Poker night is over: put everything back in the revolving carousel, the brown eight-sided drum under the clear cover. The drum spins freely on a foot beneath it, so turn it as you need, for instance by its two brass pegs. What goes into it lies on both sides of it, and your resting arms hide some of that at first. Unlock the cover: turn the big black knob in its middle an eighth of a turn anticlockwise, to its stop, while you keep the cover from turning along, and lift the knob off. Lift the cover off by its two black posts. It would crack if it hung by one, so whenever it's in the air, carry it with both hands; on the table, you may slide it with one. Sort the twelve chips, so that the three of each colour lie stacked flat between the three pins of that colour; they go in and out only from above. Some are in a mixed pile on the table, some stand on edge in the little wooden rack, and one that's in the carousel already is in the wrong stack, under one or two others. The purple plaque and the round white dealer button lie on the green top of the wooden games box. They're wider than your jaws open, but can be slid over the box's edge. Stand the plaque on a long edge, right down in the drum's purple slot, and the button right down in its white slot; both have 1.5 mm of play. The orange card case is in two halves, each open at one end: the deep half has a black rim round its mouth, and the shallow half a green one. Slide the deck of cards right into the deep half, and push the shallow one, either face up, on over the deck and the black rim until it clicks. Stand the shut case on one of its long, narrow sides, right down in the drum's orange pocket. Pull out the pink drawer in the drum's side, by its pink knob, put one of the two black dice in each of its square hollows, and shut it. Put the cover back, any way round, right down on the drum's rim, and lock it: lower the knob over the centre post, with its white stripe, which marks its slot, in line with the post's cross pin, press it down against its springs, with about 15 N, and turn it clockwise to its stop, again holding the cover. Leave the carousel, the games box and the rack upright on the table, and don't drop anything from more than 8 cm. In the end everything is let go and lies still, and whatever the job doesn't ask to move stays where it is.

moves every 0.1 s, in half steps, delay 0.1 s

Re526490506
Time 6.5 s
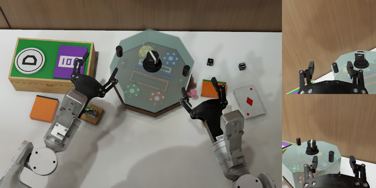C564 R536721363467492594595497533071e579732224 L478713375546488588587526458070e411728245

Re555480514
Re566472522
Re564468524
Re560464526
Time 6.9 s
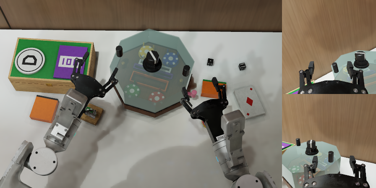C564 R536721363468491594595497532071e587728227 L478713375546488588587526458070e411728245

Re558462528
Re564454534
R506506500e567446538
R508508499e565440542
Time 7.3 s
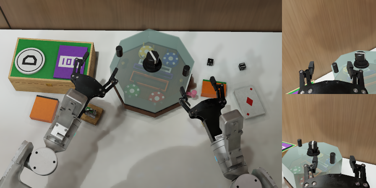C564 R535720363466491594594497533071e597722232 L478713375546488588587526458070e411728245

R510508499e563436544
R512508499e559432546
R514508501e553428549
R516510501e547426551
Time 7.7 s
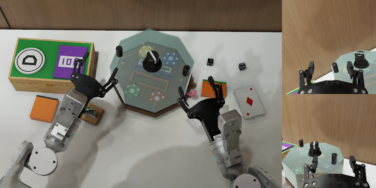C564 R533720363466491593594497534071e605713240 L478713375546488588587526458070e411728245

R518510501e544424553
R520510501e538422554
R522508501e532418556
R522508501e526412560
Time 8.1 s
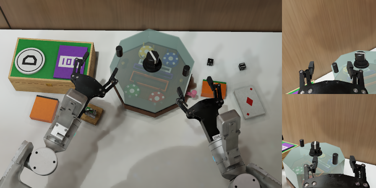C564 R533720363466491593594497534071e610704247 L478713375546488588587526458070e411728245

R522508503e522406567
R520506503e515400573
R528508502498506498500e509392578
R534510504498506498500e503384580
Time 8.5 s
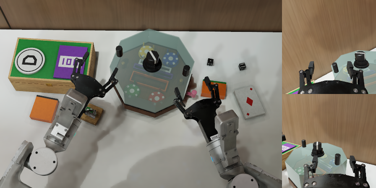C564 R531720363464490593593497536071e611696254 L478713375546488588587526458070e411728245

R540512505498508496500e496378584
R545512507498510496500e488370589
R553512507498510496500e480364592
R559512510498512494500e470358592
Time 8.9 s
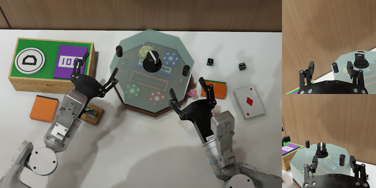C564 R527720362462489592593499538071e610688262 L478713375546488588587526458070e411728245

R567512512498512494500e466362586
R575510513497514492500e473376570
R581510517497516492500e480394553
R585508518497516490500e486410537
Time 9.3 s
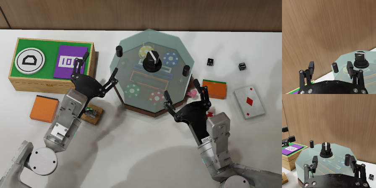C564 R525720361461490591592500539071e607680270 L478713375546488588587526458070e411728245

R585506518497516492500
R581504517499516492500
R575508513498516496500e504464504
R573510513498516496500e502466504
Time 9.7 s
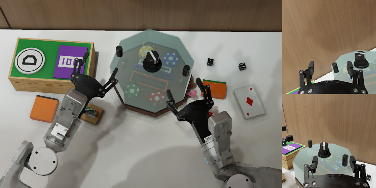C564 R527720362461490592592498539071e605675273 L478713375546488588587526458070e411728245

R571508513498516496500
R573508515498516496500
R573508513498516496500
R551510507498510496500
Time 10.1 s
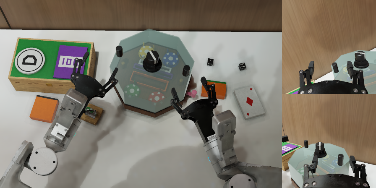C564 R532719363465490593594498535071e605673274 L478713375546488588587526458070e411728245

R532514500498506496500
R518508499
R512504499
R506502500
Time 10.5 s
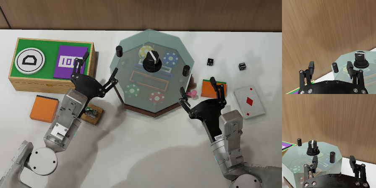C564 R535721363467491594594496533071e606671273 L478713375546488588587526458070e411728245

R504502500
hold
hold
hold
R496490504492506501480 L502504506492504505466
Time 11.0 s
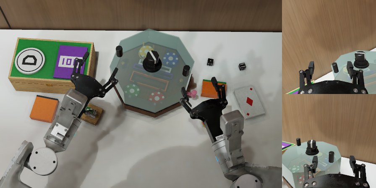C564 R536721363468491594595496532071e606670273 L478713375546488588587526458070e410728246

R491478509486510501480 L505506512485508509466
R477462514480516501486e506482496 L507502518479514513475
R473460520474520502500e496482504 L509502521475518516493
R463464522474520504500 L508500526475518516500
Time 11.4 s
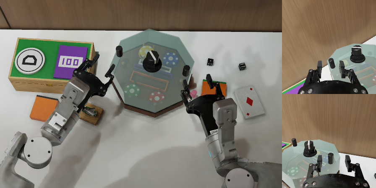C564 R534718366478505597597500522051e605668274 L480716377553504584581525447037e408725250

R458470525476520502500 L508504526473516518500
R450480527474520502500 L508506526473516518500
R448484530474520502500 L508502526473518518500
R448486534474520502500 L508504526473518518500
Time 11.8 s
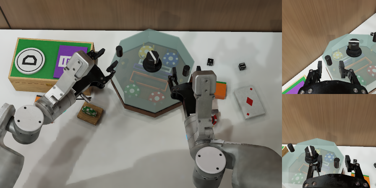C564 R526715371496527596600504503051e596663281 L482719381563530572569521431036e406716264

R450490535474520502500 L508502528473518518500
R450492535476522502500 L508504528473516516500
R452496533474522502500 L510502527473516516500
R465496520486512501500e441476522 L505500518485510511500
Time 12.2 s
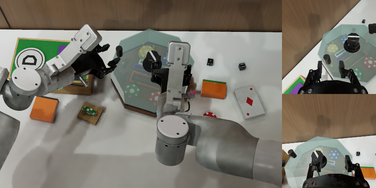C564 R517715377510546588599504487051e582661289 L484722386566551555557512419036e408706277

R473498520488510501500e445474518 L503498518487508511500
R475504522484514499500 L507508512481512511500
R471500522484514501500 L507500518483510511500
R481500511492508501500 L503498512490504507500
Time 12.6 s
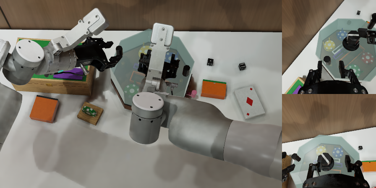C564 R512715381518555581597502478051e571658293 L485723388566562543550507414036e412697286

R489506509492506501500 L503500508492504505500
R488512507490506501500 L502506506490506505500
R488512507492506503500 L505502510492506507500
R488512505492506501500 L505500510492506507500
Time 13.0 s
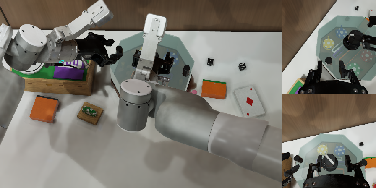C564 R510717382521560578596501473051e564659294 L485723390565566537547503412036e416691290

R488512507492508501500 L505500508492506505500
R486510507492506501500 L503500508492504505500
R490510505492504501500 L502500506494504504500
R494506502 L502498504
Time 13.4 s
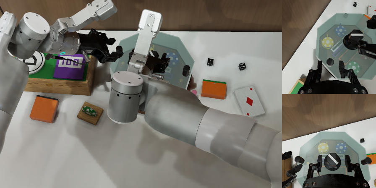C564 R509719383524564573595500469051e560660295 L486724391564570531544500410036e420686294

R496502500
hold
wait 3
R502512504 L506510502
R503520508 L510520503
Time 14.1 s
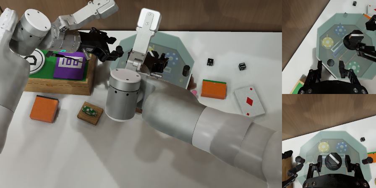C564 R508720384524564573595500469051e559661295 L486724391564570531544500410036e421685294

R502516506 L506518504
R502512506 L504520502
R503512508e502522500 L504518502
R502516506e502524500 L506520502
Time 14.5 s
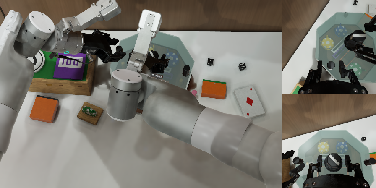C564 R509722385524564573595499469051e558663295 L488727392564570531544500410036e423685295

R504518504 L504518504
R507512508 L504518502
R505512508 L504518502
R502510504 L504514502
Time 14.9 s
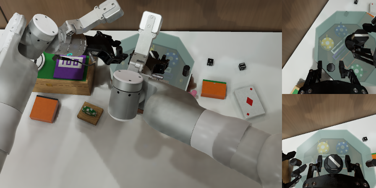C564 R510725386524565573595500469051e558666295 L489730392564570531544500410036e424686295

R500504502 L502508502
hold
hold
hold
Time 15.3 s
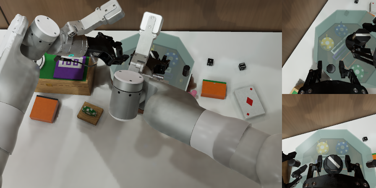C564 R510726386524565572595500469051e558666295 L489731392564571531544500410036e425686295

hold
R498500500500498500469 L500502500500502502471
R500500500500498500469 L500500500500502500471
R500500500500500500479 L500498500500500500480
R500500500500500500490 L500498500500500500492
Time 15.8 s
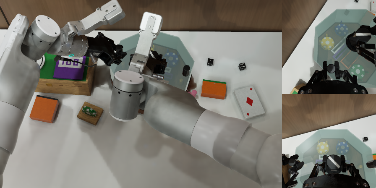C564 R509726386524565573595500469030e558666295 L489731392563571531543500410016e426686295

R500500500500500500490 L500498500500500500492
R500500500500500500490 L500498500500500500492
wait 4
R498500500500490500490
R498500500500480500490
R498500500500470500490
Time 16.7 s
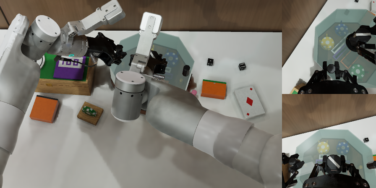C564 R509726386519565574597499476030e562665294 L489731392563571531543500410016e425686295

R498500500500464500490
R498500500500462502490
R500500500500462502490
R500500498500462500490
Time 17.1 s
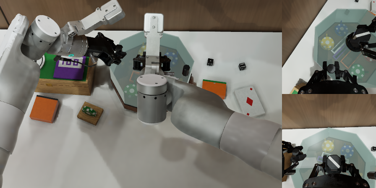C564 R509726387498565576600500503030e573663292 L489731392563571531544500410016e425686295

R500500498500462500490
R500500498500464500490
R500500498500466500490
R502500498500472500490
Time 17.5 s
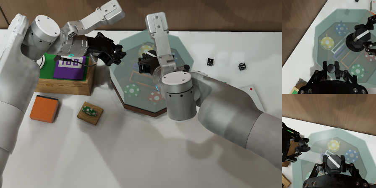C564 R508726387478564573596500529030e581661290 L489731392563571531544500410016e425686295

R502500500500476500490
R502502500500480500490
R502502500500484500490
R502502500500486500490
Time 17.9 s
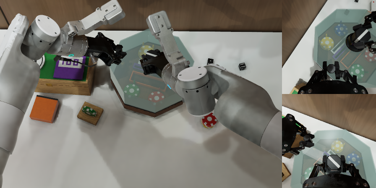C564 R508726386467564569590500544030e585659288 L489731392563571531543500410016e425686295

R502502500500486500490
R502502500500490500490
R502502500500492500490
R502502500500490500490
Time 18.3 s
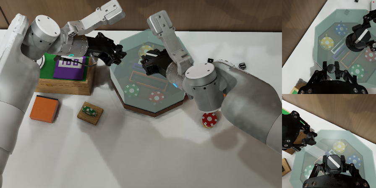C564 R508726386461564566586500551030e586659287 L489731392563571531543500410016e425686295

R502502500498490500490
R502502500498492498490
R500500500500500500490
R500500500500500500490
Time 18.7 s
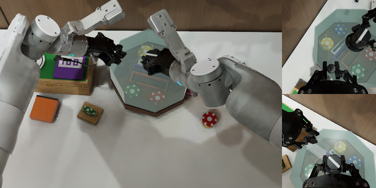C564 R507726386458564564583500555030e586658287 L489731392563571531543500410016e425686295

hold
hold
hold
hold
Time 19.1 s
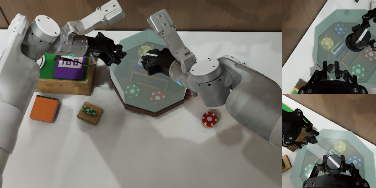C564 R507726386457564564583500556030e586658287 L489731392563571531543500410016e425686295

R500498500500506500490
R500496500500512500490
R498486500500508500490
R498474500
R498468500
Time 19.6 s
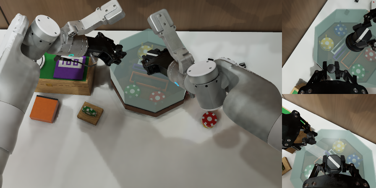C564 R508724386461565565586500551030e586657287 L489731392563571531543500410016e425686295

R498466502
R523470484
R546472465
R554478462
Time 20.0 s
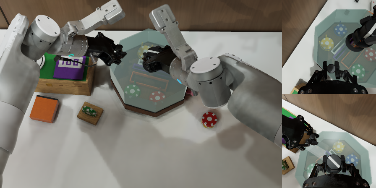C564 R512718383461564566586500551030e591655284 L489731392563571531543500410016e425686295

R551486460
R555494458502498500490
R561498456
R538498469
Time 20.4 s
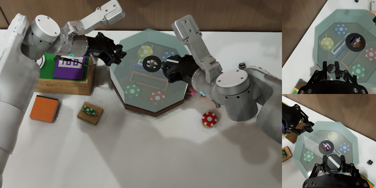C564 R523717374460564566586500552030e602653276 L489731392563571531543500410016e425686295

R536498470
R545500459
R561500454500498500490
R538498469
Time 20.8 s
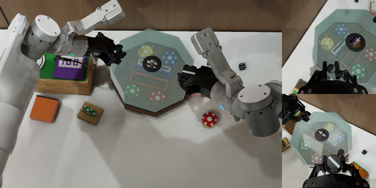C564 R532717367460564565585500553030e610654268 L489731392563571531543500410016e425686295

R538506473
R544516461
R557522456
R534512472
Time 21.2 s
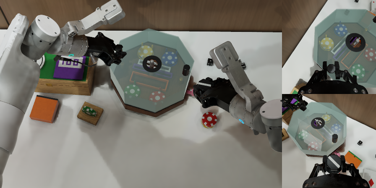C564 R541720360460564565585500553030e616655259 L489731392563571531543500410016e425686295

R532518474
R540528465
R551540458498500500490
R532526472
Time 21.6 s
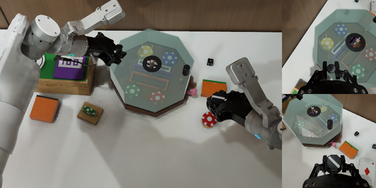C564 R549725353459564565585500553030e621658250 L489731392563571531543500410016e425686295

R530526474
R538532465
R549544459498498500490
R532528472
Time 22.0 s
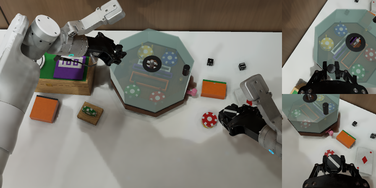C564 R556732347459564564584500554030e624661242 L489731392563571531543500410016e425686295

R532528474
R540534467
R546542461
R532528472
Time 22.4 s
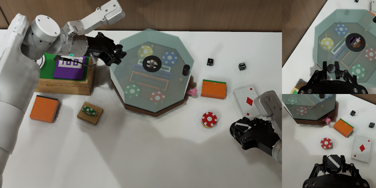C564 R564738341459565564584500554030e626663235 L489731392563571531543500410016e425686295

R517528483
R511532489
R511534489
R509528491
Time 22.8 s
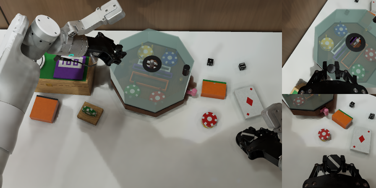C564 R567744339459564564584500554030e626665232 L489731392563571531543500410016e425686295

R508522493
R506518496
R504516498
R504516498
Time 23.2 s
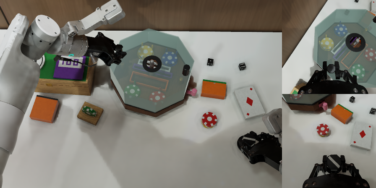C564 R568747338459564564584500554030e626665233 L489731392563571531543500410016e425686295

R506516496
R504514496
R502508498
hold
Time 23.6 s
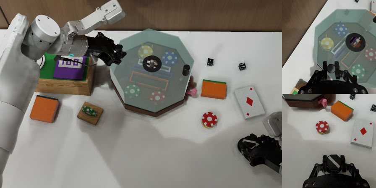C564 R568750337459565564584500554030e626665233 L489731392563571531543500410016e425686295

hold
hold
R500506500502498498490
R500512500
R502514498
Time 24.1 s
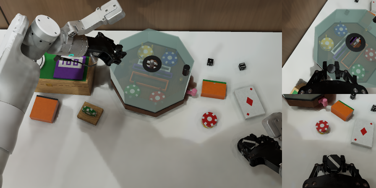C564 R568750337458564564584499555030e626665234 L489731392563571531543500410016e425686295

R502512500
R502514500
R502512500
R502508500
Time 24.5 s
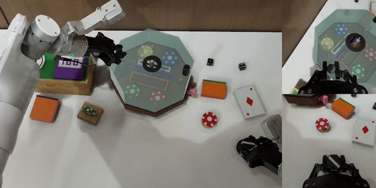C564 R568753337458564564583499555030e626665235 L489731392563571531543500410016e425686295

R500504502
R500504502
R502504500e500510496
Re502510494
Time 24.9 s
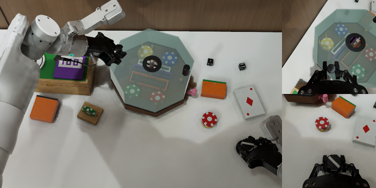C564 R568754337458564564583499555030e626666236 L489731392563571531543500410016e425686295

R504502498
hold
hold
hold
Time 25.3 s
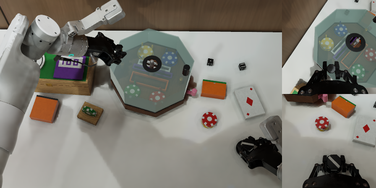C564 R568754337458564564583499555030e626666235 L489731392563571531543500410016e425686295

hold
hold
hold
R500500500500500500521
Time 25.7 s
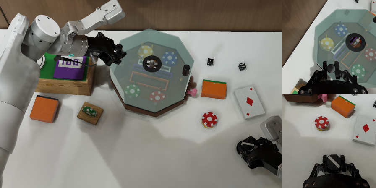C564 R569754337459564564584499555030e626666235 L489731392563571531543500410016e425686295

R500500500500500500521
R500500500500500500517
hold
hold
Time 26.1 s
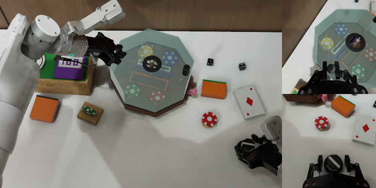C564 R569754337459564564584499555050e626666235 L489731392563571531543500410016e425686295

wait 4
R500486500
R500470500
R496458504
R496456504
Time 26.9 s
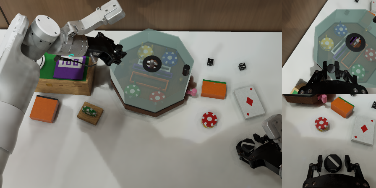C564 R569750337459565564584499555050e626666234 L489731392563571531543500410016e425686295

R470448528500502500500
R445438554498504500500
R432442563500502500500
R442460556500502498500
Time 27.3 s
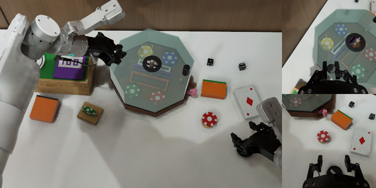C564 R561740345461566564585500552050e625664239 L489731392563571531543500410016e425686295

R449472551500504498500
R462478537
R462480537500502498500
R459478545498504498500
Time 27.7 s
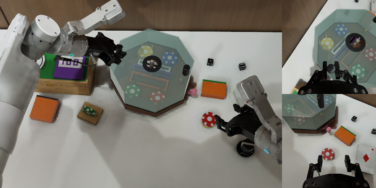C564 R554736353464567564587500550050e621662250 L489731392563571531543500410016e425686295

R447468554498502498500
R464478538
R462478539500502498500
R459478543498506498500
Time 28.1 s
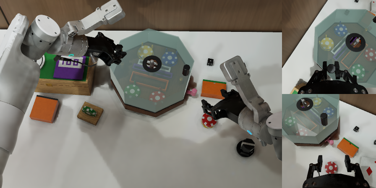C564 R546732361466569564588500548050e616660261 L489731392563571531543500410016e425686295

R449470549
R464478536500502500500
R472482530500504498500
R472484528
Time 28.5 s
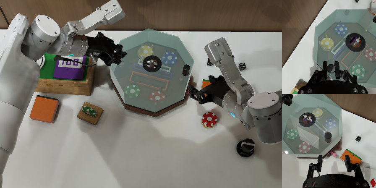C564 R538728369468570564589500545050e610659269 L489731392563571531543500410016e425686295

R470484528
R480488523500502500500
R483490517
R485492513
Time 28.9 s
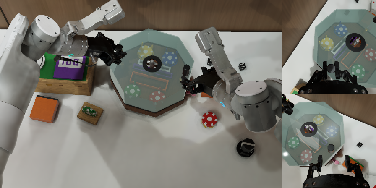C564 R534725373468570564590500545050e606658273 L489731392563571531543500410016e425686295

R489492513
R489494511500502498500
R489494511
R487492511
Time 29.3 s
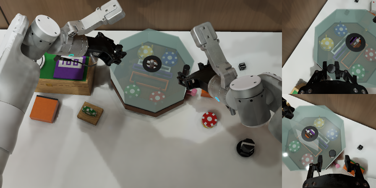C564 R531725375469570564590499544050e604658275 L489731392563571531543500410016e425686295

R493494509
R494496504
R498496502
R496496500
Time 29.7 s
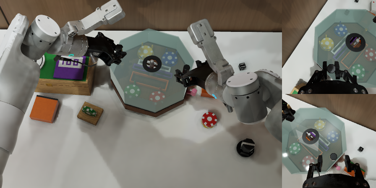C564 R531724376469570564590499544050e602657276 L489731392563571531543500410016e425686295

R496496500
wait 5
R498510504498500500486
R497520508498500500486
R498520506498500500491
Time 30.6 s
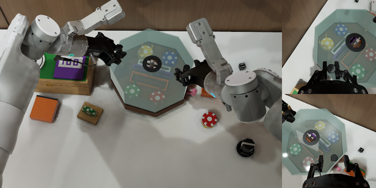C564 R530725377469571564590499544038e602657277 L489731392563571531543500410016e425686295

R500518506
R500516506
R500518506
R498518506500498500500
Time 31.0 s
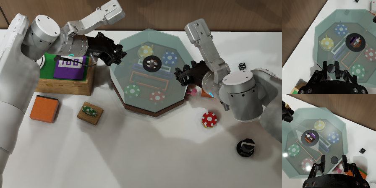C564 R529727378469571564590499544037e600659278 L489731392563571531543500410016e425686295

R498518506
R500520504
R502514502
R502508502
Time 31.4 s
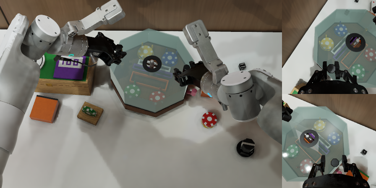C564 R529730379469571564589499545037e599660279 L489731392563571531543500410016e425686295

R502504502
R502504500
R502504500
R502504500
R502504500
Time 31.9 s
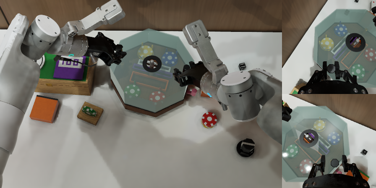C564 R529730379469571564589499545037e599660279 L489731392563571531543500410016e425686295

hold
hold
R500500500500500500471
R500500500500500500471
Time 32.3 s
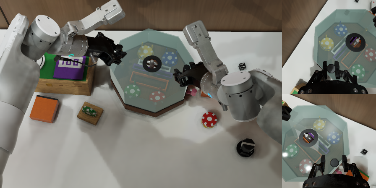C564 R529730379469571563589499545027e599660279 L489731392563571531543500410016e425686295

R500500500500500500481
R500500500500500500493
R500500500500500500493
R500500500500500500493
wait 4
R500478500 L500478500
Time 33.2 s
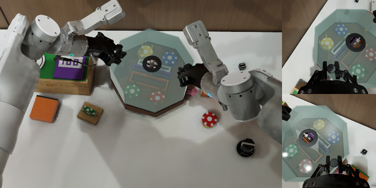C564 R529730379469571563589499545016e599659279 L489731392563571531543500410016e425685295

R500454500 L500454500
R500422500 L500422500
R498406502 L498404502
R499406482 L499404482
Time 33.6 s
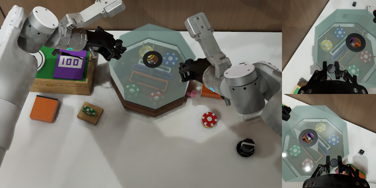C564 R529719379469571563590500545016e601655277 L489720392563572530544499410016e423683295

R501414460 L501412460
R502438444502496500490 L502438442
R502458440 L502458436502498498490
R501474448500496500490 L500474442
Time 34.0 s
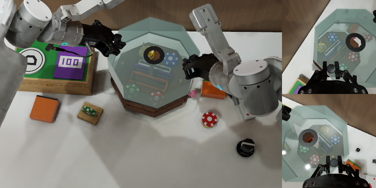C564 R530706369468571563589500546016e606651271 L490707382563572531545500411016e415682293

R501482450500492500490 L500482440502494498490e452522473
R502490444500490500490 L499490432502490498490e454530467
R502496442500490500490 L499496430500492500490
R502496444500490500490 L501498430500494500490
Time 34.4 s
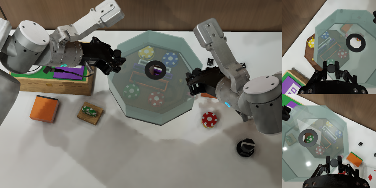C564 R531704359465571561586500550016e612651264 L490705369561571535550500413016e406687287

R502496442500488500490 L501498428500492500490
R502498444502490500490 L499498432502492498490
R498500442500490500490 L495500426502490502490e430462467
R498502440500488500490 L497500422502490502490e444472466
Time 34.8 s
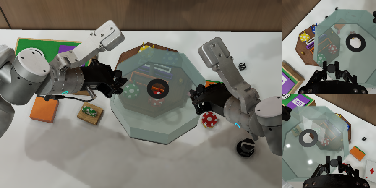C564 R532704348461571559583500556016e617652256 L490705355559571538556499417016e397689281

R500502444500488500490 L499498428502492502490
R500512444500490500490 L501510432502494502490
R502522444500492500490 L504520434502492500490
R501524448500492500490 L502524438500494498490e472502468
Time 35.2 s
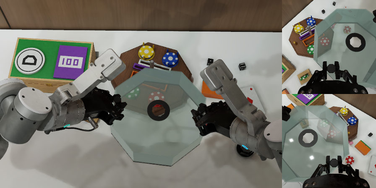C564 R532706337457571556579499561016e621655249 L490707341555571543561501421016e390688275

R499534452500492500490 L502534444500494498490e464486468
R499544454500492500490 L500542446500494500490
R499546458498494500490 L501544450
R499550460498494500490 L501546454500496500490
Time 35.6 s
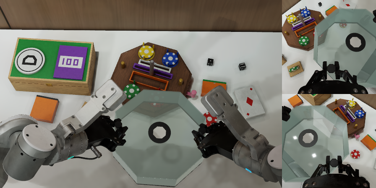C564 R532714328454571554576499565016e624658243 L490715331554571545564500423016e385689269

R501554460500494500490 L503550452500494500490e478494473
R501548462 L503546456e481490479
R498548468498496500490 L502546464500498500490
R498548476 L502546474
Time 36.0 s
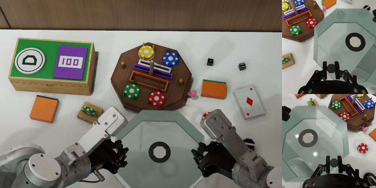C564 R533722323453571553574499567016e625661239 L490723324552571547566500425016e382689265

R500548476498496500490 L502546474498496498490
R499530484 L503528482
R499524492 L501522492
R498522498 L502522500
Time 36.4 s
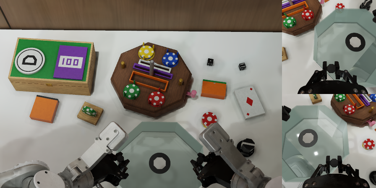C564 R533730319452571552573499569016e625663238 L490731320552571548568500426016e381692261

R498524496 L500522498
R498520498 L500518498
R498516498 L502516500
R500516500 L502514500
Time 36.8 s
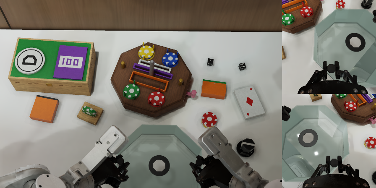C564 R533735319452571552573499569016e625664239 L490735320552571547568500426016e381693260

R500514500 L502514500
R498516498 L502514500
R498510500 L502508500
hold
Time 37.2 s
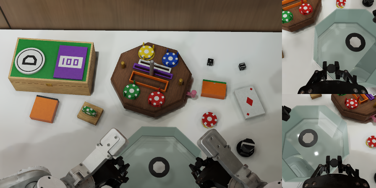C564 R533737319452571551573500569016e625664239 L490738319552571547568500427016e381693260

hold
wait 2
R500506500 L502504500
R500512500 L502510500
R500512498 L502512498
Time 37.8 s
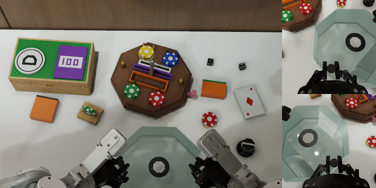C564 R533738319452571552573499569016e625664240 L490739320552571548568500427016e381693260

R500512498 L502510498
R498512498 L502510500
R498510498 L500510500
R500508498 L502506500
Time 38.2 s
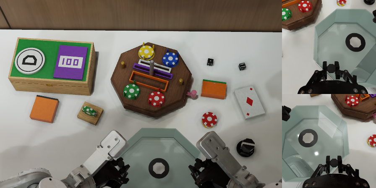C564 R533740319452571552573499569016e625664241 L490741320552571548568500427016e381694259

R498506498 L502504498
R498506498 L500504498
hold
hold
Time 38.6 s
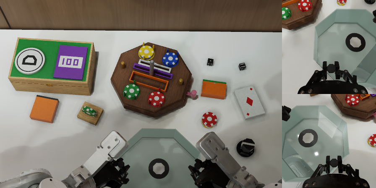C564 R533741319452571552573499569016e625664241 L490742320552571548568500427016e381694259

R500500500 L500500500
hold
hold
hold
R500500500500500500521 L500500500500500500520
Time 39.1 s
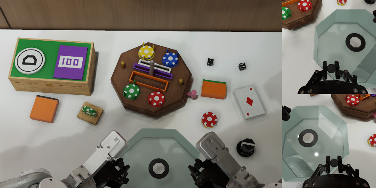C564 R533741319452571552573499569016e625664241 L490742320552571548568500427016e381694259

R500500500500500500521 L500500500500500500520
R500500500500500500517 L496502500500500502517
L492504503500498502505
L494504502
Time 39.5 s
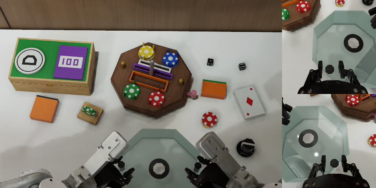C564 R533741319452571552573499569036e625664241 L491741319553570547567499426035e381694259

L494504502
L496504500
L498502502
hold
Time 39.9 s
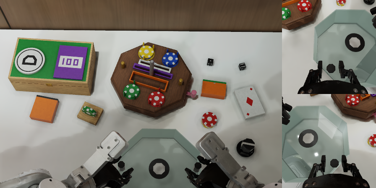C564 R533741319452571552573499569036e625664241 L490742320552571548568499427035e381694259

R500484500 L500486500
R500470500 L500470500
R498458502 L500458502
R498458502 L500458504
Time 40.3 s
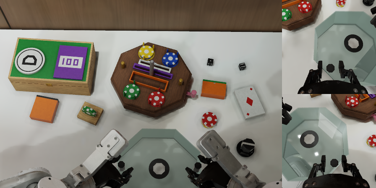C564 R533738319452571551573499569036e625664240 L490739319552571547568499427035e381693259

R510444525509502507500 L489444519508500495500
R519428551515502513500 L476430536511500491500
R531450570517504515500 L465448550513498489500
R533476574517506515500 L464474555513496489500
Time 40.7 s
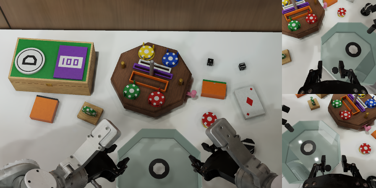C564 R535725327447562557573499569036e626663236 L487726325556565551568500426035e378688257

R532498566515506513500 L461492551509496491500
R530504562513504511500 L461498549509498491500
R528506560511502511500 L461500551509496491500
R526504554511502509500 L465504544507496491500
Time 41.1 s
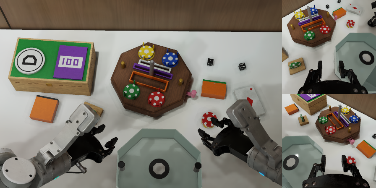C564 R541724341443551565575500566036e625664238 L480725336559556557569500428035e375685253

R518506537506502506500 L476504530504498494500
R509506515 L478504526504498496500
R502504504 L482502525506498496500
L481504521504498496500
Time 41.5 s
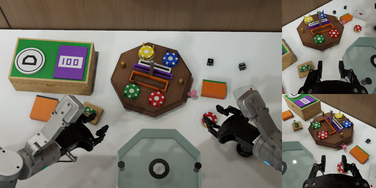C564 R543725345442547567575499566036e625664241 L476725342561551561570501429035e373684251

L485504517
L487504515502500498500
L491500513504500498500
L491502511504498498500
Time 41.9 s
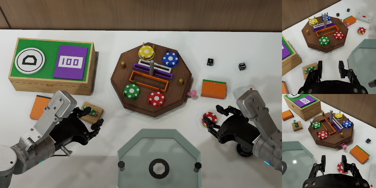C564 R543725345442547566575500566036e625664241 L473725345562549562570500429035e373684250

L491502511
L491504511502500498500
L495502508
L496504502
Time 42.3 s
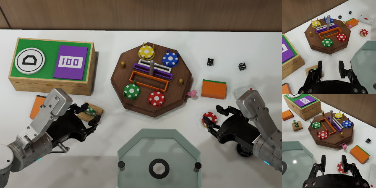C564 R543725345442547566575500566036e625664241 L472725347562547563571501430035e373684250

hold
hold
hold
L500504500502506504518
L498506502507514510518
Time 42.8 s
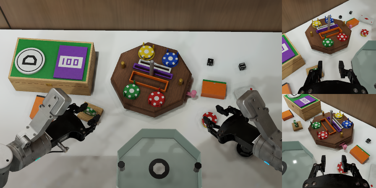C564 R543725345442547566575500566036e625664241 L472725347563547562569502428040e373684250

L496506504511522517513
L496508506513526521500
L496508506513526521500
L498506506515526519500
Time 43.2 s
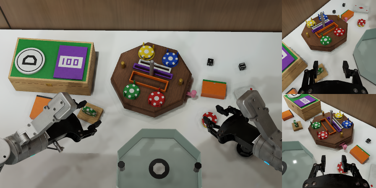C564 R543725345442547566575500566036e625664241 L471728347566551555554517418053e373683252

L499504508515528519500
L499506508513528521500
L499504508515526521500
L498504506515528519500
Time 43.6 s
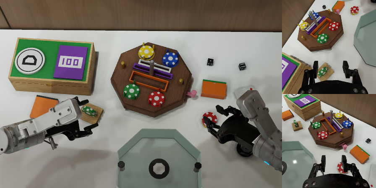C564 R543725345442547566575500566036e625664241 L470729348569556547533533412053e375682255

L498506506515528521500
L497506508515526521500
L500506506513528519500
L499506508513528521500
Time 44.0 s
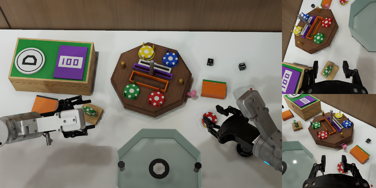C564 R543725345442547566575500566036e625664241 L470732348568562538508546411053e376681259

L499506508515528521500
L501504508515528519500
L498506506515526521500
L498506506515526521500
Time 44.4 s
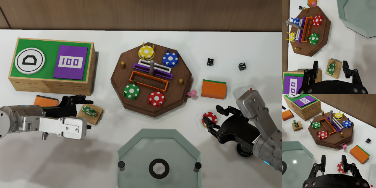C564 R543725345442547566575500566036e625664241 L469734350565569532483554418053e379680264

L500506506515528521500
L501506508513528521500
L500506506513528521500
L499504508515528519500
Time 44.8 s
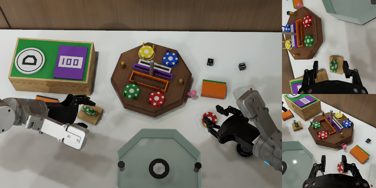C564 R543725345442547566575500566036e625664241 L468736350560576526458557430053e381679268

L498506506515528519500
L498506506515528521500
L500506506513528521500
L500506506513528521500e517504519
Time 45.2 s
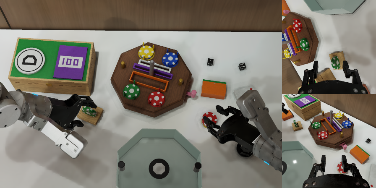C564 R543725345442547566575500566036e625664241 L467738351553582523437556447053e384678272

L500506506515528521500e515504517
L502506506515528519500
L498506506515528521500
L498506506513528521500
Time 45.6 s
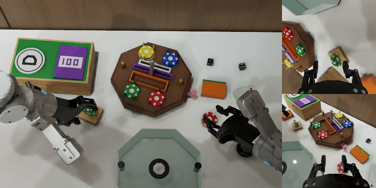C564 R543725345442547566575500566036e625664241 L466740352544587522419549467053e387677276

L500506506513528521500
L500506506515528521500
L500506504515528521500
L502506504513528519500
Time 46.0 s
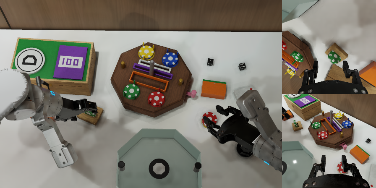C564 R543725345442547566575500566036e625664241 L465742353534591523408538489053e389676278

L504506504513528519500
L502506506515528519500
L502506504515530519500
L502506504513530521500
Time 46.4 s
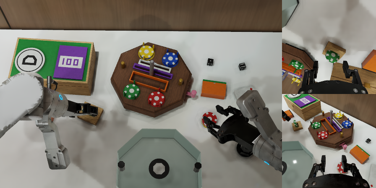C564 R543725345442547566575500566036e625664241 L464744354526593527404523512053e391676280

L502506504513528521500
L504504504515530519500
L504506502515530519500
L504506502513528521500
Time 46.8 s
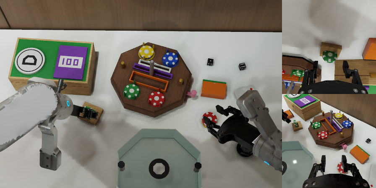C564 R543725345442547566575500566036e625664241 L464745355517593533406506533053e393675282

L506504500507516512500
L506500500502506502500
L504498500
hold
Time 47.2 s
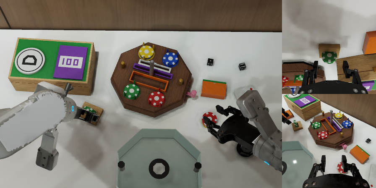C564 R543725345442547566575500566036e625664241 L464746356515593534408500540053e394676283

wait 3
L502508504
L505518508
L507528510
L507530510
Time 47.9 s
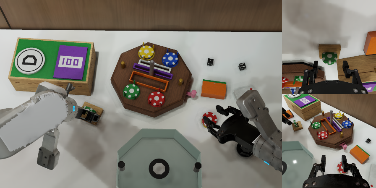C564 R543725345442547566575500566036e625664241 L465748357515593535409500541053e395676283

L505526508500502500500
L504516504e507490508
L504514504e507486508
L503510508
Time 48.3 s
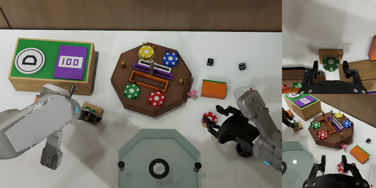C564 R543725345442547566575500566036e625664241 L466752358515593534409500541053e396677284

L503512508
L503514508
L504516506
L502514504
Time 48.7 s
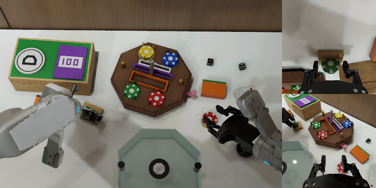C564 R543725345442547566575500566036e625664241 L466755359515593535409499541053e397676285

L502508502
L500504500e502490504
Le502490504
hold
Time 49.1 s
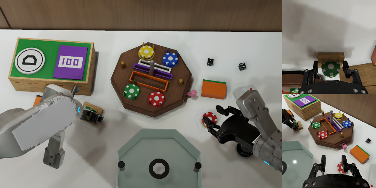C564 R543725345442547566575500566036e625664241 L466756359515593534409499541053e398676286

L504498502
L504500502
hold
hold
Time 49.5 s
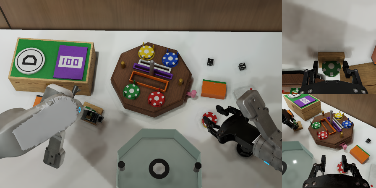C564 R543725345442547566575500566036e625664241 L466756359515593534409500541053e398676286

hold
L500500502500502500474
L500500502500502500474
L498500500498500500482
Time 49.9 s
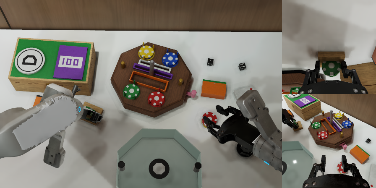C564 R543725345442547566575500566036e625664241 L466756360516593534409500542039e398676286

L500500500498500500489
L500500500500500500489
L500500500500500500489
hold
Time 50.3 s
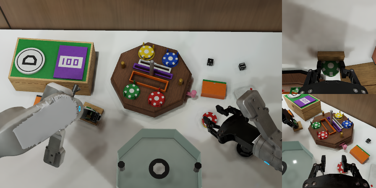C564 R543725345442547566575500566036e625664241 L467756360516593534409500542039e398676286

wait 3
L498486500
L500470500
L500458502
L502458502
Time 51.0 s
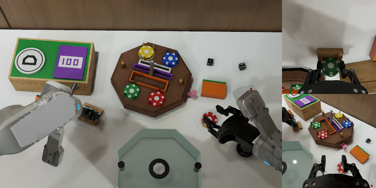C564 R543725345442547566575500566036e625664241 L466752359515593533409500542039e397674285

L504454504505494488490
L508450505506488476490
L506460504506482470490e462494468
L508474501506482468490
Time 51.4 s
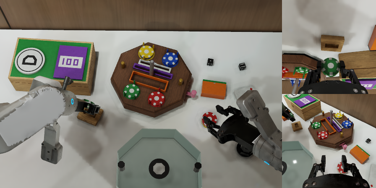C564 R543725345442547566575500566036e625664241 L467744360523590537407509536039e393673283

L506482500508482467490
L506482500508482465490
L506482500506482466490
L506482502506482468490
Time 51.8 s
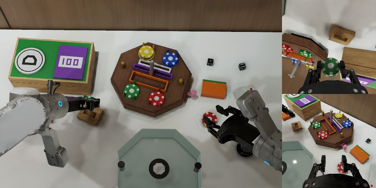C564 R543725345442547566575500566036e625664241 L469738361540578547408533523039e386674275

L508482499504482468490
L508482497504482466490
L506480500500484466490
L506484500496486466490
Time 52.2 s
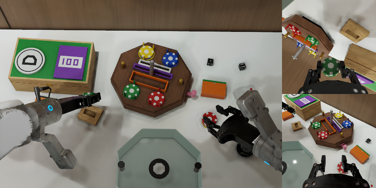C564 R543725345442547566575500566036e625664241 L470734361551567554417554513039e381677269

L510486503492486464490
L512494503488488465490
L513496507486488467490
L515498509486488467490
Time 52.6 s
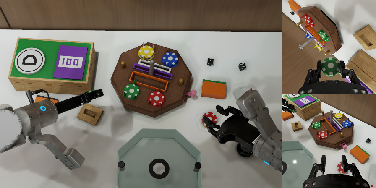C564 R543725345442547566575500566036e625664241 L473732362562557555432573501039e380680267

L519498509486490467490
L519502509484490467490
L519500509484488467490
L519500509484488467490
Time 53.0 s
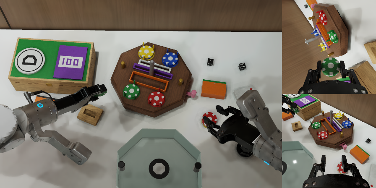C564 R543725345442547566575500566036e625664241 L476732364570547554452587487039e381683267

L518500507484486469490
L519502509482486469490
L520500507482486469490
L519500509480484471490
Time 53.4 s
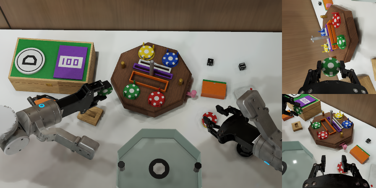C564 R543725345442547566575500566036e625664241 L480731365574539555472592473039e383686267

L518500507480484471490
L518500507480484471490e512530497
L516502507478484473490
L516502507476484474490
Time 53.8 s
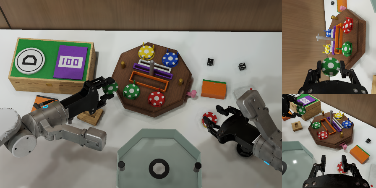C564 R543725345442547566575500566036e625664241 L483731367574531559497590456039e385691267

L516500507476482474490
L518500505478482475490
L520500505478484475490
L520500505478484473490
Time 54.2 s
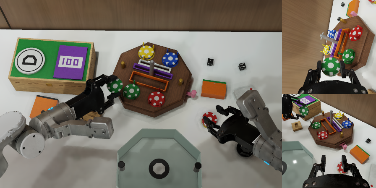C564 R543725345442547566575500566036e625664241 L486731368572528563519579442039e387696267

L518498507478482473490
L518500505478480475490
L518498505480478475490
L518498503480478475490
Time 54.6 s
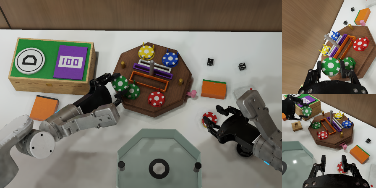C564 R543725345442547566575500566036e625664241 L489731370567526570542564436039e390700267

L516500503480478477490
L516502503480476477490
L514504501480476477490
L514506499480476477490
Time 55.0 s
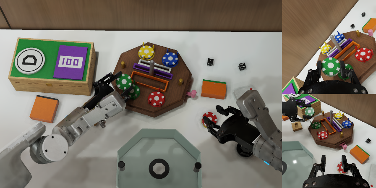C564 R543725345442547566575500566036e625664241 L491732371558526577562546437039e394706266

L512508501481476479490
L514510501479476479490
L512510501478476477490
L510508501480476477490
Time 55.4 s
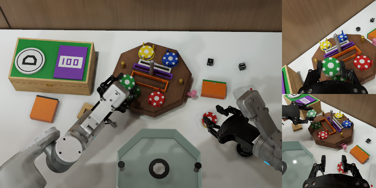C564 R543725345442547566575500566036e625664241 L493734372548530582579527444039e400712265

L508512501480476477490
L510512501480476477490e549542485
L508514499485480483490e541534487
L506516500489486489490
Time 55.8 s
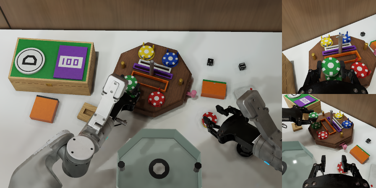C564 R543725345442547566575500566036e625664241 L495737372539534585589508456039e408719263

L502516500491490491490
L502516500489490491490
L502512500493492492490
L502506502
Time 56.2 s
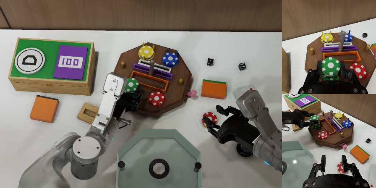C564 R543725345442547566575500566036e625664241 L495739372536537586592500461039e412721262

hold
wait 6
L498502500
L498504500
L498506500
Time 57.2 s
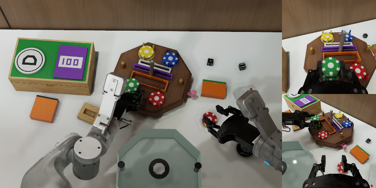C564 R543725345442547566575500566036e625664241 L495740373535537586592500462039e412722262

L500506498
L502512498
L502516498
L502514498
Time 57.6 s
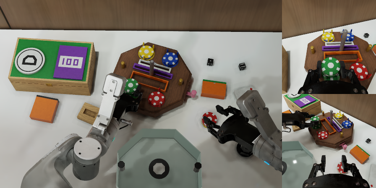C564 R543725345442547566575500566036e625664241 L494742373535537586593500462039e412722261

L504512498
L504514498
L504514496
L502516496
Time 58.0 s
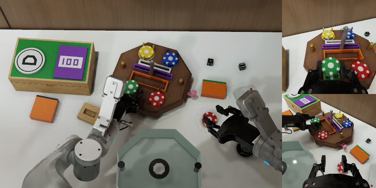C564 R543725345442547566575500566036e625664241 L495743373535536586593500462039e413723261

L502520498
L500516498
L500510498
L500508498
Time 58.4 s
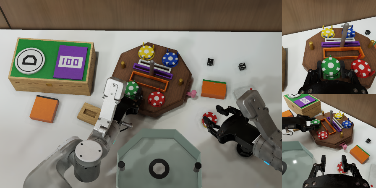C564 R543725345442547566575500566036e625664241 L495745373535537586593500462039e413723261

L500510498
L502510498
L502508498
L502506498
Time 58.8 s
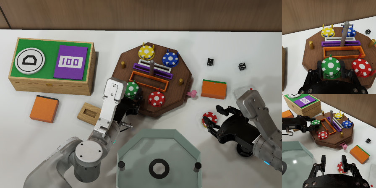C564 R543725345442547566575500566036e625664241 L495746373535537586593500462039e413723261

L502504498
L502504496
L502504496
L500504498
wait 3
R502508502498508500517 L500502498498500502514
R502516506494516498517 L500502498498500502513
R498526506488522497511 L500502500498500500511
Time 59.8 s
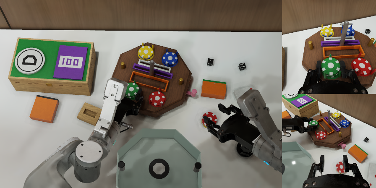C564 R544726347447549569579500561050e624664242 L495746373535537586592500462049e413723261

R499532508486528495500
R499532508484528495500 L500488500
R496532506484528495500 L498474500
R499530510486528495500 L498456504
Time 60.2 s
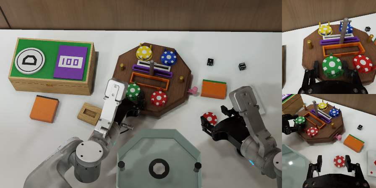C564 R546733349465558573591503542052e622664249 L495746372536539585592500461051e412723261

R495532508486528495500 L499450508
R499528508488524495500 L478444501500500500500
R499524508488520495500 L456438495496500502500
R503522510490520497500 L444434496494500504500
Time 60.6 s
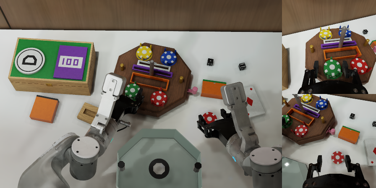C564 R546739350480567572597503524052e618665258 L491739371535542583592500461051e409721261

R501518510492520497500 L443440494494500502500
R501520508490520497500 L437442492494500502500
R499520510490518497500 L433448490492500505500
R501512508496512498500 L456460497
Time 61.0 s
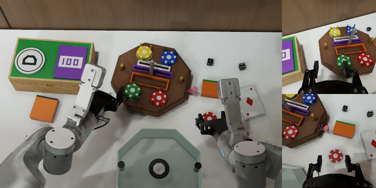C564 R546743352492572569600502510052e613665265 L479731367535551579591500459051e402717260

R500512506496512498500 L456462497496500502500
R504518506492518497500 L447464489490502505500
R501520508490520497500 L431450493492500505500
R500512506494512498500 L458460497
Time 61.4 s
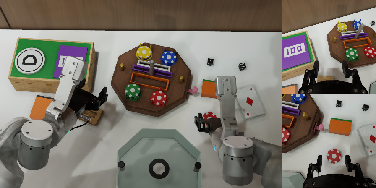C564 R547747353501576565600500498052e610666269 L469726365534558574591500459051e396712259

R500504504 L456470495498500502500
L445476488492504505500e451454491
L425472489490502505500e441440490
L450476495
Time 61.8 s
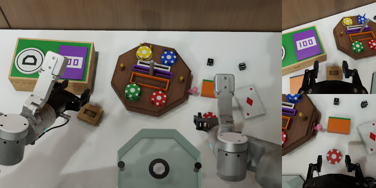C564 R547747353502576565600500497052e608667271 L458723362534563570590499457051e388706257

L452482495496500504500
L443488488492502505500
L429484491492500505500e451432479
L452486495e459438487
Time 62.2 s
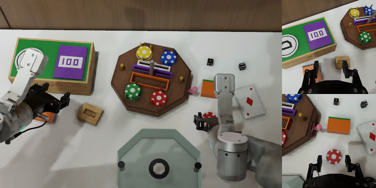C564 R547747353502576565600500497052e608667271 L448722359533569565590499456051e381698254

L456488497498500506500
L466490494496502504500
L466490496496500502500
L472490498e481462491
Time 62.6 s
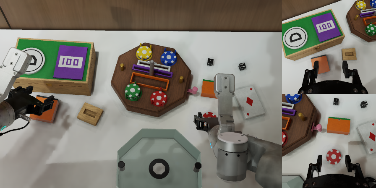C564 R547747353502576565600500497052e608667271 L440722357531572562589500455051e376689252

L478488499500500502500e484460493
L480490499
L488490501500502500500
L488490501498500500500
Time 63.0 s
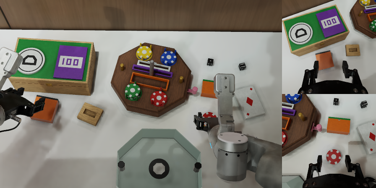C564 R547747353502576565600500497052e608667271 L436722356531574560589500455051e373684250

L486490501
L488488501500500502500e492474495
L492488503e492474497
L496488506
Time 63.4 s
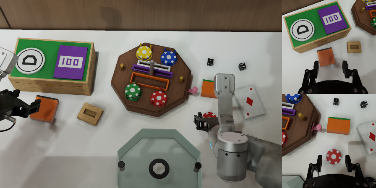C564 R547747353502576565600500497052e608667271 L433722356530575559589500455051e372682250

L502490506
L504490504
L504490504
L504490504
L502492504
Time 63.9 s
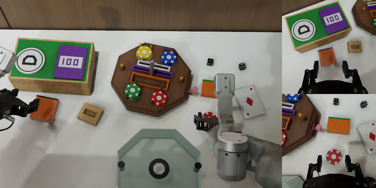C564 R547747353502576565600500497052e608667271 L433722356530575559589500455051e372681250

L500494502
hold
hold
hold
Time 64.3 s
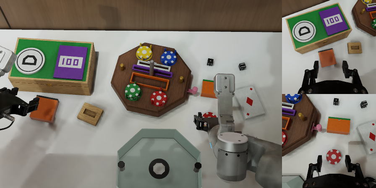C564 R547747353502576565600500497052e608667271 L433721356530575560589500455051e372681250

hold
R500510502
R500518506
R499528508
R500530506
R500526504
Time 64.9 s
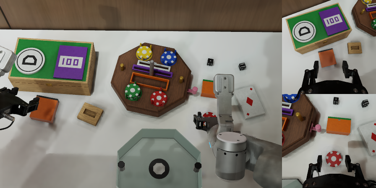C564 R547751355502576565600500496052e607668272 L433721356530575560589500455051e372681249

R500516502
R498512502
R498514502
R500516504
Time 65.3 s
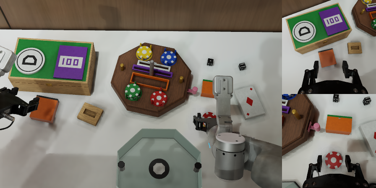C564 R547754356503576565600500496052e606670273 L433721356530575560589500455051e372681249

R500516504
R500516502
R498514500
R498508500
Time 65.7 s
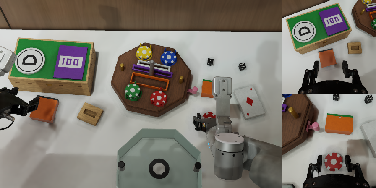C564 R547756356503576565600500496052e605671274 L433721356530575560589500455051e372681249

hold
hold
hold
hold
R500500500500498498477
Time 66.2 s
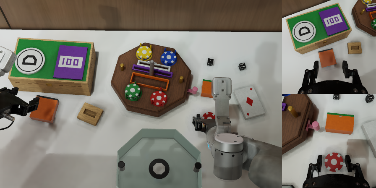C564 R547757356502576565600500496052e605671274 L433721356530575560589500455051e372681249

R500500500500500500477
R500500500500500500484
R500498500500500500490
R500498500500500500490
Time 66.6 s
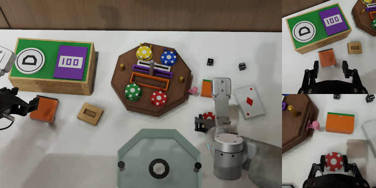C564 R547757356502576565600500497039e605671274 L433721356530575560589500455051e372681249

R500500500500500500490
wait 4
R500488500
R500476500
R494434504500504500490
R486402505500506500490
R463390516502508500490
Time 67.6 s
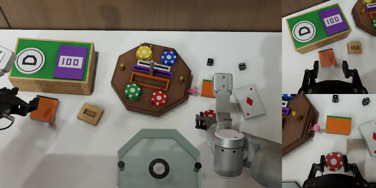C564 R546746356504577564600499494039e604667275 L433721356530575560589500455051e372681249

R451402517502512500490
R433438520502510500490
R431468525502508500490
R429486523500506500490
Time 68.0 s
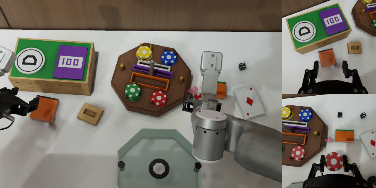C564 R535733360509577564599499486039e596663281 L433721356530575560589500455051e372681249

R429494521500508500490
R431502521500508500490
R435506518500506500490
R457504513
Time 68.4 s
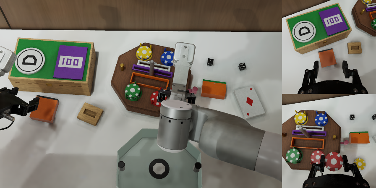C564 R521732365513576563598499481039e584664288 L433721356530575560589500455051e372681249

R468514508500504500490
R476520508
R476522504
R484520505500502500490
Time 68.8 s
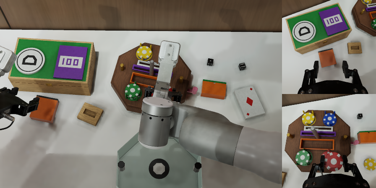C564 R516735366514576563598499480039e577666291 L433721356530575560589500455051e372681249

R486516503
R488514503500502500490
R488512503
R490514503498502498490
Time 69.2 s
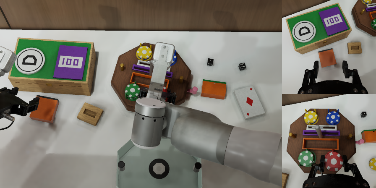C564 R513737367514576563598500478039e573667292 L433721356530575560589500455051e372681249

R490512503
R492510501
R496508500
R500504500
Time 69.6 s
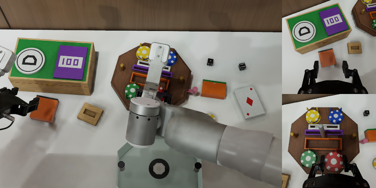C564 R511739367515577562597499478039e571668293 L433721356530575560589500455051e372681249

hold
Re502510500
Re502510500
R502504498
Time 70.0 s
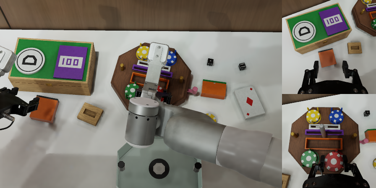C564 R511739367515577562598499478039e571669293 L433721356530575560589500455051e372681249

hold
hold
R508502501502496500490
R510504503502490502490
R512508503500486500490
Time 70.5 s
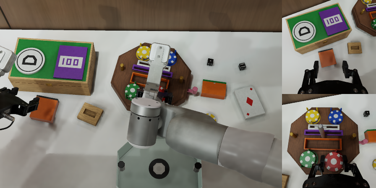C564 R512739368513576563598500481039e573669292 L433721356530575560589500455051e372681249

R510506501500488500490
R504502500500494500490
hold
R496498500
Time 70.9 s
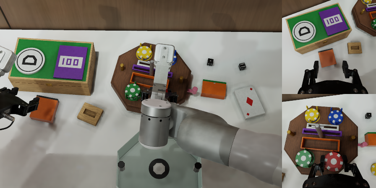C564 R514740368510576564599500485039e576669291 L433721356530575560589500455051e372681249

R496498500
R496498500
R496498500
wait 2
R498506500
R498512500
R500514498
R502516498
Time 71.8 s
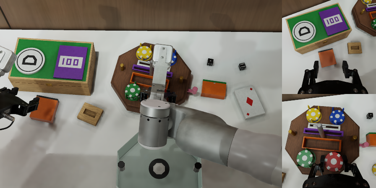C564 R513741368509576564599500486039e576670291 L433721356530575560589500455051e372681249

R502518500
R502518498
R500518498
R500518498
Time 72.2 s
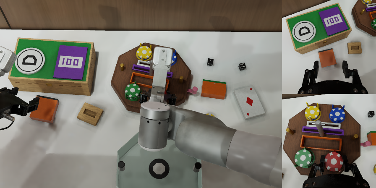C564 R513744368509576564599500486039e575671291 L433721356530575560589500455051e372681249

R500516498
R502512498
R502508498
R502508498
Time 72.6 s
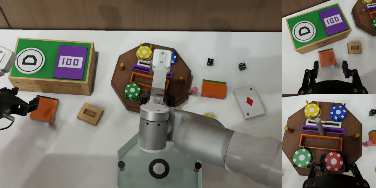C564 R513746368509576564599500486039e575672292 L433721356530575560589500455051e372681249

R500508500
R502508500
R502506498
R502504498
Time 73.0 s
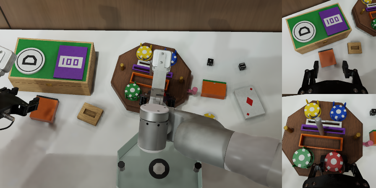C564 R513746368509576564599500486039e575672292 L433721356530575560589500455051e372681249

R502504498
R502504498
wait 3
R500502500500500500514
R500502500500500500514
R502502500500500500511
R500500500
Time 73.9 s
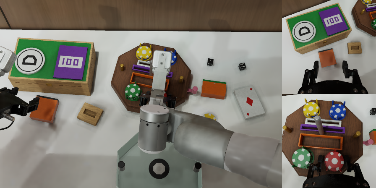C564 R513747368510576564599499486051e575672291 L433721356530575560589500455051e372681249

hold
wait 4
R500484500
R500472500
R502462502
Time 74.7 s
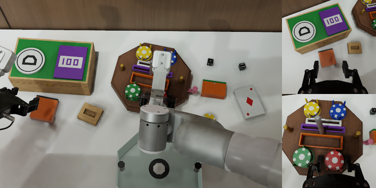C564 R513744368509576564599500486052e576671291 L433721356530575560589500455051e372681249

R502464502
R509464507500486500500
R517466511500472500500
R529476516502468500500
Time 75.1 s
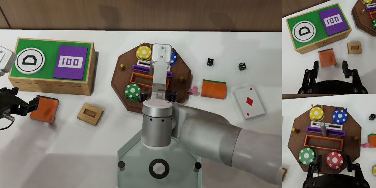C564 R514738369502577564600500497052e580668290 L433721356530575560589500455051e372681249

R529492514502466500500
R531500512502466500500e552496474
R529500512502466500500e548496475
R527500512500466500500
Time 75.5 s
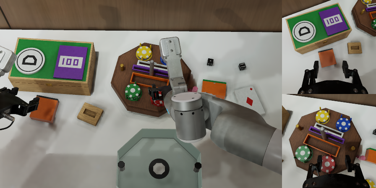C564 R518737371484576564597501523052e590665285 L433721356530575560589500455051e372681249

R531500514500466500500
R535500518502466500500
R535504516502466498500
R533504514502466498500
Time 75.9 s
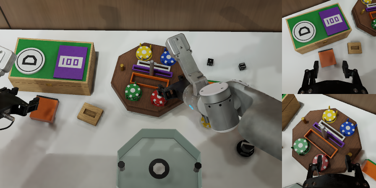C564 R522738373467575557587501549052e596663282 L433721356530575560589500455051e372681249

R531504516502466500500
R533506518500468500500
R533506518502468498500
R529506516502470498500
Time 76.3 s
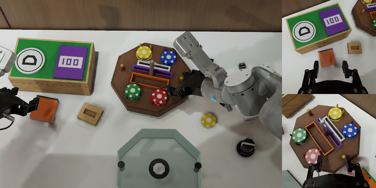C564 R526739375453575547571501570052e597662281 L433721356530575560589500455051e372681249

R523506513502474500500
R519504513502478500500
R519506511500480498500
R517508509500482498500
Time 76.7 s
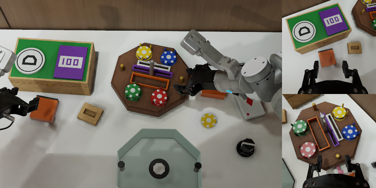C564 R529739377445574538557500582052e595661283 L433721356530575560589500455051e372681249

R517506509502482498500
R515506507500484500500
R509504507500494500500
R506504506
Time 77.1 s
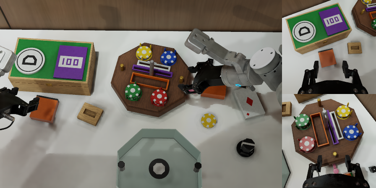C564 R531740378441574532548500588052e592662285 L433721356530575560589500455051e372681249

hold
hold
hold
R494512504500500498471
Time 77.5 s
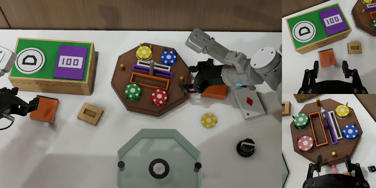C564 R532740378441574533548500588052e591663285 L433721356530575560589500455051e372681249

R488518507500500498471
R490514505500500500480
R494512506500500500495
R495510508
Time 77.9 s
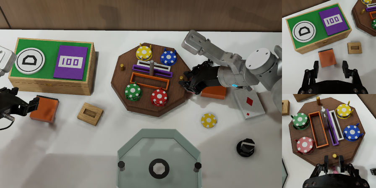C564 R530743379442575533548499587023e589664286 L433721356530575560589500455051e372681249

R488512505
R490510505
R490510507
R493510509
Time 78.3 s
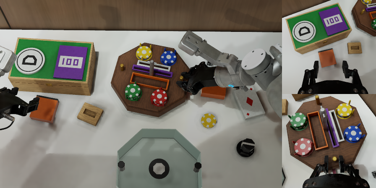C564 R528746380442575532548500588023e587666287 L433721356530575560589500455051e372681249

R494506504
R496500502
R498498502
hold
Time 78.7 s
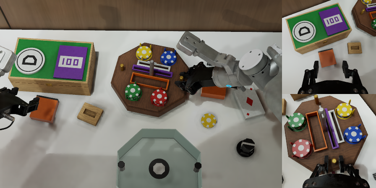C564 R527747380442575532548500588023e586667288 L433721356530575560589500455051e372681249

hold
R498496502
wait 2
R500498500500502500489
R498498500500502500489
R500498500500500500493
hold
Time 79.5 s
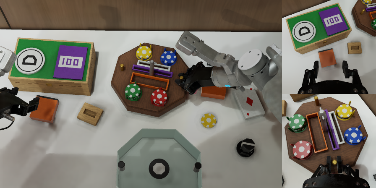C564 R527746380442575532549500587013e586666287 L433721356530575560589500455051e372681249

R497500490
R493500478502496500500
R490500473
R490502475500496500500
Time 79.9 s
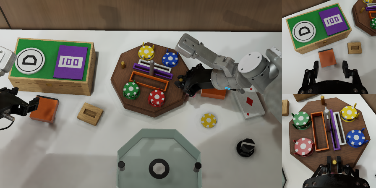C564 R526746377441574532547499588013e588666287 L433721356530575560589500455051e372681249

R491502479
R493502482498496500500
R493502486
R493502486
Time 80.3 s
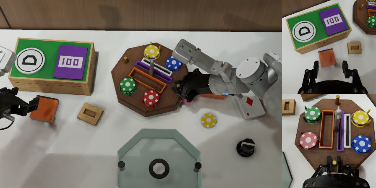C564 R524746374440574530545500589013e590665285 L433721356530575560589500455051e372681249

R493502486500498500500
R493502486
R495502492
R500502496
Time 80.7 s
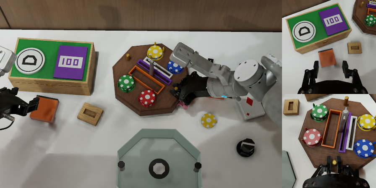C564 R523746372440574530544500590013e591664285 L433721356530575560589500455051e372681249

hold
hold
R502502498500498498510
R502502498500498498510
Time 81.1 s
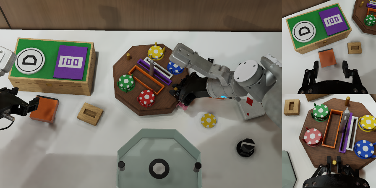C564 R523746372440574530544500590015e591664285 L433721356530575560589500455051e372681249

R500500498500500500507
hold
hold
hold
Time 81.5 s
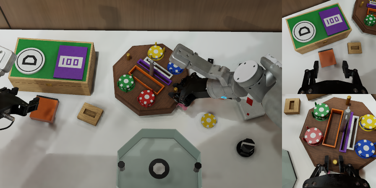C564 R523746372440574530544500590022e591664285 L433721356530575560589500455051e372681249

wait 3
R506488498
R510476495
R514470495
R514470493
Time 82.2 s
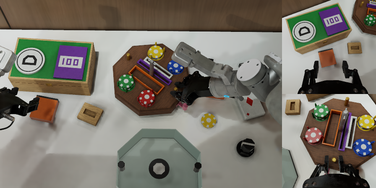C564 R524742371440574530544499590022e594662283 L433721356530575560589500455051e372681249

R523488480498510498500
R526502470498520496500
R522508468498518498500
R514510475498512500500
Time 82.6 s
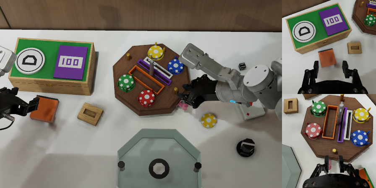C564 R529742367445575535553499585022e599660279 L433721356530575560589500455051e372681249

R511514483498512498500
R507514485500510498500
R503512486500508500500
R505512488498508500500
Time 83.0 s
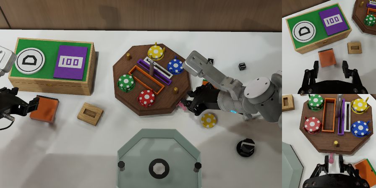C564 R531744364448576539560499580022e603660276 L433721356530575560589500455051e372681249

R505512488498508500500
R505510488498508500500
R505512488498506500500
R502506494
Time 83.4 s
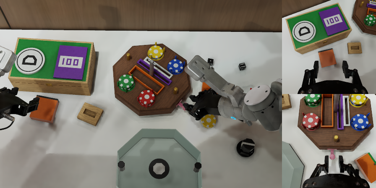C564 R533746362451577541563499577022e605661275 L433721356530575560589500455051e372681249

R500504496
hold
hold
R494512502500500500507
R490524507500500500507
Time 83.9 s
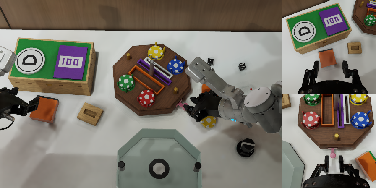C564 R533747362451577541564500577024e605661275 L433721356530575560589500455051e372681249

R490520505
R494516504
R494516506
R492518505
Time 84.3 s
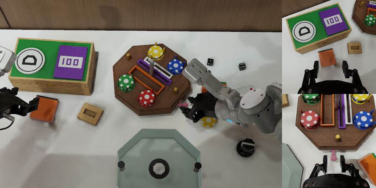C564 R531750363451577541564500577028e603663276 L433721356530575560589500455051e372681249

R494516504
R494516504
R494516504
R494514502
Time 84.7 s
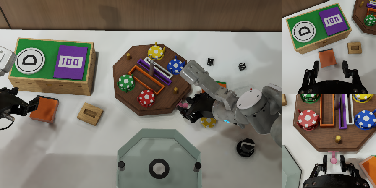C564 R530753364451577541564500577028e602664277 L433721356530575560589500455051e372681249

R498508502
hold
hold
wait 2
R500502500500500500479
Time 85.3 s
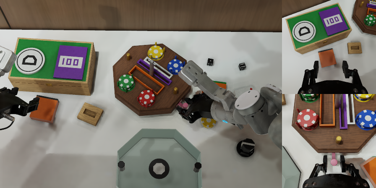C564 R530754364451577541564500577028e601665278 L433721356530575560589500455051e372681249

R500500500500500500479
R500500500500500500486
R500500500500500500494
R500500500500500500494
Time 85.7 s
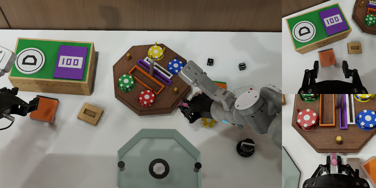C564 R530754364451577541564500577014e601665278 L433721356530575560589500455051e372681249

R500500500500500500494
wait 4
R508500493
R515500485
R526502476
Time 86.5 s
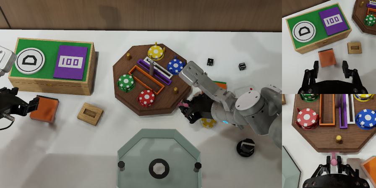C564 R531754363451576541564500577014e602665277 L433721356530575560589500455051e372681249

R532502472
R532502472
R528502476
R523502480
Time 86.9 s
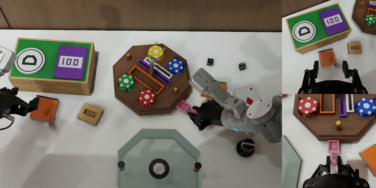C564 R537754358451576542564499577014e607664273 L433721356530575560589500455051e372681249

R513502487
R511502489
R513502487
R515502487
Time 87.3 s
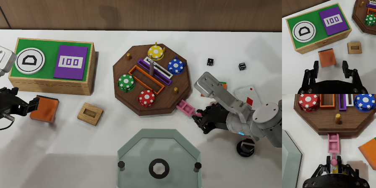C564 R539754356451576542564499577014e609663270 L433721356530575560589500455051e372681249

R515502487
R515502487
R513502489
R508502493
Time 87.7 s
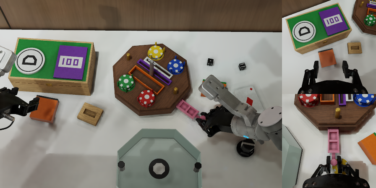C564 R541754355451576542564499577014e610663268 L433721356530575560589500455051e372681249

R504502496
R504502496
R504502496
hold
hold
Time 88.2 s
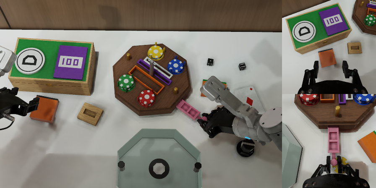C564 R542754354451576542564499577014e611663268 L433721356530575560589500455051e372681249

hold
R500502498500500500515
R500502498500500500515
R500500500500500500512
R498496502
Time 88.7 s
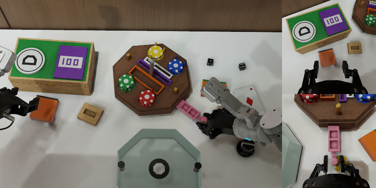C564 R542755354451577541564500577027e611663268 L433721356530575560589500455051e372681249

R498496504
R498496504
R498496502
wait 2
R502486500
R504472496
R508464493
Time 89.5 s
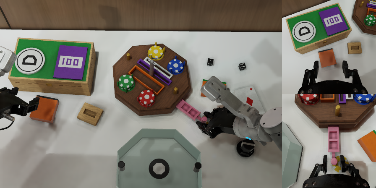C564 R542752354451577542564499577028e612662267 L433721356530575560589500455051e372681249

R508464493
R509470515500514500500
R513474537500528500500
R509488549500534500500
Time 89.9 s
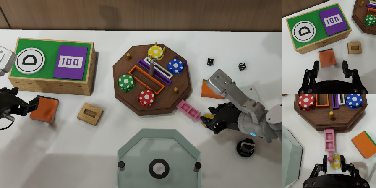C564 R545746357456577546572499570028e612661266 L433721356530575560589500455051e372681249

R504500554500536500500
R506510556498538500500
R506510556498538500500
R506510556500536500500
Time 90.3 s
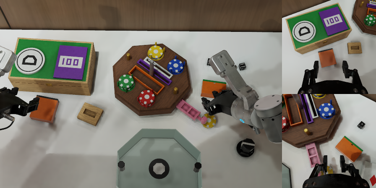C564 R547746369470577557588499547028e608663271 L433721356530575560589500455051e372681249

R506510556500536500500
R506510558500538500500
R506510558500538500500
R504510556498536500500
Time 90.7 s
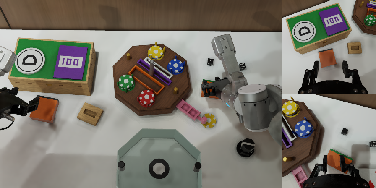C564 R549747381487576563598499521028e600666279 L433721356530575560589500455051e372681249

R506510556498536500500
R504508554500534500500
R503510544500530500500
R504508536500524500500
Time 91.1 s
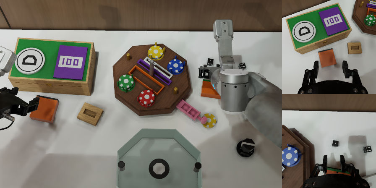C564 R550748392503576564600499497028e590669285 L433721356530575560589500455051e372681249

R501506520500512500500
R503504516500510500500
R505506516498514500500
R501506516500512500500
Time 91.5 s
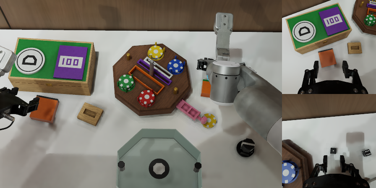C564 R551748396509577564599499487028e583672288 L433721356530575560589500455051e372681249

R499504514500510500500
R503506514498510500500
R501504514500510500500
R503506512500510500500
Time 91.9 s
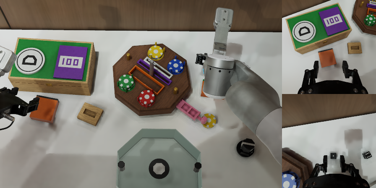C564 R551749399514576563598499480028e578673290 L433721356530575560589500455051e372681249

R501506508
R500504502
hold
hold
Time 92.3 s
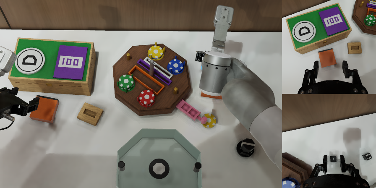C564 R552749400515576563597499477028e576674291 L433721356530575560589500455051e372681249

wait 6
R500512502500498500505
R500522506500496500505
R502520504
R504516504500498500500
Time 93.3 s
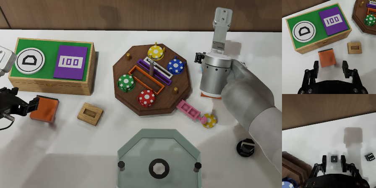C564 R551752400514577563598500479032e575675291 L433721356530575560589500455051e372681249

R502514506500496500500
R504516504
R502516504
R502516504500498498500
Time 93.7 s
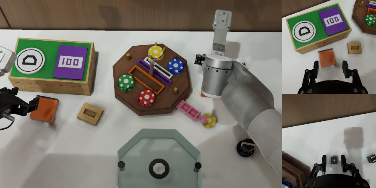C564 R552755401512577563598500481032e574676291 L433721356530575560589500455051e372681249

R502514504500496498500
R502510504
R504506504
hold
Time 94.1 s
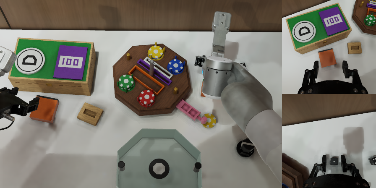C564 R552757402512577563598499482032e573678291 L433721356530575560589500455051e372681249

hold
hold
hold
R500498500500500500476
R500498500500500500476
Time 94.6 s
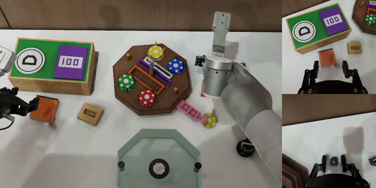C564 R552757402512577563598499482024e572678291 L433721356530575560589500455051e372681249

R500498500500500500484
R500498500500500500494
R500498500500500500494
R500498500500500500494
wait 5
R500484500
R500470500
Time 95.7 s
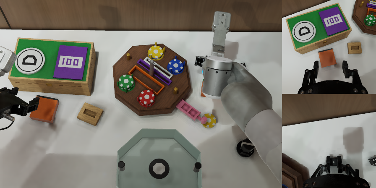C564 R552757401512577562598499482015e573677291 L433721356530575560589500455051e372681249

R500460502
R498460502
R491462485502486502490
R482464465502472502490
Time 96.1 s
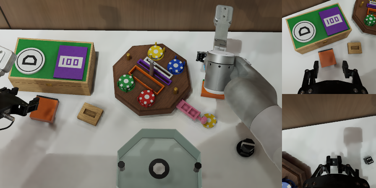C564 R551749400509577563599500486015e578673290 L433721356530575560589500455051e372681249

R485476453500466500490
R479488449500464500490
R478494447500462500490
R478496447500462500490
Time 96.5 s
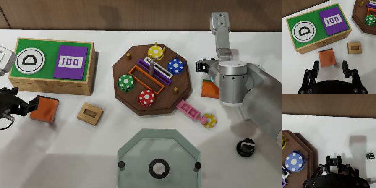C564 R547746390493577564599500512015e591667285 L433721356530575560589500455051e372681249

R481494449500464500490
R480494447500464500490
R480494447500464500490
R478496447500462500490
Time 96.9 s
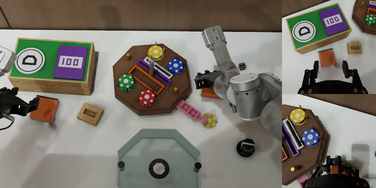C564 R542744380476577560593500538015e599664279 L433721356530575560589500455051e372681249

R478496447500462500490
R483494449500464500490
R490496471500480500490
R490496475500482500490
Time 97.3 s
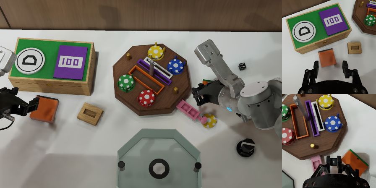C564 R539744371463577553582500558015e604661275 L433721356530575560589500455051e372681249

R486496469500478500490
R488496471500478500490
R493498482500486500490
R495502486500490500490
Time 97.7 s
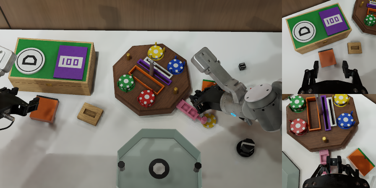C564 R536743366456577547573500568015e605660274 L433721356530575560589500455051e372681249

R493506484500490500490
R493508484500490500490
R493506486500490500490
R495506486500490500490
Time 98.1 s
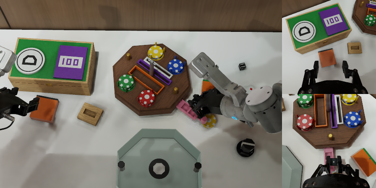C564 R535744363453577544568500573015e606660273 L433721356530575560589500455051e372681249

R495506486502490500490
R495506488500492500490
R497502492
R498500500
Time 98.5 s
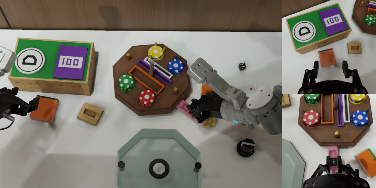C564 R534745361451577541564500577015e606660273 L433721356530575560589500455051e372681249

hold
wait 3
R496504502
R492506507
R492504505
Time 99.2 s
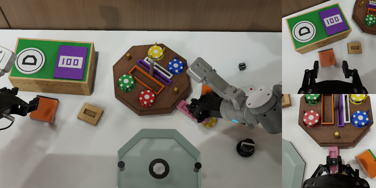C564 R533746361451577541564499577015e605660274 L433721356530575560589500455051e372681249

R490502507
R489502509
R488502507
R490504507
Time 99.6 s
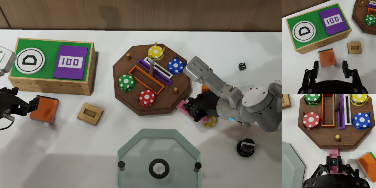C564 R532746362451577541564500577015e604660275 L433721356530575560589500455051e372681249

R491504511
R493502509
R494502504
R498504502
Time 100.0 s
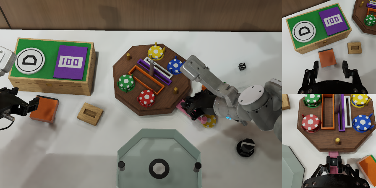C564 R531747363451577541564499577015e603661276 L433721356530575560589500455051e372681249

R498510500
R498512500
R500512500
R502512502
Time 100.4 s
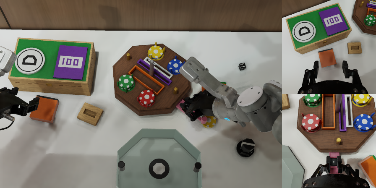C564 R530749363451577541564500577015e602662277 L433721356530575560589500455051e372681249

R502516502
R500514500
R500508500
R500504500
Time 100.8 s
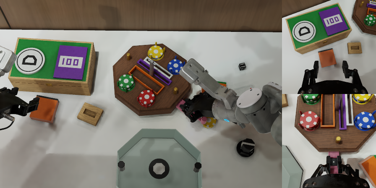C564 R530751363451577541564500577015e602663277 L433721356530575560589500455051e372681249

R500506500
R500506500
R500504500
hold
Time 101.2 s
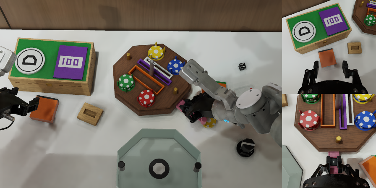C564 R530751363451577541564500577015e602663277 L433721356530575560589500455051e372681249

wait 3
R500500500502500502515
R500500500502500502515
R502502498500500500512
hold
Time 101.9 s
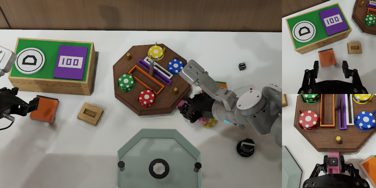C564 R530752364451576542564499577028e602663277 L433721356530575560589500455051e372681249

hold
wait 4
R500486500
R500474500
R500466502
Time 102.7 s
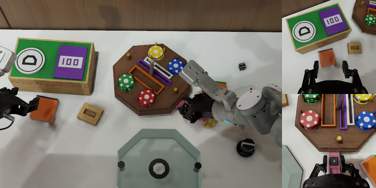C564 R530750363451577542564499577028e602662277 L433721356530575560589500455051e372681249

R500466502
R521470521500512502500
R545474537500526502500
R540484533500522500500
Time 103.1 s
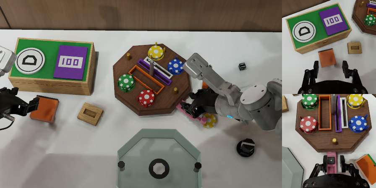C564 R535745367455576546571500571028e604661276 L433721356530575560589500455051e372681249

R540496533500520500500
R551504541500526500500
R548508535500524500500
R546508535500524500500
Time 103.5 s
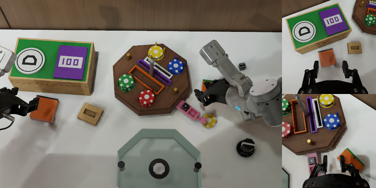C564 R544745373462576552581499559028e604661275 L433721356530575560589500455051e372681249

R555508542500530500500
R547506537500526500500
R544508535500524500500
R551508541500528500500
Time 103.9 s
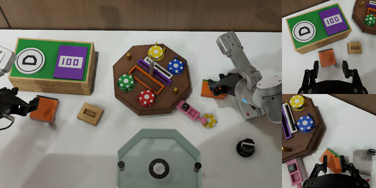C564 R554746381473576559590499543028e603663276 L433721356530575560589500455051e372681249

R544508535498524500500
R542508535498524502500
R547508537500526502500
R544508533500524500500
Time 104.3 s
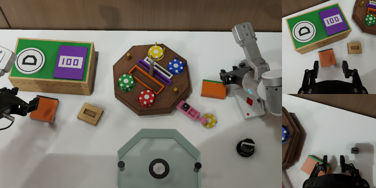C564 R564748388484576562597500525028e601666278 L433721356530575560589500455051e372681249

R521504519500512500500
R517502517500510500500
R521504519500512500500
R519504517500512500500
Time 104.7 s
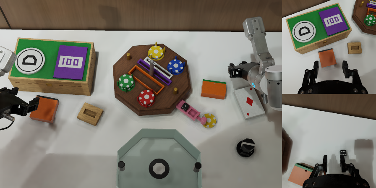C564 R570748392491576564599499515028e599667280 L433721356530575560589500455051e372681249

R515504513500510502500
R513502511500508502500
R513502511500506500500
R509502511500506500500
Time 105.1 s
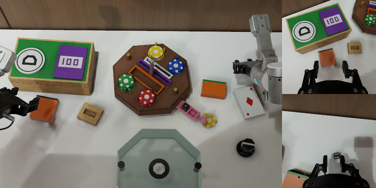C564 R573749395494576564600499510028e597668281 L433721356530575560589500455051e372681249

R509502509500506500500
R509502509500506500500
R506502506
hold
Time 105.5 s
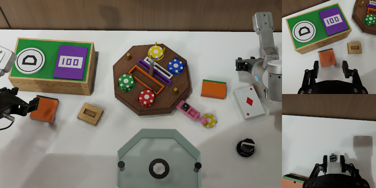C564 R575749396497576565600499506028e596669282 L433721356530575560589500455051e372681249

hold
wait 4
R498512504500494502500
R496522506500488500500
R502520504500492498500
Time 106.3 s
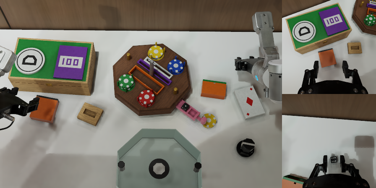C564 R574751397494576565599500510028e595670282 L433721356530575560589500455051e372681249

R500516504500492500500
R500516504500492500500
R502518502498492498500
R500516502500492500500
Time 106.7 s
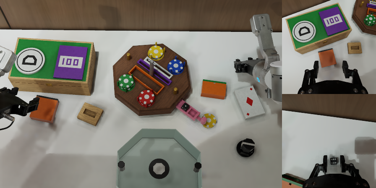C564 R574754398490576564599500516028e593672283 L433721356530575560589500455051e372681249

R500516504500492500500
R502518502500492500500
R500512502500494498500
R502506500
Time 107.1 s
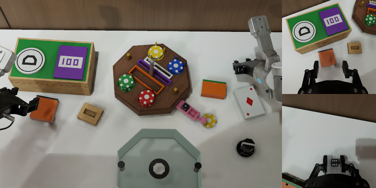C564 R574757398487576563598500520028e591673284 L433721356530575560589500455051e372681249

hold
hold
hold
R500502500500498500480
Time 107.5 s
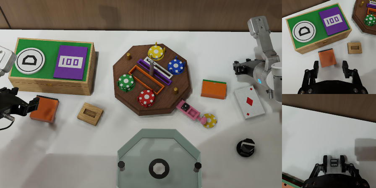C564 R574757398487576563598500521028e591673284 L433721356530575560589500455051e372681249

R502500500500500500480
R502500500500500500487
R500500500500500500494
R500500500500500500494
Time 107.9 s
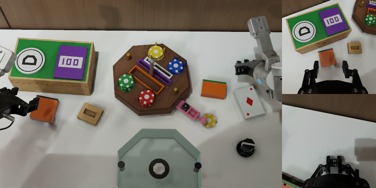C564 R574757398487576563598500521015e591673284 L433721356530575560589500455051e372681249

R502500500500500500494
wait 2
R502486500
R502470500
R500460502
R498458502
R479462481500490502490
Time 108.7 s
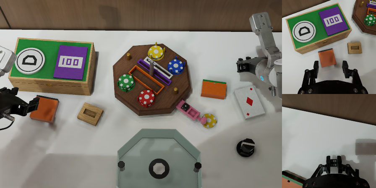C564 R574751398487577563598499521015e594669283 L433721356530575560589500455051e372681249

R461466460500480502490
R461474454500480500490
R459482453500478500490
R452488447500476500490
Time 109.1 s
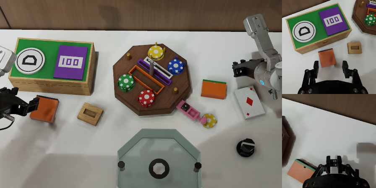C564 R567746390478577560594500535015e600665279 L433721356530575560589500455051e372681249

R450492443500474500490
R468494464502484502490
R470494466500484502490
R461494453500478500490
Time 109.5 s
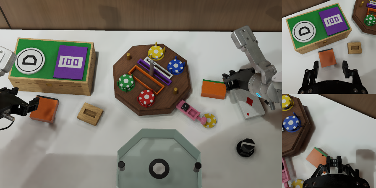C564 R559745381469576557588500548015e605662275 L433721356530575560589500455051e372681249

R450492443500474500490
R470494464500484500490
R470494466500484500490
R461492454500480500490
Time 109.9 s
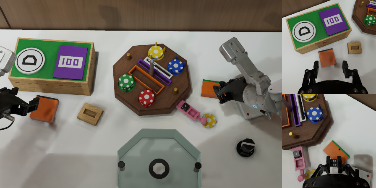C564 R551744372462577552580499560015e607660272 L433721356530575560589500455051e372681249

R455494451500478500490
R468494466500484502490
R474500472500488502490
R478502473500488500490
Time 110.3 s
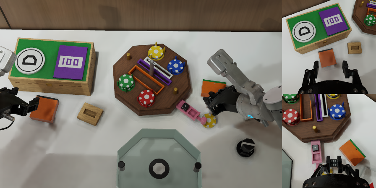C564 R544744364456576547572500569015e609659270 L433721356530575560589500455051e372681249

R478504475500488500490
R483502481500492500490
R487502485500494500490
R489502487500494500490
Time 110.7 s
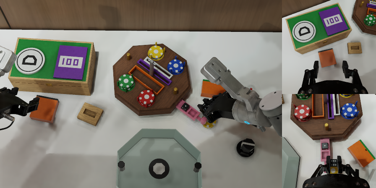C564 R541745360453577543568500574015e609659270 L433721356530575560589500455051e372681249

R489502489500494500490
R489500487
R489500489500494500490
R493500492
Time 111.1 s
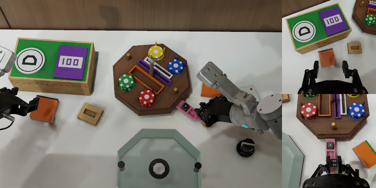C564 R539745358451577542565500576015e609659270 L433721356530575560589500455051e372681249

R496500496
hold
hold
hold
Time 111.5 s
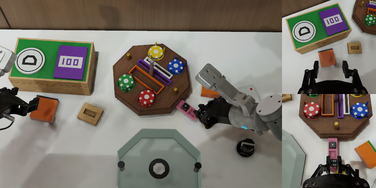C564 R538745357451577541564500577015e609659270 L433721356530575560589500455051e372681249

hold
R494500504
R490502507
R490504507
R491504509
R489504509
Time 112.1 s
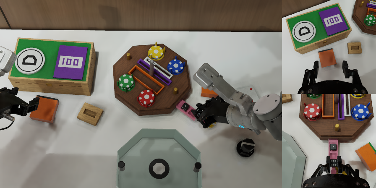C564 R537746358451577541564500577015e608659271 L433721356530575560589500455051e372681249

R491504509
R491504509
R491504509
R490502507502502502490
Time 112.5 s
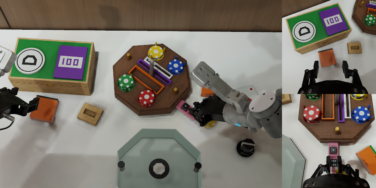C564 R535747359451577541564500577015e607660272 L433721356530575560589500455051e372681249

R496504504
R496506500
R498510500
R500514500
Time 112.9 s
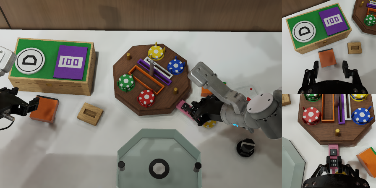C564 R534748360451576542565499576015e606660273 L433721356530575560589500455051e372681249

R500512500
R502514502
R500514502
R500512500
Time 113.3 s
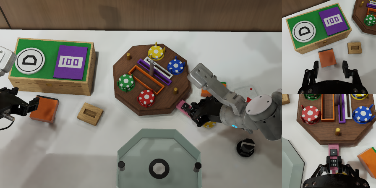C564 R534750360451576542565500576015e606661273 L433721356530575560589500455051e372681249

R500508500
R502508500
R502508500
R500506500
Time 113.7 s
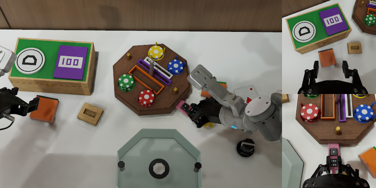C564 R534751360451576542565500576015e606662274 L433721356530575560589500455051e372681249

R500504500
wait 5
R500502500500500500515
R500502500500500500515
R500502500498500500512
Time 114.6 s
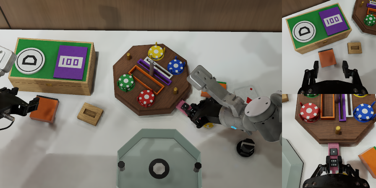C564 R534752360451576542565500576026e605662274 L433721356530575560589500455051e372681249

hold
hold
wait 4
R500486500
R500474500
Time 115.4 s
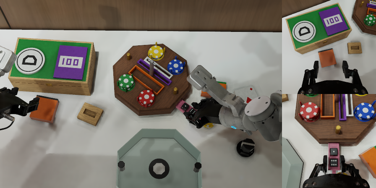C564 R534751360451577542565500576028e606662274 L433721356530575560589500455051e372681249

R500466500
R500466500
R521466485
R542466465
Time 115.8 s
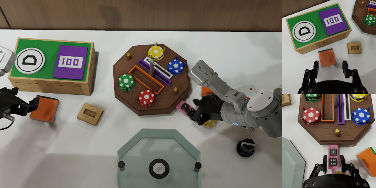C564 R535745359450576541564500576028e608659271 L433721356530575560589500455051e372681249

R534482476
R530506474
R534520468
R542524467
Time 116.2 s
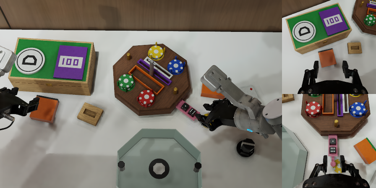C564 R543744353451576542565500576028e613658265 L433721356530575560589500455051e372681249

R523526480
R511530489
R505532492
R506526496
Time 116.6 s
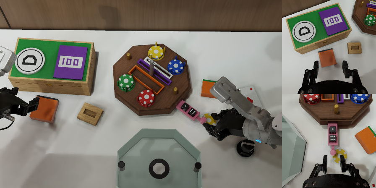C564 R546749350450576542565500576028e615660262 L433721356530575560589500455051e372681249

R504520498
R504518498
R504518498
R506518498
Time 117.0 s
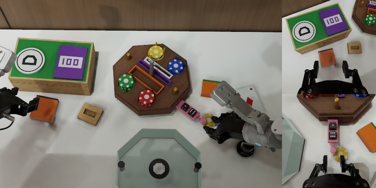C564 R546753350450576542565500576028e614661263 L433721356530575560589500455051e372681249

R506518498
R504512498
R502506498
hold
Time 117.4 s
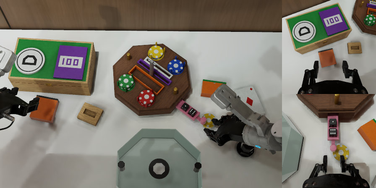C564 R547755349451576542565500576028e614662263 L433721356530575560589500455051e372681249

hold
R494502504502500498479
R490502507502500498479
R486502505500500498487
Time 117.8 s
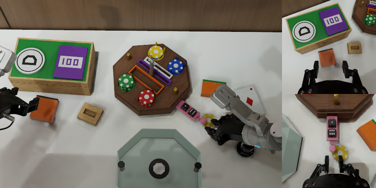C564 R546755350451576542565499576007e614662264 L433721356530575560589500455051e372681249

R488500507
R489500509
R491500509
R491500511
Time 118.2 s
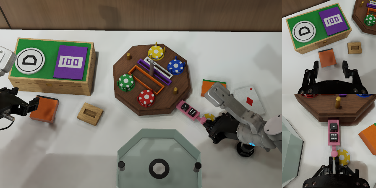C564 R544755351452577542565499576005e612662266 L433721356530575560589500455051e372681249

R489500511
R489500511
R489498509
R489498511
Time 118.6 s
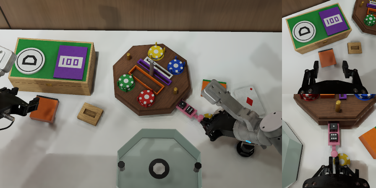C564 R542755353452577542565499576005e611662268 L433721356530575560589500455051e372681249

R489498511
R489498511
R489498511
R489498511
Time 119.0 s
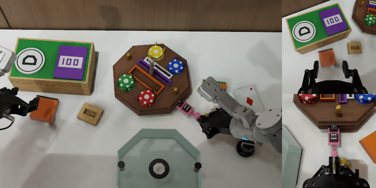C564 R540755355452577542565499576005e609662270 L433721356530575560589500455051e372681249

R489498511
R489498511
R489498509
R489498511
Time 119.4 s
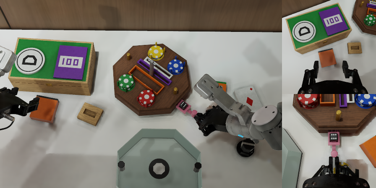C564 R538755356452577542565499576005e608663271 L433721356530575560589500455051e372681249

R489498511
R489498511
R489500511
R487500511
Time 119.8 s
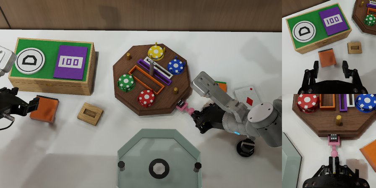C564 R537755358452577542565499576005e606663273 L433721356530575560589500455051e372681249

R489498509
R489498509
R489498511
R489498511
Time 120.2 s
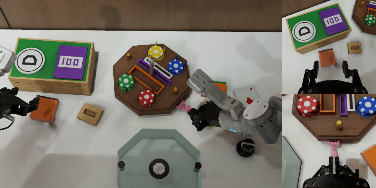C564 R534755360452577542565499576005e605663275 L433721356530575560589500455051e372681249

R491498509
R492498507
R492498507
R492498507
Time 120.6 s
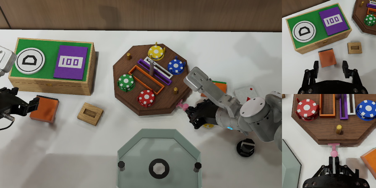C564 R533755361452577542565499576005e603663276 L433721356530575560589500455051e372681249

R492498507
R500500500
R500500500
hold
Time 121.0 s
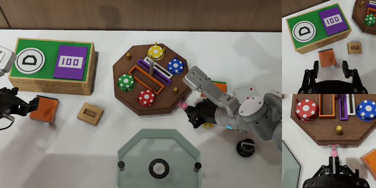C564 R533755361452577542565499576004e603664276 L433721356530575560589500455051e372681249

hold
hold
hold
R506486496500500500518
R511472489500500500518
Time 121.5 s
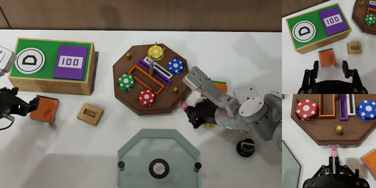C564 R533755361452577542565499576010e604663276 L433721356530575560589500455051e372681249

R504456500500508500513
R491450511500518502500
R474452524504522504500
R468462528504524504500
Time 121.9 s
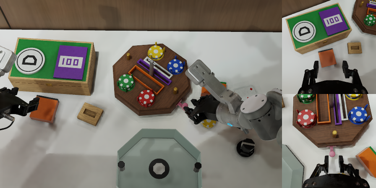C564 R533746363456576548573499568022e604661275 L433721356530575560589500455051e372681249

R462466527502524504500
R460468525500524504500
R473482514500512502500
R486496501
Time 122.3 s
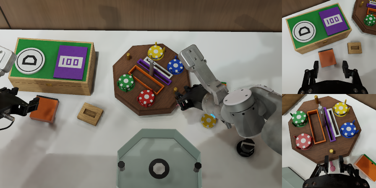C564 R526740368462574555583500556022e602661277 L433721356530575560589500455051e372681249

hold
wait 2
R496512504
R493518511
R493514509
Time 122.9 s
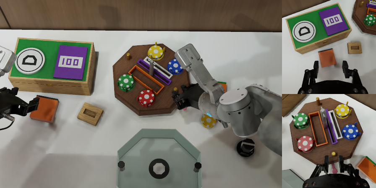C564 R525742369462575555583500556022e601661278 L433721356530575560589500455051e372681249

R495512508
R495512508
R495514508
R495514508
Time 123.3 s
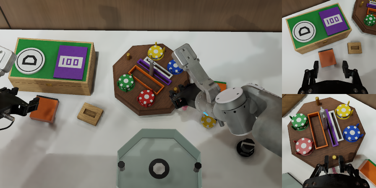C564 R524744371462575555583500556022e598663280 L433721356530575560589500455051e372681249

R497514508
R497512508
R496508506
R498504504
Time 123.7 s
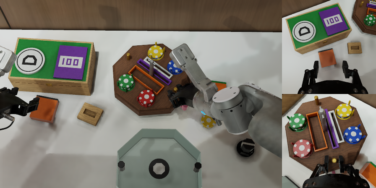C564 R523746372462575555583500556022e597664281 L433721356530575560589500455051e372681249

hold
hold
hold
hold
R500500500502502498489
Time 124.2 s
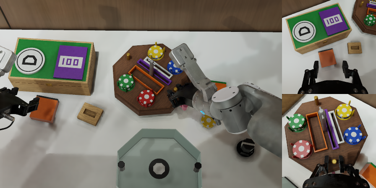C564 R523747372462575555583500556022e597664281 L433721356530575560589500455051e372681249

R500500500502502498489
R496500498500500500493
hold
R491500491500506500500
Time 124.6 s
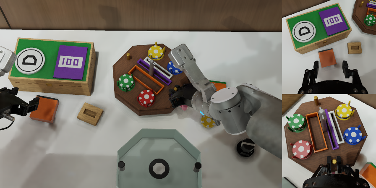C564 R523747372463574556583499556012e596664282 L433721356530575560589500455051e372681249

R483500481500512500500
R466498472500514500500
R458498471500518500500
R446498474500520502500
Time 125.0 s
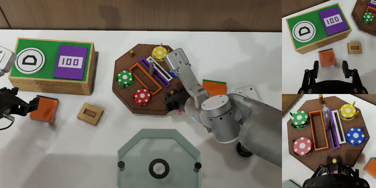C564 R519747368471575560589498545012e594666283 L433721356530575560589500455051e372681249

R438498476500522502500
R433498484500522500500
R429500491500522500500
R434498502500524502500
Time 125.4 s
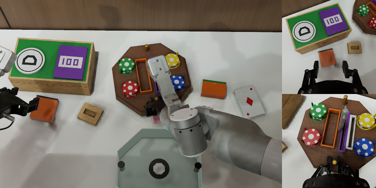C564 R507747366481574564596499529012e586669287 L433721356530575560589500455051e372681249

R447500510500522500500
R462498509500514500500
R473498510500510500500
R479498515500512500500
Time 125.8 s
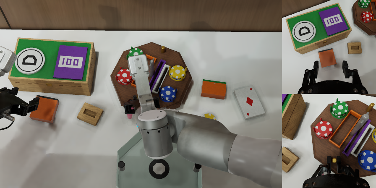C564 R499747367489575566598499518012e575672291 L433721356530575560589500455051e372681249

R479498515500512500500
R481498511500508500500
R490498505
R492500505500504500500
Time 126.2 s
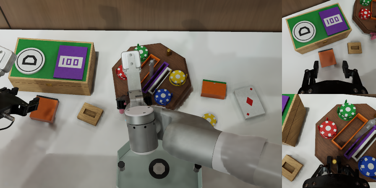C564 R496747369492575566599499513012e569673293 L433721356530575560589500455051e372681249

R493500509500506500500
R489498511500508500500
R489498511500508500500
R491498509
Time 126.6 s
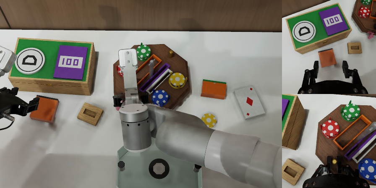C564 R494747371495575566600499508012e566674293 L433721356530575560589500455051e372681249

R496498504
hold
hold
hold
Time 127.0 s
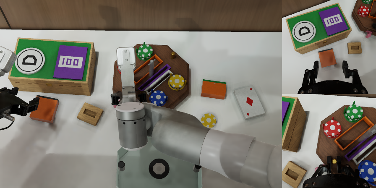C564 R493747372495575567600499508012e564674294 L433721356530575560589500455051e372681249

R500498500500502500510
R500500500500502500510
R500500500500500500507
hold
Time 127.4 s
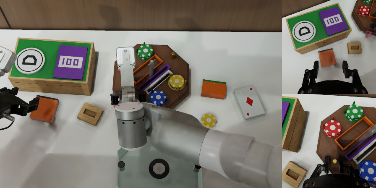C564 R493747372496575566600499507021e564674294 L433721356530575560589500455051e372681249

hold
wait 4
R500488494
R501476488
R501468486
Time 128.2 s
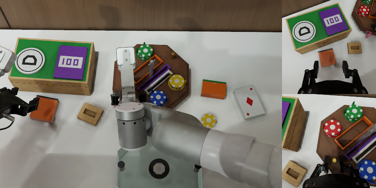C564 R493745371496575566600499507022e566673293 L433721356530575560589500455051e372681249

R501468486
R524470494498488500500
R548470503496474498500
R571478517496468496500
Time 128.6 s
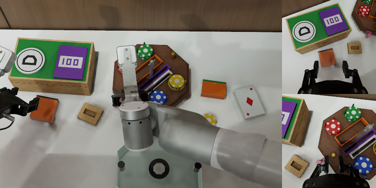C564 R497739369489576564598499517022e573669292 L433721356530575560589500455051e372681249

R570490521496464496500
R574496525494466496500
R576496525494466496500
R551496521498482498500
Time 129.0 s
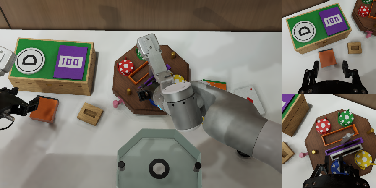C564 R510737373474579555590499544022e585663288 L433721356530575560589500455051e372681249

R545498517498486498500
R539500511496478498500
R553496520498482496500
R531498514500490498500
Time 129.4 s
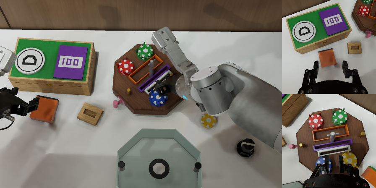C564 R518737375468580550583499556022e590661286 L433721356530575560589500455051e372681249

R523498511500492498500
R523500509498490498500
R529498512498490498500
R523500511498492500500
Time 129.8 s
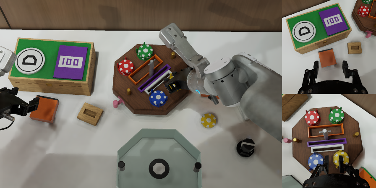C564 R522737377464581546578499562022e591659285 L433721356530575560589500455051e372681249

R521500509500494500500
R518500507500494498500
R518500507500494498500
R517498509500494498500
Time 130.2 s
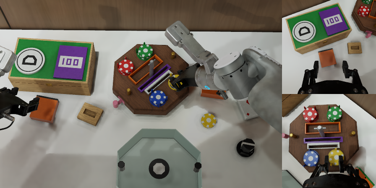C564 R525737377462582543575499566022e591658285 L433721356530575560589500455051e372681249

R511500507
R502498506
hold
hold
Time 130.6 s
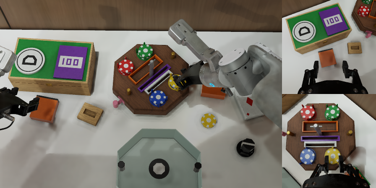C564 R526737378462582543574499567022e591658285 L433721356530575560589500455051e372681249

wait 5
R500510502500500500531
R498518502500500500531
R496530502498500500521
R494530502498500500505
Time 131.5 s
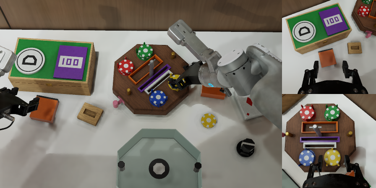C564 R526739379462582543574499567052e590659286 L433721356530575560589500455051e372681249

R494528500
R496518498
R498514500
R498514502
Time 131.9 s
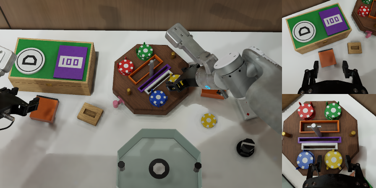C564 R525743380462582543574499567052e588661287 L433721356530575560589500455051e372681249

R496518500
R496520498
R498520498
R498514498
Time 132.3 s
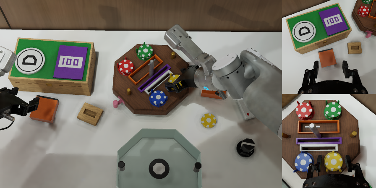C564 R525746380462582543574499567052e587662287 L433721356530575560589500455051e372681249

R498506498
hold
hold
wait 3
R500502500500500500476
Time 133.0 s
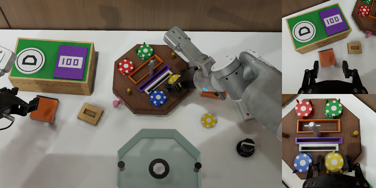C564 R524746380462582543574499567052e586663287 L433721356530575560589500455051e372681249

R500502500500500500476
R500500500500500500484
R500500500500500500490
R500500500500500500490
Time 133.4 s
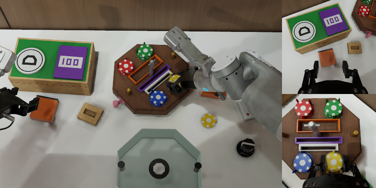C564 R524747380462582543574499567039e586663287 L433721356530575560589500455051e372681249

R500500500500500500490
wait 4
R500494502
R500488502
R500488504
R500486504
R500484502
R500486502
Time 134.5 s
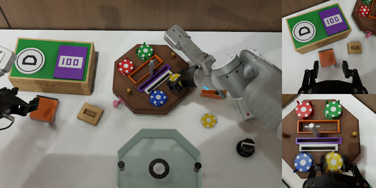C564 R525745380462582542574499567039e586662287 L433721356530575560589500455051e372681249

R498486500
R500484500
R500486502
R502486502
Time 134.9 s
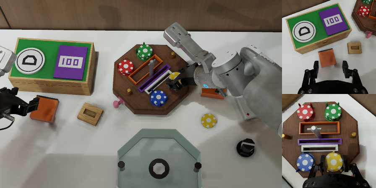C564 R524742381462582543574499567039e587661287 L433721356530575560589500455051e372681249

R502484500
R502486500
R502492500
R502498500
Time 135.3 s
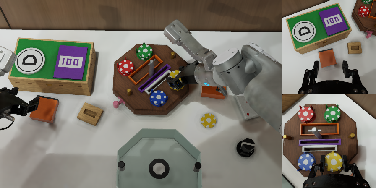C564 R524741380462582543574499567039e588660286 L433721356530575560589500455051e372681249

R500498502
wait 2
R521488481
R539480459500502502490
R543480459
R539494455500504500490
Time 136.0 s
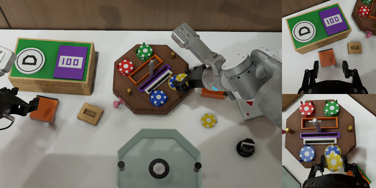C564 R530738375462582543575500566039e595658282 L433721356530575560589500455051e372681249

R545502447
R548508443500504500490
R547520451
R541534451500502500490
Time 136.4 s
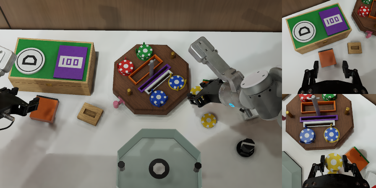C564 R539739365463581545576500564039e605658274 L433721356530575560589500455051e372681249

R539540455
R524530468498502500490
R518526477
R517526479500502500490
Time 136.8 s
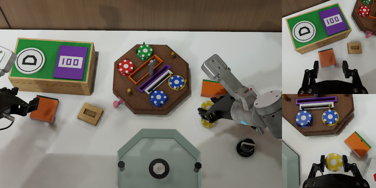C564 R544744359463581545577500563039e611659268 L433721356530575560589500455051e372681249

R518528477
R513522481
R511518485
R509516487
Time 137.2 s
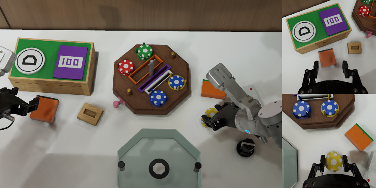C564 R547748355464581545578499563039e612661266 L433721356530575560589500455051e372681249

R507516487
R507514489500502500490
R509514487
R507514489
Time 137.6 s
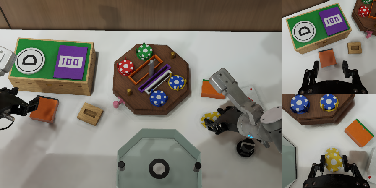C564 R549750354464581546578499562039e613661264 L433721356530575560589500455051e372681249

R504510494
R502506496
R502504498
R500504498
R500504496
R500504496
hold
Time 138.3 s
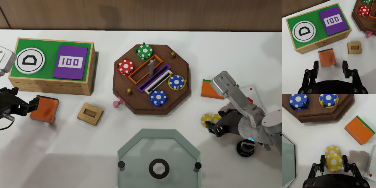C564 R549751353464581546578500562039e614662264 L433721356530575560589500455051e372681249

hold
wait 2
R494502506
R491502511
R491500511
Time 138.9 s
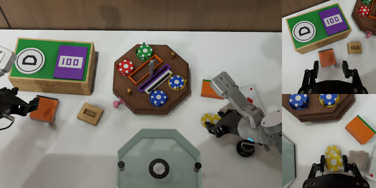C564 R549752353465582545578499562039e613662265 L433721356530575560589500455051e372681249

R493500513
R491500513
R489500513
R489500515
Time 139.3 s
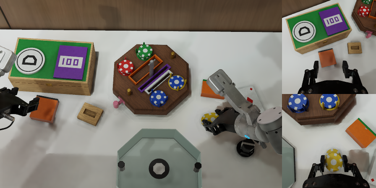C564 R547752355465582546578499562039e612662267 L433721356530575560589500455051e372681249

R491500513
R494498506
R498498504
R498498504
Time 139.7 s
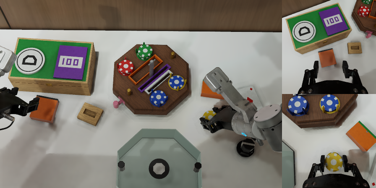C564 R546752356465582546578499562039e611662268 L433721356530575560589500455051e372681249

R498498502
R498498502
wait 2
R498504500
R498510500
R500516500498500498490
R502518500
R502518500
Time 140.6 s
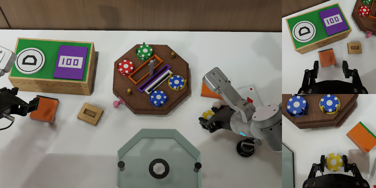C564 R546754357465582545578499562039e610663269 L433721356530575560589500455051e372681249

R502518498
R502512498
R502508498
R502506500
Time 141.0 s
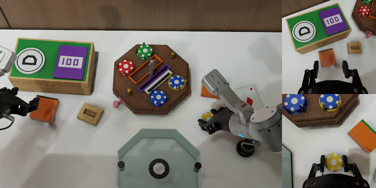C564 R546756357465582545578500562039e610664270 L433721356530575560589500455051e372681249

R502508500
R504506500
R504504500
hold
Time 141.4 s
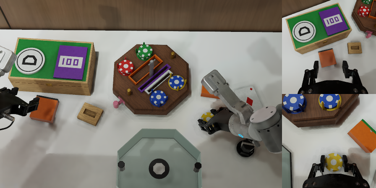C564 R546757357465582545578499562039e609664270 L433721356530575560589500455051e372681249

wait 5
R500500500500500500515
R500500500500500500515
R500500500500500500511
hold
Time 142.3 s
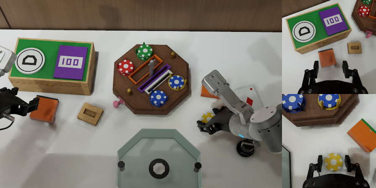C564 R546757357465582545578499562052e609664270 L433721356530575560589500455051e372681249

hold
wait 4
R500482500
R500466500
R479434521
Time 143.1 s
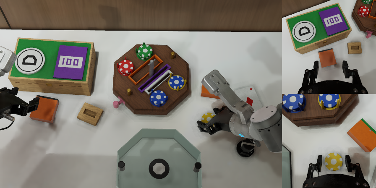C564 R546755357465582545578499562052e608663271 L433721356530575560589500455051e372681249

R459414543500496502500
R438412566502492502500
R435426574502494500500
R446458560502494500500
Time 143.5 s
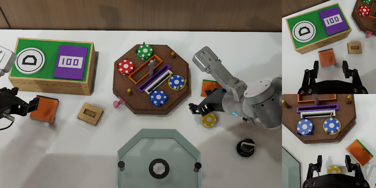C564 R536740367463583543576500565052e603658276 L433721356530575560589500455051e372681249

R463482543
R478498530
R477498522
R481500517500498500500
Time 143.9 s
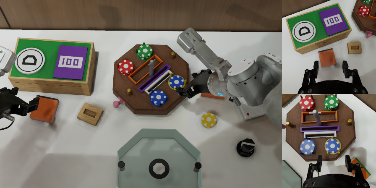C564 R530738374463582543575500566052e595658282 L433721356530575560589500455051e372681249

R487500513
R489500513
R489498513
R489498511
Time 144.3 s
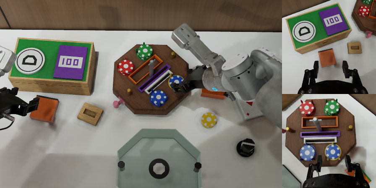C564 R528738377462582543575499567052e592658284 L433721356530575560589500455051e372681249

R489498511500498502500
R492500507
R496500504
hold
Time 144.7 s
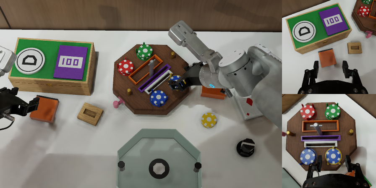C564 R526738378461582542574500567052e590658285 L433721356530575560589500455051e372681249

hold
hold
R498506502
R496516502
R494526504
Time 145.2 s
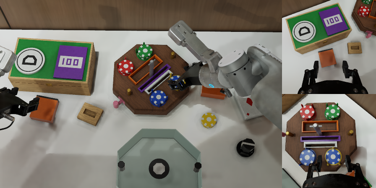C564 R526739379461582543574500567052e590659286 L433721356530575560589500455051e372681249

R496528504
R498524502
R500514502500498498500
R498512502
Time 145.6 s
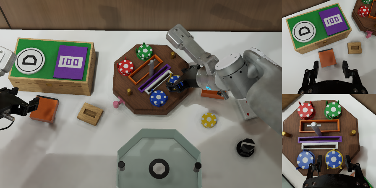C564 R525744379461582542573500568052e588661287 L433721356530575560589500455051e372681249

R498512502
R498516502
R500516502
R498516502
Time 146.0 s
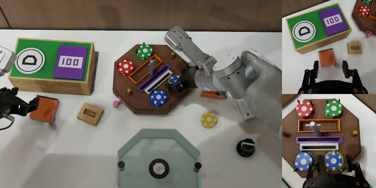C564 R525746380461582542573499568052e587662287 L433721356530575560589500455051e372681249

R500512500
R500506500
hold
hold
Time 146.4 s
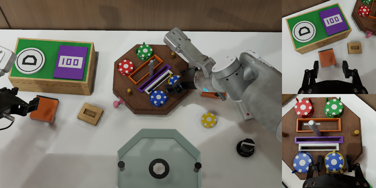C564 R525747380461582542573499568052e586663288 L433721356530575560589500455051e372681249

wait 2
R500500500500500500477
R500500500500500500477
R500500500500500500484
R500500500500500500491
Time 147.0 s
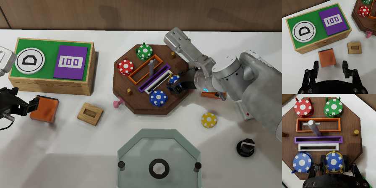C564 R525747380461582542573499568039e586663288 L433721356530575560589500455051e372681249

R500500500500500500491
R500500500500500500490
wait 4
R500494502
R500488502
R500486504
R500484502
R500482502
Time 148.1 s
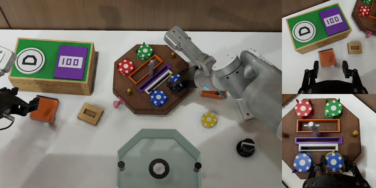C564 R525746381462582542573499568039e586662288 L433721356530575560589500455051e372681249

R498484500
R498484500
R500482500
R500482502
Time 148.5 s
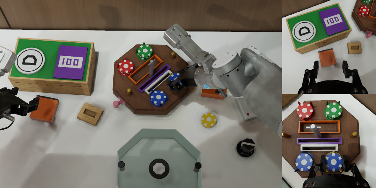C564 R524743380462582542573499568039e586661287 L433721356530575560589500455051e372681249

R500482502
R500482500
R500484500
R500490500
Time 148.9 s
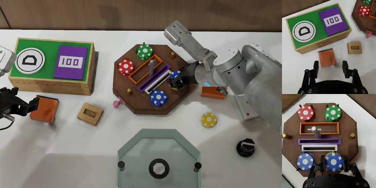C564 R525741381462582542573499568039e587660287 L433721356530575560589500455051e372681249

R500494500
R500496500
R500496500
hold
hold
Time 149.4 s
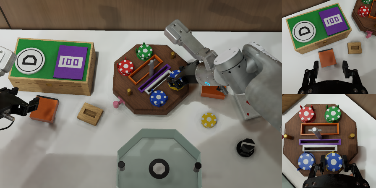C564 R524740380461582542573499568039e587659287 L433721356530575560589500455051e372681249

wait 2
R481490481
R466482466
R457478461
R468492470
R474502476
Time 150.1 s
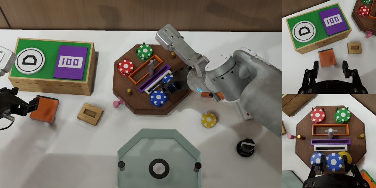C564 R518737374462582543573499568039e589658286 L433721356530575560589500455051e372681249

R481508479
R483508481
R487508487
R487506489
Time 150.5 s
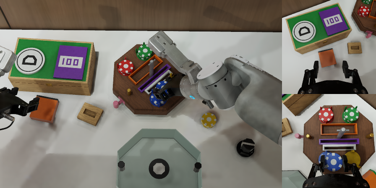C564 R514738371462582542573499568039e589658286 L433721356530575560589500455051e372681249

R489506489
R487506489
R489506489
R491504493
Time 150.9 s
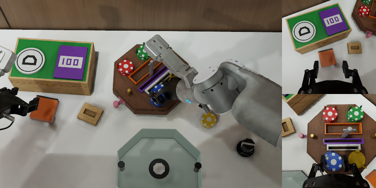C564 R513739369462582542573499568039e590659286 L433721356530575560589500455051e372681249

R496502496
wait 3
R500504500
R498506500
R500508500
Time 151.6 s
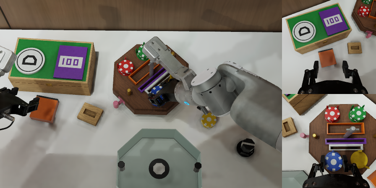C564 R512739368461582542573500568039e589659286 L433721356530575560589500455051e372681249

R500508502
R500512502
R500514500
R502516500
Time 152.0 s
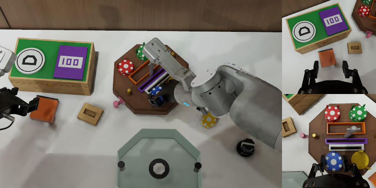C564 R512741368461582542573500568039e589660286 L433721356530575560589500455051e372681249

R502516500
R500518500
R500518500
R500514500
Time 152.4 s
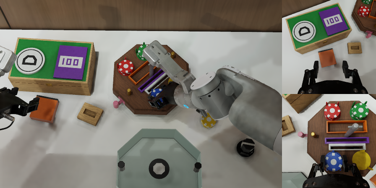C564 R512744368461582543573499568039e589661286 L433721356530575560589500455051e372681249

R500508500
R498506500
R500506500
R500506500
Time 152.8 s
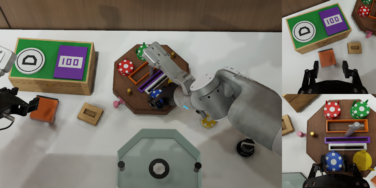C564 R512745368461582542573499568039e589662286 L433721356530575560589500455051e372681249

R500504500
hold
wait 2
R500502500500498500515
R500502498500498500515
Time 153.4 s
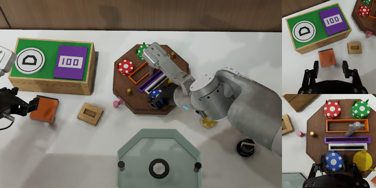C564 R512745368461582542573499568041e589662286 L433721356530575560589500455051e372681249

R500502500500500500511
hold
hold
hold
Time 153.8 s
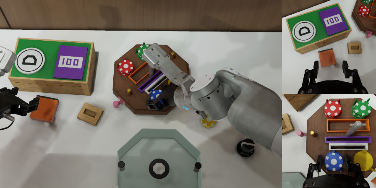C564 R512745368461582542573499568052e589662286 L433721356530575560589500455051e372681249

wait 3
R500488500
R500476500
R500468500
R502470500
R527472490
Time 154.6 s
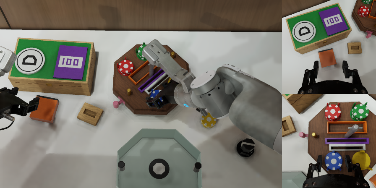C564 R512741368461582542573500568052e591660285 L433721356530575560589500455051e372681249

R555472480500504500500
R557480482
R555496478
R562508474500502500500
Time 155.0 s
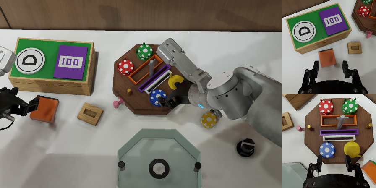C564 R521737365462582543574499567052e598658280 L433721356530575560589500455051e372681249

R568512473500506500500
R564520474
R561530476500504500500
R557534476
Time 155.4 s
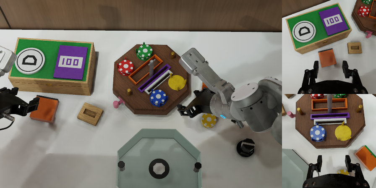C564 R535741360463581545576499565052e606658273 L433721356530575560589500455051e372681249

R535524480
R527520484498502500500
R525520486
R527522486
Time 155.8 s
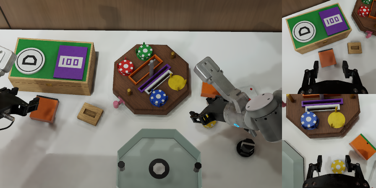C564 R542745358464582545577499564052e609659269 L433721356530575560589500455051e372681249

R521518487498502500500
R515514489
R513514491
R511512491
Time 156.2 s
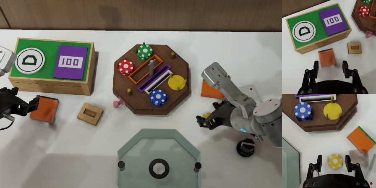C564 R545748356464582545578500563052e611660267 L433721356530575560589500455051e372681249

R513512491
R511510491500502500500
R512510493
R506508494
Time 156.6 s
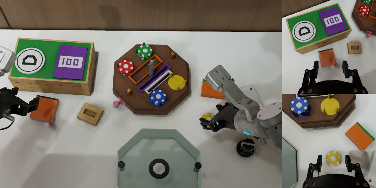C564 R547749355465582546578499562052e612661266 L433721356530575560589500455051e372681249

R502504496
R502502496
R502502496
R500502496
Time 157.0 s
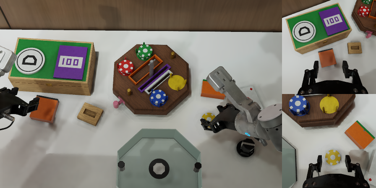C564 R548750355465582545578499562052e612661266 L433721356530575560589500455051e372681249

hold
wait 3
R500510502
R498518502
R496526504
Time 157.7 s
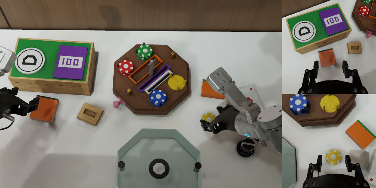C564 R547752355464582545578500562052e612662266 L433721356530575560589500455051e372681249

R496528506
R498526506
R500514504
R500510504
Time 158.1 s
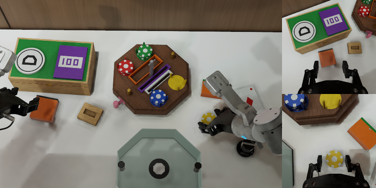C564 R547756355464582545578500562052e611664268 L433721356530575560589500455051e372681249

R498512506
R498516506
R498516506
R498514506
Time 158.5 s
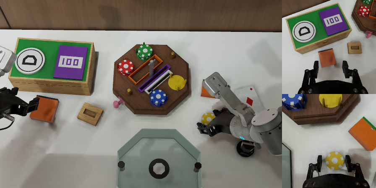C564 R546759356464582545578500562052e610665269 L433721356530575560589500455051e372681249

R498510504
R500504502
hold
hold
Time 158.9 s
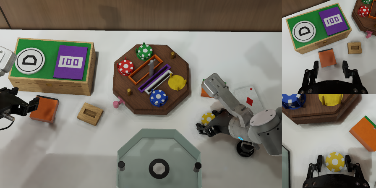C564 R546760356464582545578500562052e609665270 L433721356530575560589500455051e372681249

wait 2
R500500502500500500477
R500500502500500500477
R500500502500500500484
R500500500500500500490
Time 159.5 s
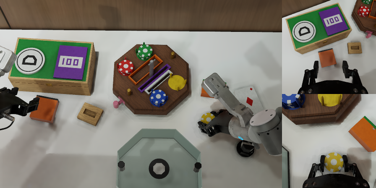C564 R546760356465582545578500562039e609665270 L433721356530575560589500455051e372681249

R500500500500500500490
R500500500500500500490
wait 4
R500488500
R500476500
R496436506
R493404511500498502490
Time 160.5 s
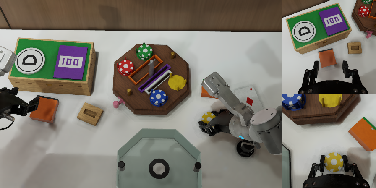C564 R546756356465583544578500562039e610663269 L433721356530575560589500455051e372681249

R482390523502496502490
R478394530502494502490
R463422541502494502490
R459450553504496500490
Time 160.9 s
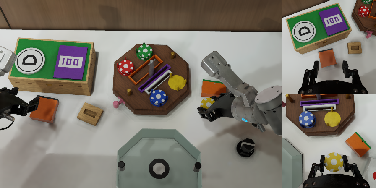C564 R542737361463582543576500565039e608657271 L433721356530575560589500455051e372681249

R457470547
R457482549500498500490
R455494551500496500490
R457502545
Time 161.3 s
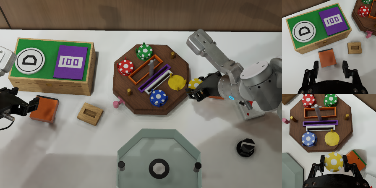C564 R533733371462582542574500567039e600655278 L433721356530575560589500455051e372681249

R472500532
R479508521
R483516517
R483520515500498502490
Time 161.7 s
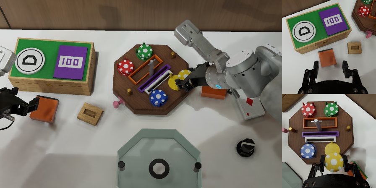C564 R528735376462582543574500567039e593656283 L433721356530575560589500455051e372681249

R487516513
R493512511
R493510509
R493510509
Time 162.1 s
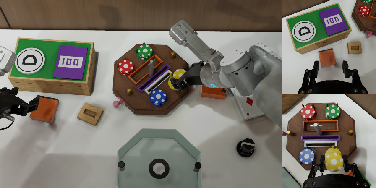C564 R526738379461582542574500568039e590658285 L433721356530575560589500455051e372681249

R493512509
R493510509500498500490
R494506506
R498502502
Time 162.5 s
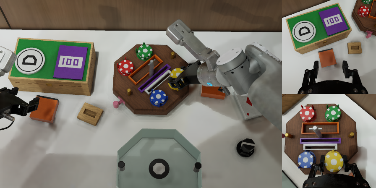C564 R525740380461582542573500568039e588659286 L433721356530575560589500455051e372681249

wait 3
R500502500
R502504500
R502506500
R502506500
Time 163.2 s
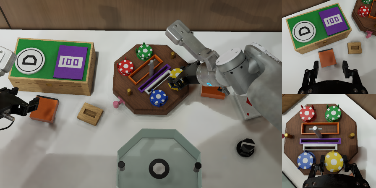C564 R525740380461582542573500568039e588660287 L433721356530575560589500455051e372681249

R502510500
R502514500
R502510502
R502510502
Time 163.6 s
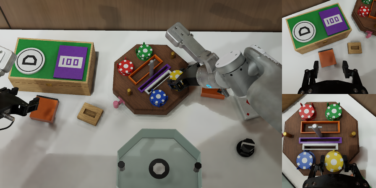C564 R525742380461582542573500568039e588661287 L433721356530575560589500455051e372681249

R500512502
R500510500
R500510500
R500514500
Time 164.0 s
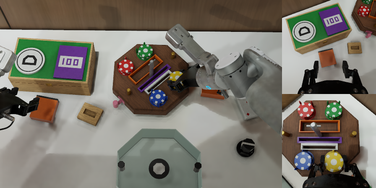C564 R525744380460582542573500568039e587662287 L433721356530575560589500455051e372681249

R500512502
R502510502
R500512502
R500510500
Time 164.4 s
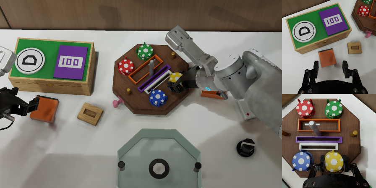C564 R525746380461582542573500568039e587663287 L433721356530575560589500455051e372681249

R500506500
R500502502
R500504502
R500504500
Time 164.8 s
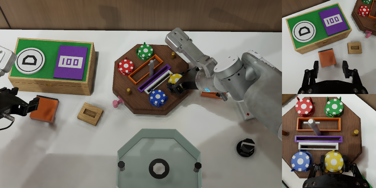C564 R525748380461582542573500568039e587663287 L433721356530575560589500455051e372680249

hold
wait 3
Le494470498
Le488440499
L494496502e490438499
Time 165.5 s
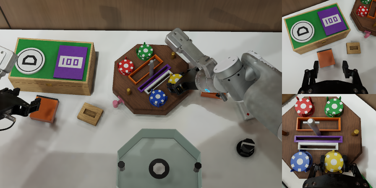C564 R525748380461582542573500568039e587663287 L434722356530575559589500455051e371677250

L496496502
L496490504
L496490504
L496496502
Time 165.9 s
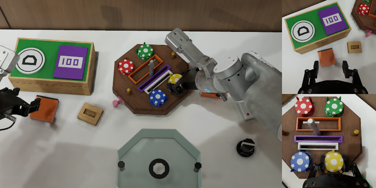C564 R525748380461582542573500568039e587663287 L434722356529575559589501454051e371672250

L496496502
hold
hold
hold
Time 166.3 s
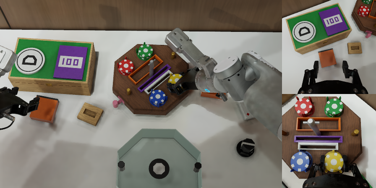C564 R525748380461582542573500568039e587663287 L433721356530575560589500455051e370671250

hold
hold
R500500500500500500514 L500528502506494498518
R500500500500500500514 L502554504512488495518
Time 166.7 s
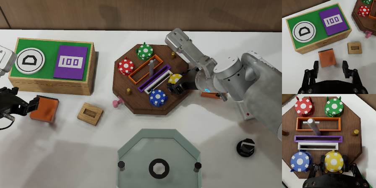C564 R525748380461582542573500568041e587663287 L433721358529572563590501457056e370672249

R502500500500500500511 L502580494512486495513
L502582494512484495500
L500586494510484495500
R502490502 L506584494512484495500
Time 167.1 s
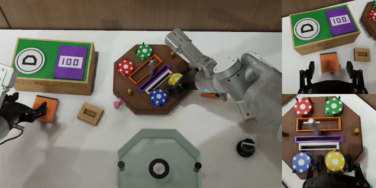C564 R525748380460582542573500568052e587663287 L433735358524564573595501468069e370675248

R502478502 L506584496512484495500
R500470502 L506586494510484495500
R496462502 L502556494504490498500
R496456502 L503526492
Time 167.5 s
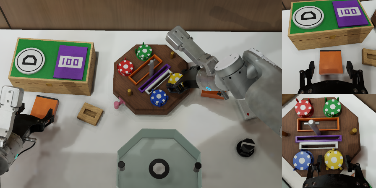C564 R526744380461582542573500568052e589661286 L434749358518558580598500478069e372680249

R522456493504506502500
R549462481506512504500
R549474483504512504500
R545482481504512504500
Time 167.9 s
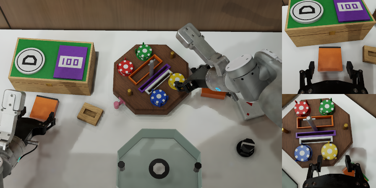C564 R533738377463581546577499563052e596659281 L434750358518558580598500478069e372681249

R553490476506514504500
R561492476506514504500
R558498474504514504500
R560502474506516504500
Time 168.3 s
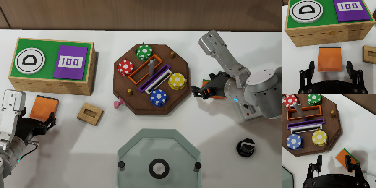C564 R544738372467579552583498556052e606659273 L434750358518558580598500478069e372681249

R561504476506514504500
R558510474504514504500
R560518474504516504500
R556520472504516504500
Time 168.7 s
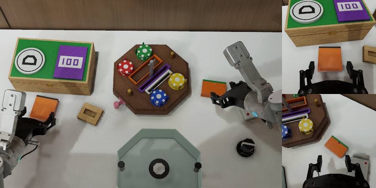C564 R557740366471576559589498546052e614661264 L434750358518558580598500478069e372681249

R556524474504516504500
R557526476506514504500
R553528476504514502500
R533516484502508502500
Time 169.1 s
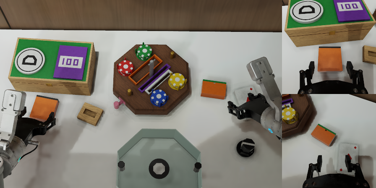C564 R569745361477573564593498536052e619663256 L434750358518558580598500478069e372681249

R523510488502506502500
R525510490502506502500
R525514488502508502500
R519510491502506502500
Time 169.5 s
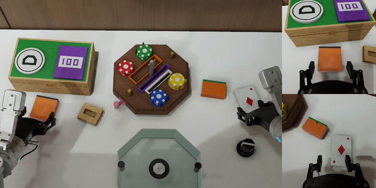C564 R574748359479572566595499532052e621664252 L434750358518558580598500478069e372681249

R516508493502504502500
R514504495
R512504495502504502500
R510504495
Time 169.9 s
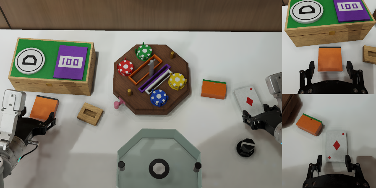C564 R577749358480571567596499529052e622665250 L434750358518558580598500478069e372681249

R512506495502504500500
R510504497
R504500500
hold
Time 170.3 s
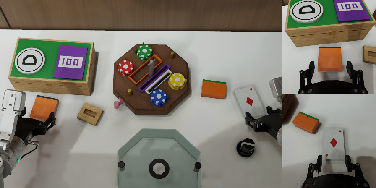C564 R579751357481571568596499528052e622665249 L434750358518558580598500478069e372681249

hold
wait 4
R499508512500500502519 L503514512
R497518520500498502519 L505524520
R497522518500498500512 L507526518
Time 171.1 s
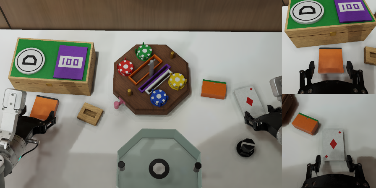C564 R579751358480570568596500528063e622666250 L434751360518557580598500478069e373682250

R499522512 L505524510
R498522506 L502522504
R498522502 L502520502
R500514500 L502512500
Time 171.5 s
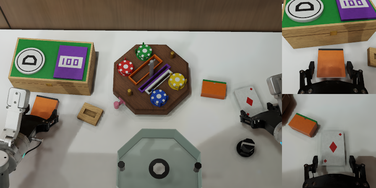C564 R578755361480570569596500528069e620667253 L434755362518557580598500479069e375685253

R500514500 L504512500
R500514504 L504516502
R498518502 L504518502
R498516502 L502514500
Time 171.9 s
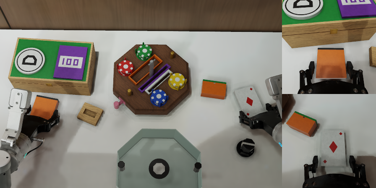C564 R578757362480570569596500528069e619668254 L435758363518557580598500479069e375686254

R500512500 L502510498
R500506500 L502506498
hold
hold
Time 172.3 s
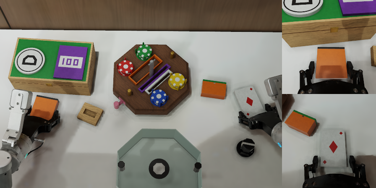C564 R578758362480570568596500528069e619668255 L435759363518557580598500478069e376687254

hold
R500502500498500500475 L500502500500502500480
R500500500498500500475 L500500500500502500480
R500500500500500500483 L498500500500500500486
R500498500500500500490 L498500500500500500489
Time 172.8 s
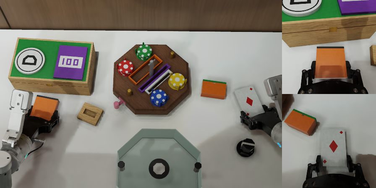C564 R578759362480571568596500528056e619668255 L435759363518557580597500478061e375686254

R500500500500500500490 L498500500500500500489
R500500500500500500490 L498500500500500500489
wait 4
R500484500 L500486500
R500472500 L500472500
R500462502 L502460502
R500460502 L502458504
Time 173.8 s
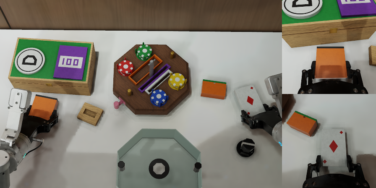C564 R578755361480571567596500529056e620667254 L435755362518558579597500478061e375685253

R500460502 L502458502
R500460504 L500460502
R484454503508490495490 L505446484506506504490
R470448502515480491490 L512432465508510505490
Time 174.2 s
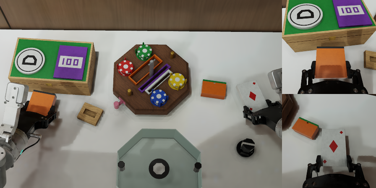C564 R577747362479570568595498531056e621665252 L435747361519557580597501476061e373682251

R458458497519474489490 L528444474515520511490
R456470497519472487490 L542462493519526515490
R454478495517472487490 L550476497517528515490
R456474497519472487490 L552476499519530515490
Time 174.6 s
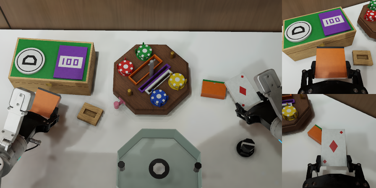C564 R568740362472562573586484548056e622664250 L442738358527550582591514461061e371679248

R454476495519472487490 L554476498519530515490
R454476495519472487490 L552476499519528515490
R454476495517472487490 L552476501519528515490
R454476497517472487490 L552476499517528515490
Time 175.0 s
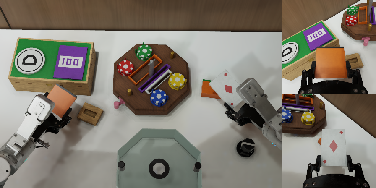C564 R559735361463555574573468561056e621663250 L452734358539542582579530446061e372679250

R454476497519470487490 L550476501519528515490
R452476497519470487490 L550474501519528515490
R454476497519472487490 L550476501519528515490
R452476497519472487490 L550474501519528515490
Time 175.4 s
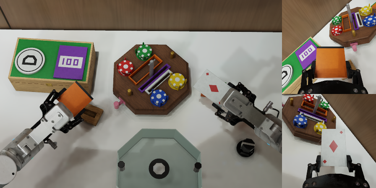C564 R550729361452549573555452568056e621662252 L462729357551537577562546437061e373679253

R454478495519472487490 L550476501519528515490
R454476497519472487490 L550474501519530515490
R458476499517472487490 L550476501519530515490
R456476499519472487490 L548474503519528515490
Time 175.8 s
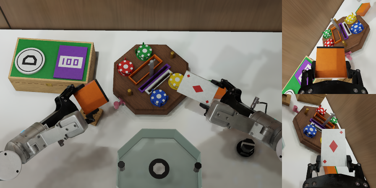C564 R540725359442544568535438570056e619661255 L472725357563534570542561433061e375679257

R458476499519472487490 L550474501519528515490
R458478499519472487490 L550474501519528515490
R462478501519476487490 L546476501519526515490
R466482500515480489490 L540478501517522511490
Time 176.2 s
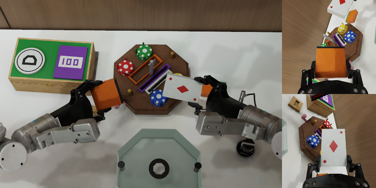C564 R531720359433541562515426566056e617659258 L481721357572533561521573435061e377679262

R474484500511482491490 L532482502513518509490
R486490501506490494490 L520490501506510506490
R490492503506494496490 L516490501506508504490
R488492501506492496490 L518492499506508504490
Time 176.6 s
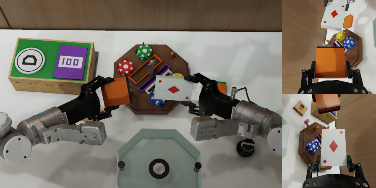C564 R527718358430541558506422562056e616658261 L485719357576533556512578438061e379679265

R486492501506492496490 L518490501506508506490
R488492503506492496490 L518490499506510506490
R486492501506492496490 L518490501506510504490
R488492503508492495490 L516492501506508504490
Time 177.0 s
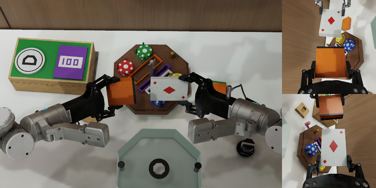C564 R524717358427541555500420559056e615657262 L488717357578533553506581441061e380678267

R490492503506494498490 L514492499504506504490
R496494504 L508494499
R498496502 L506496500
R500496502 L504498500
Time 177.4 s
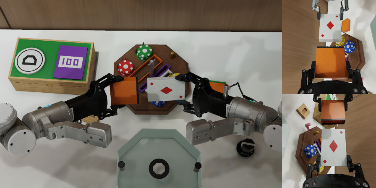C564 R523716358426541554497418558056e614657263 L490717357579534551503581442061e381678268

R500496502 L504498500
R500496502
R500496502 L502498500
R500496502
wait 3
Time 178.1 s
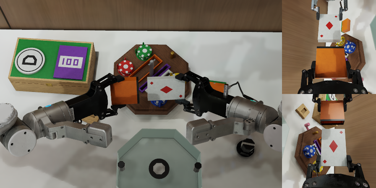C564 R523716358426540554497418557056e614657263 L490717357579534551503582442061e381678268

hold
R494500500
R488502501500498500490
R482504497498496500490
R484506497
R486506497498496502490
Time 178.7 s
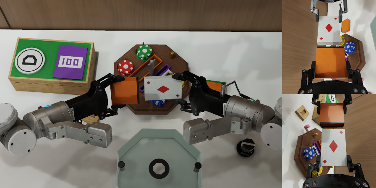C564 R520715358426540553497418557056e613656264 L490717357579534551503582442061e381678268

R492506499
R498504500
hold
hold
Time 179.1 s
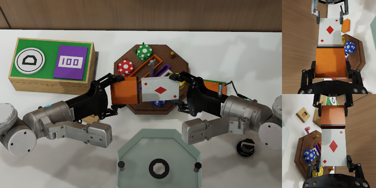C564 R520716358425540552496418558056e613657265 L490717357579534551503582442061e381678268

R492502499
R486502499
R486504497
R484504497
R484504497
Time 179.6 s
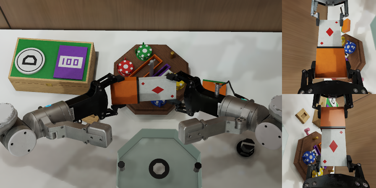C564 R518716359425540552497418557056e612657266 L490717357579534551503582442061e381678268

R484502495
R486502495
R484502497
R486502497
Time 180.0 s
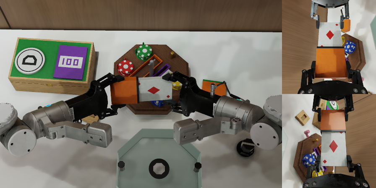C564 R515716358425540552497418557056e611657267 L490717357579534551503582442061e381678268

R486502497
R486502497
R486502497
R486504497
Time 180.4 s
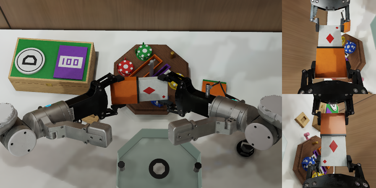C564 R512716358425540552497418557056e610656268 L490717357579534551503582442061e381678268

R484504497
R486504497
R486502497
R484502497
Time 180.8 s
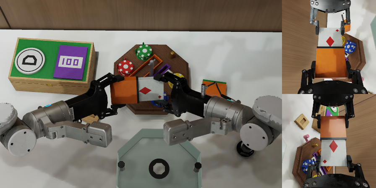C564 R510716358425540552497418557056e609656269 L490717357579534551503582442061e381678268

R486502495
R500500500
R500500500
hold
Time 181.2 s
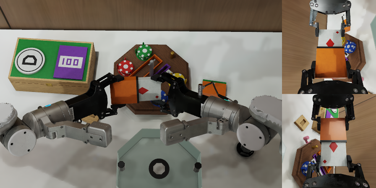C564 R509716358424540552497418558056e609656270 L490717357579534551503582442061e381678268

hold
hold
R494502498
R490504495
R490504495500502498490
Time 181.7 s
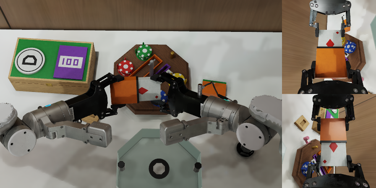C564 R508716358425540552497418558056e608656270 L490717357579534551503582442061e381678268

R488504497
R486502497
R490502499
R490504499
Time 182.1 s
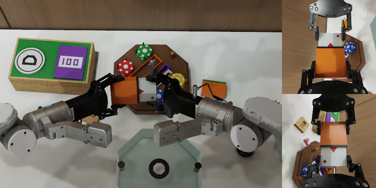C564 R506716357425540553496418558056e607656271 L490717357579534551503582442061e381678268

R488504499
R492504499
R492504497
R488504497
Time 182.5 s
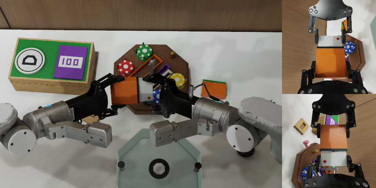C564 R504716357425540553497418558056e606656272 L490717357579534551503582442061e381678268

R490504497
R494504498
R496502498
R496502498
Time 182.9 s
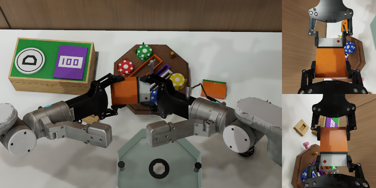C564 R502716357425540553497418558056e606656273 L490717357579534551503582442061e381678268

R496504498
R496504498
R498502498
hold
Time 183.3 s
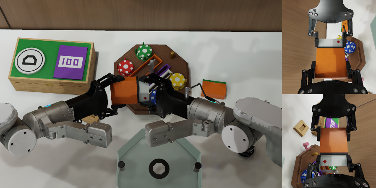C564 R502716357425540553497418558056e605656273 L490717357579534551503582442061e381678268

R498502498
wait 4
R500502498500500500515
R500502498500500500515
R500502498500500500512
hold
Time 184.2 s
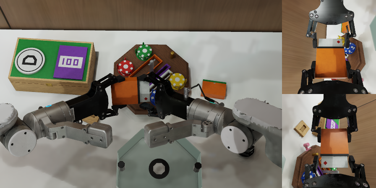C564 R502716357425540553497418558069e605656273 L490716357579534551502582442061e381678268

hold
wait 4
R512496497
R524492492
R529490490
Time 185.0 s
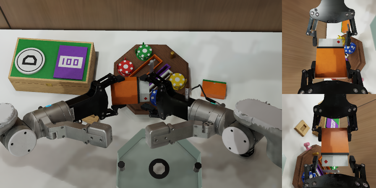C564 R504716356425540553497418558070e607656272 L490717357579534551503582442061e381678268

R529490490
R538498495494510506500
R548506503489524513500
R543518509487530515500
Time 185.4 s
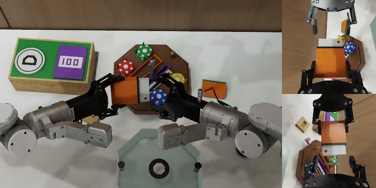C564 R512715356428539558505421560070e611656267 L490717357579534551503582442061e381678268

R531524510485532515500
R527526512485532515500
R525522512485530517500
R527524514485532517500
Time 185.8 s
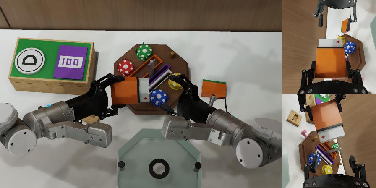C564 R518720358439538569528429565070e613660265 L490717357579534551503582442061e381678268

R527524514485532515500
R525524512485530515500
R525524512485532517500
R525524512485532517500
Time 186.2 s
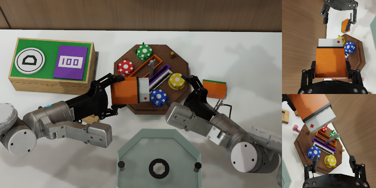C564 R525725362452540578551441562070e613664266 L490717357579534551503582442061e381678268

R521524513485530515500
R521524515487530515500
R523524515487532515500
R527526514485532515500
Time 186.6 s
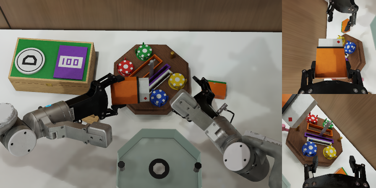C564 R530731364467544583571453553070e611667267 L490717357579534551503582442061e381678268

R525522516485532517500
R525522518485532517500
R525524516487532515500
R525524516487532515500
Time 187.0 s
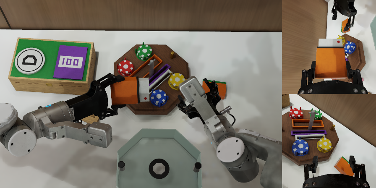C564 R536736367481550585586467538070e609671270 L490717357579534551503582442061e381678268

R525524516485532517500
R525522518487532517500
R525522518487532515500
R525524516485532515500
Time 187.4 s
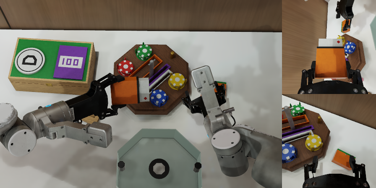C564 R542742370495558581596481520070e606674272 L490717357579534551503582442061e381678268

R525520516487532517500
R523520516489530515500
R519518515489526513500
R515512511491520511500
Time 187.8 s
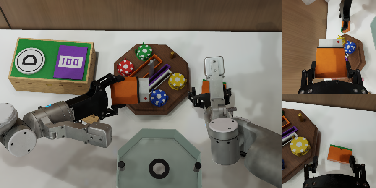C564 R547746372505565576600492500070e603677275 L490717357579534551503582442061e381678268

R509504507496512506500
R507506508498510504500
R509508507496510506500
R511508507494512506500
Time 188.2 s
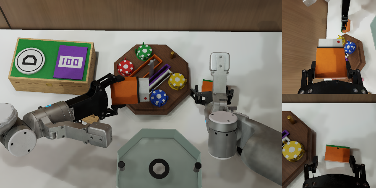C564 R549748373509568573600496492070e601678276 L490717357579534551503582442061e381678268

R511506509494514506500
R509506509495514508500
R507504508498510506500
R504502504
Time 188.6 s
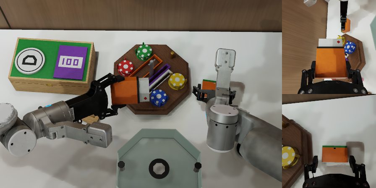C564 R551749374512571570599499484070e600679277 L490717357579534551503582442061e381678268

hold
hold
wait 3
R500502506
R503508510
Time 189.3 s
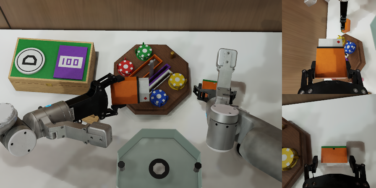C564 R551750375512571570599500483070e599679277 L490717357579534551503582442061e381678268

R503510512
R503512510
R503512510
R500512506
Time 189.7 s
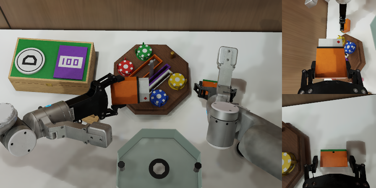C564 R552751377512571570599500483070e598680278 L490717357579534551503582442061e381678268

R500506502
hold
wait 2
R500508500
R500514502
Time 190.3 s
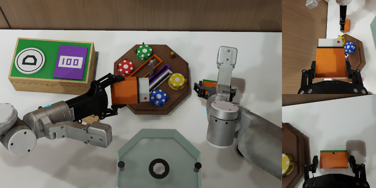C564 R552752378512571570599500483070e598681278 L490717357579534551503582442061e381678268

R500510502
R500510502
R500512504
R500510502
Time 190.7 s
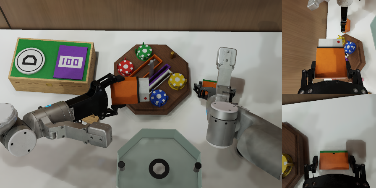C564 R552755378512571570599500484070e597681278 L490717357579534551503582442061e381678268

R500510500
R500512502
R500512502
R500510502
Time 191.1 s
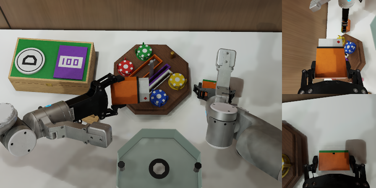C564 R552757379512571570599500483070e596682279 L490717357579534551503582442061e381678268

R500512502
R500510502
R500504500
hold
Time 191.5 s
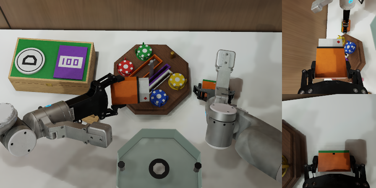C564 R552758379512571570599500483070e596683279 L490717357579534551503582442061e381678268

hold
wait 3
R500500500500500500484
R500500500500500500484
R500500500500500500489
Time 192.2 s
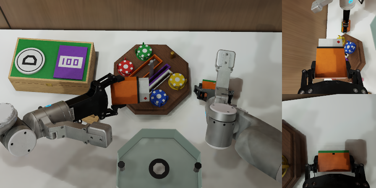C564 R552758379512571570599500483065e596682279 L490717357579534551503582442061e381678268

R500500500500500500490
R500502500500500500490
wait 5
R500484500
R500468500
R502454502
R502452504
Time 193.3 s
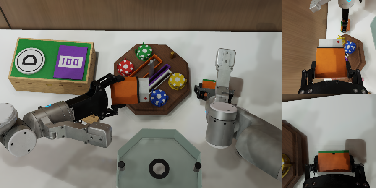C564 R552754378512571569599500484065e597681278 L490717357579534551503582442061e381678268

R496446500506488494490
R490438497511478489490
R488446495513472487490
R485458493513470485490
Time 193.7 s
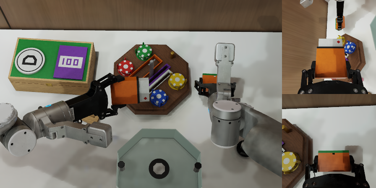C564 R550744378506566575600494497065e601676276 L490717357579534551503582442061e381678268

R485464491515470485490
R485464489515470485490
R487464489513470485490
R487464491515470485490
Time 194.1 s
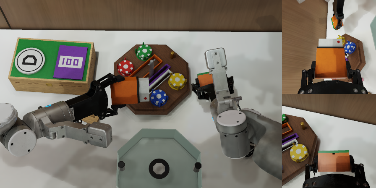C564 R546738376496558581597482518065e606673273 L490717357579534551503582442061e381678268

R487462493515470485490
R487464491513470485490
R487462491515470485490
R487464491515470485490
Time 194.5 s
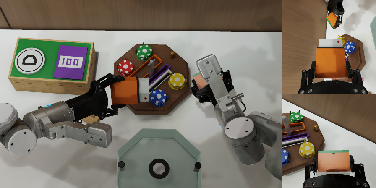C564 R543731374483551584588469537065e610669269 L490717357579534551503582442061e381678268

R487464491515470485490
R487462491515470485490
R487464491515470485490
R485464491515470485490
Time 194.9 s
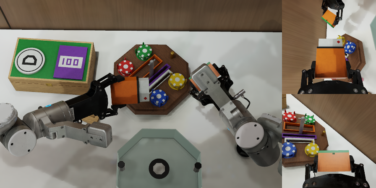C564 R540725372469545584573456551065e613665265 L490717357579534551503582442061e381678268

R485466491515470485490
R483468489515470485490
R483474489515472485490
R483476487515472485490
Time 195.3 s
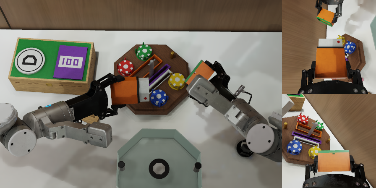C564 R535720369455541579555443561065e615662262 L490717357579534551503582442061e381678268

R481480487515470485490
R481482489515470487490
R479486487515470485490
R479488485515472485490
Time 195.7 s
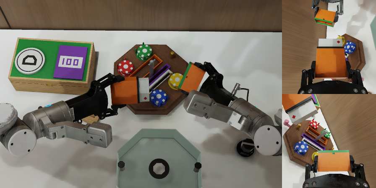C564 R530718365442539571533431565065e615660261 L490717357579534551503582442061e381678268

R475490486515472485490
R473494484513470485490
R471494484513470485490
R473494484515470485490
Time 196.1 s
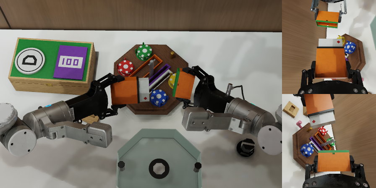C564 R525717362433539563514424563065e615659262 L490717357579534551503582442061e381678268

R471494488511480489490
R474496496506490496490
R474494498504494498490
R478494499504494498490
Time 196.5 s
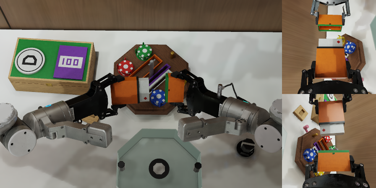C564 R519717359427540556501420560065e613658265 L490717357579534551503582442061e381678268

R482494499
R484494499504496500490
R484494499
R482494497504496498490
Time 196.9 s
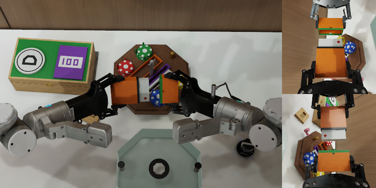C564 R516717359426540554498419558065e612658267 L490717357579534551503582442061e381678268

R486494499
R490492501
R496492500
R496492502
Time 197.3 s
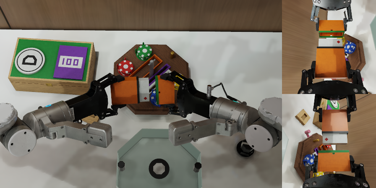C564 R514717358426541554497418558065e611657267 L490717357579534551503582442061e381678268

R498492502
R498492502
R498494502
hold
hold
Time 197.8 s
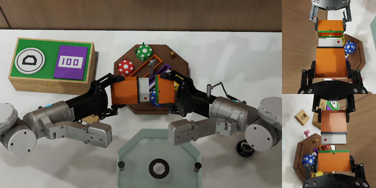C564 R514717359426541554497418557065e611657268 L490717357579534551503582442061e381678268

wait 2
R494500498500498502490
R488500499500496502490
R486502501500496502490
R490502501
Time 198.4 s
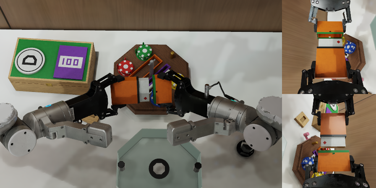C564 R512716358424539552496418557065e610657268 L490717357579534551503582442061e381678268

R496502500
hold
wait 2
R494502500
R488502501498498502490
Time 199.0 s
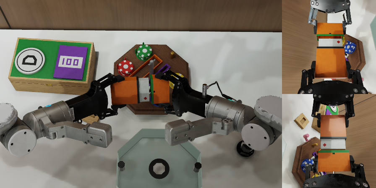C564 R511716358424539552497418557065e609658269 L490717357579534551503582442061e381678268

R490502501
R492502501
R490502499
R490500499
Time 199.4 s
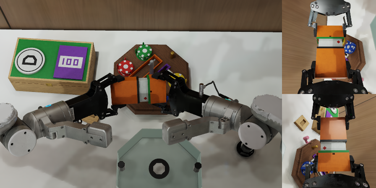C564 R509716359424539552497418557065e608658270 L490717357579534551503582442061e381678268

R488500497
R486500497
R490500497
R490500497
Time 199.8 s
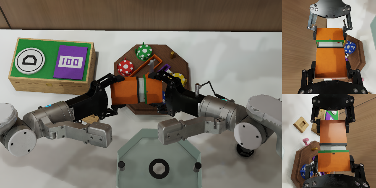C564 R507716358424539551497418557065e608658271 L490717357579534551503582442061e381678268

R486500499
R488500497
R492502497
R494502498
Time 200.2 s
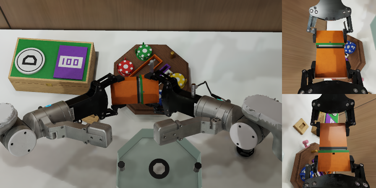C564 R505716358424539552497418557065e607658272 L490717357579534551503582442061e381678268

R490502497
R490500499
R490500497
R488500497
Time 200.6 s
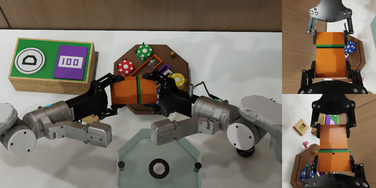C564 R503716358424539551497418557065e606658273 L490717357579534551503582442061e381678268

R488500497
R488500497
R490500499
R488500497
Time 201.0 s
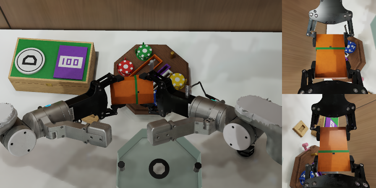C564 R502716358424539552497418557065e605658274 L490717357579534551503582442061e381678268

R488500497 L504498498
R490500497 L504498498
R492500497
R492500499
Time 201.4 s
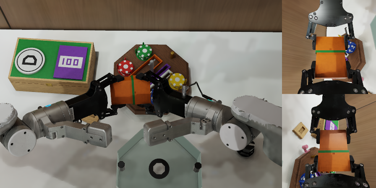C564 R500716358424539552497418557065e604658275 L490717357579534551503582442061e381678268

R490500497
R488500497
R490500497 L504498498
R500500500500500500490 L504498496
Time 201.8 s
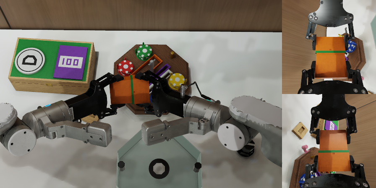C564 R500717358424539552497418557065e604658275 L489717357578534552503582442061e381678268

L506498496
L506498496
L506498496
L506498496500502498514
L504498496500502498510
L498500502500500500507
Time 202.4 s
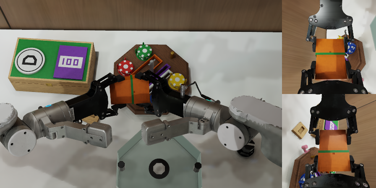C564 R500717358424539552497418557065e604658275 L492716356580533550502582442067e381678268

L489506509
L490504507
L492504505
L496502502
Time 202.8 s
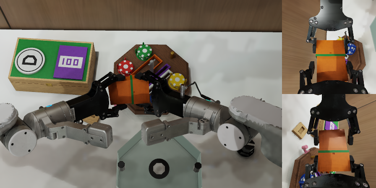C564 R500717358424539552497418557065e604658275 L491716357580533551503582442068e381678268

L496502502
L494504504500498502500
L488504503
L484502499
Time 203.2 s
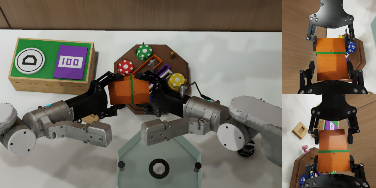C564 R500717358424539552497418557065e604658275 L490716357579534552503582443068e381678268

L468500496
L458500495
R500502502506498502490 L458500495490496505500
R500502502512494503490 L464500496480494507500
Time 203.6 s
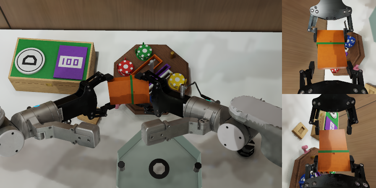C564 R499716358423538552497417556065e604658275 L482718357577537551502580440069e378676265

R504506504518494507490 L482490497476490508500
R507506508523494509490 L492490499471486510500
R506510506520492507490 L506488494469488510500
R506508506520492507490 L508484495470488508500
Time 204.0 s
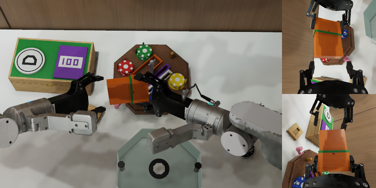C564 R499716359418526552498409542065e604662275 L478718356569553549503565424069e378673265

R502506506522492507490 L510486495470486506500
R502508506522492507490 L508488495470484506500
R502506506523492509490 L508488495470484504500
R502506506523492509490 L508488497470484504500
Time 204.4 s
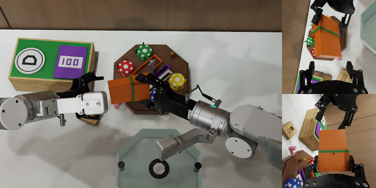C564 R500716359414514550501404528065e603665276 L478717355562565543509549413069e381671270

R502508504522492507490 L514490499470482502500
R500508504522492507490 L520490499470482500500
R500506504512496503490 L514492499484490499500
R500506504510496503490 L512490501484490499500
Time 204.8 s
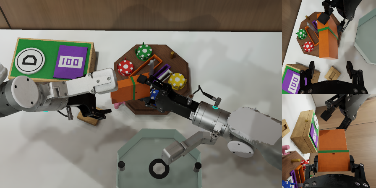C564 R500717359411502546504401512065e600671279 L481716354556575535520529406069e386669276

R500500504518492507490 L514494499476484500500
R500504504514494505490 L516492501484490499500
R500504506512496505490 L514494501484488497500
R500498506518494507490 L514496499476482496500
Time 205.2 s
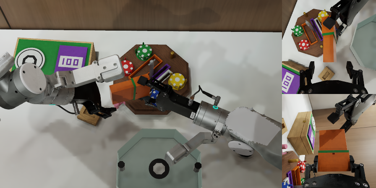C564 R500717360409494541508400502065e597674280 L482716354553579529530515406069e389668280

R500502504514496505490 L514494499484488495500
R500502504 L508496501494496498500
hold
hold
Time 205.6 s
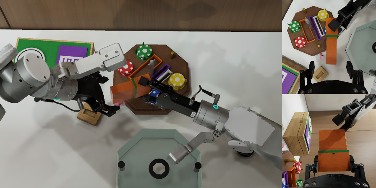C564 R500717360408490539509401496065e595676281 L484715354553581526536507407069e391669282

hold
hold
hold
hold
hold
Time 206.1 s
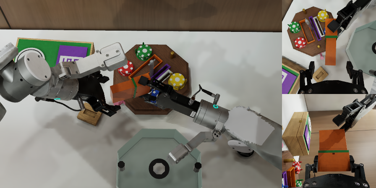C564 R500717360408489539510401496065e595676281 L484715354553581526536507407069e392669282

hold
L508502503502502498467
L514504505502502496467
L514506505502502496476
L515504507502502496494
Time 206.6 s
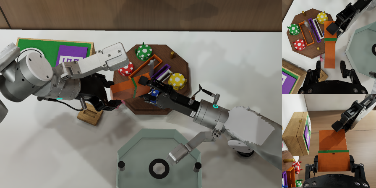C564 R500717360408489539510401496065e595676281 L486716354555580526535507406037e392669283

L515502509502502496500
L515502507502500496500
L512502505
L508502503e500492502
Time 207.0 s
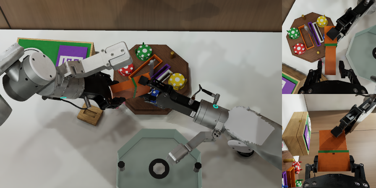C564 R500717360408489539510401496065e595676281 L489716355557578526534507406036e393670283

L502500502e498490500
L498500504
L498498504
hold
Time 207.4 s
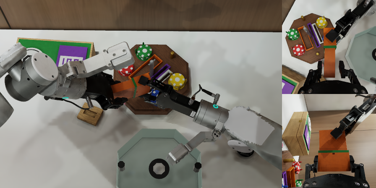C564 R500717360408489539510401496065e595676281 L489716355557578526534506406036e394669284

L498500504502500498473
L498500504500500498473
L496502502500500500481
L498502502500500500490
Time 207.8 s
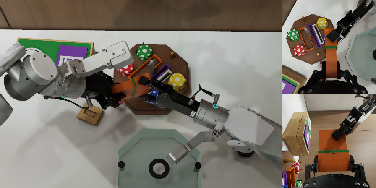C564 R500717360408489539510401496065e595676281 L489716356558577526534506406020e394669283

L498502502500500500490
L498500502500500500490
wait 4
R498500500502500496490
R498498500502500494490
R498498500502500494490
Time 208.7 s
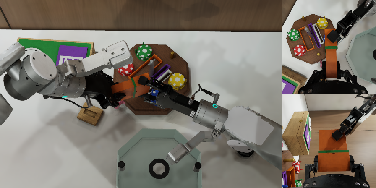C564 R500717361408491539508400495065e595676281 L489716356558577526534507406020e394669284

R498498498502500496490
R496500498
R494500496
R494500496
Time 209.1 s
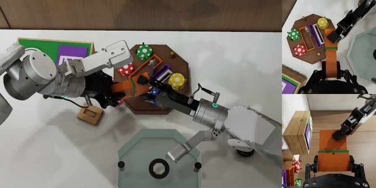C564 R500717361408492539506400494065e595675281 L489716356557577526534507406020e394669284

R492500495
R492500495
R494498496
R494498496
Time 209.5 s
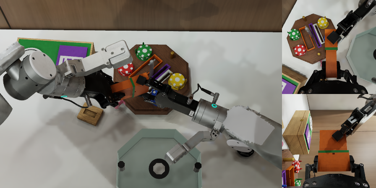C564 R499717361409492540506400494065e595675281 L489716356557577526534507406020e393669283

R494500496
R496500496
R496498496
R496498496
R500500500
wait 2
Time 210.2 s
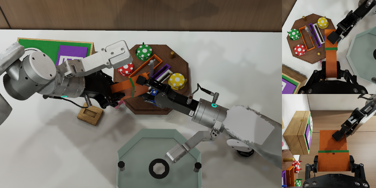C564 R499717360408493539506400494065e595675281 L489716356557578526534507406020e393669283

hold
hold
R500500500500502500514
R500500500500502500506
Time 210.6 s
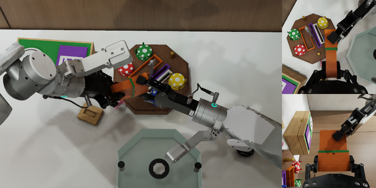C564 R499717360408492539506400494066e595675281 L489716356557578526534507406020e393669283

R500500500500500500505
R506502506
R506502506
R502502502
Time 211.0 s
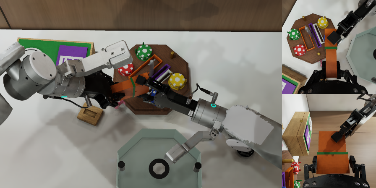C564 R499716360408492539506400494070e595675281 L489716356557578526534507406020e393669283

R502502502
hold
R511504487
R522504476
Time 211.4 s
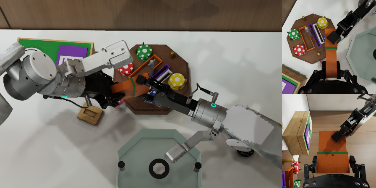C564 R499717360408492539506400494070e596674281 L489716356557578526534507406020e394669284

R526504468
R524502468
R536504472488508505500
R549504477476516508500
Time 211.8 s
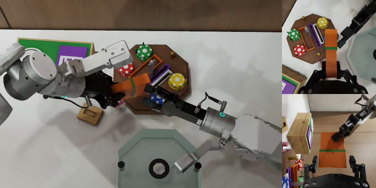C564 R505717354409492542507400497070e602673276 L489716356557578526534507406020e394669284

R549504485471520510500 L495500516500492498490
R540500493471520512500 L490498533498484498490
R538500497471520512500 L482498553496474498490
R538500497469520510500 L480494567496468496490
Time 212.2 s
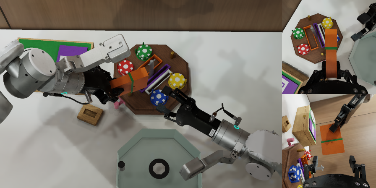C564 R515718353417496556516403517070e610671268 L487716362555577531544505410020e395670285

R538500497469522510500 L489500573496466494490e525502518
R538500497471522512500 L499506570498468494490e534502522
R536502498471520512500 L522516559498474498490
R536502498473518510500 L543526545498480498490
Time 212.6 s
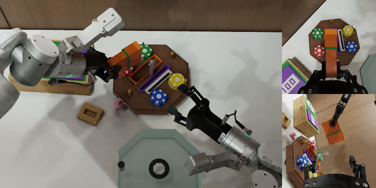C564 R522718353426503567526409532070e615669262 L486716375551576541561502421020e400672288

R522498497482512507500 L540522523498490498490
R522498499482512507500 L533532520498494498490
R528500500475516510500 L536542526498492500490e541504519
R524496500482512507500 L533538516e533498516
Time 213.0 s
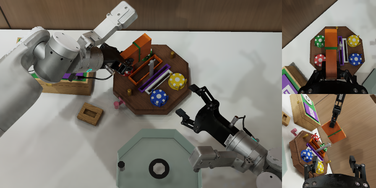C564 R529719353435512575537419545070e618667256 L496723382548576544568499427020e410675293

R522496499484512507500 L519542515
R528500498476518508500 L514554523
R522496499482512507500 L513552513
R522494499482512507500 L504526504
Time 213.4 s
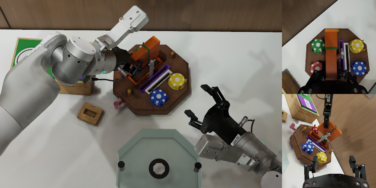C564 R534719353441519579546427551070e621666251 L500732385547576544569500427020e416677295

R534500500473518510500 L498504502
R536496500471522512500
R536494502473522512500
R534494500471520512500
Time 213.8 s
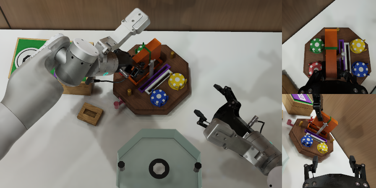C564 R542720353452532581559443557070e623664246 L500732385547576544569500427020e417677295

R538494499471520512500
R536494500473520512500
R536496500471520512500
R536494500471520510500
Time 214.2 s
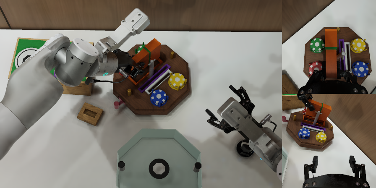C564 R550721352460547579572462558070e624663243 L499732385547576544569500427020e417677295

R538492503473522510500
R538494503473522512500
R542496503473522512500
R538496503475520510500
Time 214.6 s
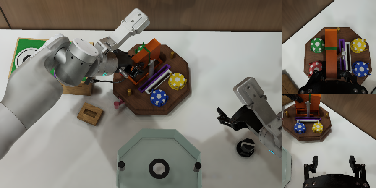C564 R557721352468561573583481553070e624662242 L499732385547576544569500427020e417677295

R532494506478516507500
R524494506482514505500
R514494505492508503500
R510496503494506502500
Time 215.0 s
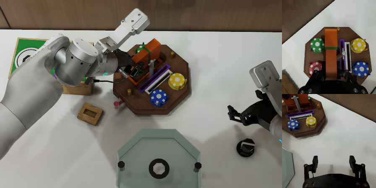C564 R562721352472568567588491546070e624660242 L499732385547576544569500427020e417677295

R514500501490508505500
R516498505490508503500
R516498505490508503500
R516498503488508505500
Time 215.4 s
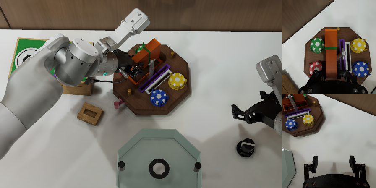C564 R565721352473573563591497542070e624660243 L499732385547576544569500427020e417677295

R512498503492506503500 Le498490502
R504496504 Le498490502
hold
hold
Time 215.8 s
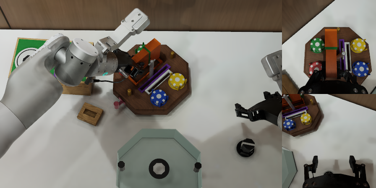C564 R566721352474575561592500540070e624659244 L499732385547576544569500427020e416676295

hold
hold
hold
hold
hold
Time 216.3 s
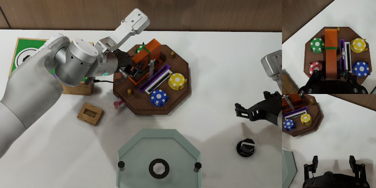C564 R566721352474575561592500540070e624659244 L499733385547576544569500427020e416676295

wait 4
L502506498
L504512496502500498490
L504512494
L502514494
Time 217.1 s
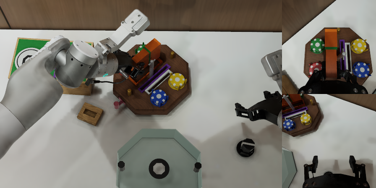C564 R566721352474575561592500540070e624659244 L500734385548575545569500427020e416677295

L504514496502500498490
L504518494
L503516492
L502508496
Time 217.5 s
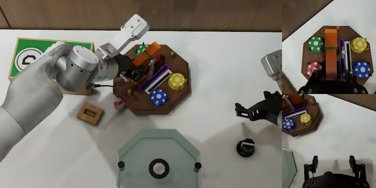C564 R566721352474575561592500540070e624659244 L500736384548575546569500428020e415679294

L502504498
hold
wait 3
L502506498
L502510498
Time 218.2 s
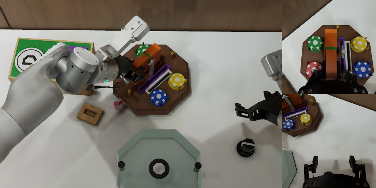C564 R566721352474575561592500540070e624659244 L500737384548575546569500428020e415679294

L502514500
L500516500
L502518498
L500518498
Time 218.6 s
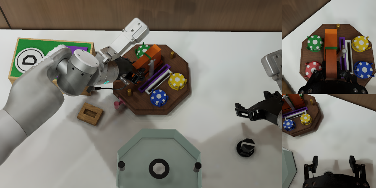C564 R566721352474575561592500540070e624659244 L500739384548574546569500428020e416680294

L502512498
L500508498
L502506498
L500506498
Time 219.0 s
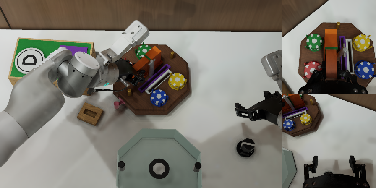C564 R567721352474575561592500540070e624659244 L500741384548574546569500428020e416681294

L500504500
hold
hold
hold
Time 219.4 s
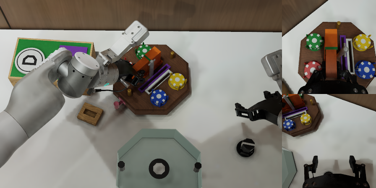C564 R567721352474575561592500540070e624659244 L500741384548575546569500428020e416681294

L502502498500500500514
L502502498500500500507
L500502498500500500505
hold
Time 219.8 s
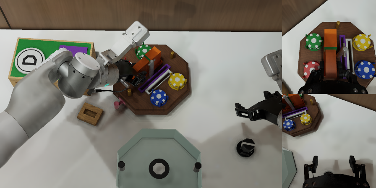C564 R567721352474575561592500540070e624659244 L500741384548575546569500427027e415681294

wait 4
L494484494
L487468487
L481458485
L481458485
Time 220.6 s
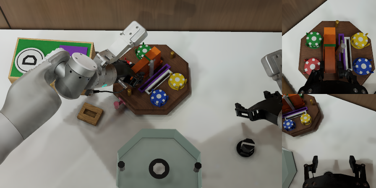C564 R567721352474575561592500540070e624659244 L498737381548575546569500428027e412680293

L460468495498492500500
L438476506498484500500
L429482511498480502500
L431492511496480502500
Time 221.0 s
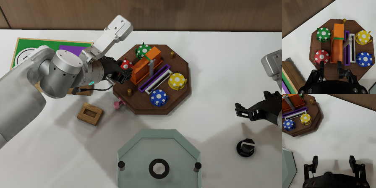C564 R567721352474575561592500540070e624659244 L487732382543576549575500434027e406679290

L431498515494480502500
L427502517494480502500
L451502511496486500500
L449504511496486500500
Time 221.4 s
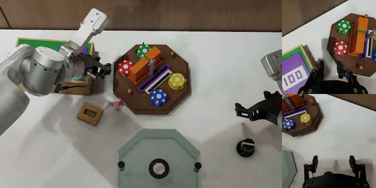C564 R567721352474575561592500540070e624659244 L474732385536578552583499445027e401678288

L439504514496482502500e485486493
L423502521496478502500e484484493
L449498515498484502500
L449500513496484502500
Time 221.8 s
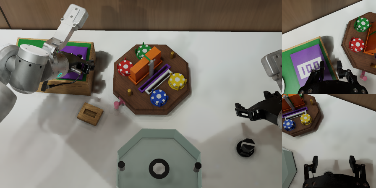C564 R567721352474575561592500540070e624659244 L463732388528579554590498456027e399677286

L439502514494482502500
L423502519494478502500
L449500513498486502500
L451500513498486502500
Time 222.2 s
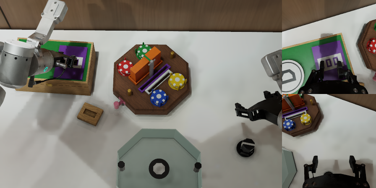C564 R567721352474575561592500540070e624659244 L451733390521581555594498467027e398676285

L439502516496482502500e496482500
L427504517494478502500e496480500
L445498516498484502500
L459498511498488502500
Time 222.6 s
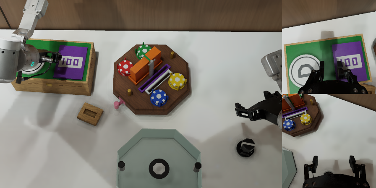C564 R567721352474575561592500540070e624659244 L440733393513583554598499478027e397675285

L461500511498488502500
L463498511498490500500
L472498508498492500500
L480496507498494500500
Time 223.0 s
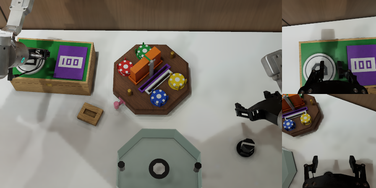C564 R567721352474575561592500540070e624659244 L432734395508584554599499486027e397674285

L484496505498496500500e502482504
L488496505498496500500e500480504
L482496505500496502500
L484498507500496502500
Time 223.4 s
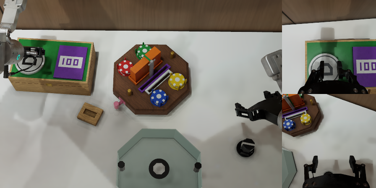C564 R567721352474575561592500540070e624659244 L429734395507584553599499489027e397672286

L484500505500494500500
L490498503
L498498502
hold
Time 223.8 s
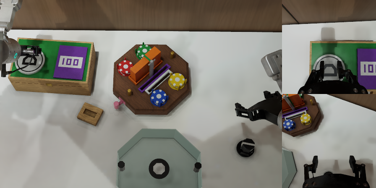C564 R567721352474575561592500540070e624659244 L427734396505584553600500491027e397672286

hold
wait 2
L501506512
L502512524
L502520536
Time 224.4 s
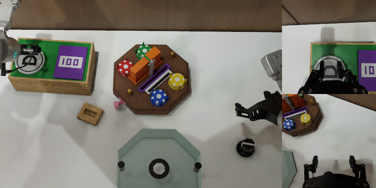C564 R567721352474575561592500540070e624659244 L427735398505584553600499491027e400672288

L503522544498502502500
L502522528
L501518508
L498514500
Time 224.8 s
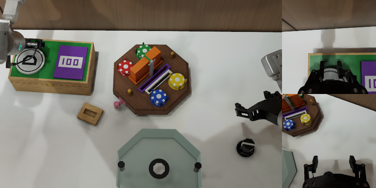C564 R567721352474575561592500540070e624659244 L428739404505585553600500491027e407672292

L500514498
L500508500
L500504500
L499502492
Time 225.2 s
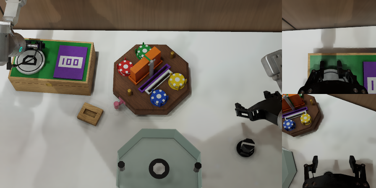C564 R567721352474575561592500540070e624659244 L428740404505585553600500491027e407673291

L499502484
L496502476
L496502470
L497502480e475492486
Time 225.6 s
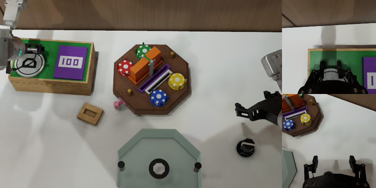C564 R567721352474575561592500540070e624659244 L427740400505585553600500491027e403673289

L499502482e479490487
L497498480
L495500480
L497500490
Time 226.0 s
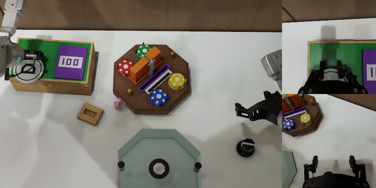C564 R567721352474575561592500540070e624659244 L427740396505585553600500490027e399672287

L499502490
L499500486
L497502484
L497502484
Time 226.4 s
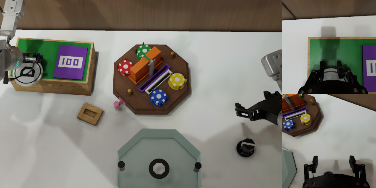C564 R567721352474575561592500540070e624659244 L427740394505585553600500490027e396673285

L499502488
L500500494
hold
hold
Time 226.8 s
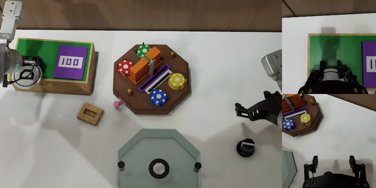C564 R567721352474575561592500540070e624659244 L427740393505585553600500490027e395672284

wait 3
L500488502
L500474506
L500454502509506509500
L500442494515512519500
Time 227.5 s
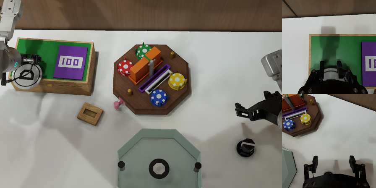C564 R567721352474575561592500540070e624659244 L427736393504584554599503489027e394671283

L499456482518516525500
L496472476520516527500
L498488468518516529500
L498492464518516529500
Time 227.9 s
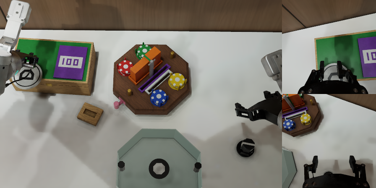C564 R567721352474575561592500540070e624659244 L426729389494576565595524481027e388669278

L500496464518518527500
L497500462518518527500
L497504460518516529500
L499506460518516527500
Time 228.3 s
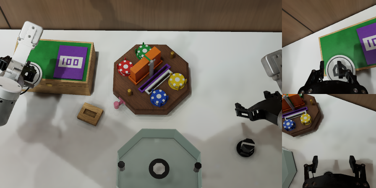C564 R567721352474575561592500540070e624659244 L425727382488564576585546475027e382669272

L501506460516518527500
L497504460516516527500
L497504460516516527500
L497506458516516527500
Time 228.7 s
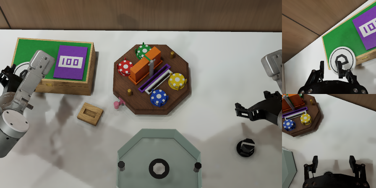C564 R567721352474575561592500540070e624659244 L424727375487550585571565473027e378670266

L497508460518516527500
L499510462518518527500
L498516464516516529500
L498516466516516529500
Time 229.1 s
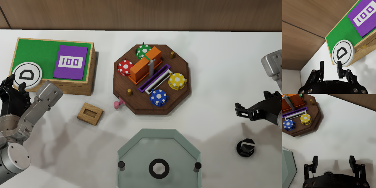C564 R567721352474575561592500540070e624659244 L424727368488535593553581476027e375670261

L500522468516516527500
L496524470516516527500
L498530474516516527500
L495532478516514527500
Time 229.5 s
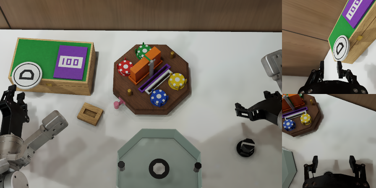C564 R567721352474575561592500540070e624659244 L424729363493522597535592482027e374672259

L497540482516516529500
L501542486516516529500
L499544488516516529500
L501542488516516527500
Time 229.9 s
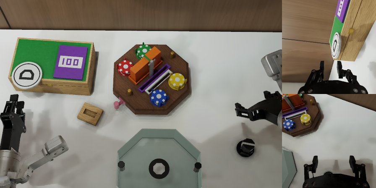C564 R567721352474575561592500540070e624659244 L424736360503506600512599494027e376675261

L500534504509510519500
L503520520503506510500
L504506526502504504500
L501504522
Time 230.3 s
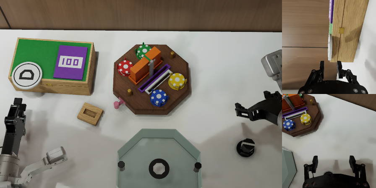C564 R567721352474575561592500540070e624659244 L424740362507502600503600498027e378678264

L503504518502502504500
L505502516
L505504516502502504500
L505504516
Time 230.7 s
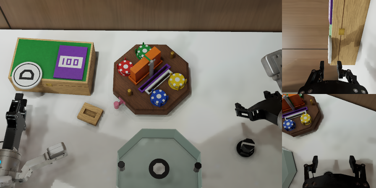C564 R567721352474575561592500540070e624659244 L424741365508501600501600499027e379679266

L503504514
L503502508
hold
hold
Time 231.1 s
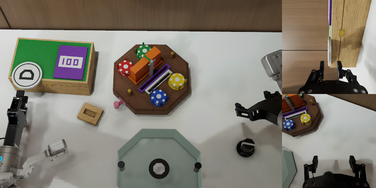C564 R567721352474575561592500540070e624659244 L424741367509500600500600500027e380679267

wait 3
L501500512
L502500524
L501498520
L503496518
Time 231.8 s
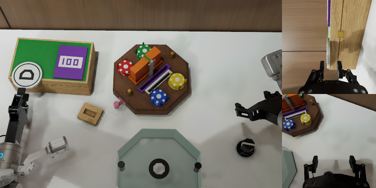C564 R567721352474575561592500540070e624659244 L425742370509501600500600499027e381680269

L501498518
L503496520
L501496518
L501496516
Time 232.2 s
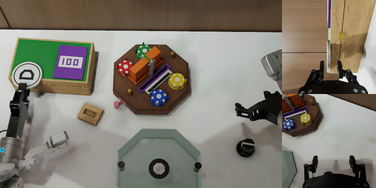C564 R567721352474575561592500540070e624659244 L425742373509501600500600499027e383680270

L501498516
L501498514
L503498508
L500498502
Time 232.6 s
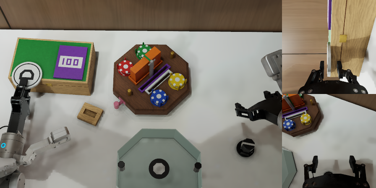C564 R567721352474575561592500540070e624659244 L425742376509501600500600499027e384680271

hold
hold
hold
L500496502502500502473
L500496502502500502473
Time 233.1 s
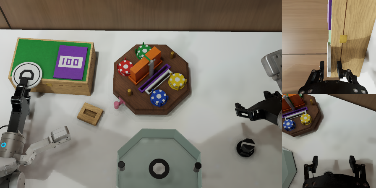C564 R567721352474575561592500540070e624659244 L425742376509501600500600499017e384680271

L500496500500500500483
L500504498498500500494
L500502498500500500494
L498502498500500500494
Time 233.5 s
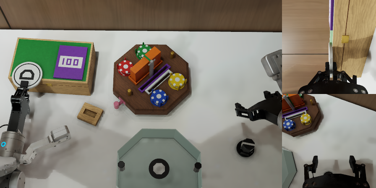C564 R567721352474575561592500540070e624659244 L426741376509500600500600500006e383680271

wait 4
L499494492
L499486484
L499480482
L499476484
L507442484491500493494
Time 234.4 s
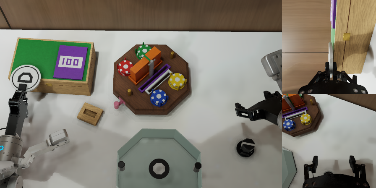C564 R567721352474575561592500540070e624659244 L425738372509501600500600499006e380676267

L515410483483500485494
L522382495482500477494
L524382502478498475494
L528376506478498475494
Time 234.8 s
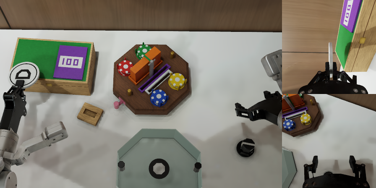C564 R567721352474575561592500540070e624659244 L428723369509518598514597481006e374667259

L530372506480500475495
L536384506480500475494
L542394505480498475494
L559422506480500477494
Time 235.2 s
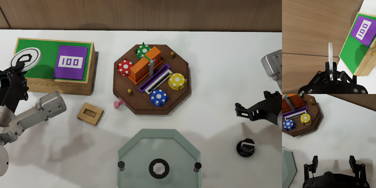C564 R567721352474575561592500540070e624659244 L435704370512534593531588464006e372660255

L571442507483500479494
L557464506487500485494
L559476506489502487494
L564488504485500485494
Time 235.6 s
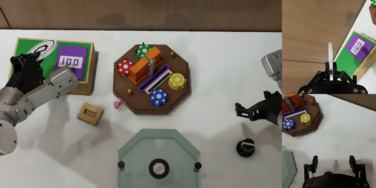C564 R567721352474575561592500540070e624659244 L446698370516544588542578454006e375656261

L572490503485500485494
L573490505485500485494
L575494505483500483494
L575492505485500485495
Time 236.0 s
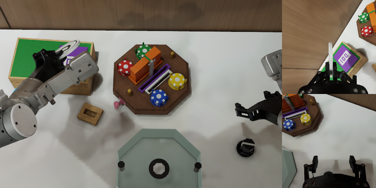C564 R567721352474575561592500540070e624659244 L461697370522553582551565444006e381655270

L573492505485500485494
L576494505483500483495
L573494505485500483495
L573494505485500483495
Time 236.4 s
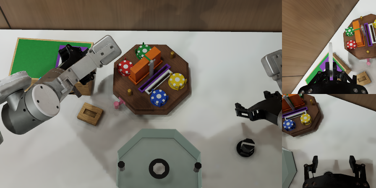C564 R567721352474575561592500540070e624659244 L475697371528560575558551437006e389655279

L572496503483500483495
L570496503483500485495
L568508503483500483494
L570518503481498481495
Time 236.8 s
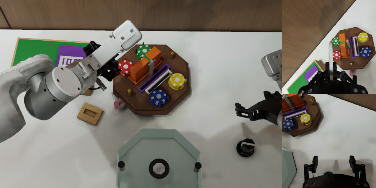C564 R567721352474575561592500540070e624659244 L489698371536565567564535432006e397656286

L556518502483498485495
L548530503485500485495
L544546503483500481495
L538550499481500483494
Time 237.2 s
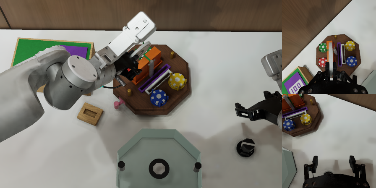C564 R567721352474575561592500540070e624659244 L499706372543569558568518429006e403660290

L532550502483500485495
L532556504485500485495
L530560502485500487495
L520540499489500493495
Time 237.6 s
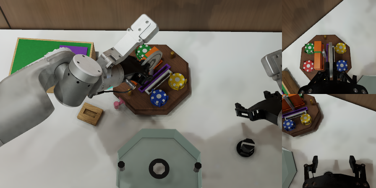C564 R567721352474575561592500540070e624659244 L505717372550570551569503428006e407665292

L516528505
L517526511
L517530511
L515524509
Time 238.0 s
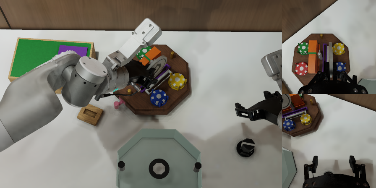C564 R567721352474575561592500540070e624659244 L508723374551571549569501428006e410668294

L512516505
L510512505
L508510505
L508512505500500498495
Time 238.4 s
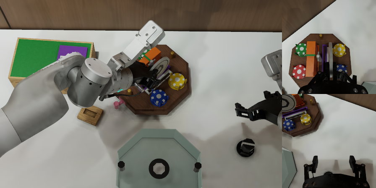C564 R567721352474575561592500540070e624659244 L509726375551571549569501428006e413670295

L510512503
L508512503
L506504502
L504500502
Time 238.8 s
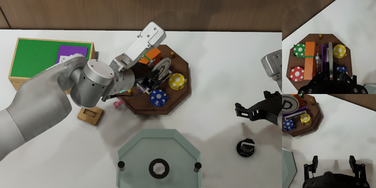C564 R567721352474575561592500540070e624659244 L510729376551571549569500428006e414671295

L504496500
L504496500
L504496500
L504496500
L504496500
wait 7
L500508500
L500516500
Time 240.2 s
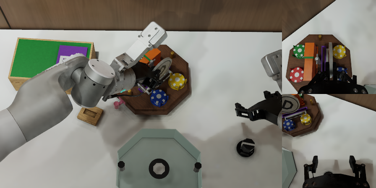C564 R567721352474575561592500540070e624659244 L511728376551570549569500428006e414671295

L498516498
L498518496
L498518498
L498522498
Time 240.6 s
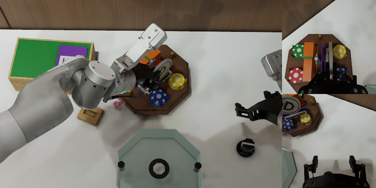C564 R567721352474575561592500540070e624659244 L511731376551570549569500428006e414672295

L498522498
L500516498
L500512498
L500506500
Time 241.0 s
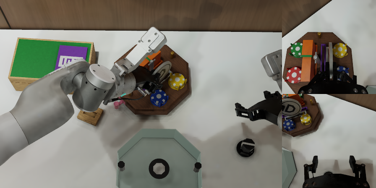C564 R567721352474575561592500540070e624659244 L511733376551570549569500428006e414673295

L498506498
L498506498
L498506498
L498504500
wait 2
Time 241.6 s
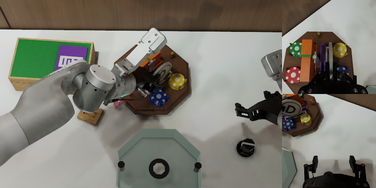C564 R567721352474575561592500540070e624659244 L511733376551570549569500428006e415674295

L498506500
L498512500
L498512500
L500512500
L502512500
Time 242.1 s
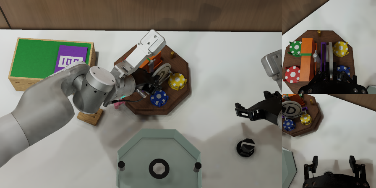C564 R567721352474575561592500540070e624659244 L511735376551570549569500428006e415674295

L502510500
L502512500
L502512500
L500512498
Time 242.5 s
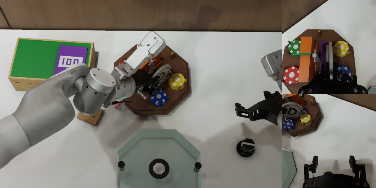C564 R567721352474575561592500540070e624659244 L511738376551570549569500428006e415675295

L502510500
L502514500
L502512500
L500512500
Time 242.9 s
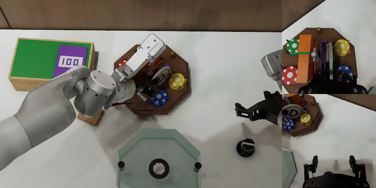C564 R567721352474575561592500540070e624659244 L511740376551570549569500428006e415676295

L502512500
L500510500
L500506500
L502504500
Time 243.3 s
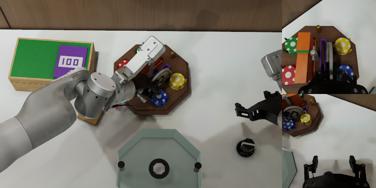C564 R567721352474575561592500540070e624659244 L511742376551570549569500428006e416677295

L502504500
L502504500
hold
hold
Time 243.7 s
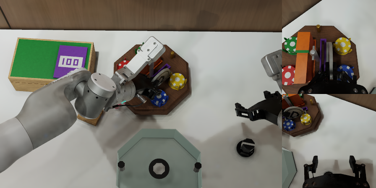C564 R567721352474575561592500540070e624659244 L511742376551570549569500428006e416677295

hold
hold
L500502498498500500514
L500502498498500500507
L500502498498500500505
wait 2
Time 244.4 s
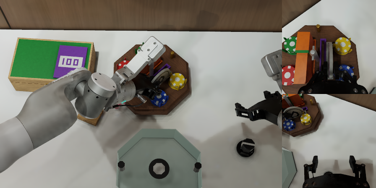C564 R567721352474575561592500540070e624659244 L511743376551571549569500428013e415677294

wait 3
L493484492
L485470487
L479456487
L479456487
L464434498500490502500
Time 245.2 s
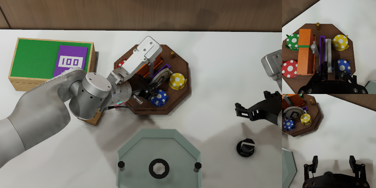C564 R567721352474575561592500540070e624659244 L508738373551571548569499428013e412675293

L447414512496480502500
L442426528496476502500
L438454536496476502500
L438474536494476502500
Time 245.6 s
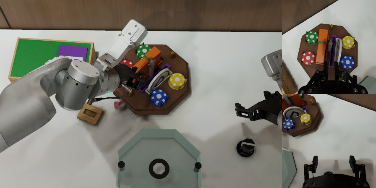C564 R567721352474575561592500540070e624659244 L497725375542575552579498439013e406670292

L432482539496476502500
L432488539496478504500
L429494541494476504500
L458492527498486502500
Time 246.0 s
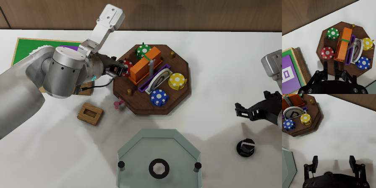C564 R567721352474575561592500540070e624659244 L483724383531578554588497453013e405669291

L460494525498486502500
L444496532496482502500
L431494541494478502500
L458494525496486502500
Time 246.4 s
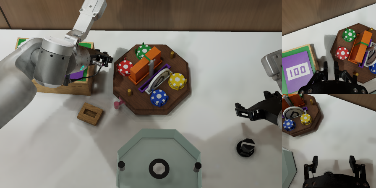C564 R567721352474575561592500540070e624659244 L475724387525580555592497462013e405668291

L460498525498484502500
L450506529496480502500
L440508534494478502500
L461506523496486502500
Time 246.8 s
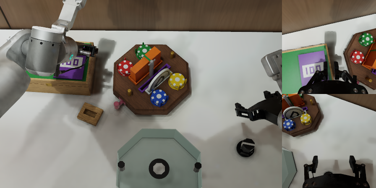C564 R567721352474575561592500540070e624659244 L463725393516583554597498476013e407668292

L475514516498488502500
L479522511498488502500
L481526511498490502500
L483522509498492502500
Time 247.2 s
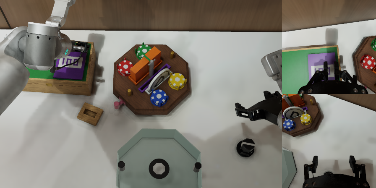C564 R567721352474575561592500540070e624659244 L459729396511584554599499483013e409669293

L484516507498492502500
L486514507498494500500
L490512507498494500500
L488512505
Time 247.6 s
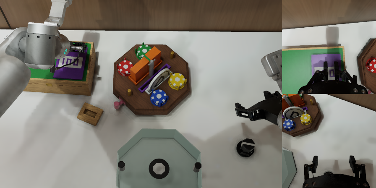C564 R567721352474575561592500540070e624659244 L456732397508585553599499487013e411670294

L490512505500496502500
L490512507500494502500
L494506504
hold
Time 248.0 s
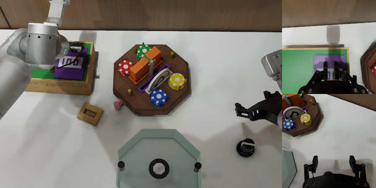C564 R567721352474575561592500540070e624659244 L455734398506585552599499490013e412671294

hold
hold
L499506512500500500532
L500512524500500500532
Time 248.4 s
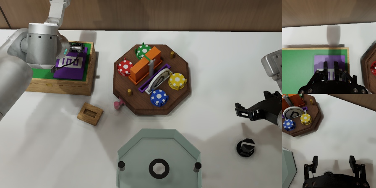C564 R567721352474575561592500540070e624659244 L455734398506585553600499490017e413671295

L500520534500500500523
L503524542500500500506
L500524526
L500522506
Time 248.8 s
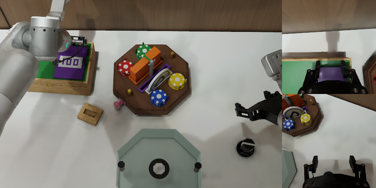C564 R567721352474575561592500540070e624659244 L456738406506585553599499490044e421672297

L498516500
L500512500
L500506500
hold
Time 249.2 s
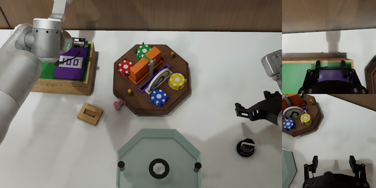C564 R567721352474575561592500540070e624659244 L455740405506585553600499490044e422673297

L499500490
L499500480
L496500472
L496500470
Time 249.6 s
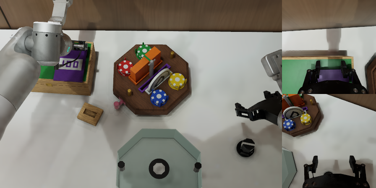C564 R567721352474575561592500540070e624659244 L455740402506585553600500490044e418673296

L498500474
L499500484
L499500488
L499500486
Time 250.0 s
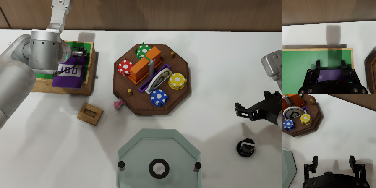C564 R567721352474575561592500540070e624659244 L455740398506585553599499490044e413674294

L499500484
L499500484
L497500486
L497500488
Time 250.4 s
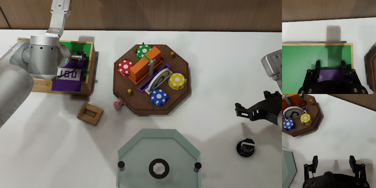C564 R567721352474575561592500540070e624659244 L455740395506585553599499490044e410674293

L498500494
hold
hold
hold
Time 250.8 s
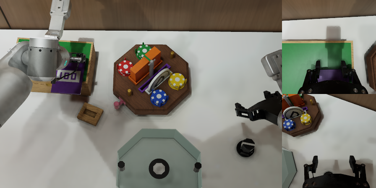C564 R567721352474575561592500540070e624659244 L454740395506585553599499490044e409674292

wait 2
L500486502500500500481
L500472506500500500481
L496462496507492491487
L493462484515484481500
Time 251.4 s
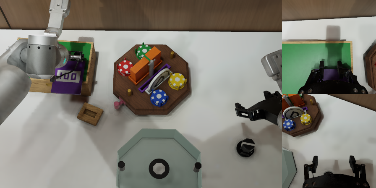C564 R567721352474575561592500540070e624659244 L454736395507584554600497492026e406674291

L486482469518482477500
L486496463520482475500
L487504459518482473500
L485504459516482473500
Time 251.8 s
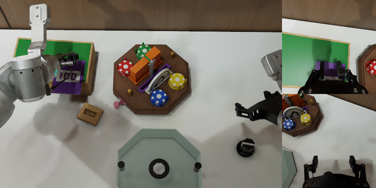C564 R567721352474575561592500540070e624659244 L452733389513573567598479505026e394678282

L487504459516484471500
L489504461516486469500
L485504461514488469500
L485504461514488469500
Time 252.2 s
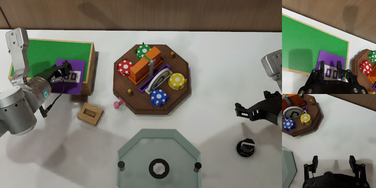C564 R567721352474575561592500540070e624659244 L449733382519561577589457512026e384682270

L485504461514488467500
L489504461512490465500
L486504463512490465500
L486504463512492465500
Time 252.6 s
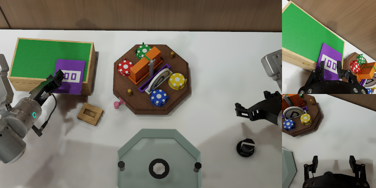C564 R567721352474575561592500540070e624659244 L446732375526546585574434513026e377684260

L485506461510494465500
L486504463508494465500
L486504465510494465500
L486506465510494465500
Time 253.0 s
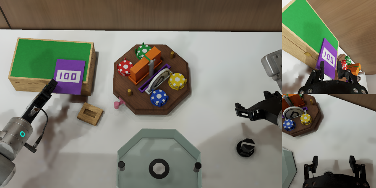C564 R567721352474575561592500540070e624659244 L444732368533531589554416510026e374685251

L488520469508498463500
L490526475508500463500e500530468
L486534477506500464500e504538470
L490534475503502462500
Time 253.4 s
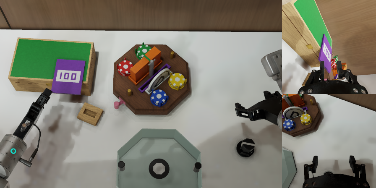C564 R567721352474575561592500540070e624659244 L442735362539516591529404504026e373689245

L490536477504502464500
L491532481506502464500
L500524498502502476500e523556480
L505516514499498488500
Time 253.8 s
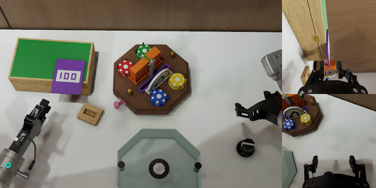C564 R567721352474575561592500540070e624659244 L441741359543504590507400501026e376696241

L507504522501498492500
L509504517
L507498518502500496500e520534493
L509498515502502496500e523538488
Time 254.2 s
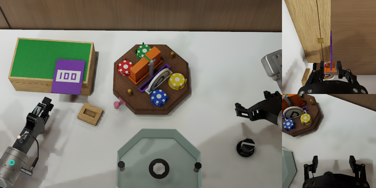C564 R567721352474575561592500540070e624659244 L443741363543502590503400500026e379702241

L505504514502500494500
L505504514
L505500510
L502496506e513520489
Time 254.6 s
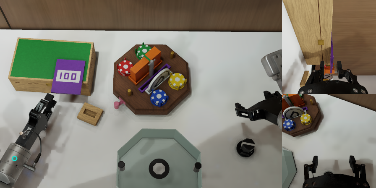C564 R567721352474575561592500540070e624659244 L444742365543500591501400500026e382707240

Le511518487
hold
hold
hold
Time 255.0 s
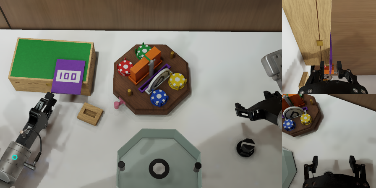C564 R567721352474575561592500540070e624659244 L444742365543500590501400500026e383709239

hold
hold
hold
hold
hold
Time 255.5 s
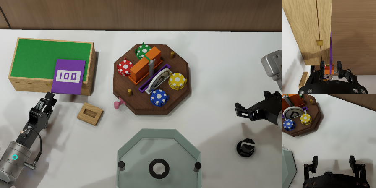C564 R567721352474575561592500540070e624659244 L444742365543500590501400500026e384709239

hold
L507500512
L511500521
L509496517
L509498515e526530494
L509500515e530534492
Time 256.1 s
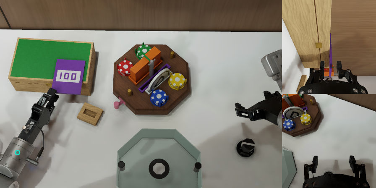C564 R567721352474575561592500540070e624659244 L446741369544500590502400499026e386712241

L505500516
L503500514
L505498514
L507498514e522520501
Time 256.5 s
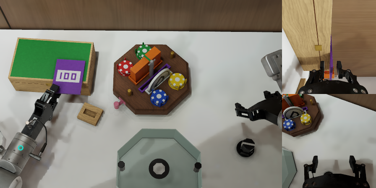C564 R567721352474575561592500540070e624659244 L447741371543500590501400500026e390716241

L507500512e524524496
L500500506
hold
hold
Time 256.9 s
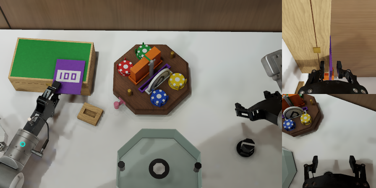C564 R567721352474575561592500540070e624659244 L448741373543500590501400499026e393718241

hold
L502500500500500498473
L502500500500500498473
L500500500500500498484
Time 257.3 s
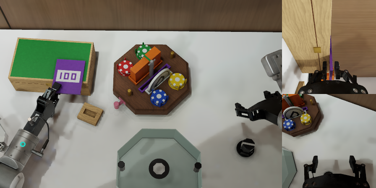C564 R567721352474575561592500540070e624659244 L448741373543499590500400499005e393718240

hold
hold
L500500500500500500495
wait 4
L499492492
L499486486
L499480482
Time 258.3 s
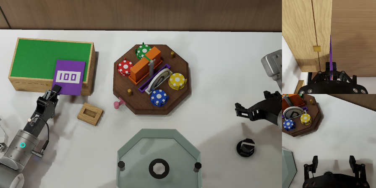C564 R567721352474575561592500540070e624659244 L448740371543500590500400500005e392718239

L497478482
L501452482505504512496e484490477
L505424482512508523495e475478482
L509410489518510529495
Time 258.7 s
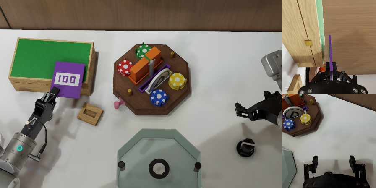C564 R567721352474575561592500540070e624659244 L448732368546501589508400497005e388715237

L510418497516512531495
L512418503516512533495
L512414503518514533495
L514414501518514533495
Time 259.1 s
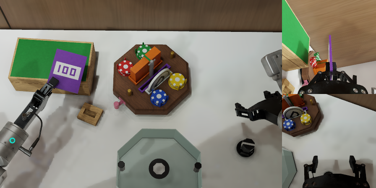C564 R567721352474575561592500540070e624659244 L451717367553503585529406485005e382707238

L512416503518512533495
L518422503520514533495
L524430504520514533495
L534444504518512531495
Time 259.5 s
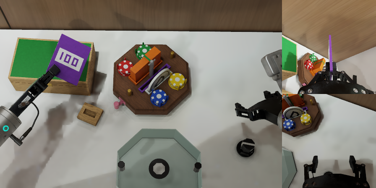C564 R567721352474575561592500540070e624659244 L454704368560507580549418470005e379701243

L544452505518512531495
L556466504516514533495
L565472506516514531495
L573480507518514531495
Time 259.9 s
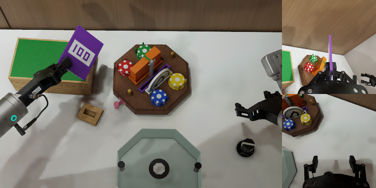C564 R567721352474575561592500540070e624659244 L464698369565513575563435457005e380699250

L577488507518514531495
L548490505511508517495
L546490505511508517495
L561496508514510527495
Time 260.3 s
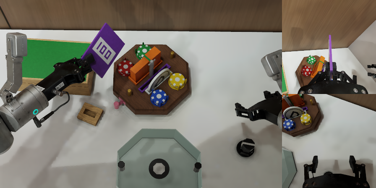C564 R567721352474575561592500540070e624659244 L475698370567518572570452447005e384700258

L550492503509508517495
L548490505511508517495
L559498508514510527495
L573502505516514531495
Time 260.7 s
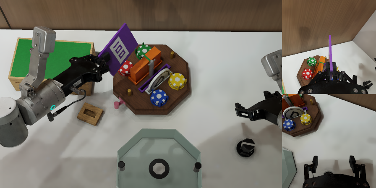C564 R567721352474575561592500540070e624659244 L486699371568525569573468439005e389699266

L569506507518514531495
L561526506516514531495
L554540504516514531495
L538556505511510521495
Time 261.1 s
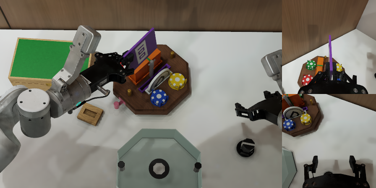C564 R567721352474575561592500540070e624659244 L498705372568532566571493430005e395698274

L529562508507506512495
L523564511503504508495
L518544507
L512532505
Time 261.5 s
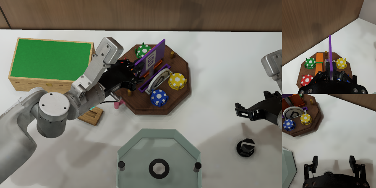C564 R567721352474575561592500540070e624659244 L502716374568535565569500428005e399699276

L511530507
L510534505
L510526503
L508520503
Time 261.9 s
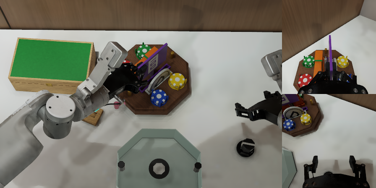C564 R567721352474575561592500540070e624659244 L504722376567535565569500428005e401701277

L508516501
L506514502
L508512501
L508512501
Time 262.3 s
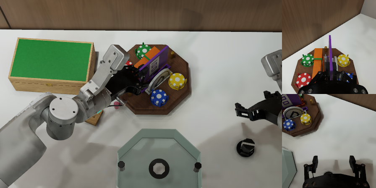C564 R567721352474575561592500540070e624659244 L504726376567535565569500428005e402702277

L508512501
L504508502
L504500500
L504496500
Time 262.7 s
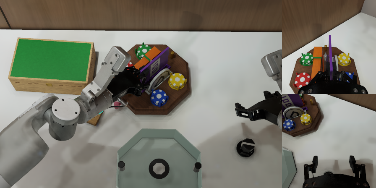C564 R567721352474575561592500540070e624659244 L505728377568535565569500428005e403702277

L504496498
L504496498
L504496498
L502496500
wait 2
L500506500
L500512502
L500516500
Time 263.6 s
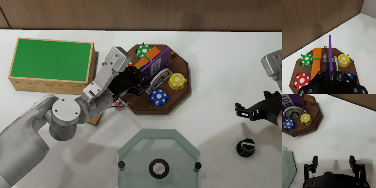C564 R567721352474575561592500540070e624659244 L505728377568535565569500428005e403703277

L500514500
L500516500
L500518502
L500520502
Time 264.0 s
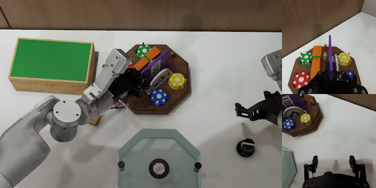C564 R567721352474575561592500540070e624659244 L505731377568535565569500428005e404703277

L498514500
L498508500
hold
hold
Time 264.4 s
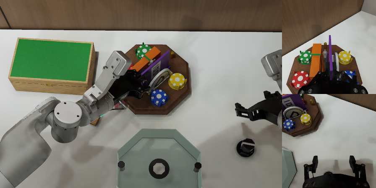C564 R567721352474575561592500540070e624659244 L505732377568535565569500428005e404704277

hold
L500508500
L500514500
L500514498
L500514498
L500514500
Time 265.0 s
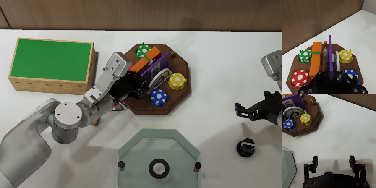C564 R567721352474575561592500540070e624659244 L505734377568535565569500428005e405704277

L500512500
L500512500
L500514500
L500514498
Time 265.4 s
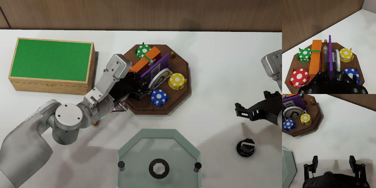C564 R567721352474575561592500540070e624659244 L505736377568535565569500428005e405705276

L500514498
L500514500
L500512500
L500512500
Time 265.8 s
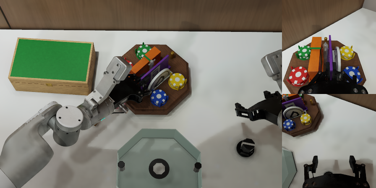C564 R567721352474575561592500540070e624659244 L505739377568535565569500428005e405706276

L500514500
L498514498
L498510498
L500506500
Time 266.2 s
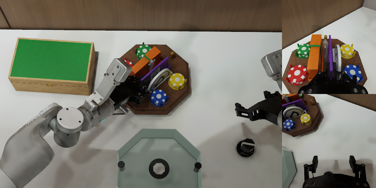C564 R567721352474575561592500540070e624659244 L505740377568535565569500428005e406706276

L500506500
L500506500
L500504500
hold
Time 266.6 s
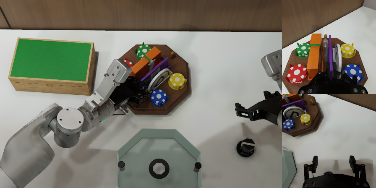C564 R567721352474575561592500540070e624659244 L505741377568535565569500428005e406706276

hold
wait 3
R481500481502492500466 L500502498502500500514
R463500460502484502466 L500502498502500500507
R452500445500480502477 L498502500500500500505
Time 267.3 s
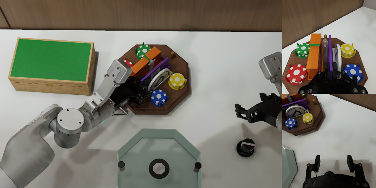C564 R563721349470574560589500545042e624660242 L505741377568534565569500428013e406706276

R452500445502480502494
R450500443502480502500
R472500466500488502500
R472500466500486500500 L492492495
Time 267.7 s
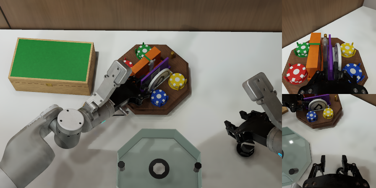C564 R554721339462573557583500556037e625661237 L505741377568534565569500428012e405706275

R461502453502482500500 L485486487
R450504441502480502500 L483484485
R470502466500488502500 L489492491
R472512466500486502500 L489492489
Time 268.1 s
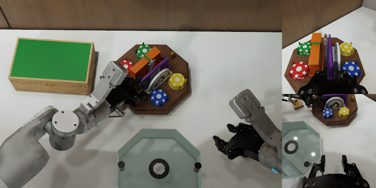C564 R546721331455572553576500565037e626662234 L503739375568534565569500427012e402705274

R463524456500480502500 L485490485
R454532445500478502500 L483486485
R461542453500478502500 L482474467496500504500
R467556458500478502500 L479464449495504508500
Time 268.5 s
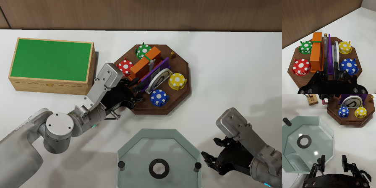C564 R538726322447571547566499576037e626663234 L500736371567536564569500428012e398704272

R471564462500480500500 L480454443495506508500
R482542475498488500500 L486468469496502504500
R495516490 L491480462496504506500
L488494441493506511500
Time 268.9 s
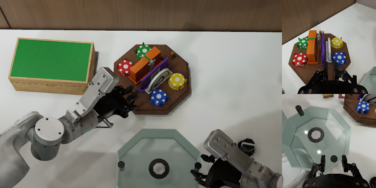C564 R535734317443571542558499581037e626664235 L497731362568542561567500425012e392700269

L485488429491508513500
L491492455495504508500
L491494456497504508500
L488500439493506511500
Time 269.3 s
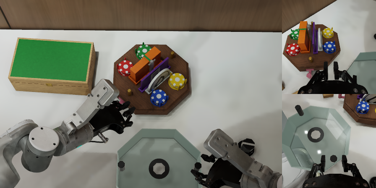C564 R535734317443571542558499581037e626664235 L494730350566551555563501422012e386696265

L485498427491508513500
L491498453495504508500
L491498455494504506500
L488504439491506511500
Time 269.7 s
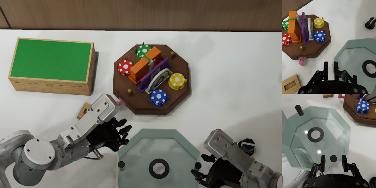C564 R535734317443571542558499581037e626664235 L492730338565558549560501420012e382693261

L486502433493506513500
L491500455496504506500
L494508464494504506500
L494514466494504506500
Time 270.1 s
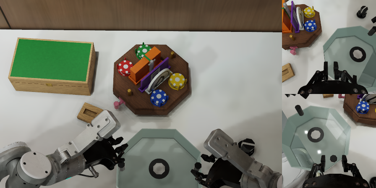C564 R535734317443571542558499581037e626664235 L490731327562565544557501418012e379691258

L496512468496504506500
L494514472496504506500
L496512476496502504500
L497510480
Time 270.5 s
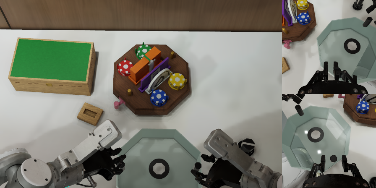C564 R535734317443571542558499581037e626664235 L489733322561568541555501416012e378690257

L497510484496502502500e494490498
L497508486e496488500
L497504488498502502500
L497506486
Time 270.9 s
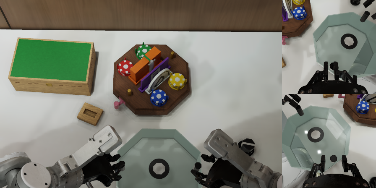C564 R535734317443571542558499581037e626664235 L488734319561570539554500416012e378689257

L499504492
L500502496
hold
hold
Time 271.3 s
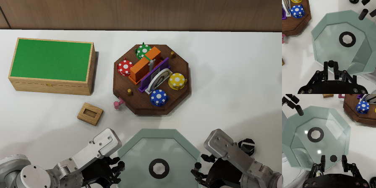C564 R535734317443571542558499581037e626664235 L488735318560570538554500416012e377689256

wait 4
R498512502 L500502500500500502524
R494522504 L502504500500500502524
R492532505 L506510500500500500517
R492532505 L506514504
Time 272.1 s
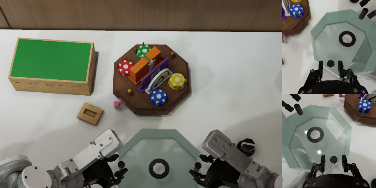C564 R534737318442570542558499581037e625664237 L488735318560570539554500416035e378689256

R494530504500498498500 L504518504
R498518504 L502512502
R500508502 L504512502
L506514504
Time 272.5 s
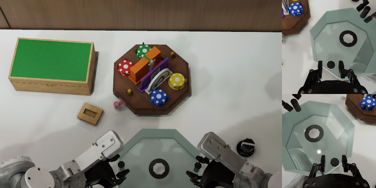C564 R533741319442571541557499582037e625664241 L489738319560570539554500416035e378690257

L506516502
L504514502
L504514502
L506514502
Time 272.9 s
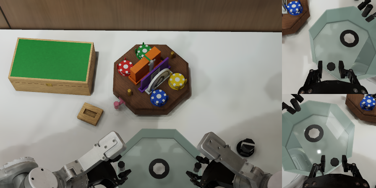C564 R533741319443571541557499582037e625664241 L490741319560570539554501416035e379691257

L504510500
hold
hold
hold
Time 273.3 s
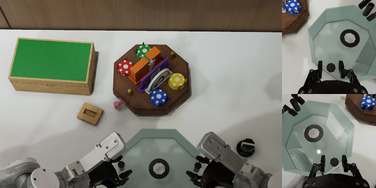C564 R533741319443571541558499582037e625664241 L490742319560570539554500416035e379692258

R500500500500500500471 L500500500498500500472
R500500500500500500471 L500500500498502500472
R500500500500500500481 L500500502500502502481
R500500500500500500492 L500498502500500500491
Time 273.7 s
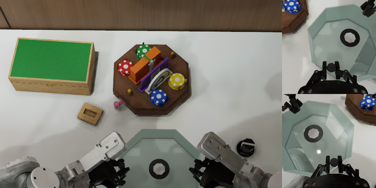C564 R533741319443571541558499582017e625664241 L490742319560571538553500415017e380692258

R500500500500500500492 L500498502500500500491
R500500500500500500492 L500498502500500500491
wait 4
R500476500 L500476500
R500454500 L500452500
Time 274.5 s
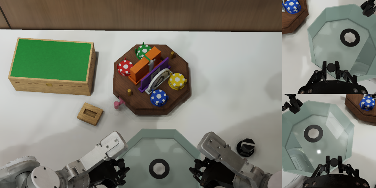C564 R533741318443571541558500582017e625664240 L490741319560571537553499415017e380691259

R499424510 L501422512
R499408518 L501408520
R498404536 L501404538
R497410548 L499408550
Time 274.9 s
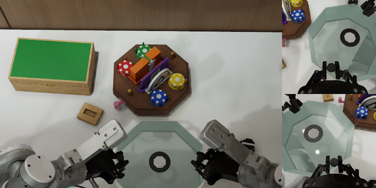C564 R533725321443571540558500582017e625661240 L490726322560572536553499415017e380687262

R496416558 L498416560e511456541
R496420562 L498418564e511448543
R497430570 L497428572
R497438576 L497438578
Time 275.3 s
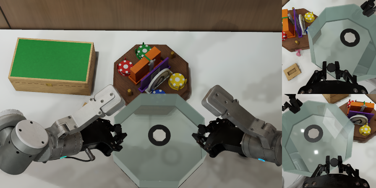C564 R532710334443571541558499582017e622657247 L489711334560571537553499415017e383681270

R497460576 L497460578
R497476576 L497476578e518454533
R496490560 L498488562e512452523
R494494561 L496492562
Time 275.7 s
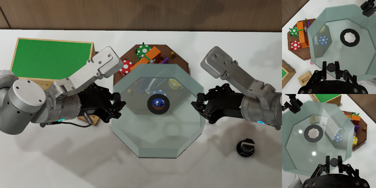C564 R532704348443571541558499582017e617652257 L489705348560571537553499415017e388675277

R496498566 L497496568
R496498560 L498498562
R496500560 L498500562
R496500566 L497500568e528466526
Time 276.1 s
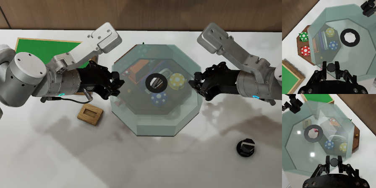C564 R531704361443571541558499582017e611651266 L488705361560571537553500415017e392670282

R496500560 L498498562e526466524
R496506560 L496504562
R496516564 L496514566
R496516556 L498516556
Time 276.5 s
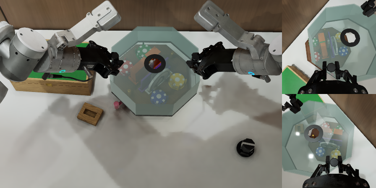C564 R530705374443571541558499582017e603650274 L488706374560571537553500415017e398666287

R497526548 L497524548
R499534542 L499532544
R498536534 L498536536
R498528524 L500528526
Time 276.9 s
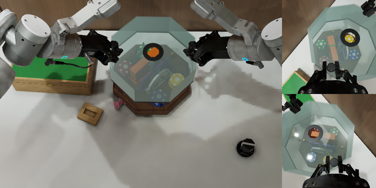C564 R530711383443571542558499582017e596653281 L487712383560571538553500415017e404666291

R499526514 L499526514
R500526506 L500526506
R500524502 L500524502
R500520502 L500520502
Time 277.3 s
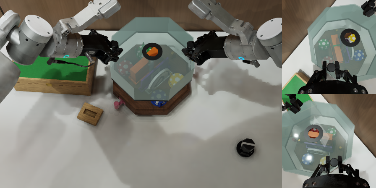C564 R530715385443571541558499582017e593655283 L487716385560571538553500415017e406667292

R500516502 L500516502
R500516500 L502516502
R500516502 L502516504
R500516502 L500516502
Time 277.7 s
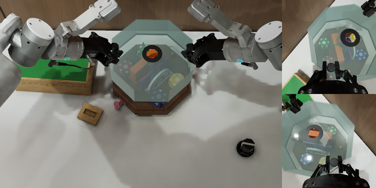C564 R530718385443571541558499582017e593656283 L487719386560571538553500415017e407669292

R500510500 L500510502
hold
hold
hold
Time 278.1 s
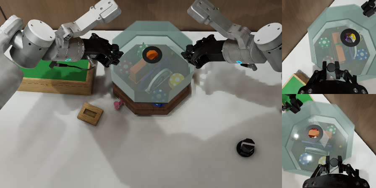C564 R530719385443571541558499582017e592657284 L487720386560571538553500415017e407669292

hold
R500506498 L500506498
R498512498 L498512496
R498512500500498500490 L498512496500498500490
R498512500 L500512496
R500512500 L500512498
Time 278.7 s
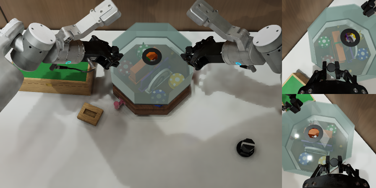C564 R529722385442571541557499582017e592658284 L487723385559571538554500416017e407670292

R500510500 L500510500
R500510500 L500510500
R500514500 L500514500
R500512500 L500512500
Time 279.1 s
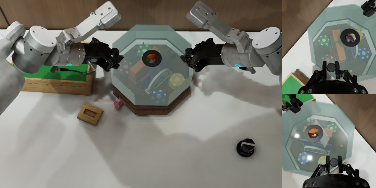C564 R529724385442571541557499582017e592659284 L487725385559571538554500416017e407671292

R500512502 L500512500
R500512502 L500512500
R500512500 L500512500
R500512500 L500512500
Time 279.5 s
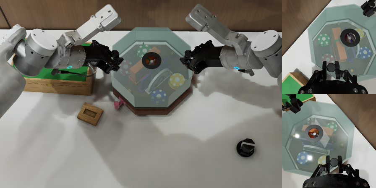C564 R529726385442571541557499582017e592660284 L487727385559571538554500416017e407673292

R500514502 L500512500
R500512500 L500510500
R502508500 L502508500
R502508502 L502508500
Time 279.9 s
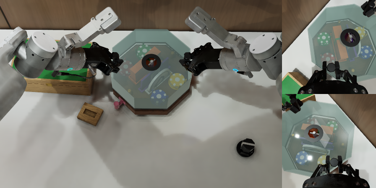C564 R529728385442571541557499582017e591661285 L487729385559571538554500416017e407673292

R502508500 L502508500
R500508500 L500508500
R500508502 L500508500
R500508500 L500508500
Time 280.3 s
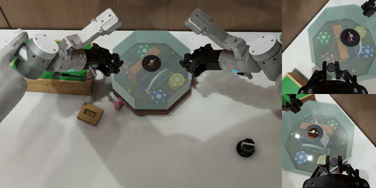C564 R529730385442571541557499582017e591662285 L487731385559571538554500416017e407674292

R502508500 L502508500
R502510500 L502510500
R500506500 L500506500
hold
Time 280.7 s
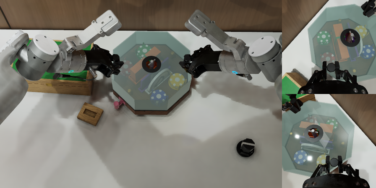C564 R529731385442571541557499582017e591662285 L487732386560571538554500416017e407675292

hold
hold
hold
R500500500 L500500500
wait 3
R500500500500500500534
R500500500500500500534
R500498500500500500527
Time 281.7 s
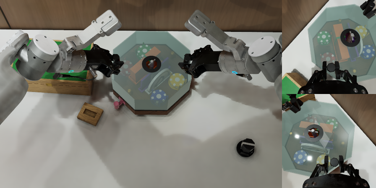C564 R529731385442571541557499582042e591662285 L487732386560571538554500416017e407675292

R500498500500500500508
hold
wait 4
R500484500
R500470500
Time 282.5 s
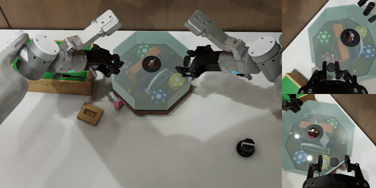C564 R529730385443571541557499582049e591661285 L487732386559571538554500416017e407674292

R500460502
R500460502
R515472481502514502500
R532484462502526502500
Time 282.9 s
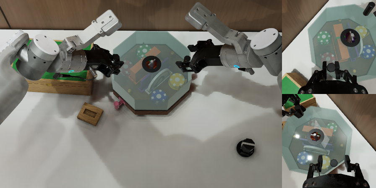C564 R530723384444571544560498580049e595659282 L487732386559571538554500416017e407674292

R542506445502532502500
R538516443502532504500
R521518460500518502500
R523520460500520502500
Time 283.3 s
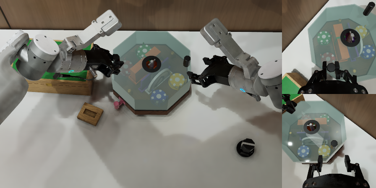C564 R538726375454570555575498566049e608660271 L487732386559571538554500416017e407674292

R533520454502530502500
R528520462500520502500
R522518462500520502500
R535520456502530502500
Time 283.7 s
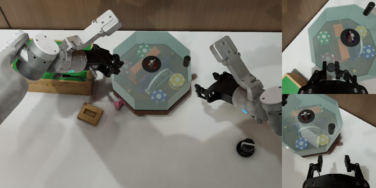C564 R544729368464568564586497552049e614662264 L487732386559571538554500416017e407674292

R523520460500520502500
R523520460500520502500
R535522454502530502500
R526522462500522502500
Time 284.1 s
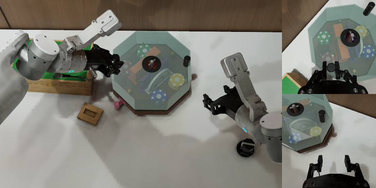C564 R549732361474567569593497537049e617664258 L487732386559571538554500416017e407674292

R523524460500520502500
R535524454502530502500
R525524460498520502500
R523524458498520502500
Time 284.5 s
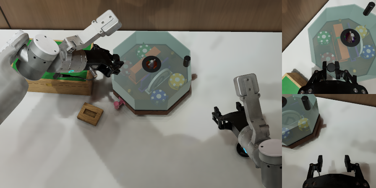C564 R555737352486566574598498520049e620667252 L487732386559571538554500416017e407674292

R537524453502530500500
R523524458500520500500
R522522462500518502500
R530520464500524502500
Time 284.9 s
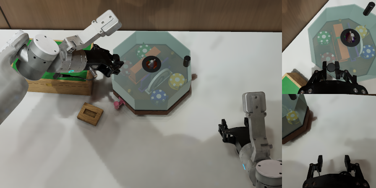C564 R561739345499564577600499503049e622669250 L487732386559571538554500416017e407674292

R527524460498522500500
R515514477500512500500
R513512479500510500500
R515512479500512500500
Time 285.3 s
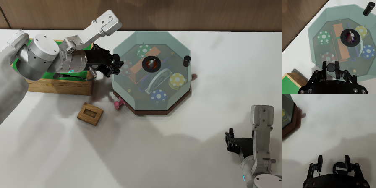C564 R565742340508564576600499491049e622670248 L487732386559571538554500416017e407674292

R513512479500510500500
R511510483500508500500
R511510485500508500500
R511510487500508502500
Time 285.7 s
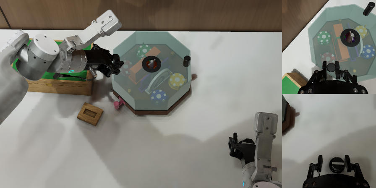C564 R567744336512564576599499485049e622671248 L487732386559571538554500416017e407674292

R511508485498508502500
R511508485498508500500
R507506489
R504504494
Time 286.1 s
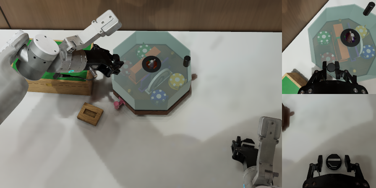C564 R569745334515564575598500480049e622671248 L487732386559571538554500416017e407674292

R502502498
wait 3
R502514504
R505524508
R502520506
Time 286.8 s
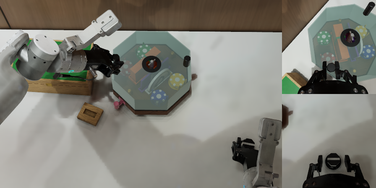C564 R569747334515564575598500480049e622672248 L487732386559571538554500416017e407674292

R502516506
R501516508
R500518506
R500516506
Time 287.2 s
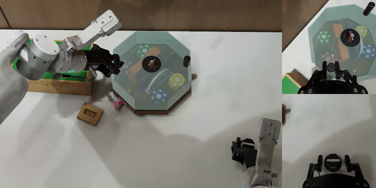C564 R570751336516564575598500480049e621673250 L487732386559571538554500416017e407674292

R502516506
R502514506
R500514506
R500508504
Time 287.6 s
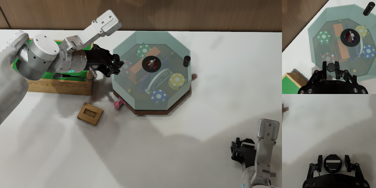C564 R570753337516564575598500480049e621674251 L487732386559571538554500416017e407674292

hold
hold
hold
R500500500502502500470
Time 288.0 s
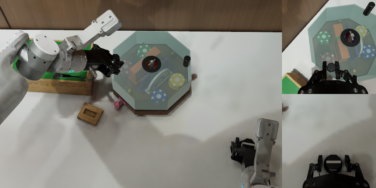C564 R570754337515565575598500480049e620674251 L487732386559571538554500416017e407674292

R498500500502502500470
R498502500500500500480
R500500500500500500491
R500500500500500500490
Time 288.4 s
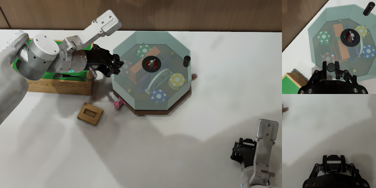C564 R570754337516564575598500480030e620674251 L487732386559571538554500416017e407674292

R500500500500500500490
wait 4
R500490500
R500480500
R500472502
R500468504
R475446520502488500490
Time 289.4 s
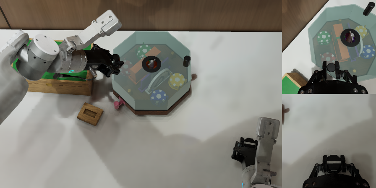C564 R570750337516565575598500480030e621672250 L487732386559571538554500416017e407674292

R451422539502474500490
R434412557504466502490
R430418561504464502490
R428422563504462500490
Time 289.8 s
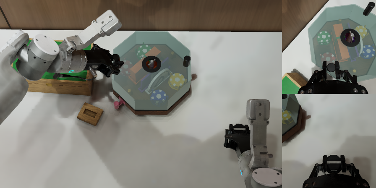C564 R558737345498565576600500503030e621668251 L487732386559571538554500416017e407674292

R428422563504462500490
R438434556504468502490
R445448550504472502490
R451460545504476500490
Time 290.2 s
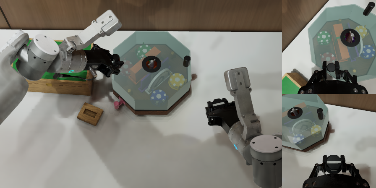C564 R545726355479565573596501527030e618664257 L487732386559571538554500416017e407674292

R447468548504476500490
R443476548502474500490
R445482548502474500490
R443486550504474500490
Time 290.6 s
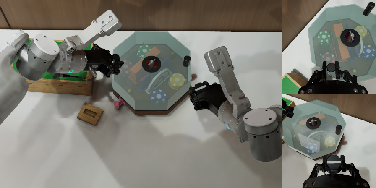C564 R533722364465565568589501545030e613662265 L487732386559571538554500416017e407674292

R441490548502476500490
R445494544502478500490
R466494530502486500490
R474498526502488498490
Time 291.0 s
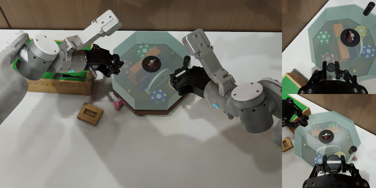C564 R523721372455564563582501558030e606661273 L487732386559571538554500416017e407674292

R472498526502486498490
R470496524502488500490
R477496520502492500490
R481496515502492500490
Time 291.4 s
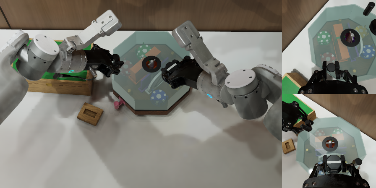C564 R518721376450564559577500564030e602661277 L487732386559571538554500416017e407674292

R485498513500494500490
R487498513500494500490
R487498511
R487498511502496500490
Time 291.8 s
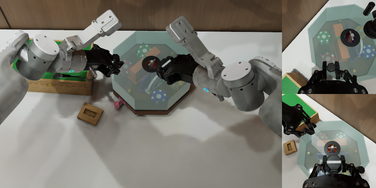C564 R515721378448564557574500567030e599661280 L487732386559571538554500416017e407674292

R487498509502494500490
R490500507
R496498504
hold
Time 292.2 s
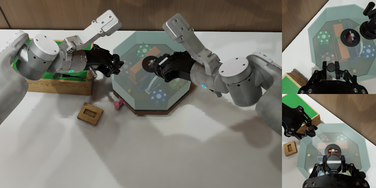C564 R514721379447564556572500569030e597661281 L487732386559571538554500416017e407674292

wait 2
R493498509
R487498515
R481500517
R481500519
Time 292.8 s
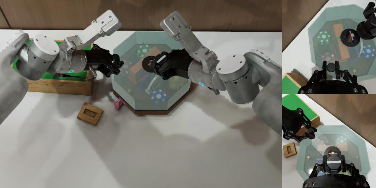C564 R512721381447564556572500569030e595661283 L487732386559571538554500416017e407674292

R481498517
R489498511
R490498507
R491500509
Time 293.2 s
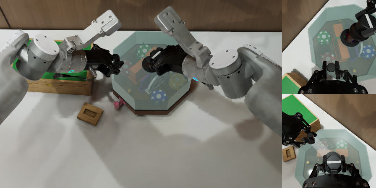C564 R510721384447564556572500569030e591661285 L487732386559571538554500416017e407674292

R487498511
R487498511
R489498511
R492500505
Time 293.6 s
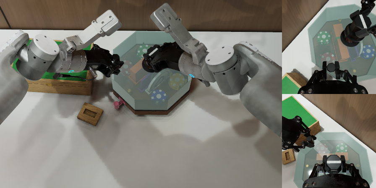C564 R507721386447564556572500569030e589661286 L487732386559571538554500416017e407674292

hold
hold
hold
R498504500500502500490
R498510500
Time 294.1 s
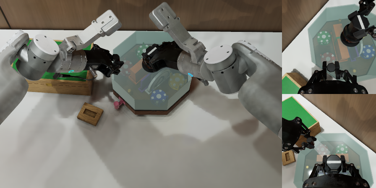C564 R507721386447564556573500569030e589662286 L487732386559571538554500416017e407674292

R498514498
R498514498
R500516500
R500518500
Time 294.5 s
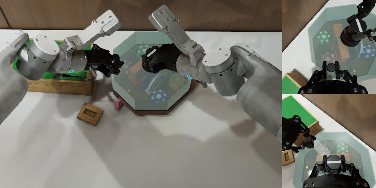C564 R507723386447564556573500569030e588663286 L487732386559571538554500416017e407674292

R500514500
R500500500
R500500500
hold
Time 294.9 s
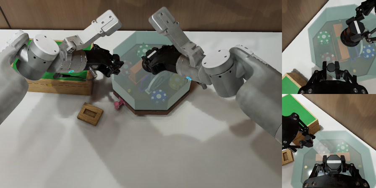C564 R507724386447564556573500569030e588663287 L487732386559571538554500416017e407674292

hold
hold
R500506500
R500512500
R500510500
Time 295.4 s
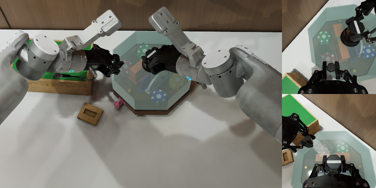C564 R507725386447564556573500569030e588663287 L487732386559571538554500416017e407674292

R500504500
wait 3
R500500500
hold
hold
R500498498
R502498498
hold
R504506496
R508514493
R508514493
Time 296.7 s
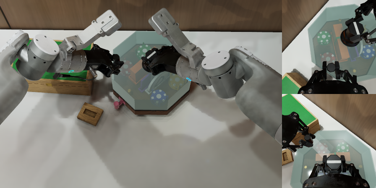C564 R507725386447563557573500569030e588664287 L487732386559571538554500416017e407674292

R507520491
R509524491
R511530489
R511528489
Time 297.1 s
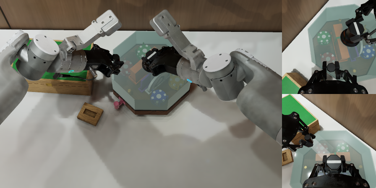C564 R507726386446562557572499569030e589664286 L487732386559571538554500416017e407674292

R511526489
R511526489496508496490
R511526489496516496490
R509526489494526496490
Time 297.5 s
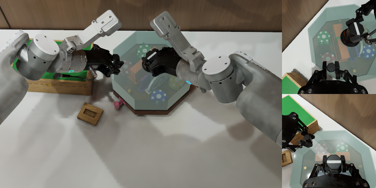C564 R507726386449561561576499565030e589665286 L487732386559571538554500416017e407674292

R509526489494532496490
R507526487494534496490
R505526486494536498490
R505526488496538498490
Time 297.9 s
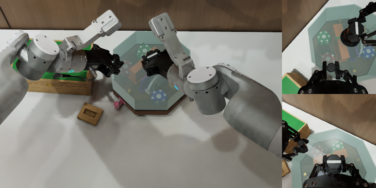C564 R508726386466561571590500543030e588667287 L487732386559571538554500416017e407674292

R503526488494538498490
R503526486494534498490
R503526486494532498490
R501526486494528498490
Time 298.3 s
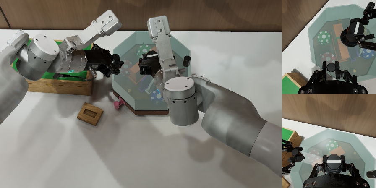C564 R508726386485561578598500518030e582670289 L487732386559571538554500416017e407674292

R501526486494524498490
R501526486494520498490
R501526488492516499490
R499526488492514501490
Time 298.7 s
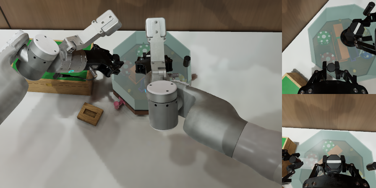C564 R509726386498561579600500503030e576672291 L487732386559571538554500416017e407674292

R499526486494514500490
R499526486494512498490
R499526486492510499490
R499526486492508501490
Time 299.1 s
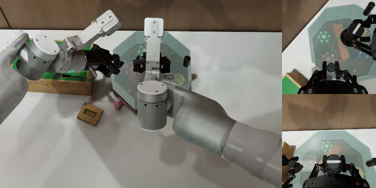C564 R509726386505561579600500494030e573673292 L487732386559571538554500416017e407674292

R499526486494508500490e484494505
R500500500500500500490
R500500500500500500490
R502500498
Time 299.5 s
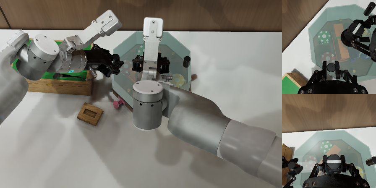C564 R509726386507561579600500491030e571671293 L487732386559571538554500416017e407674292

hold
R500502498498498500490 L500502500500500500519
R500500498498494500490 L502502500500500500519
L502502502500500500516
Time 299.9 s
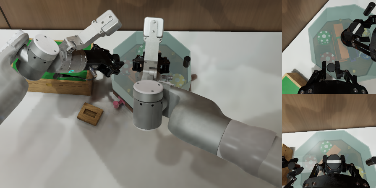C564 R509726386506561579600500492030e571671293 L487732386559571538554500416031e408674292

L502502502500500500505
hold
hold
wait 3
R500500498500500500522 L498486500
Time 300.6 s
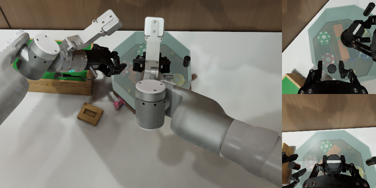C564 R509726386505561579600501493030e572671292 L487732386560571538554500416035e408674292

R500500498500500500522 L498472500
R502500500502500500516 L500458500
R504498502 L500454500
R502486502 L475460488500492500500
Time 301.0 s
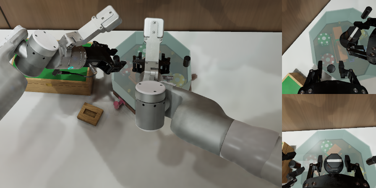C564 R509726386505561579600501493050e572670292 L487726385559571538554500416035e405672291

R500474500 L450466475500486500500
R500472502e500472502 L450476477500488500500
R500474502e500470502 L450490473500488500500
R500470502 L444496468500484500500
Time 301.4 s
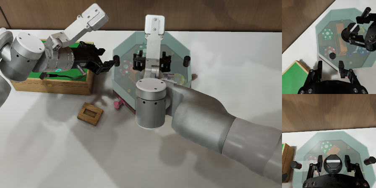C564 R509722386505561579600501493050e573668292 L478721381555571543561500421035e397672285

R496470502 L438500466498482500500
R523472488498494500500 L439498464498484500500
R546474475496490500500 L437498464498484502500
R558474474496490500500 L438498466498484502500
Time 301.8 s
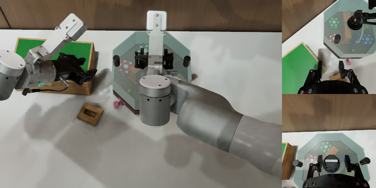C564 R514717383502563578600500497050e579664290 L465721374549572549571500429035e387673277

R554484470496488500500e570470467 L442498466500484500500
R560490466496486500500e574474461 L440500466500484500500
R566496466496486498500 L440500466498484502500
R543496479498492498500 L460500479498490502500
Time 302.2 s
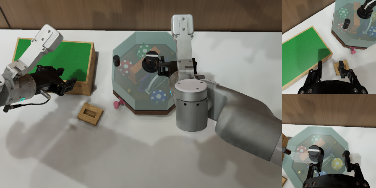C564 R525716376495566575600500507050e593660283 L454722368543573554579499438035e379673267

R541498477498492498500 L462498478500490500500
R550498469498486500500 L450498471500486500500
R570500467496488500500 L438498468498482502500
R545498479498492500500 L460498479500490502500
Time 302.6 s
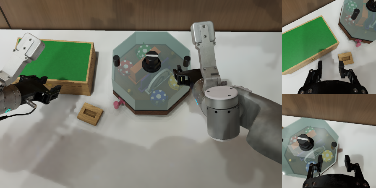C564 R535716370490568573599499515050e604659275 L444721362537574557584499446035e375672260

R541500477498492498500 L462498478500490502500
R550504469496488498500 L450498473500486500500
R568504465496488498500 L438498468498484500500
R543502479498492500500 L460500479498490502500
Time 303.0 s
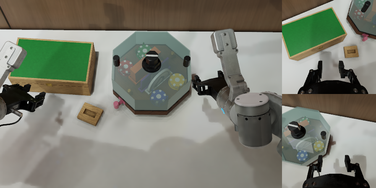C564 R545717364485570569597499523050e612658266 L435722357532574559588499453035e371671253

R541504479498492500500 L485498491
R550508469496486500500
R564508468496488498500
R545504479498494498500
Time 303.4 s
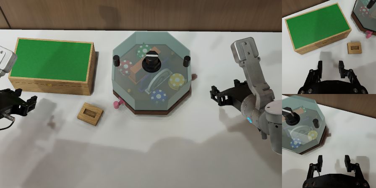C564 R555719359479572566595499531050e618659256 L433722356530574559589500454035e370670250

R533502482498494500500
R529504482498492500500
R533504486498494500500
R525502486
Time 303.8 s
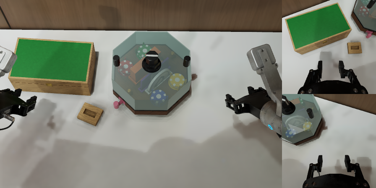C564 R561720355476574563593500536050e622660249 L433721356530575559589500455035e370670250

R523500490500498500500
R515500491500496500500
R512500493
R514500495500498500500
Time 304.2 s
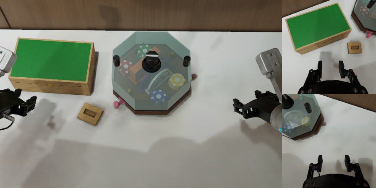C564 R564721353475574563593500537050e623661246 L433721356530575559589500455035e370670250

R512502493498496498500
R514502493
R510498497
R506498500
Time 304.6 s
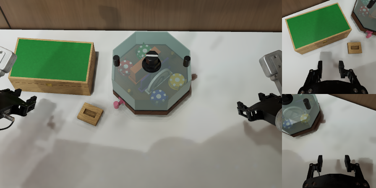C564 R567721352475575561592499538050e624661244 L433721356530575559589500455035e370670250

hold
hold
hold
hold
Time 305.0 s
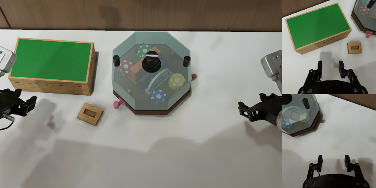C564 R567721352475575561592499539050e624661244 L433721356530575559589500455035e370670250

hold
hold
hold
hold
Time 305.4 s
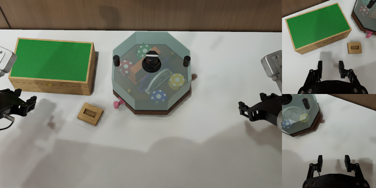C564 R567721352475575561592499539050e624661244 L433721356530575559589500455035e370670250

hold
hold
hold
hold
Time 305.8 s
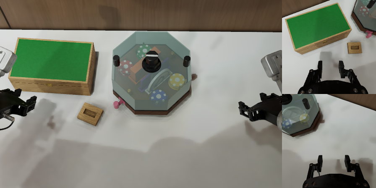C564 R567721352475575561592499539050e624661244 L433721356530575559589500455035e370670250

done
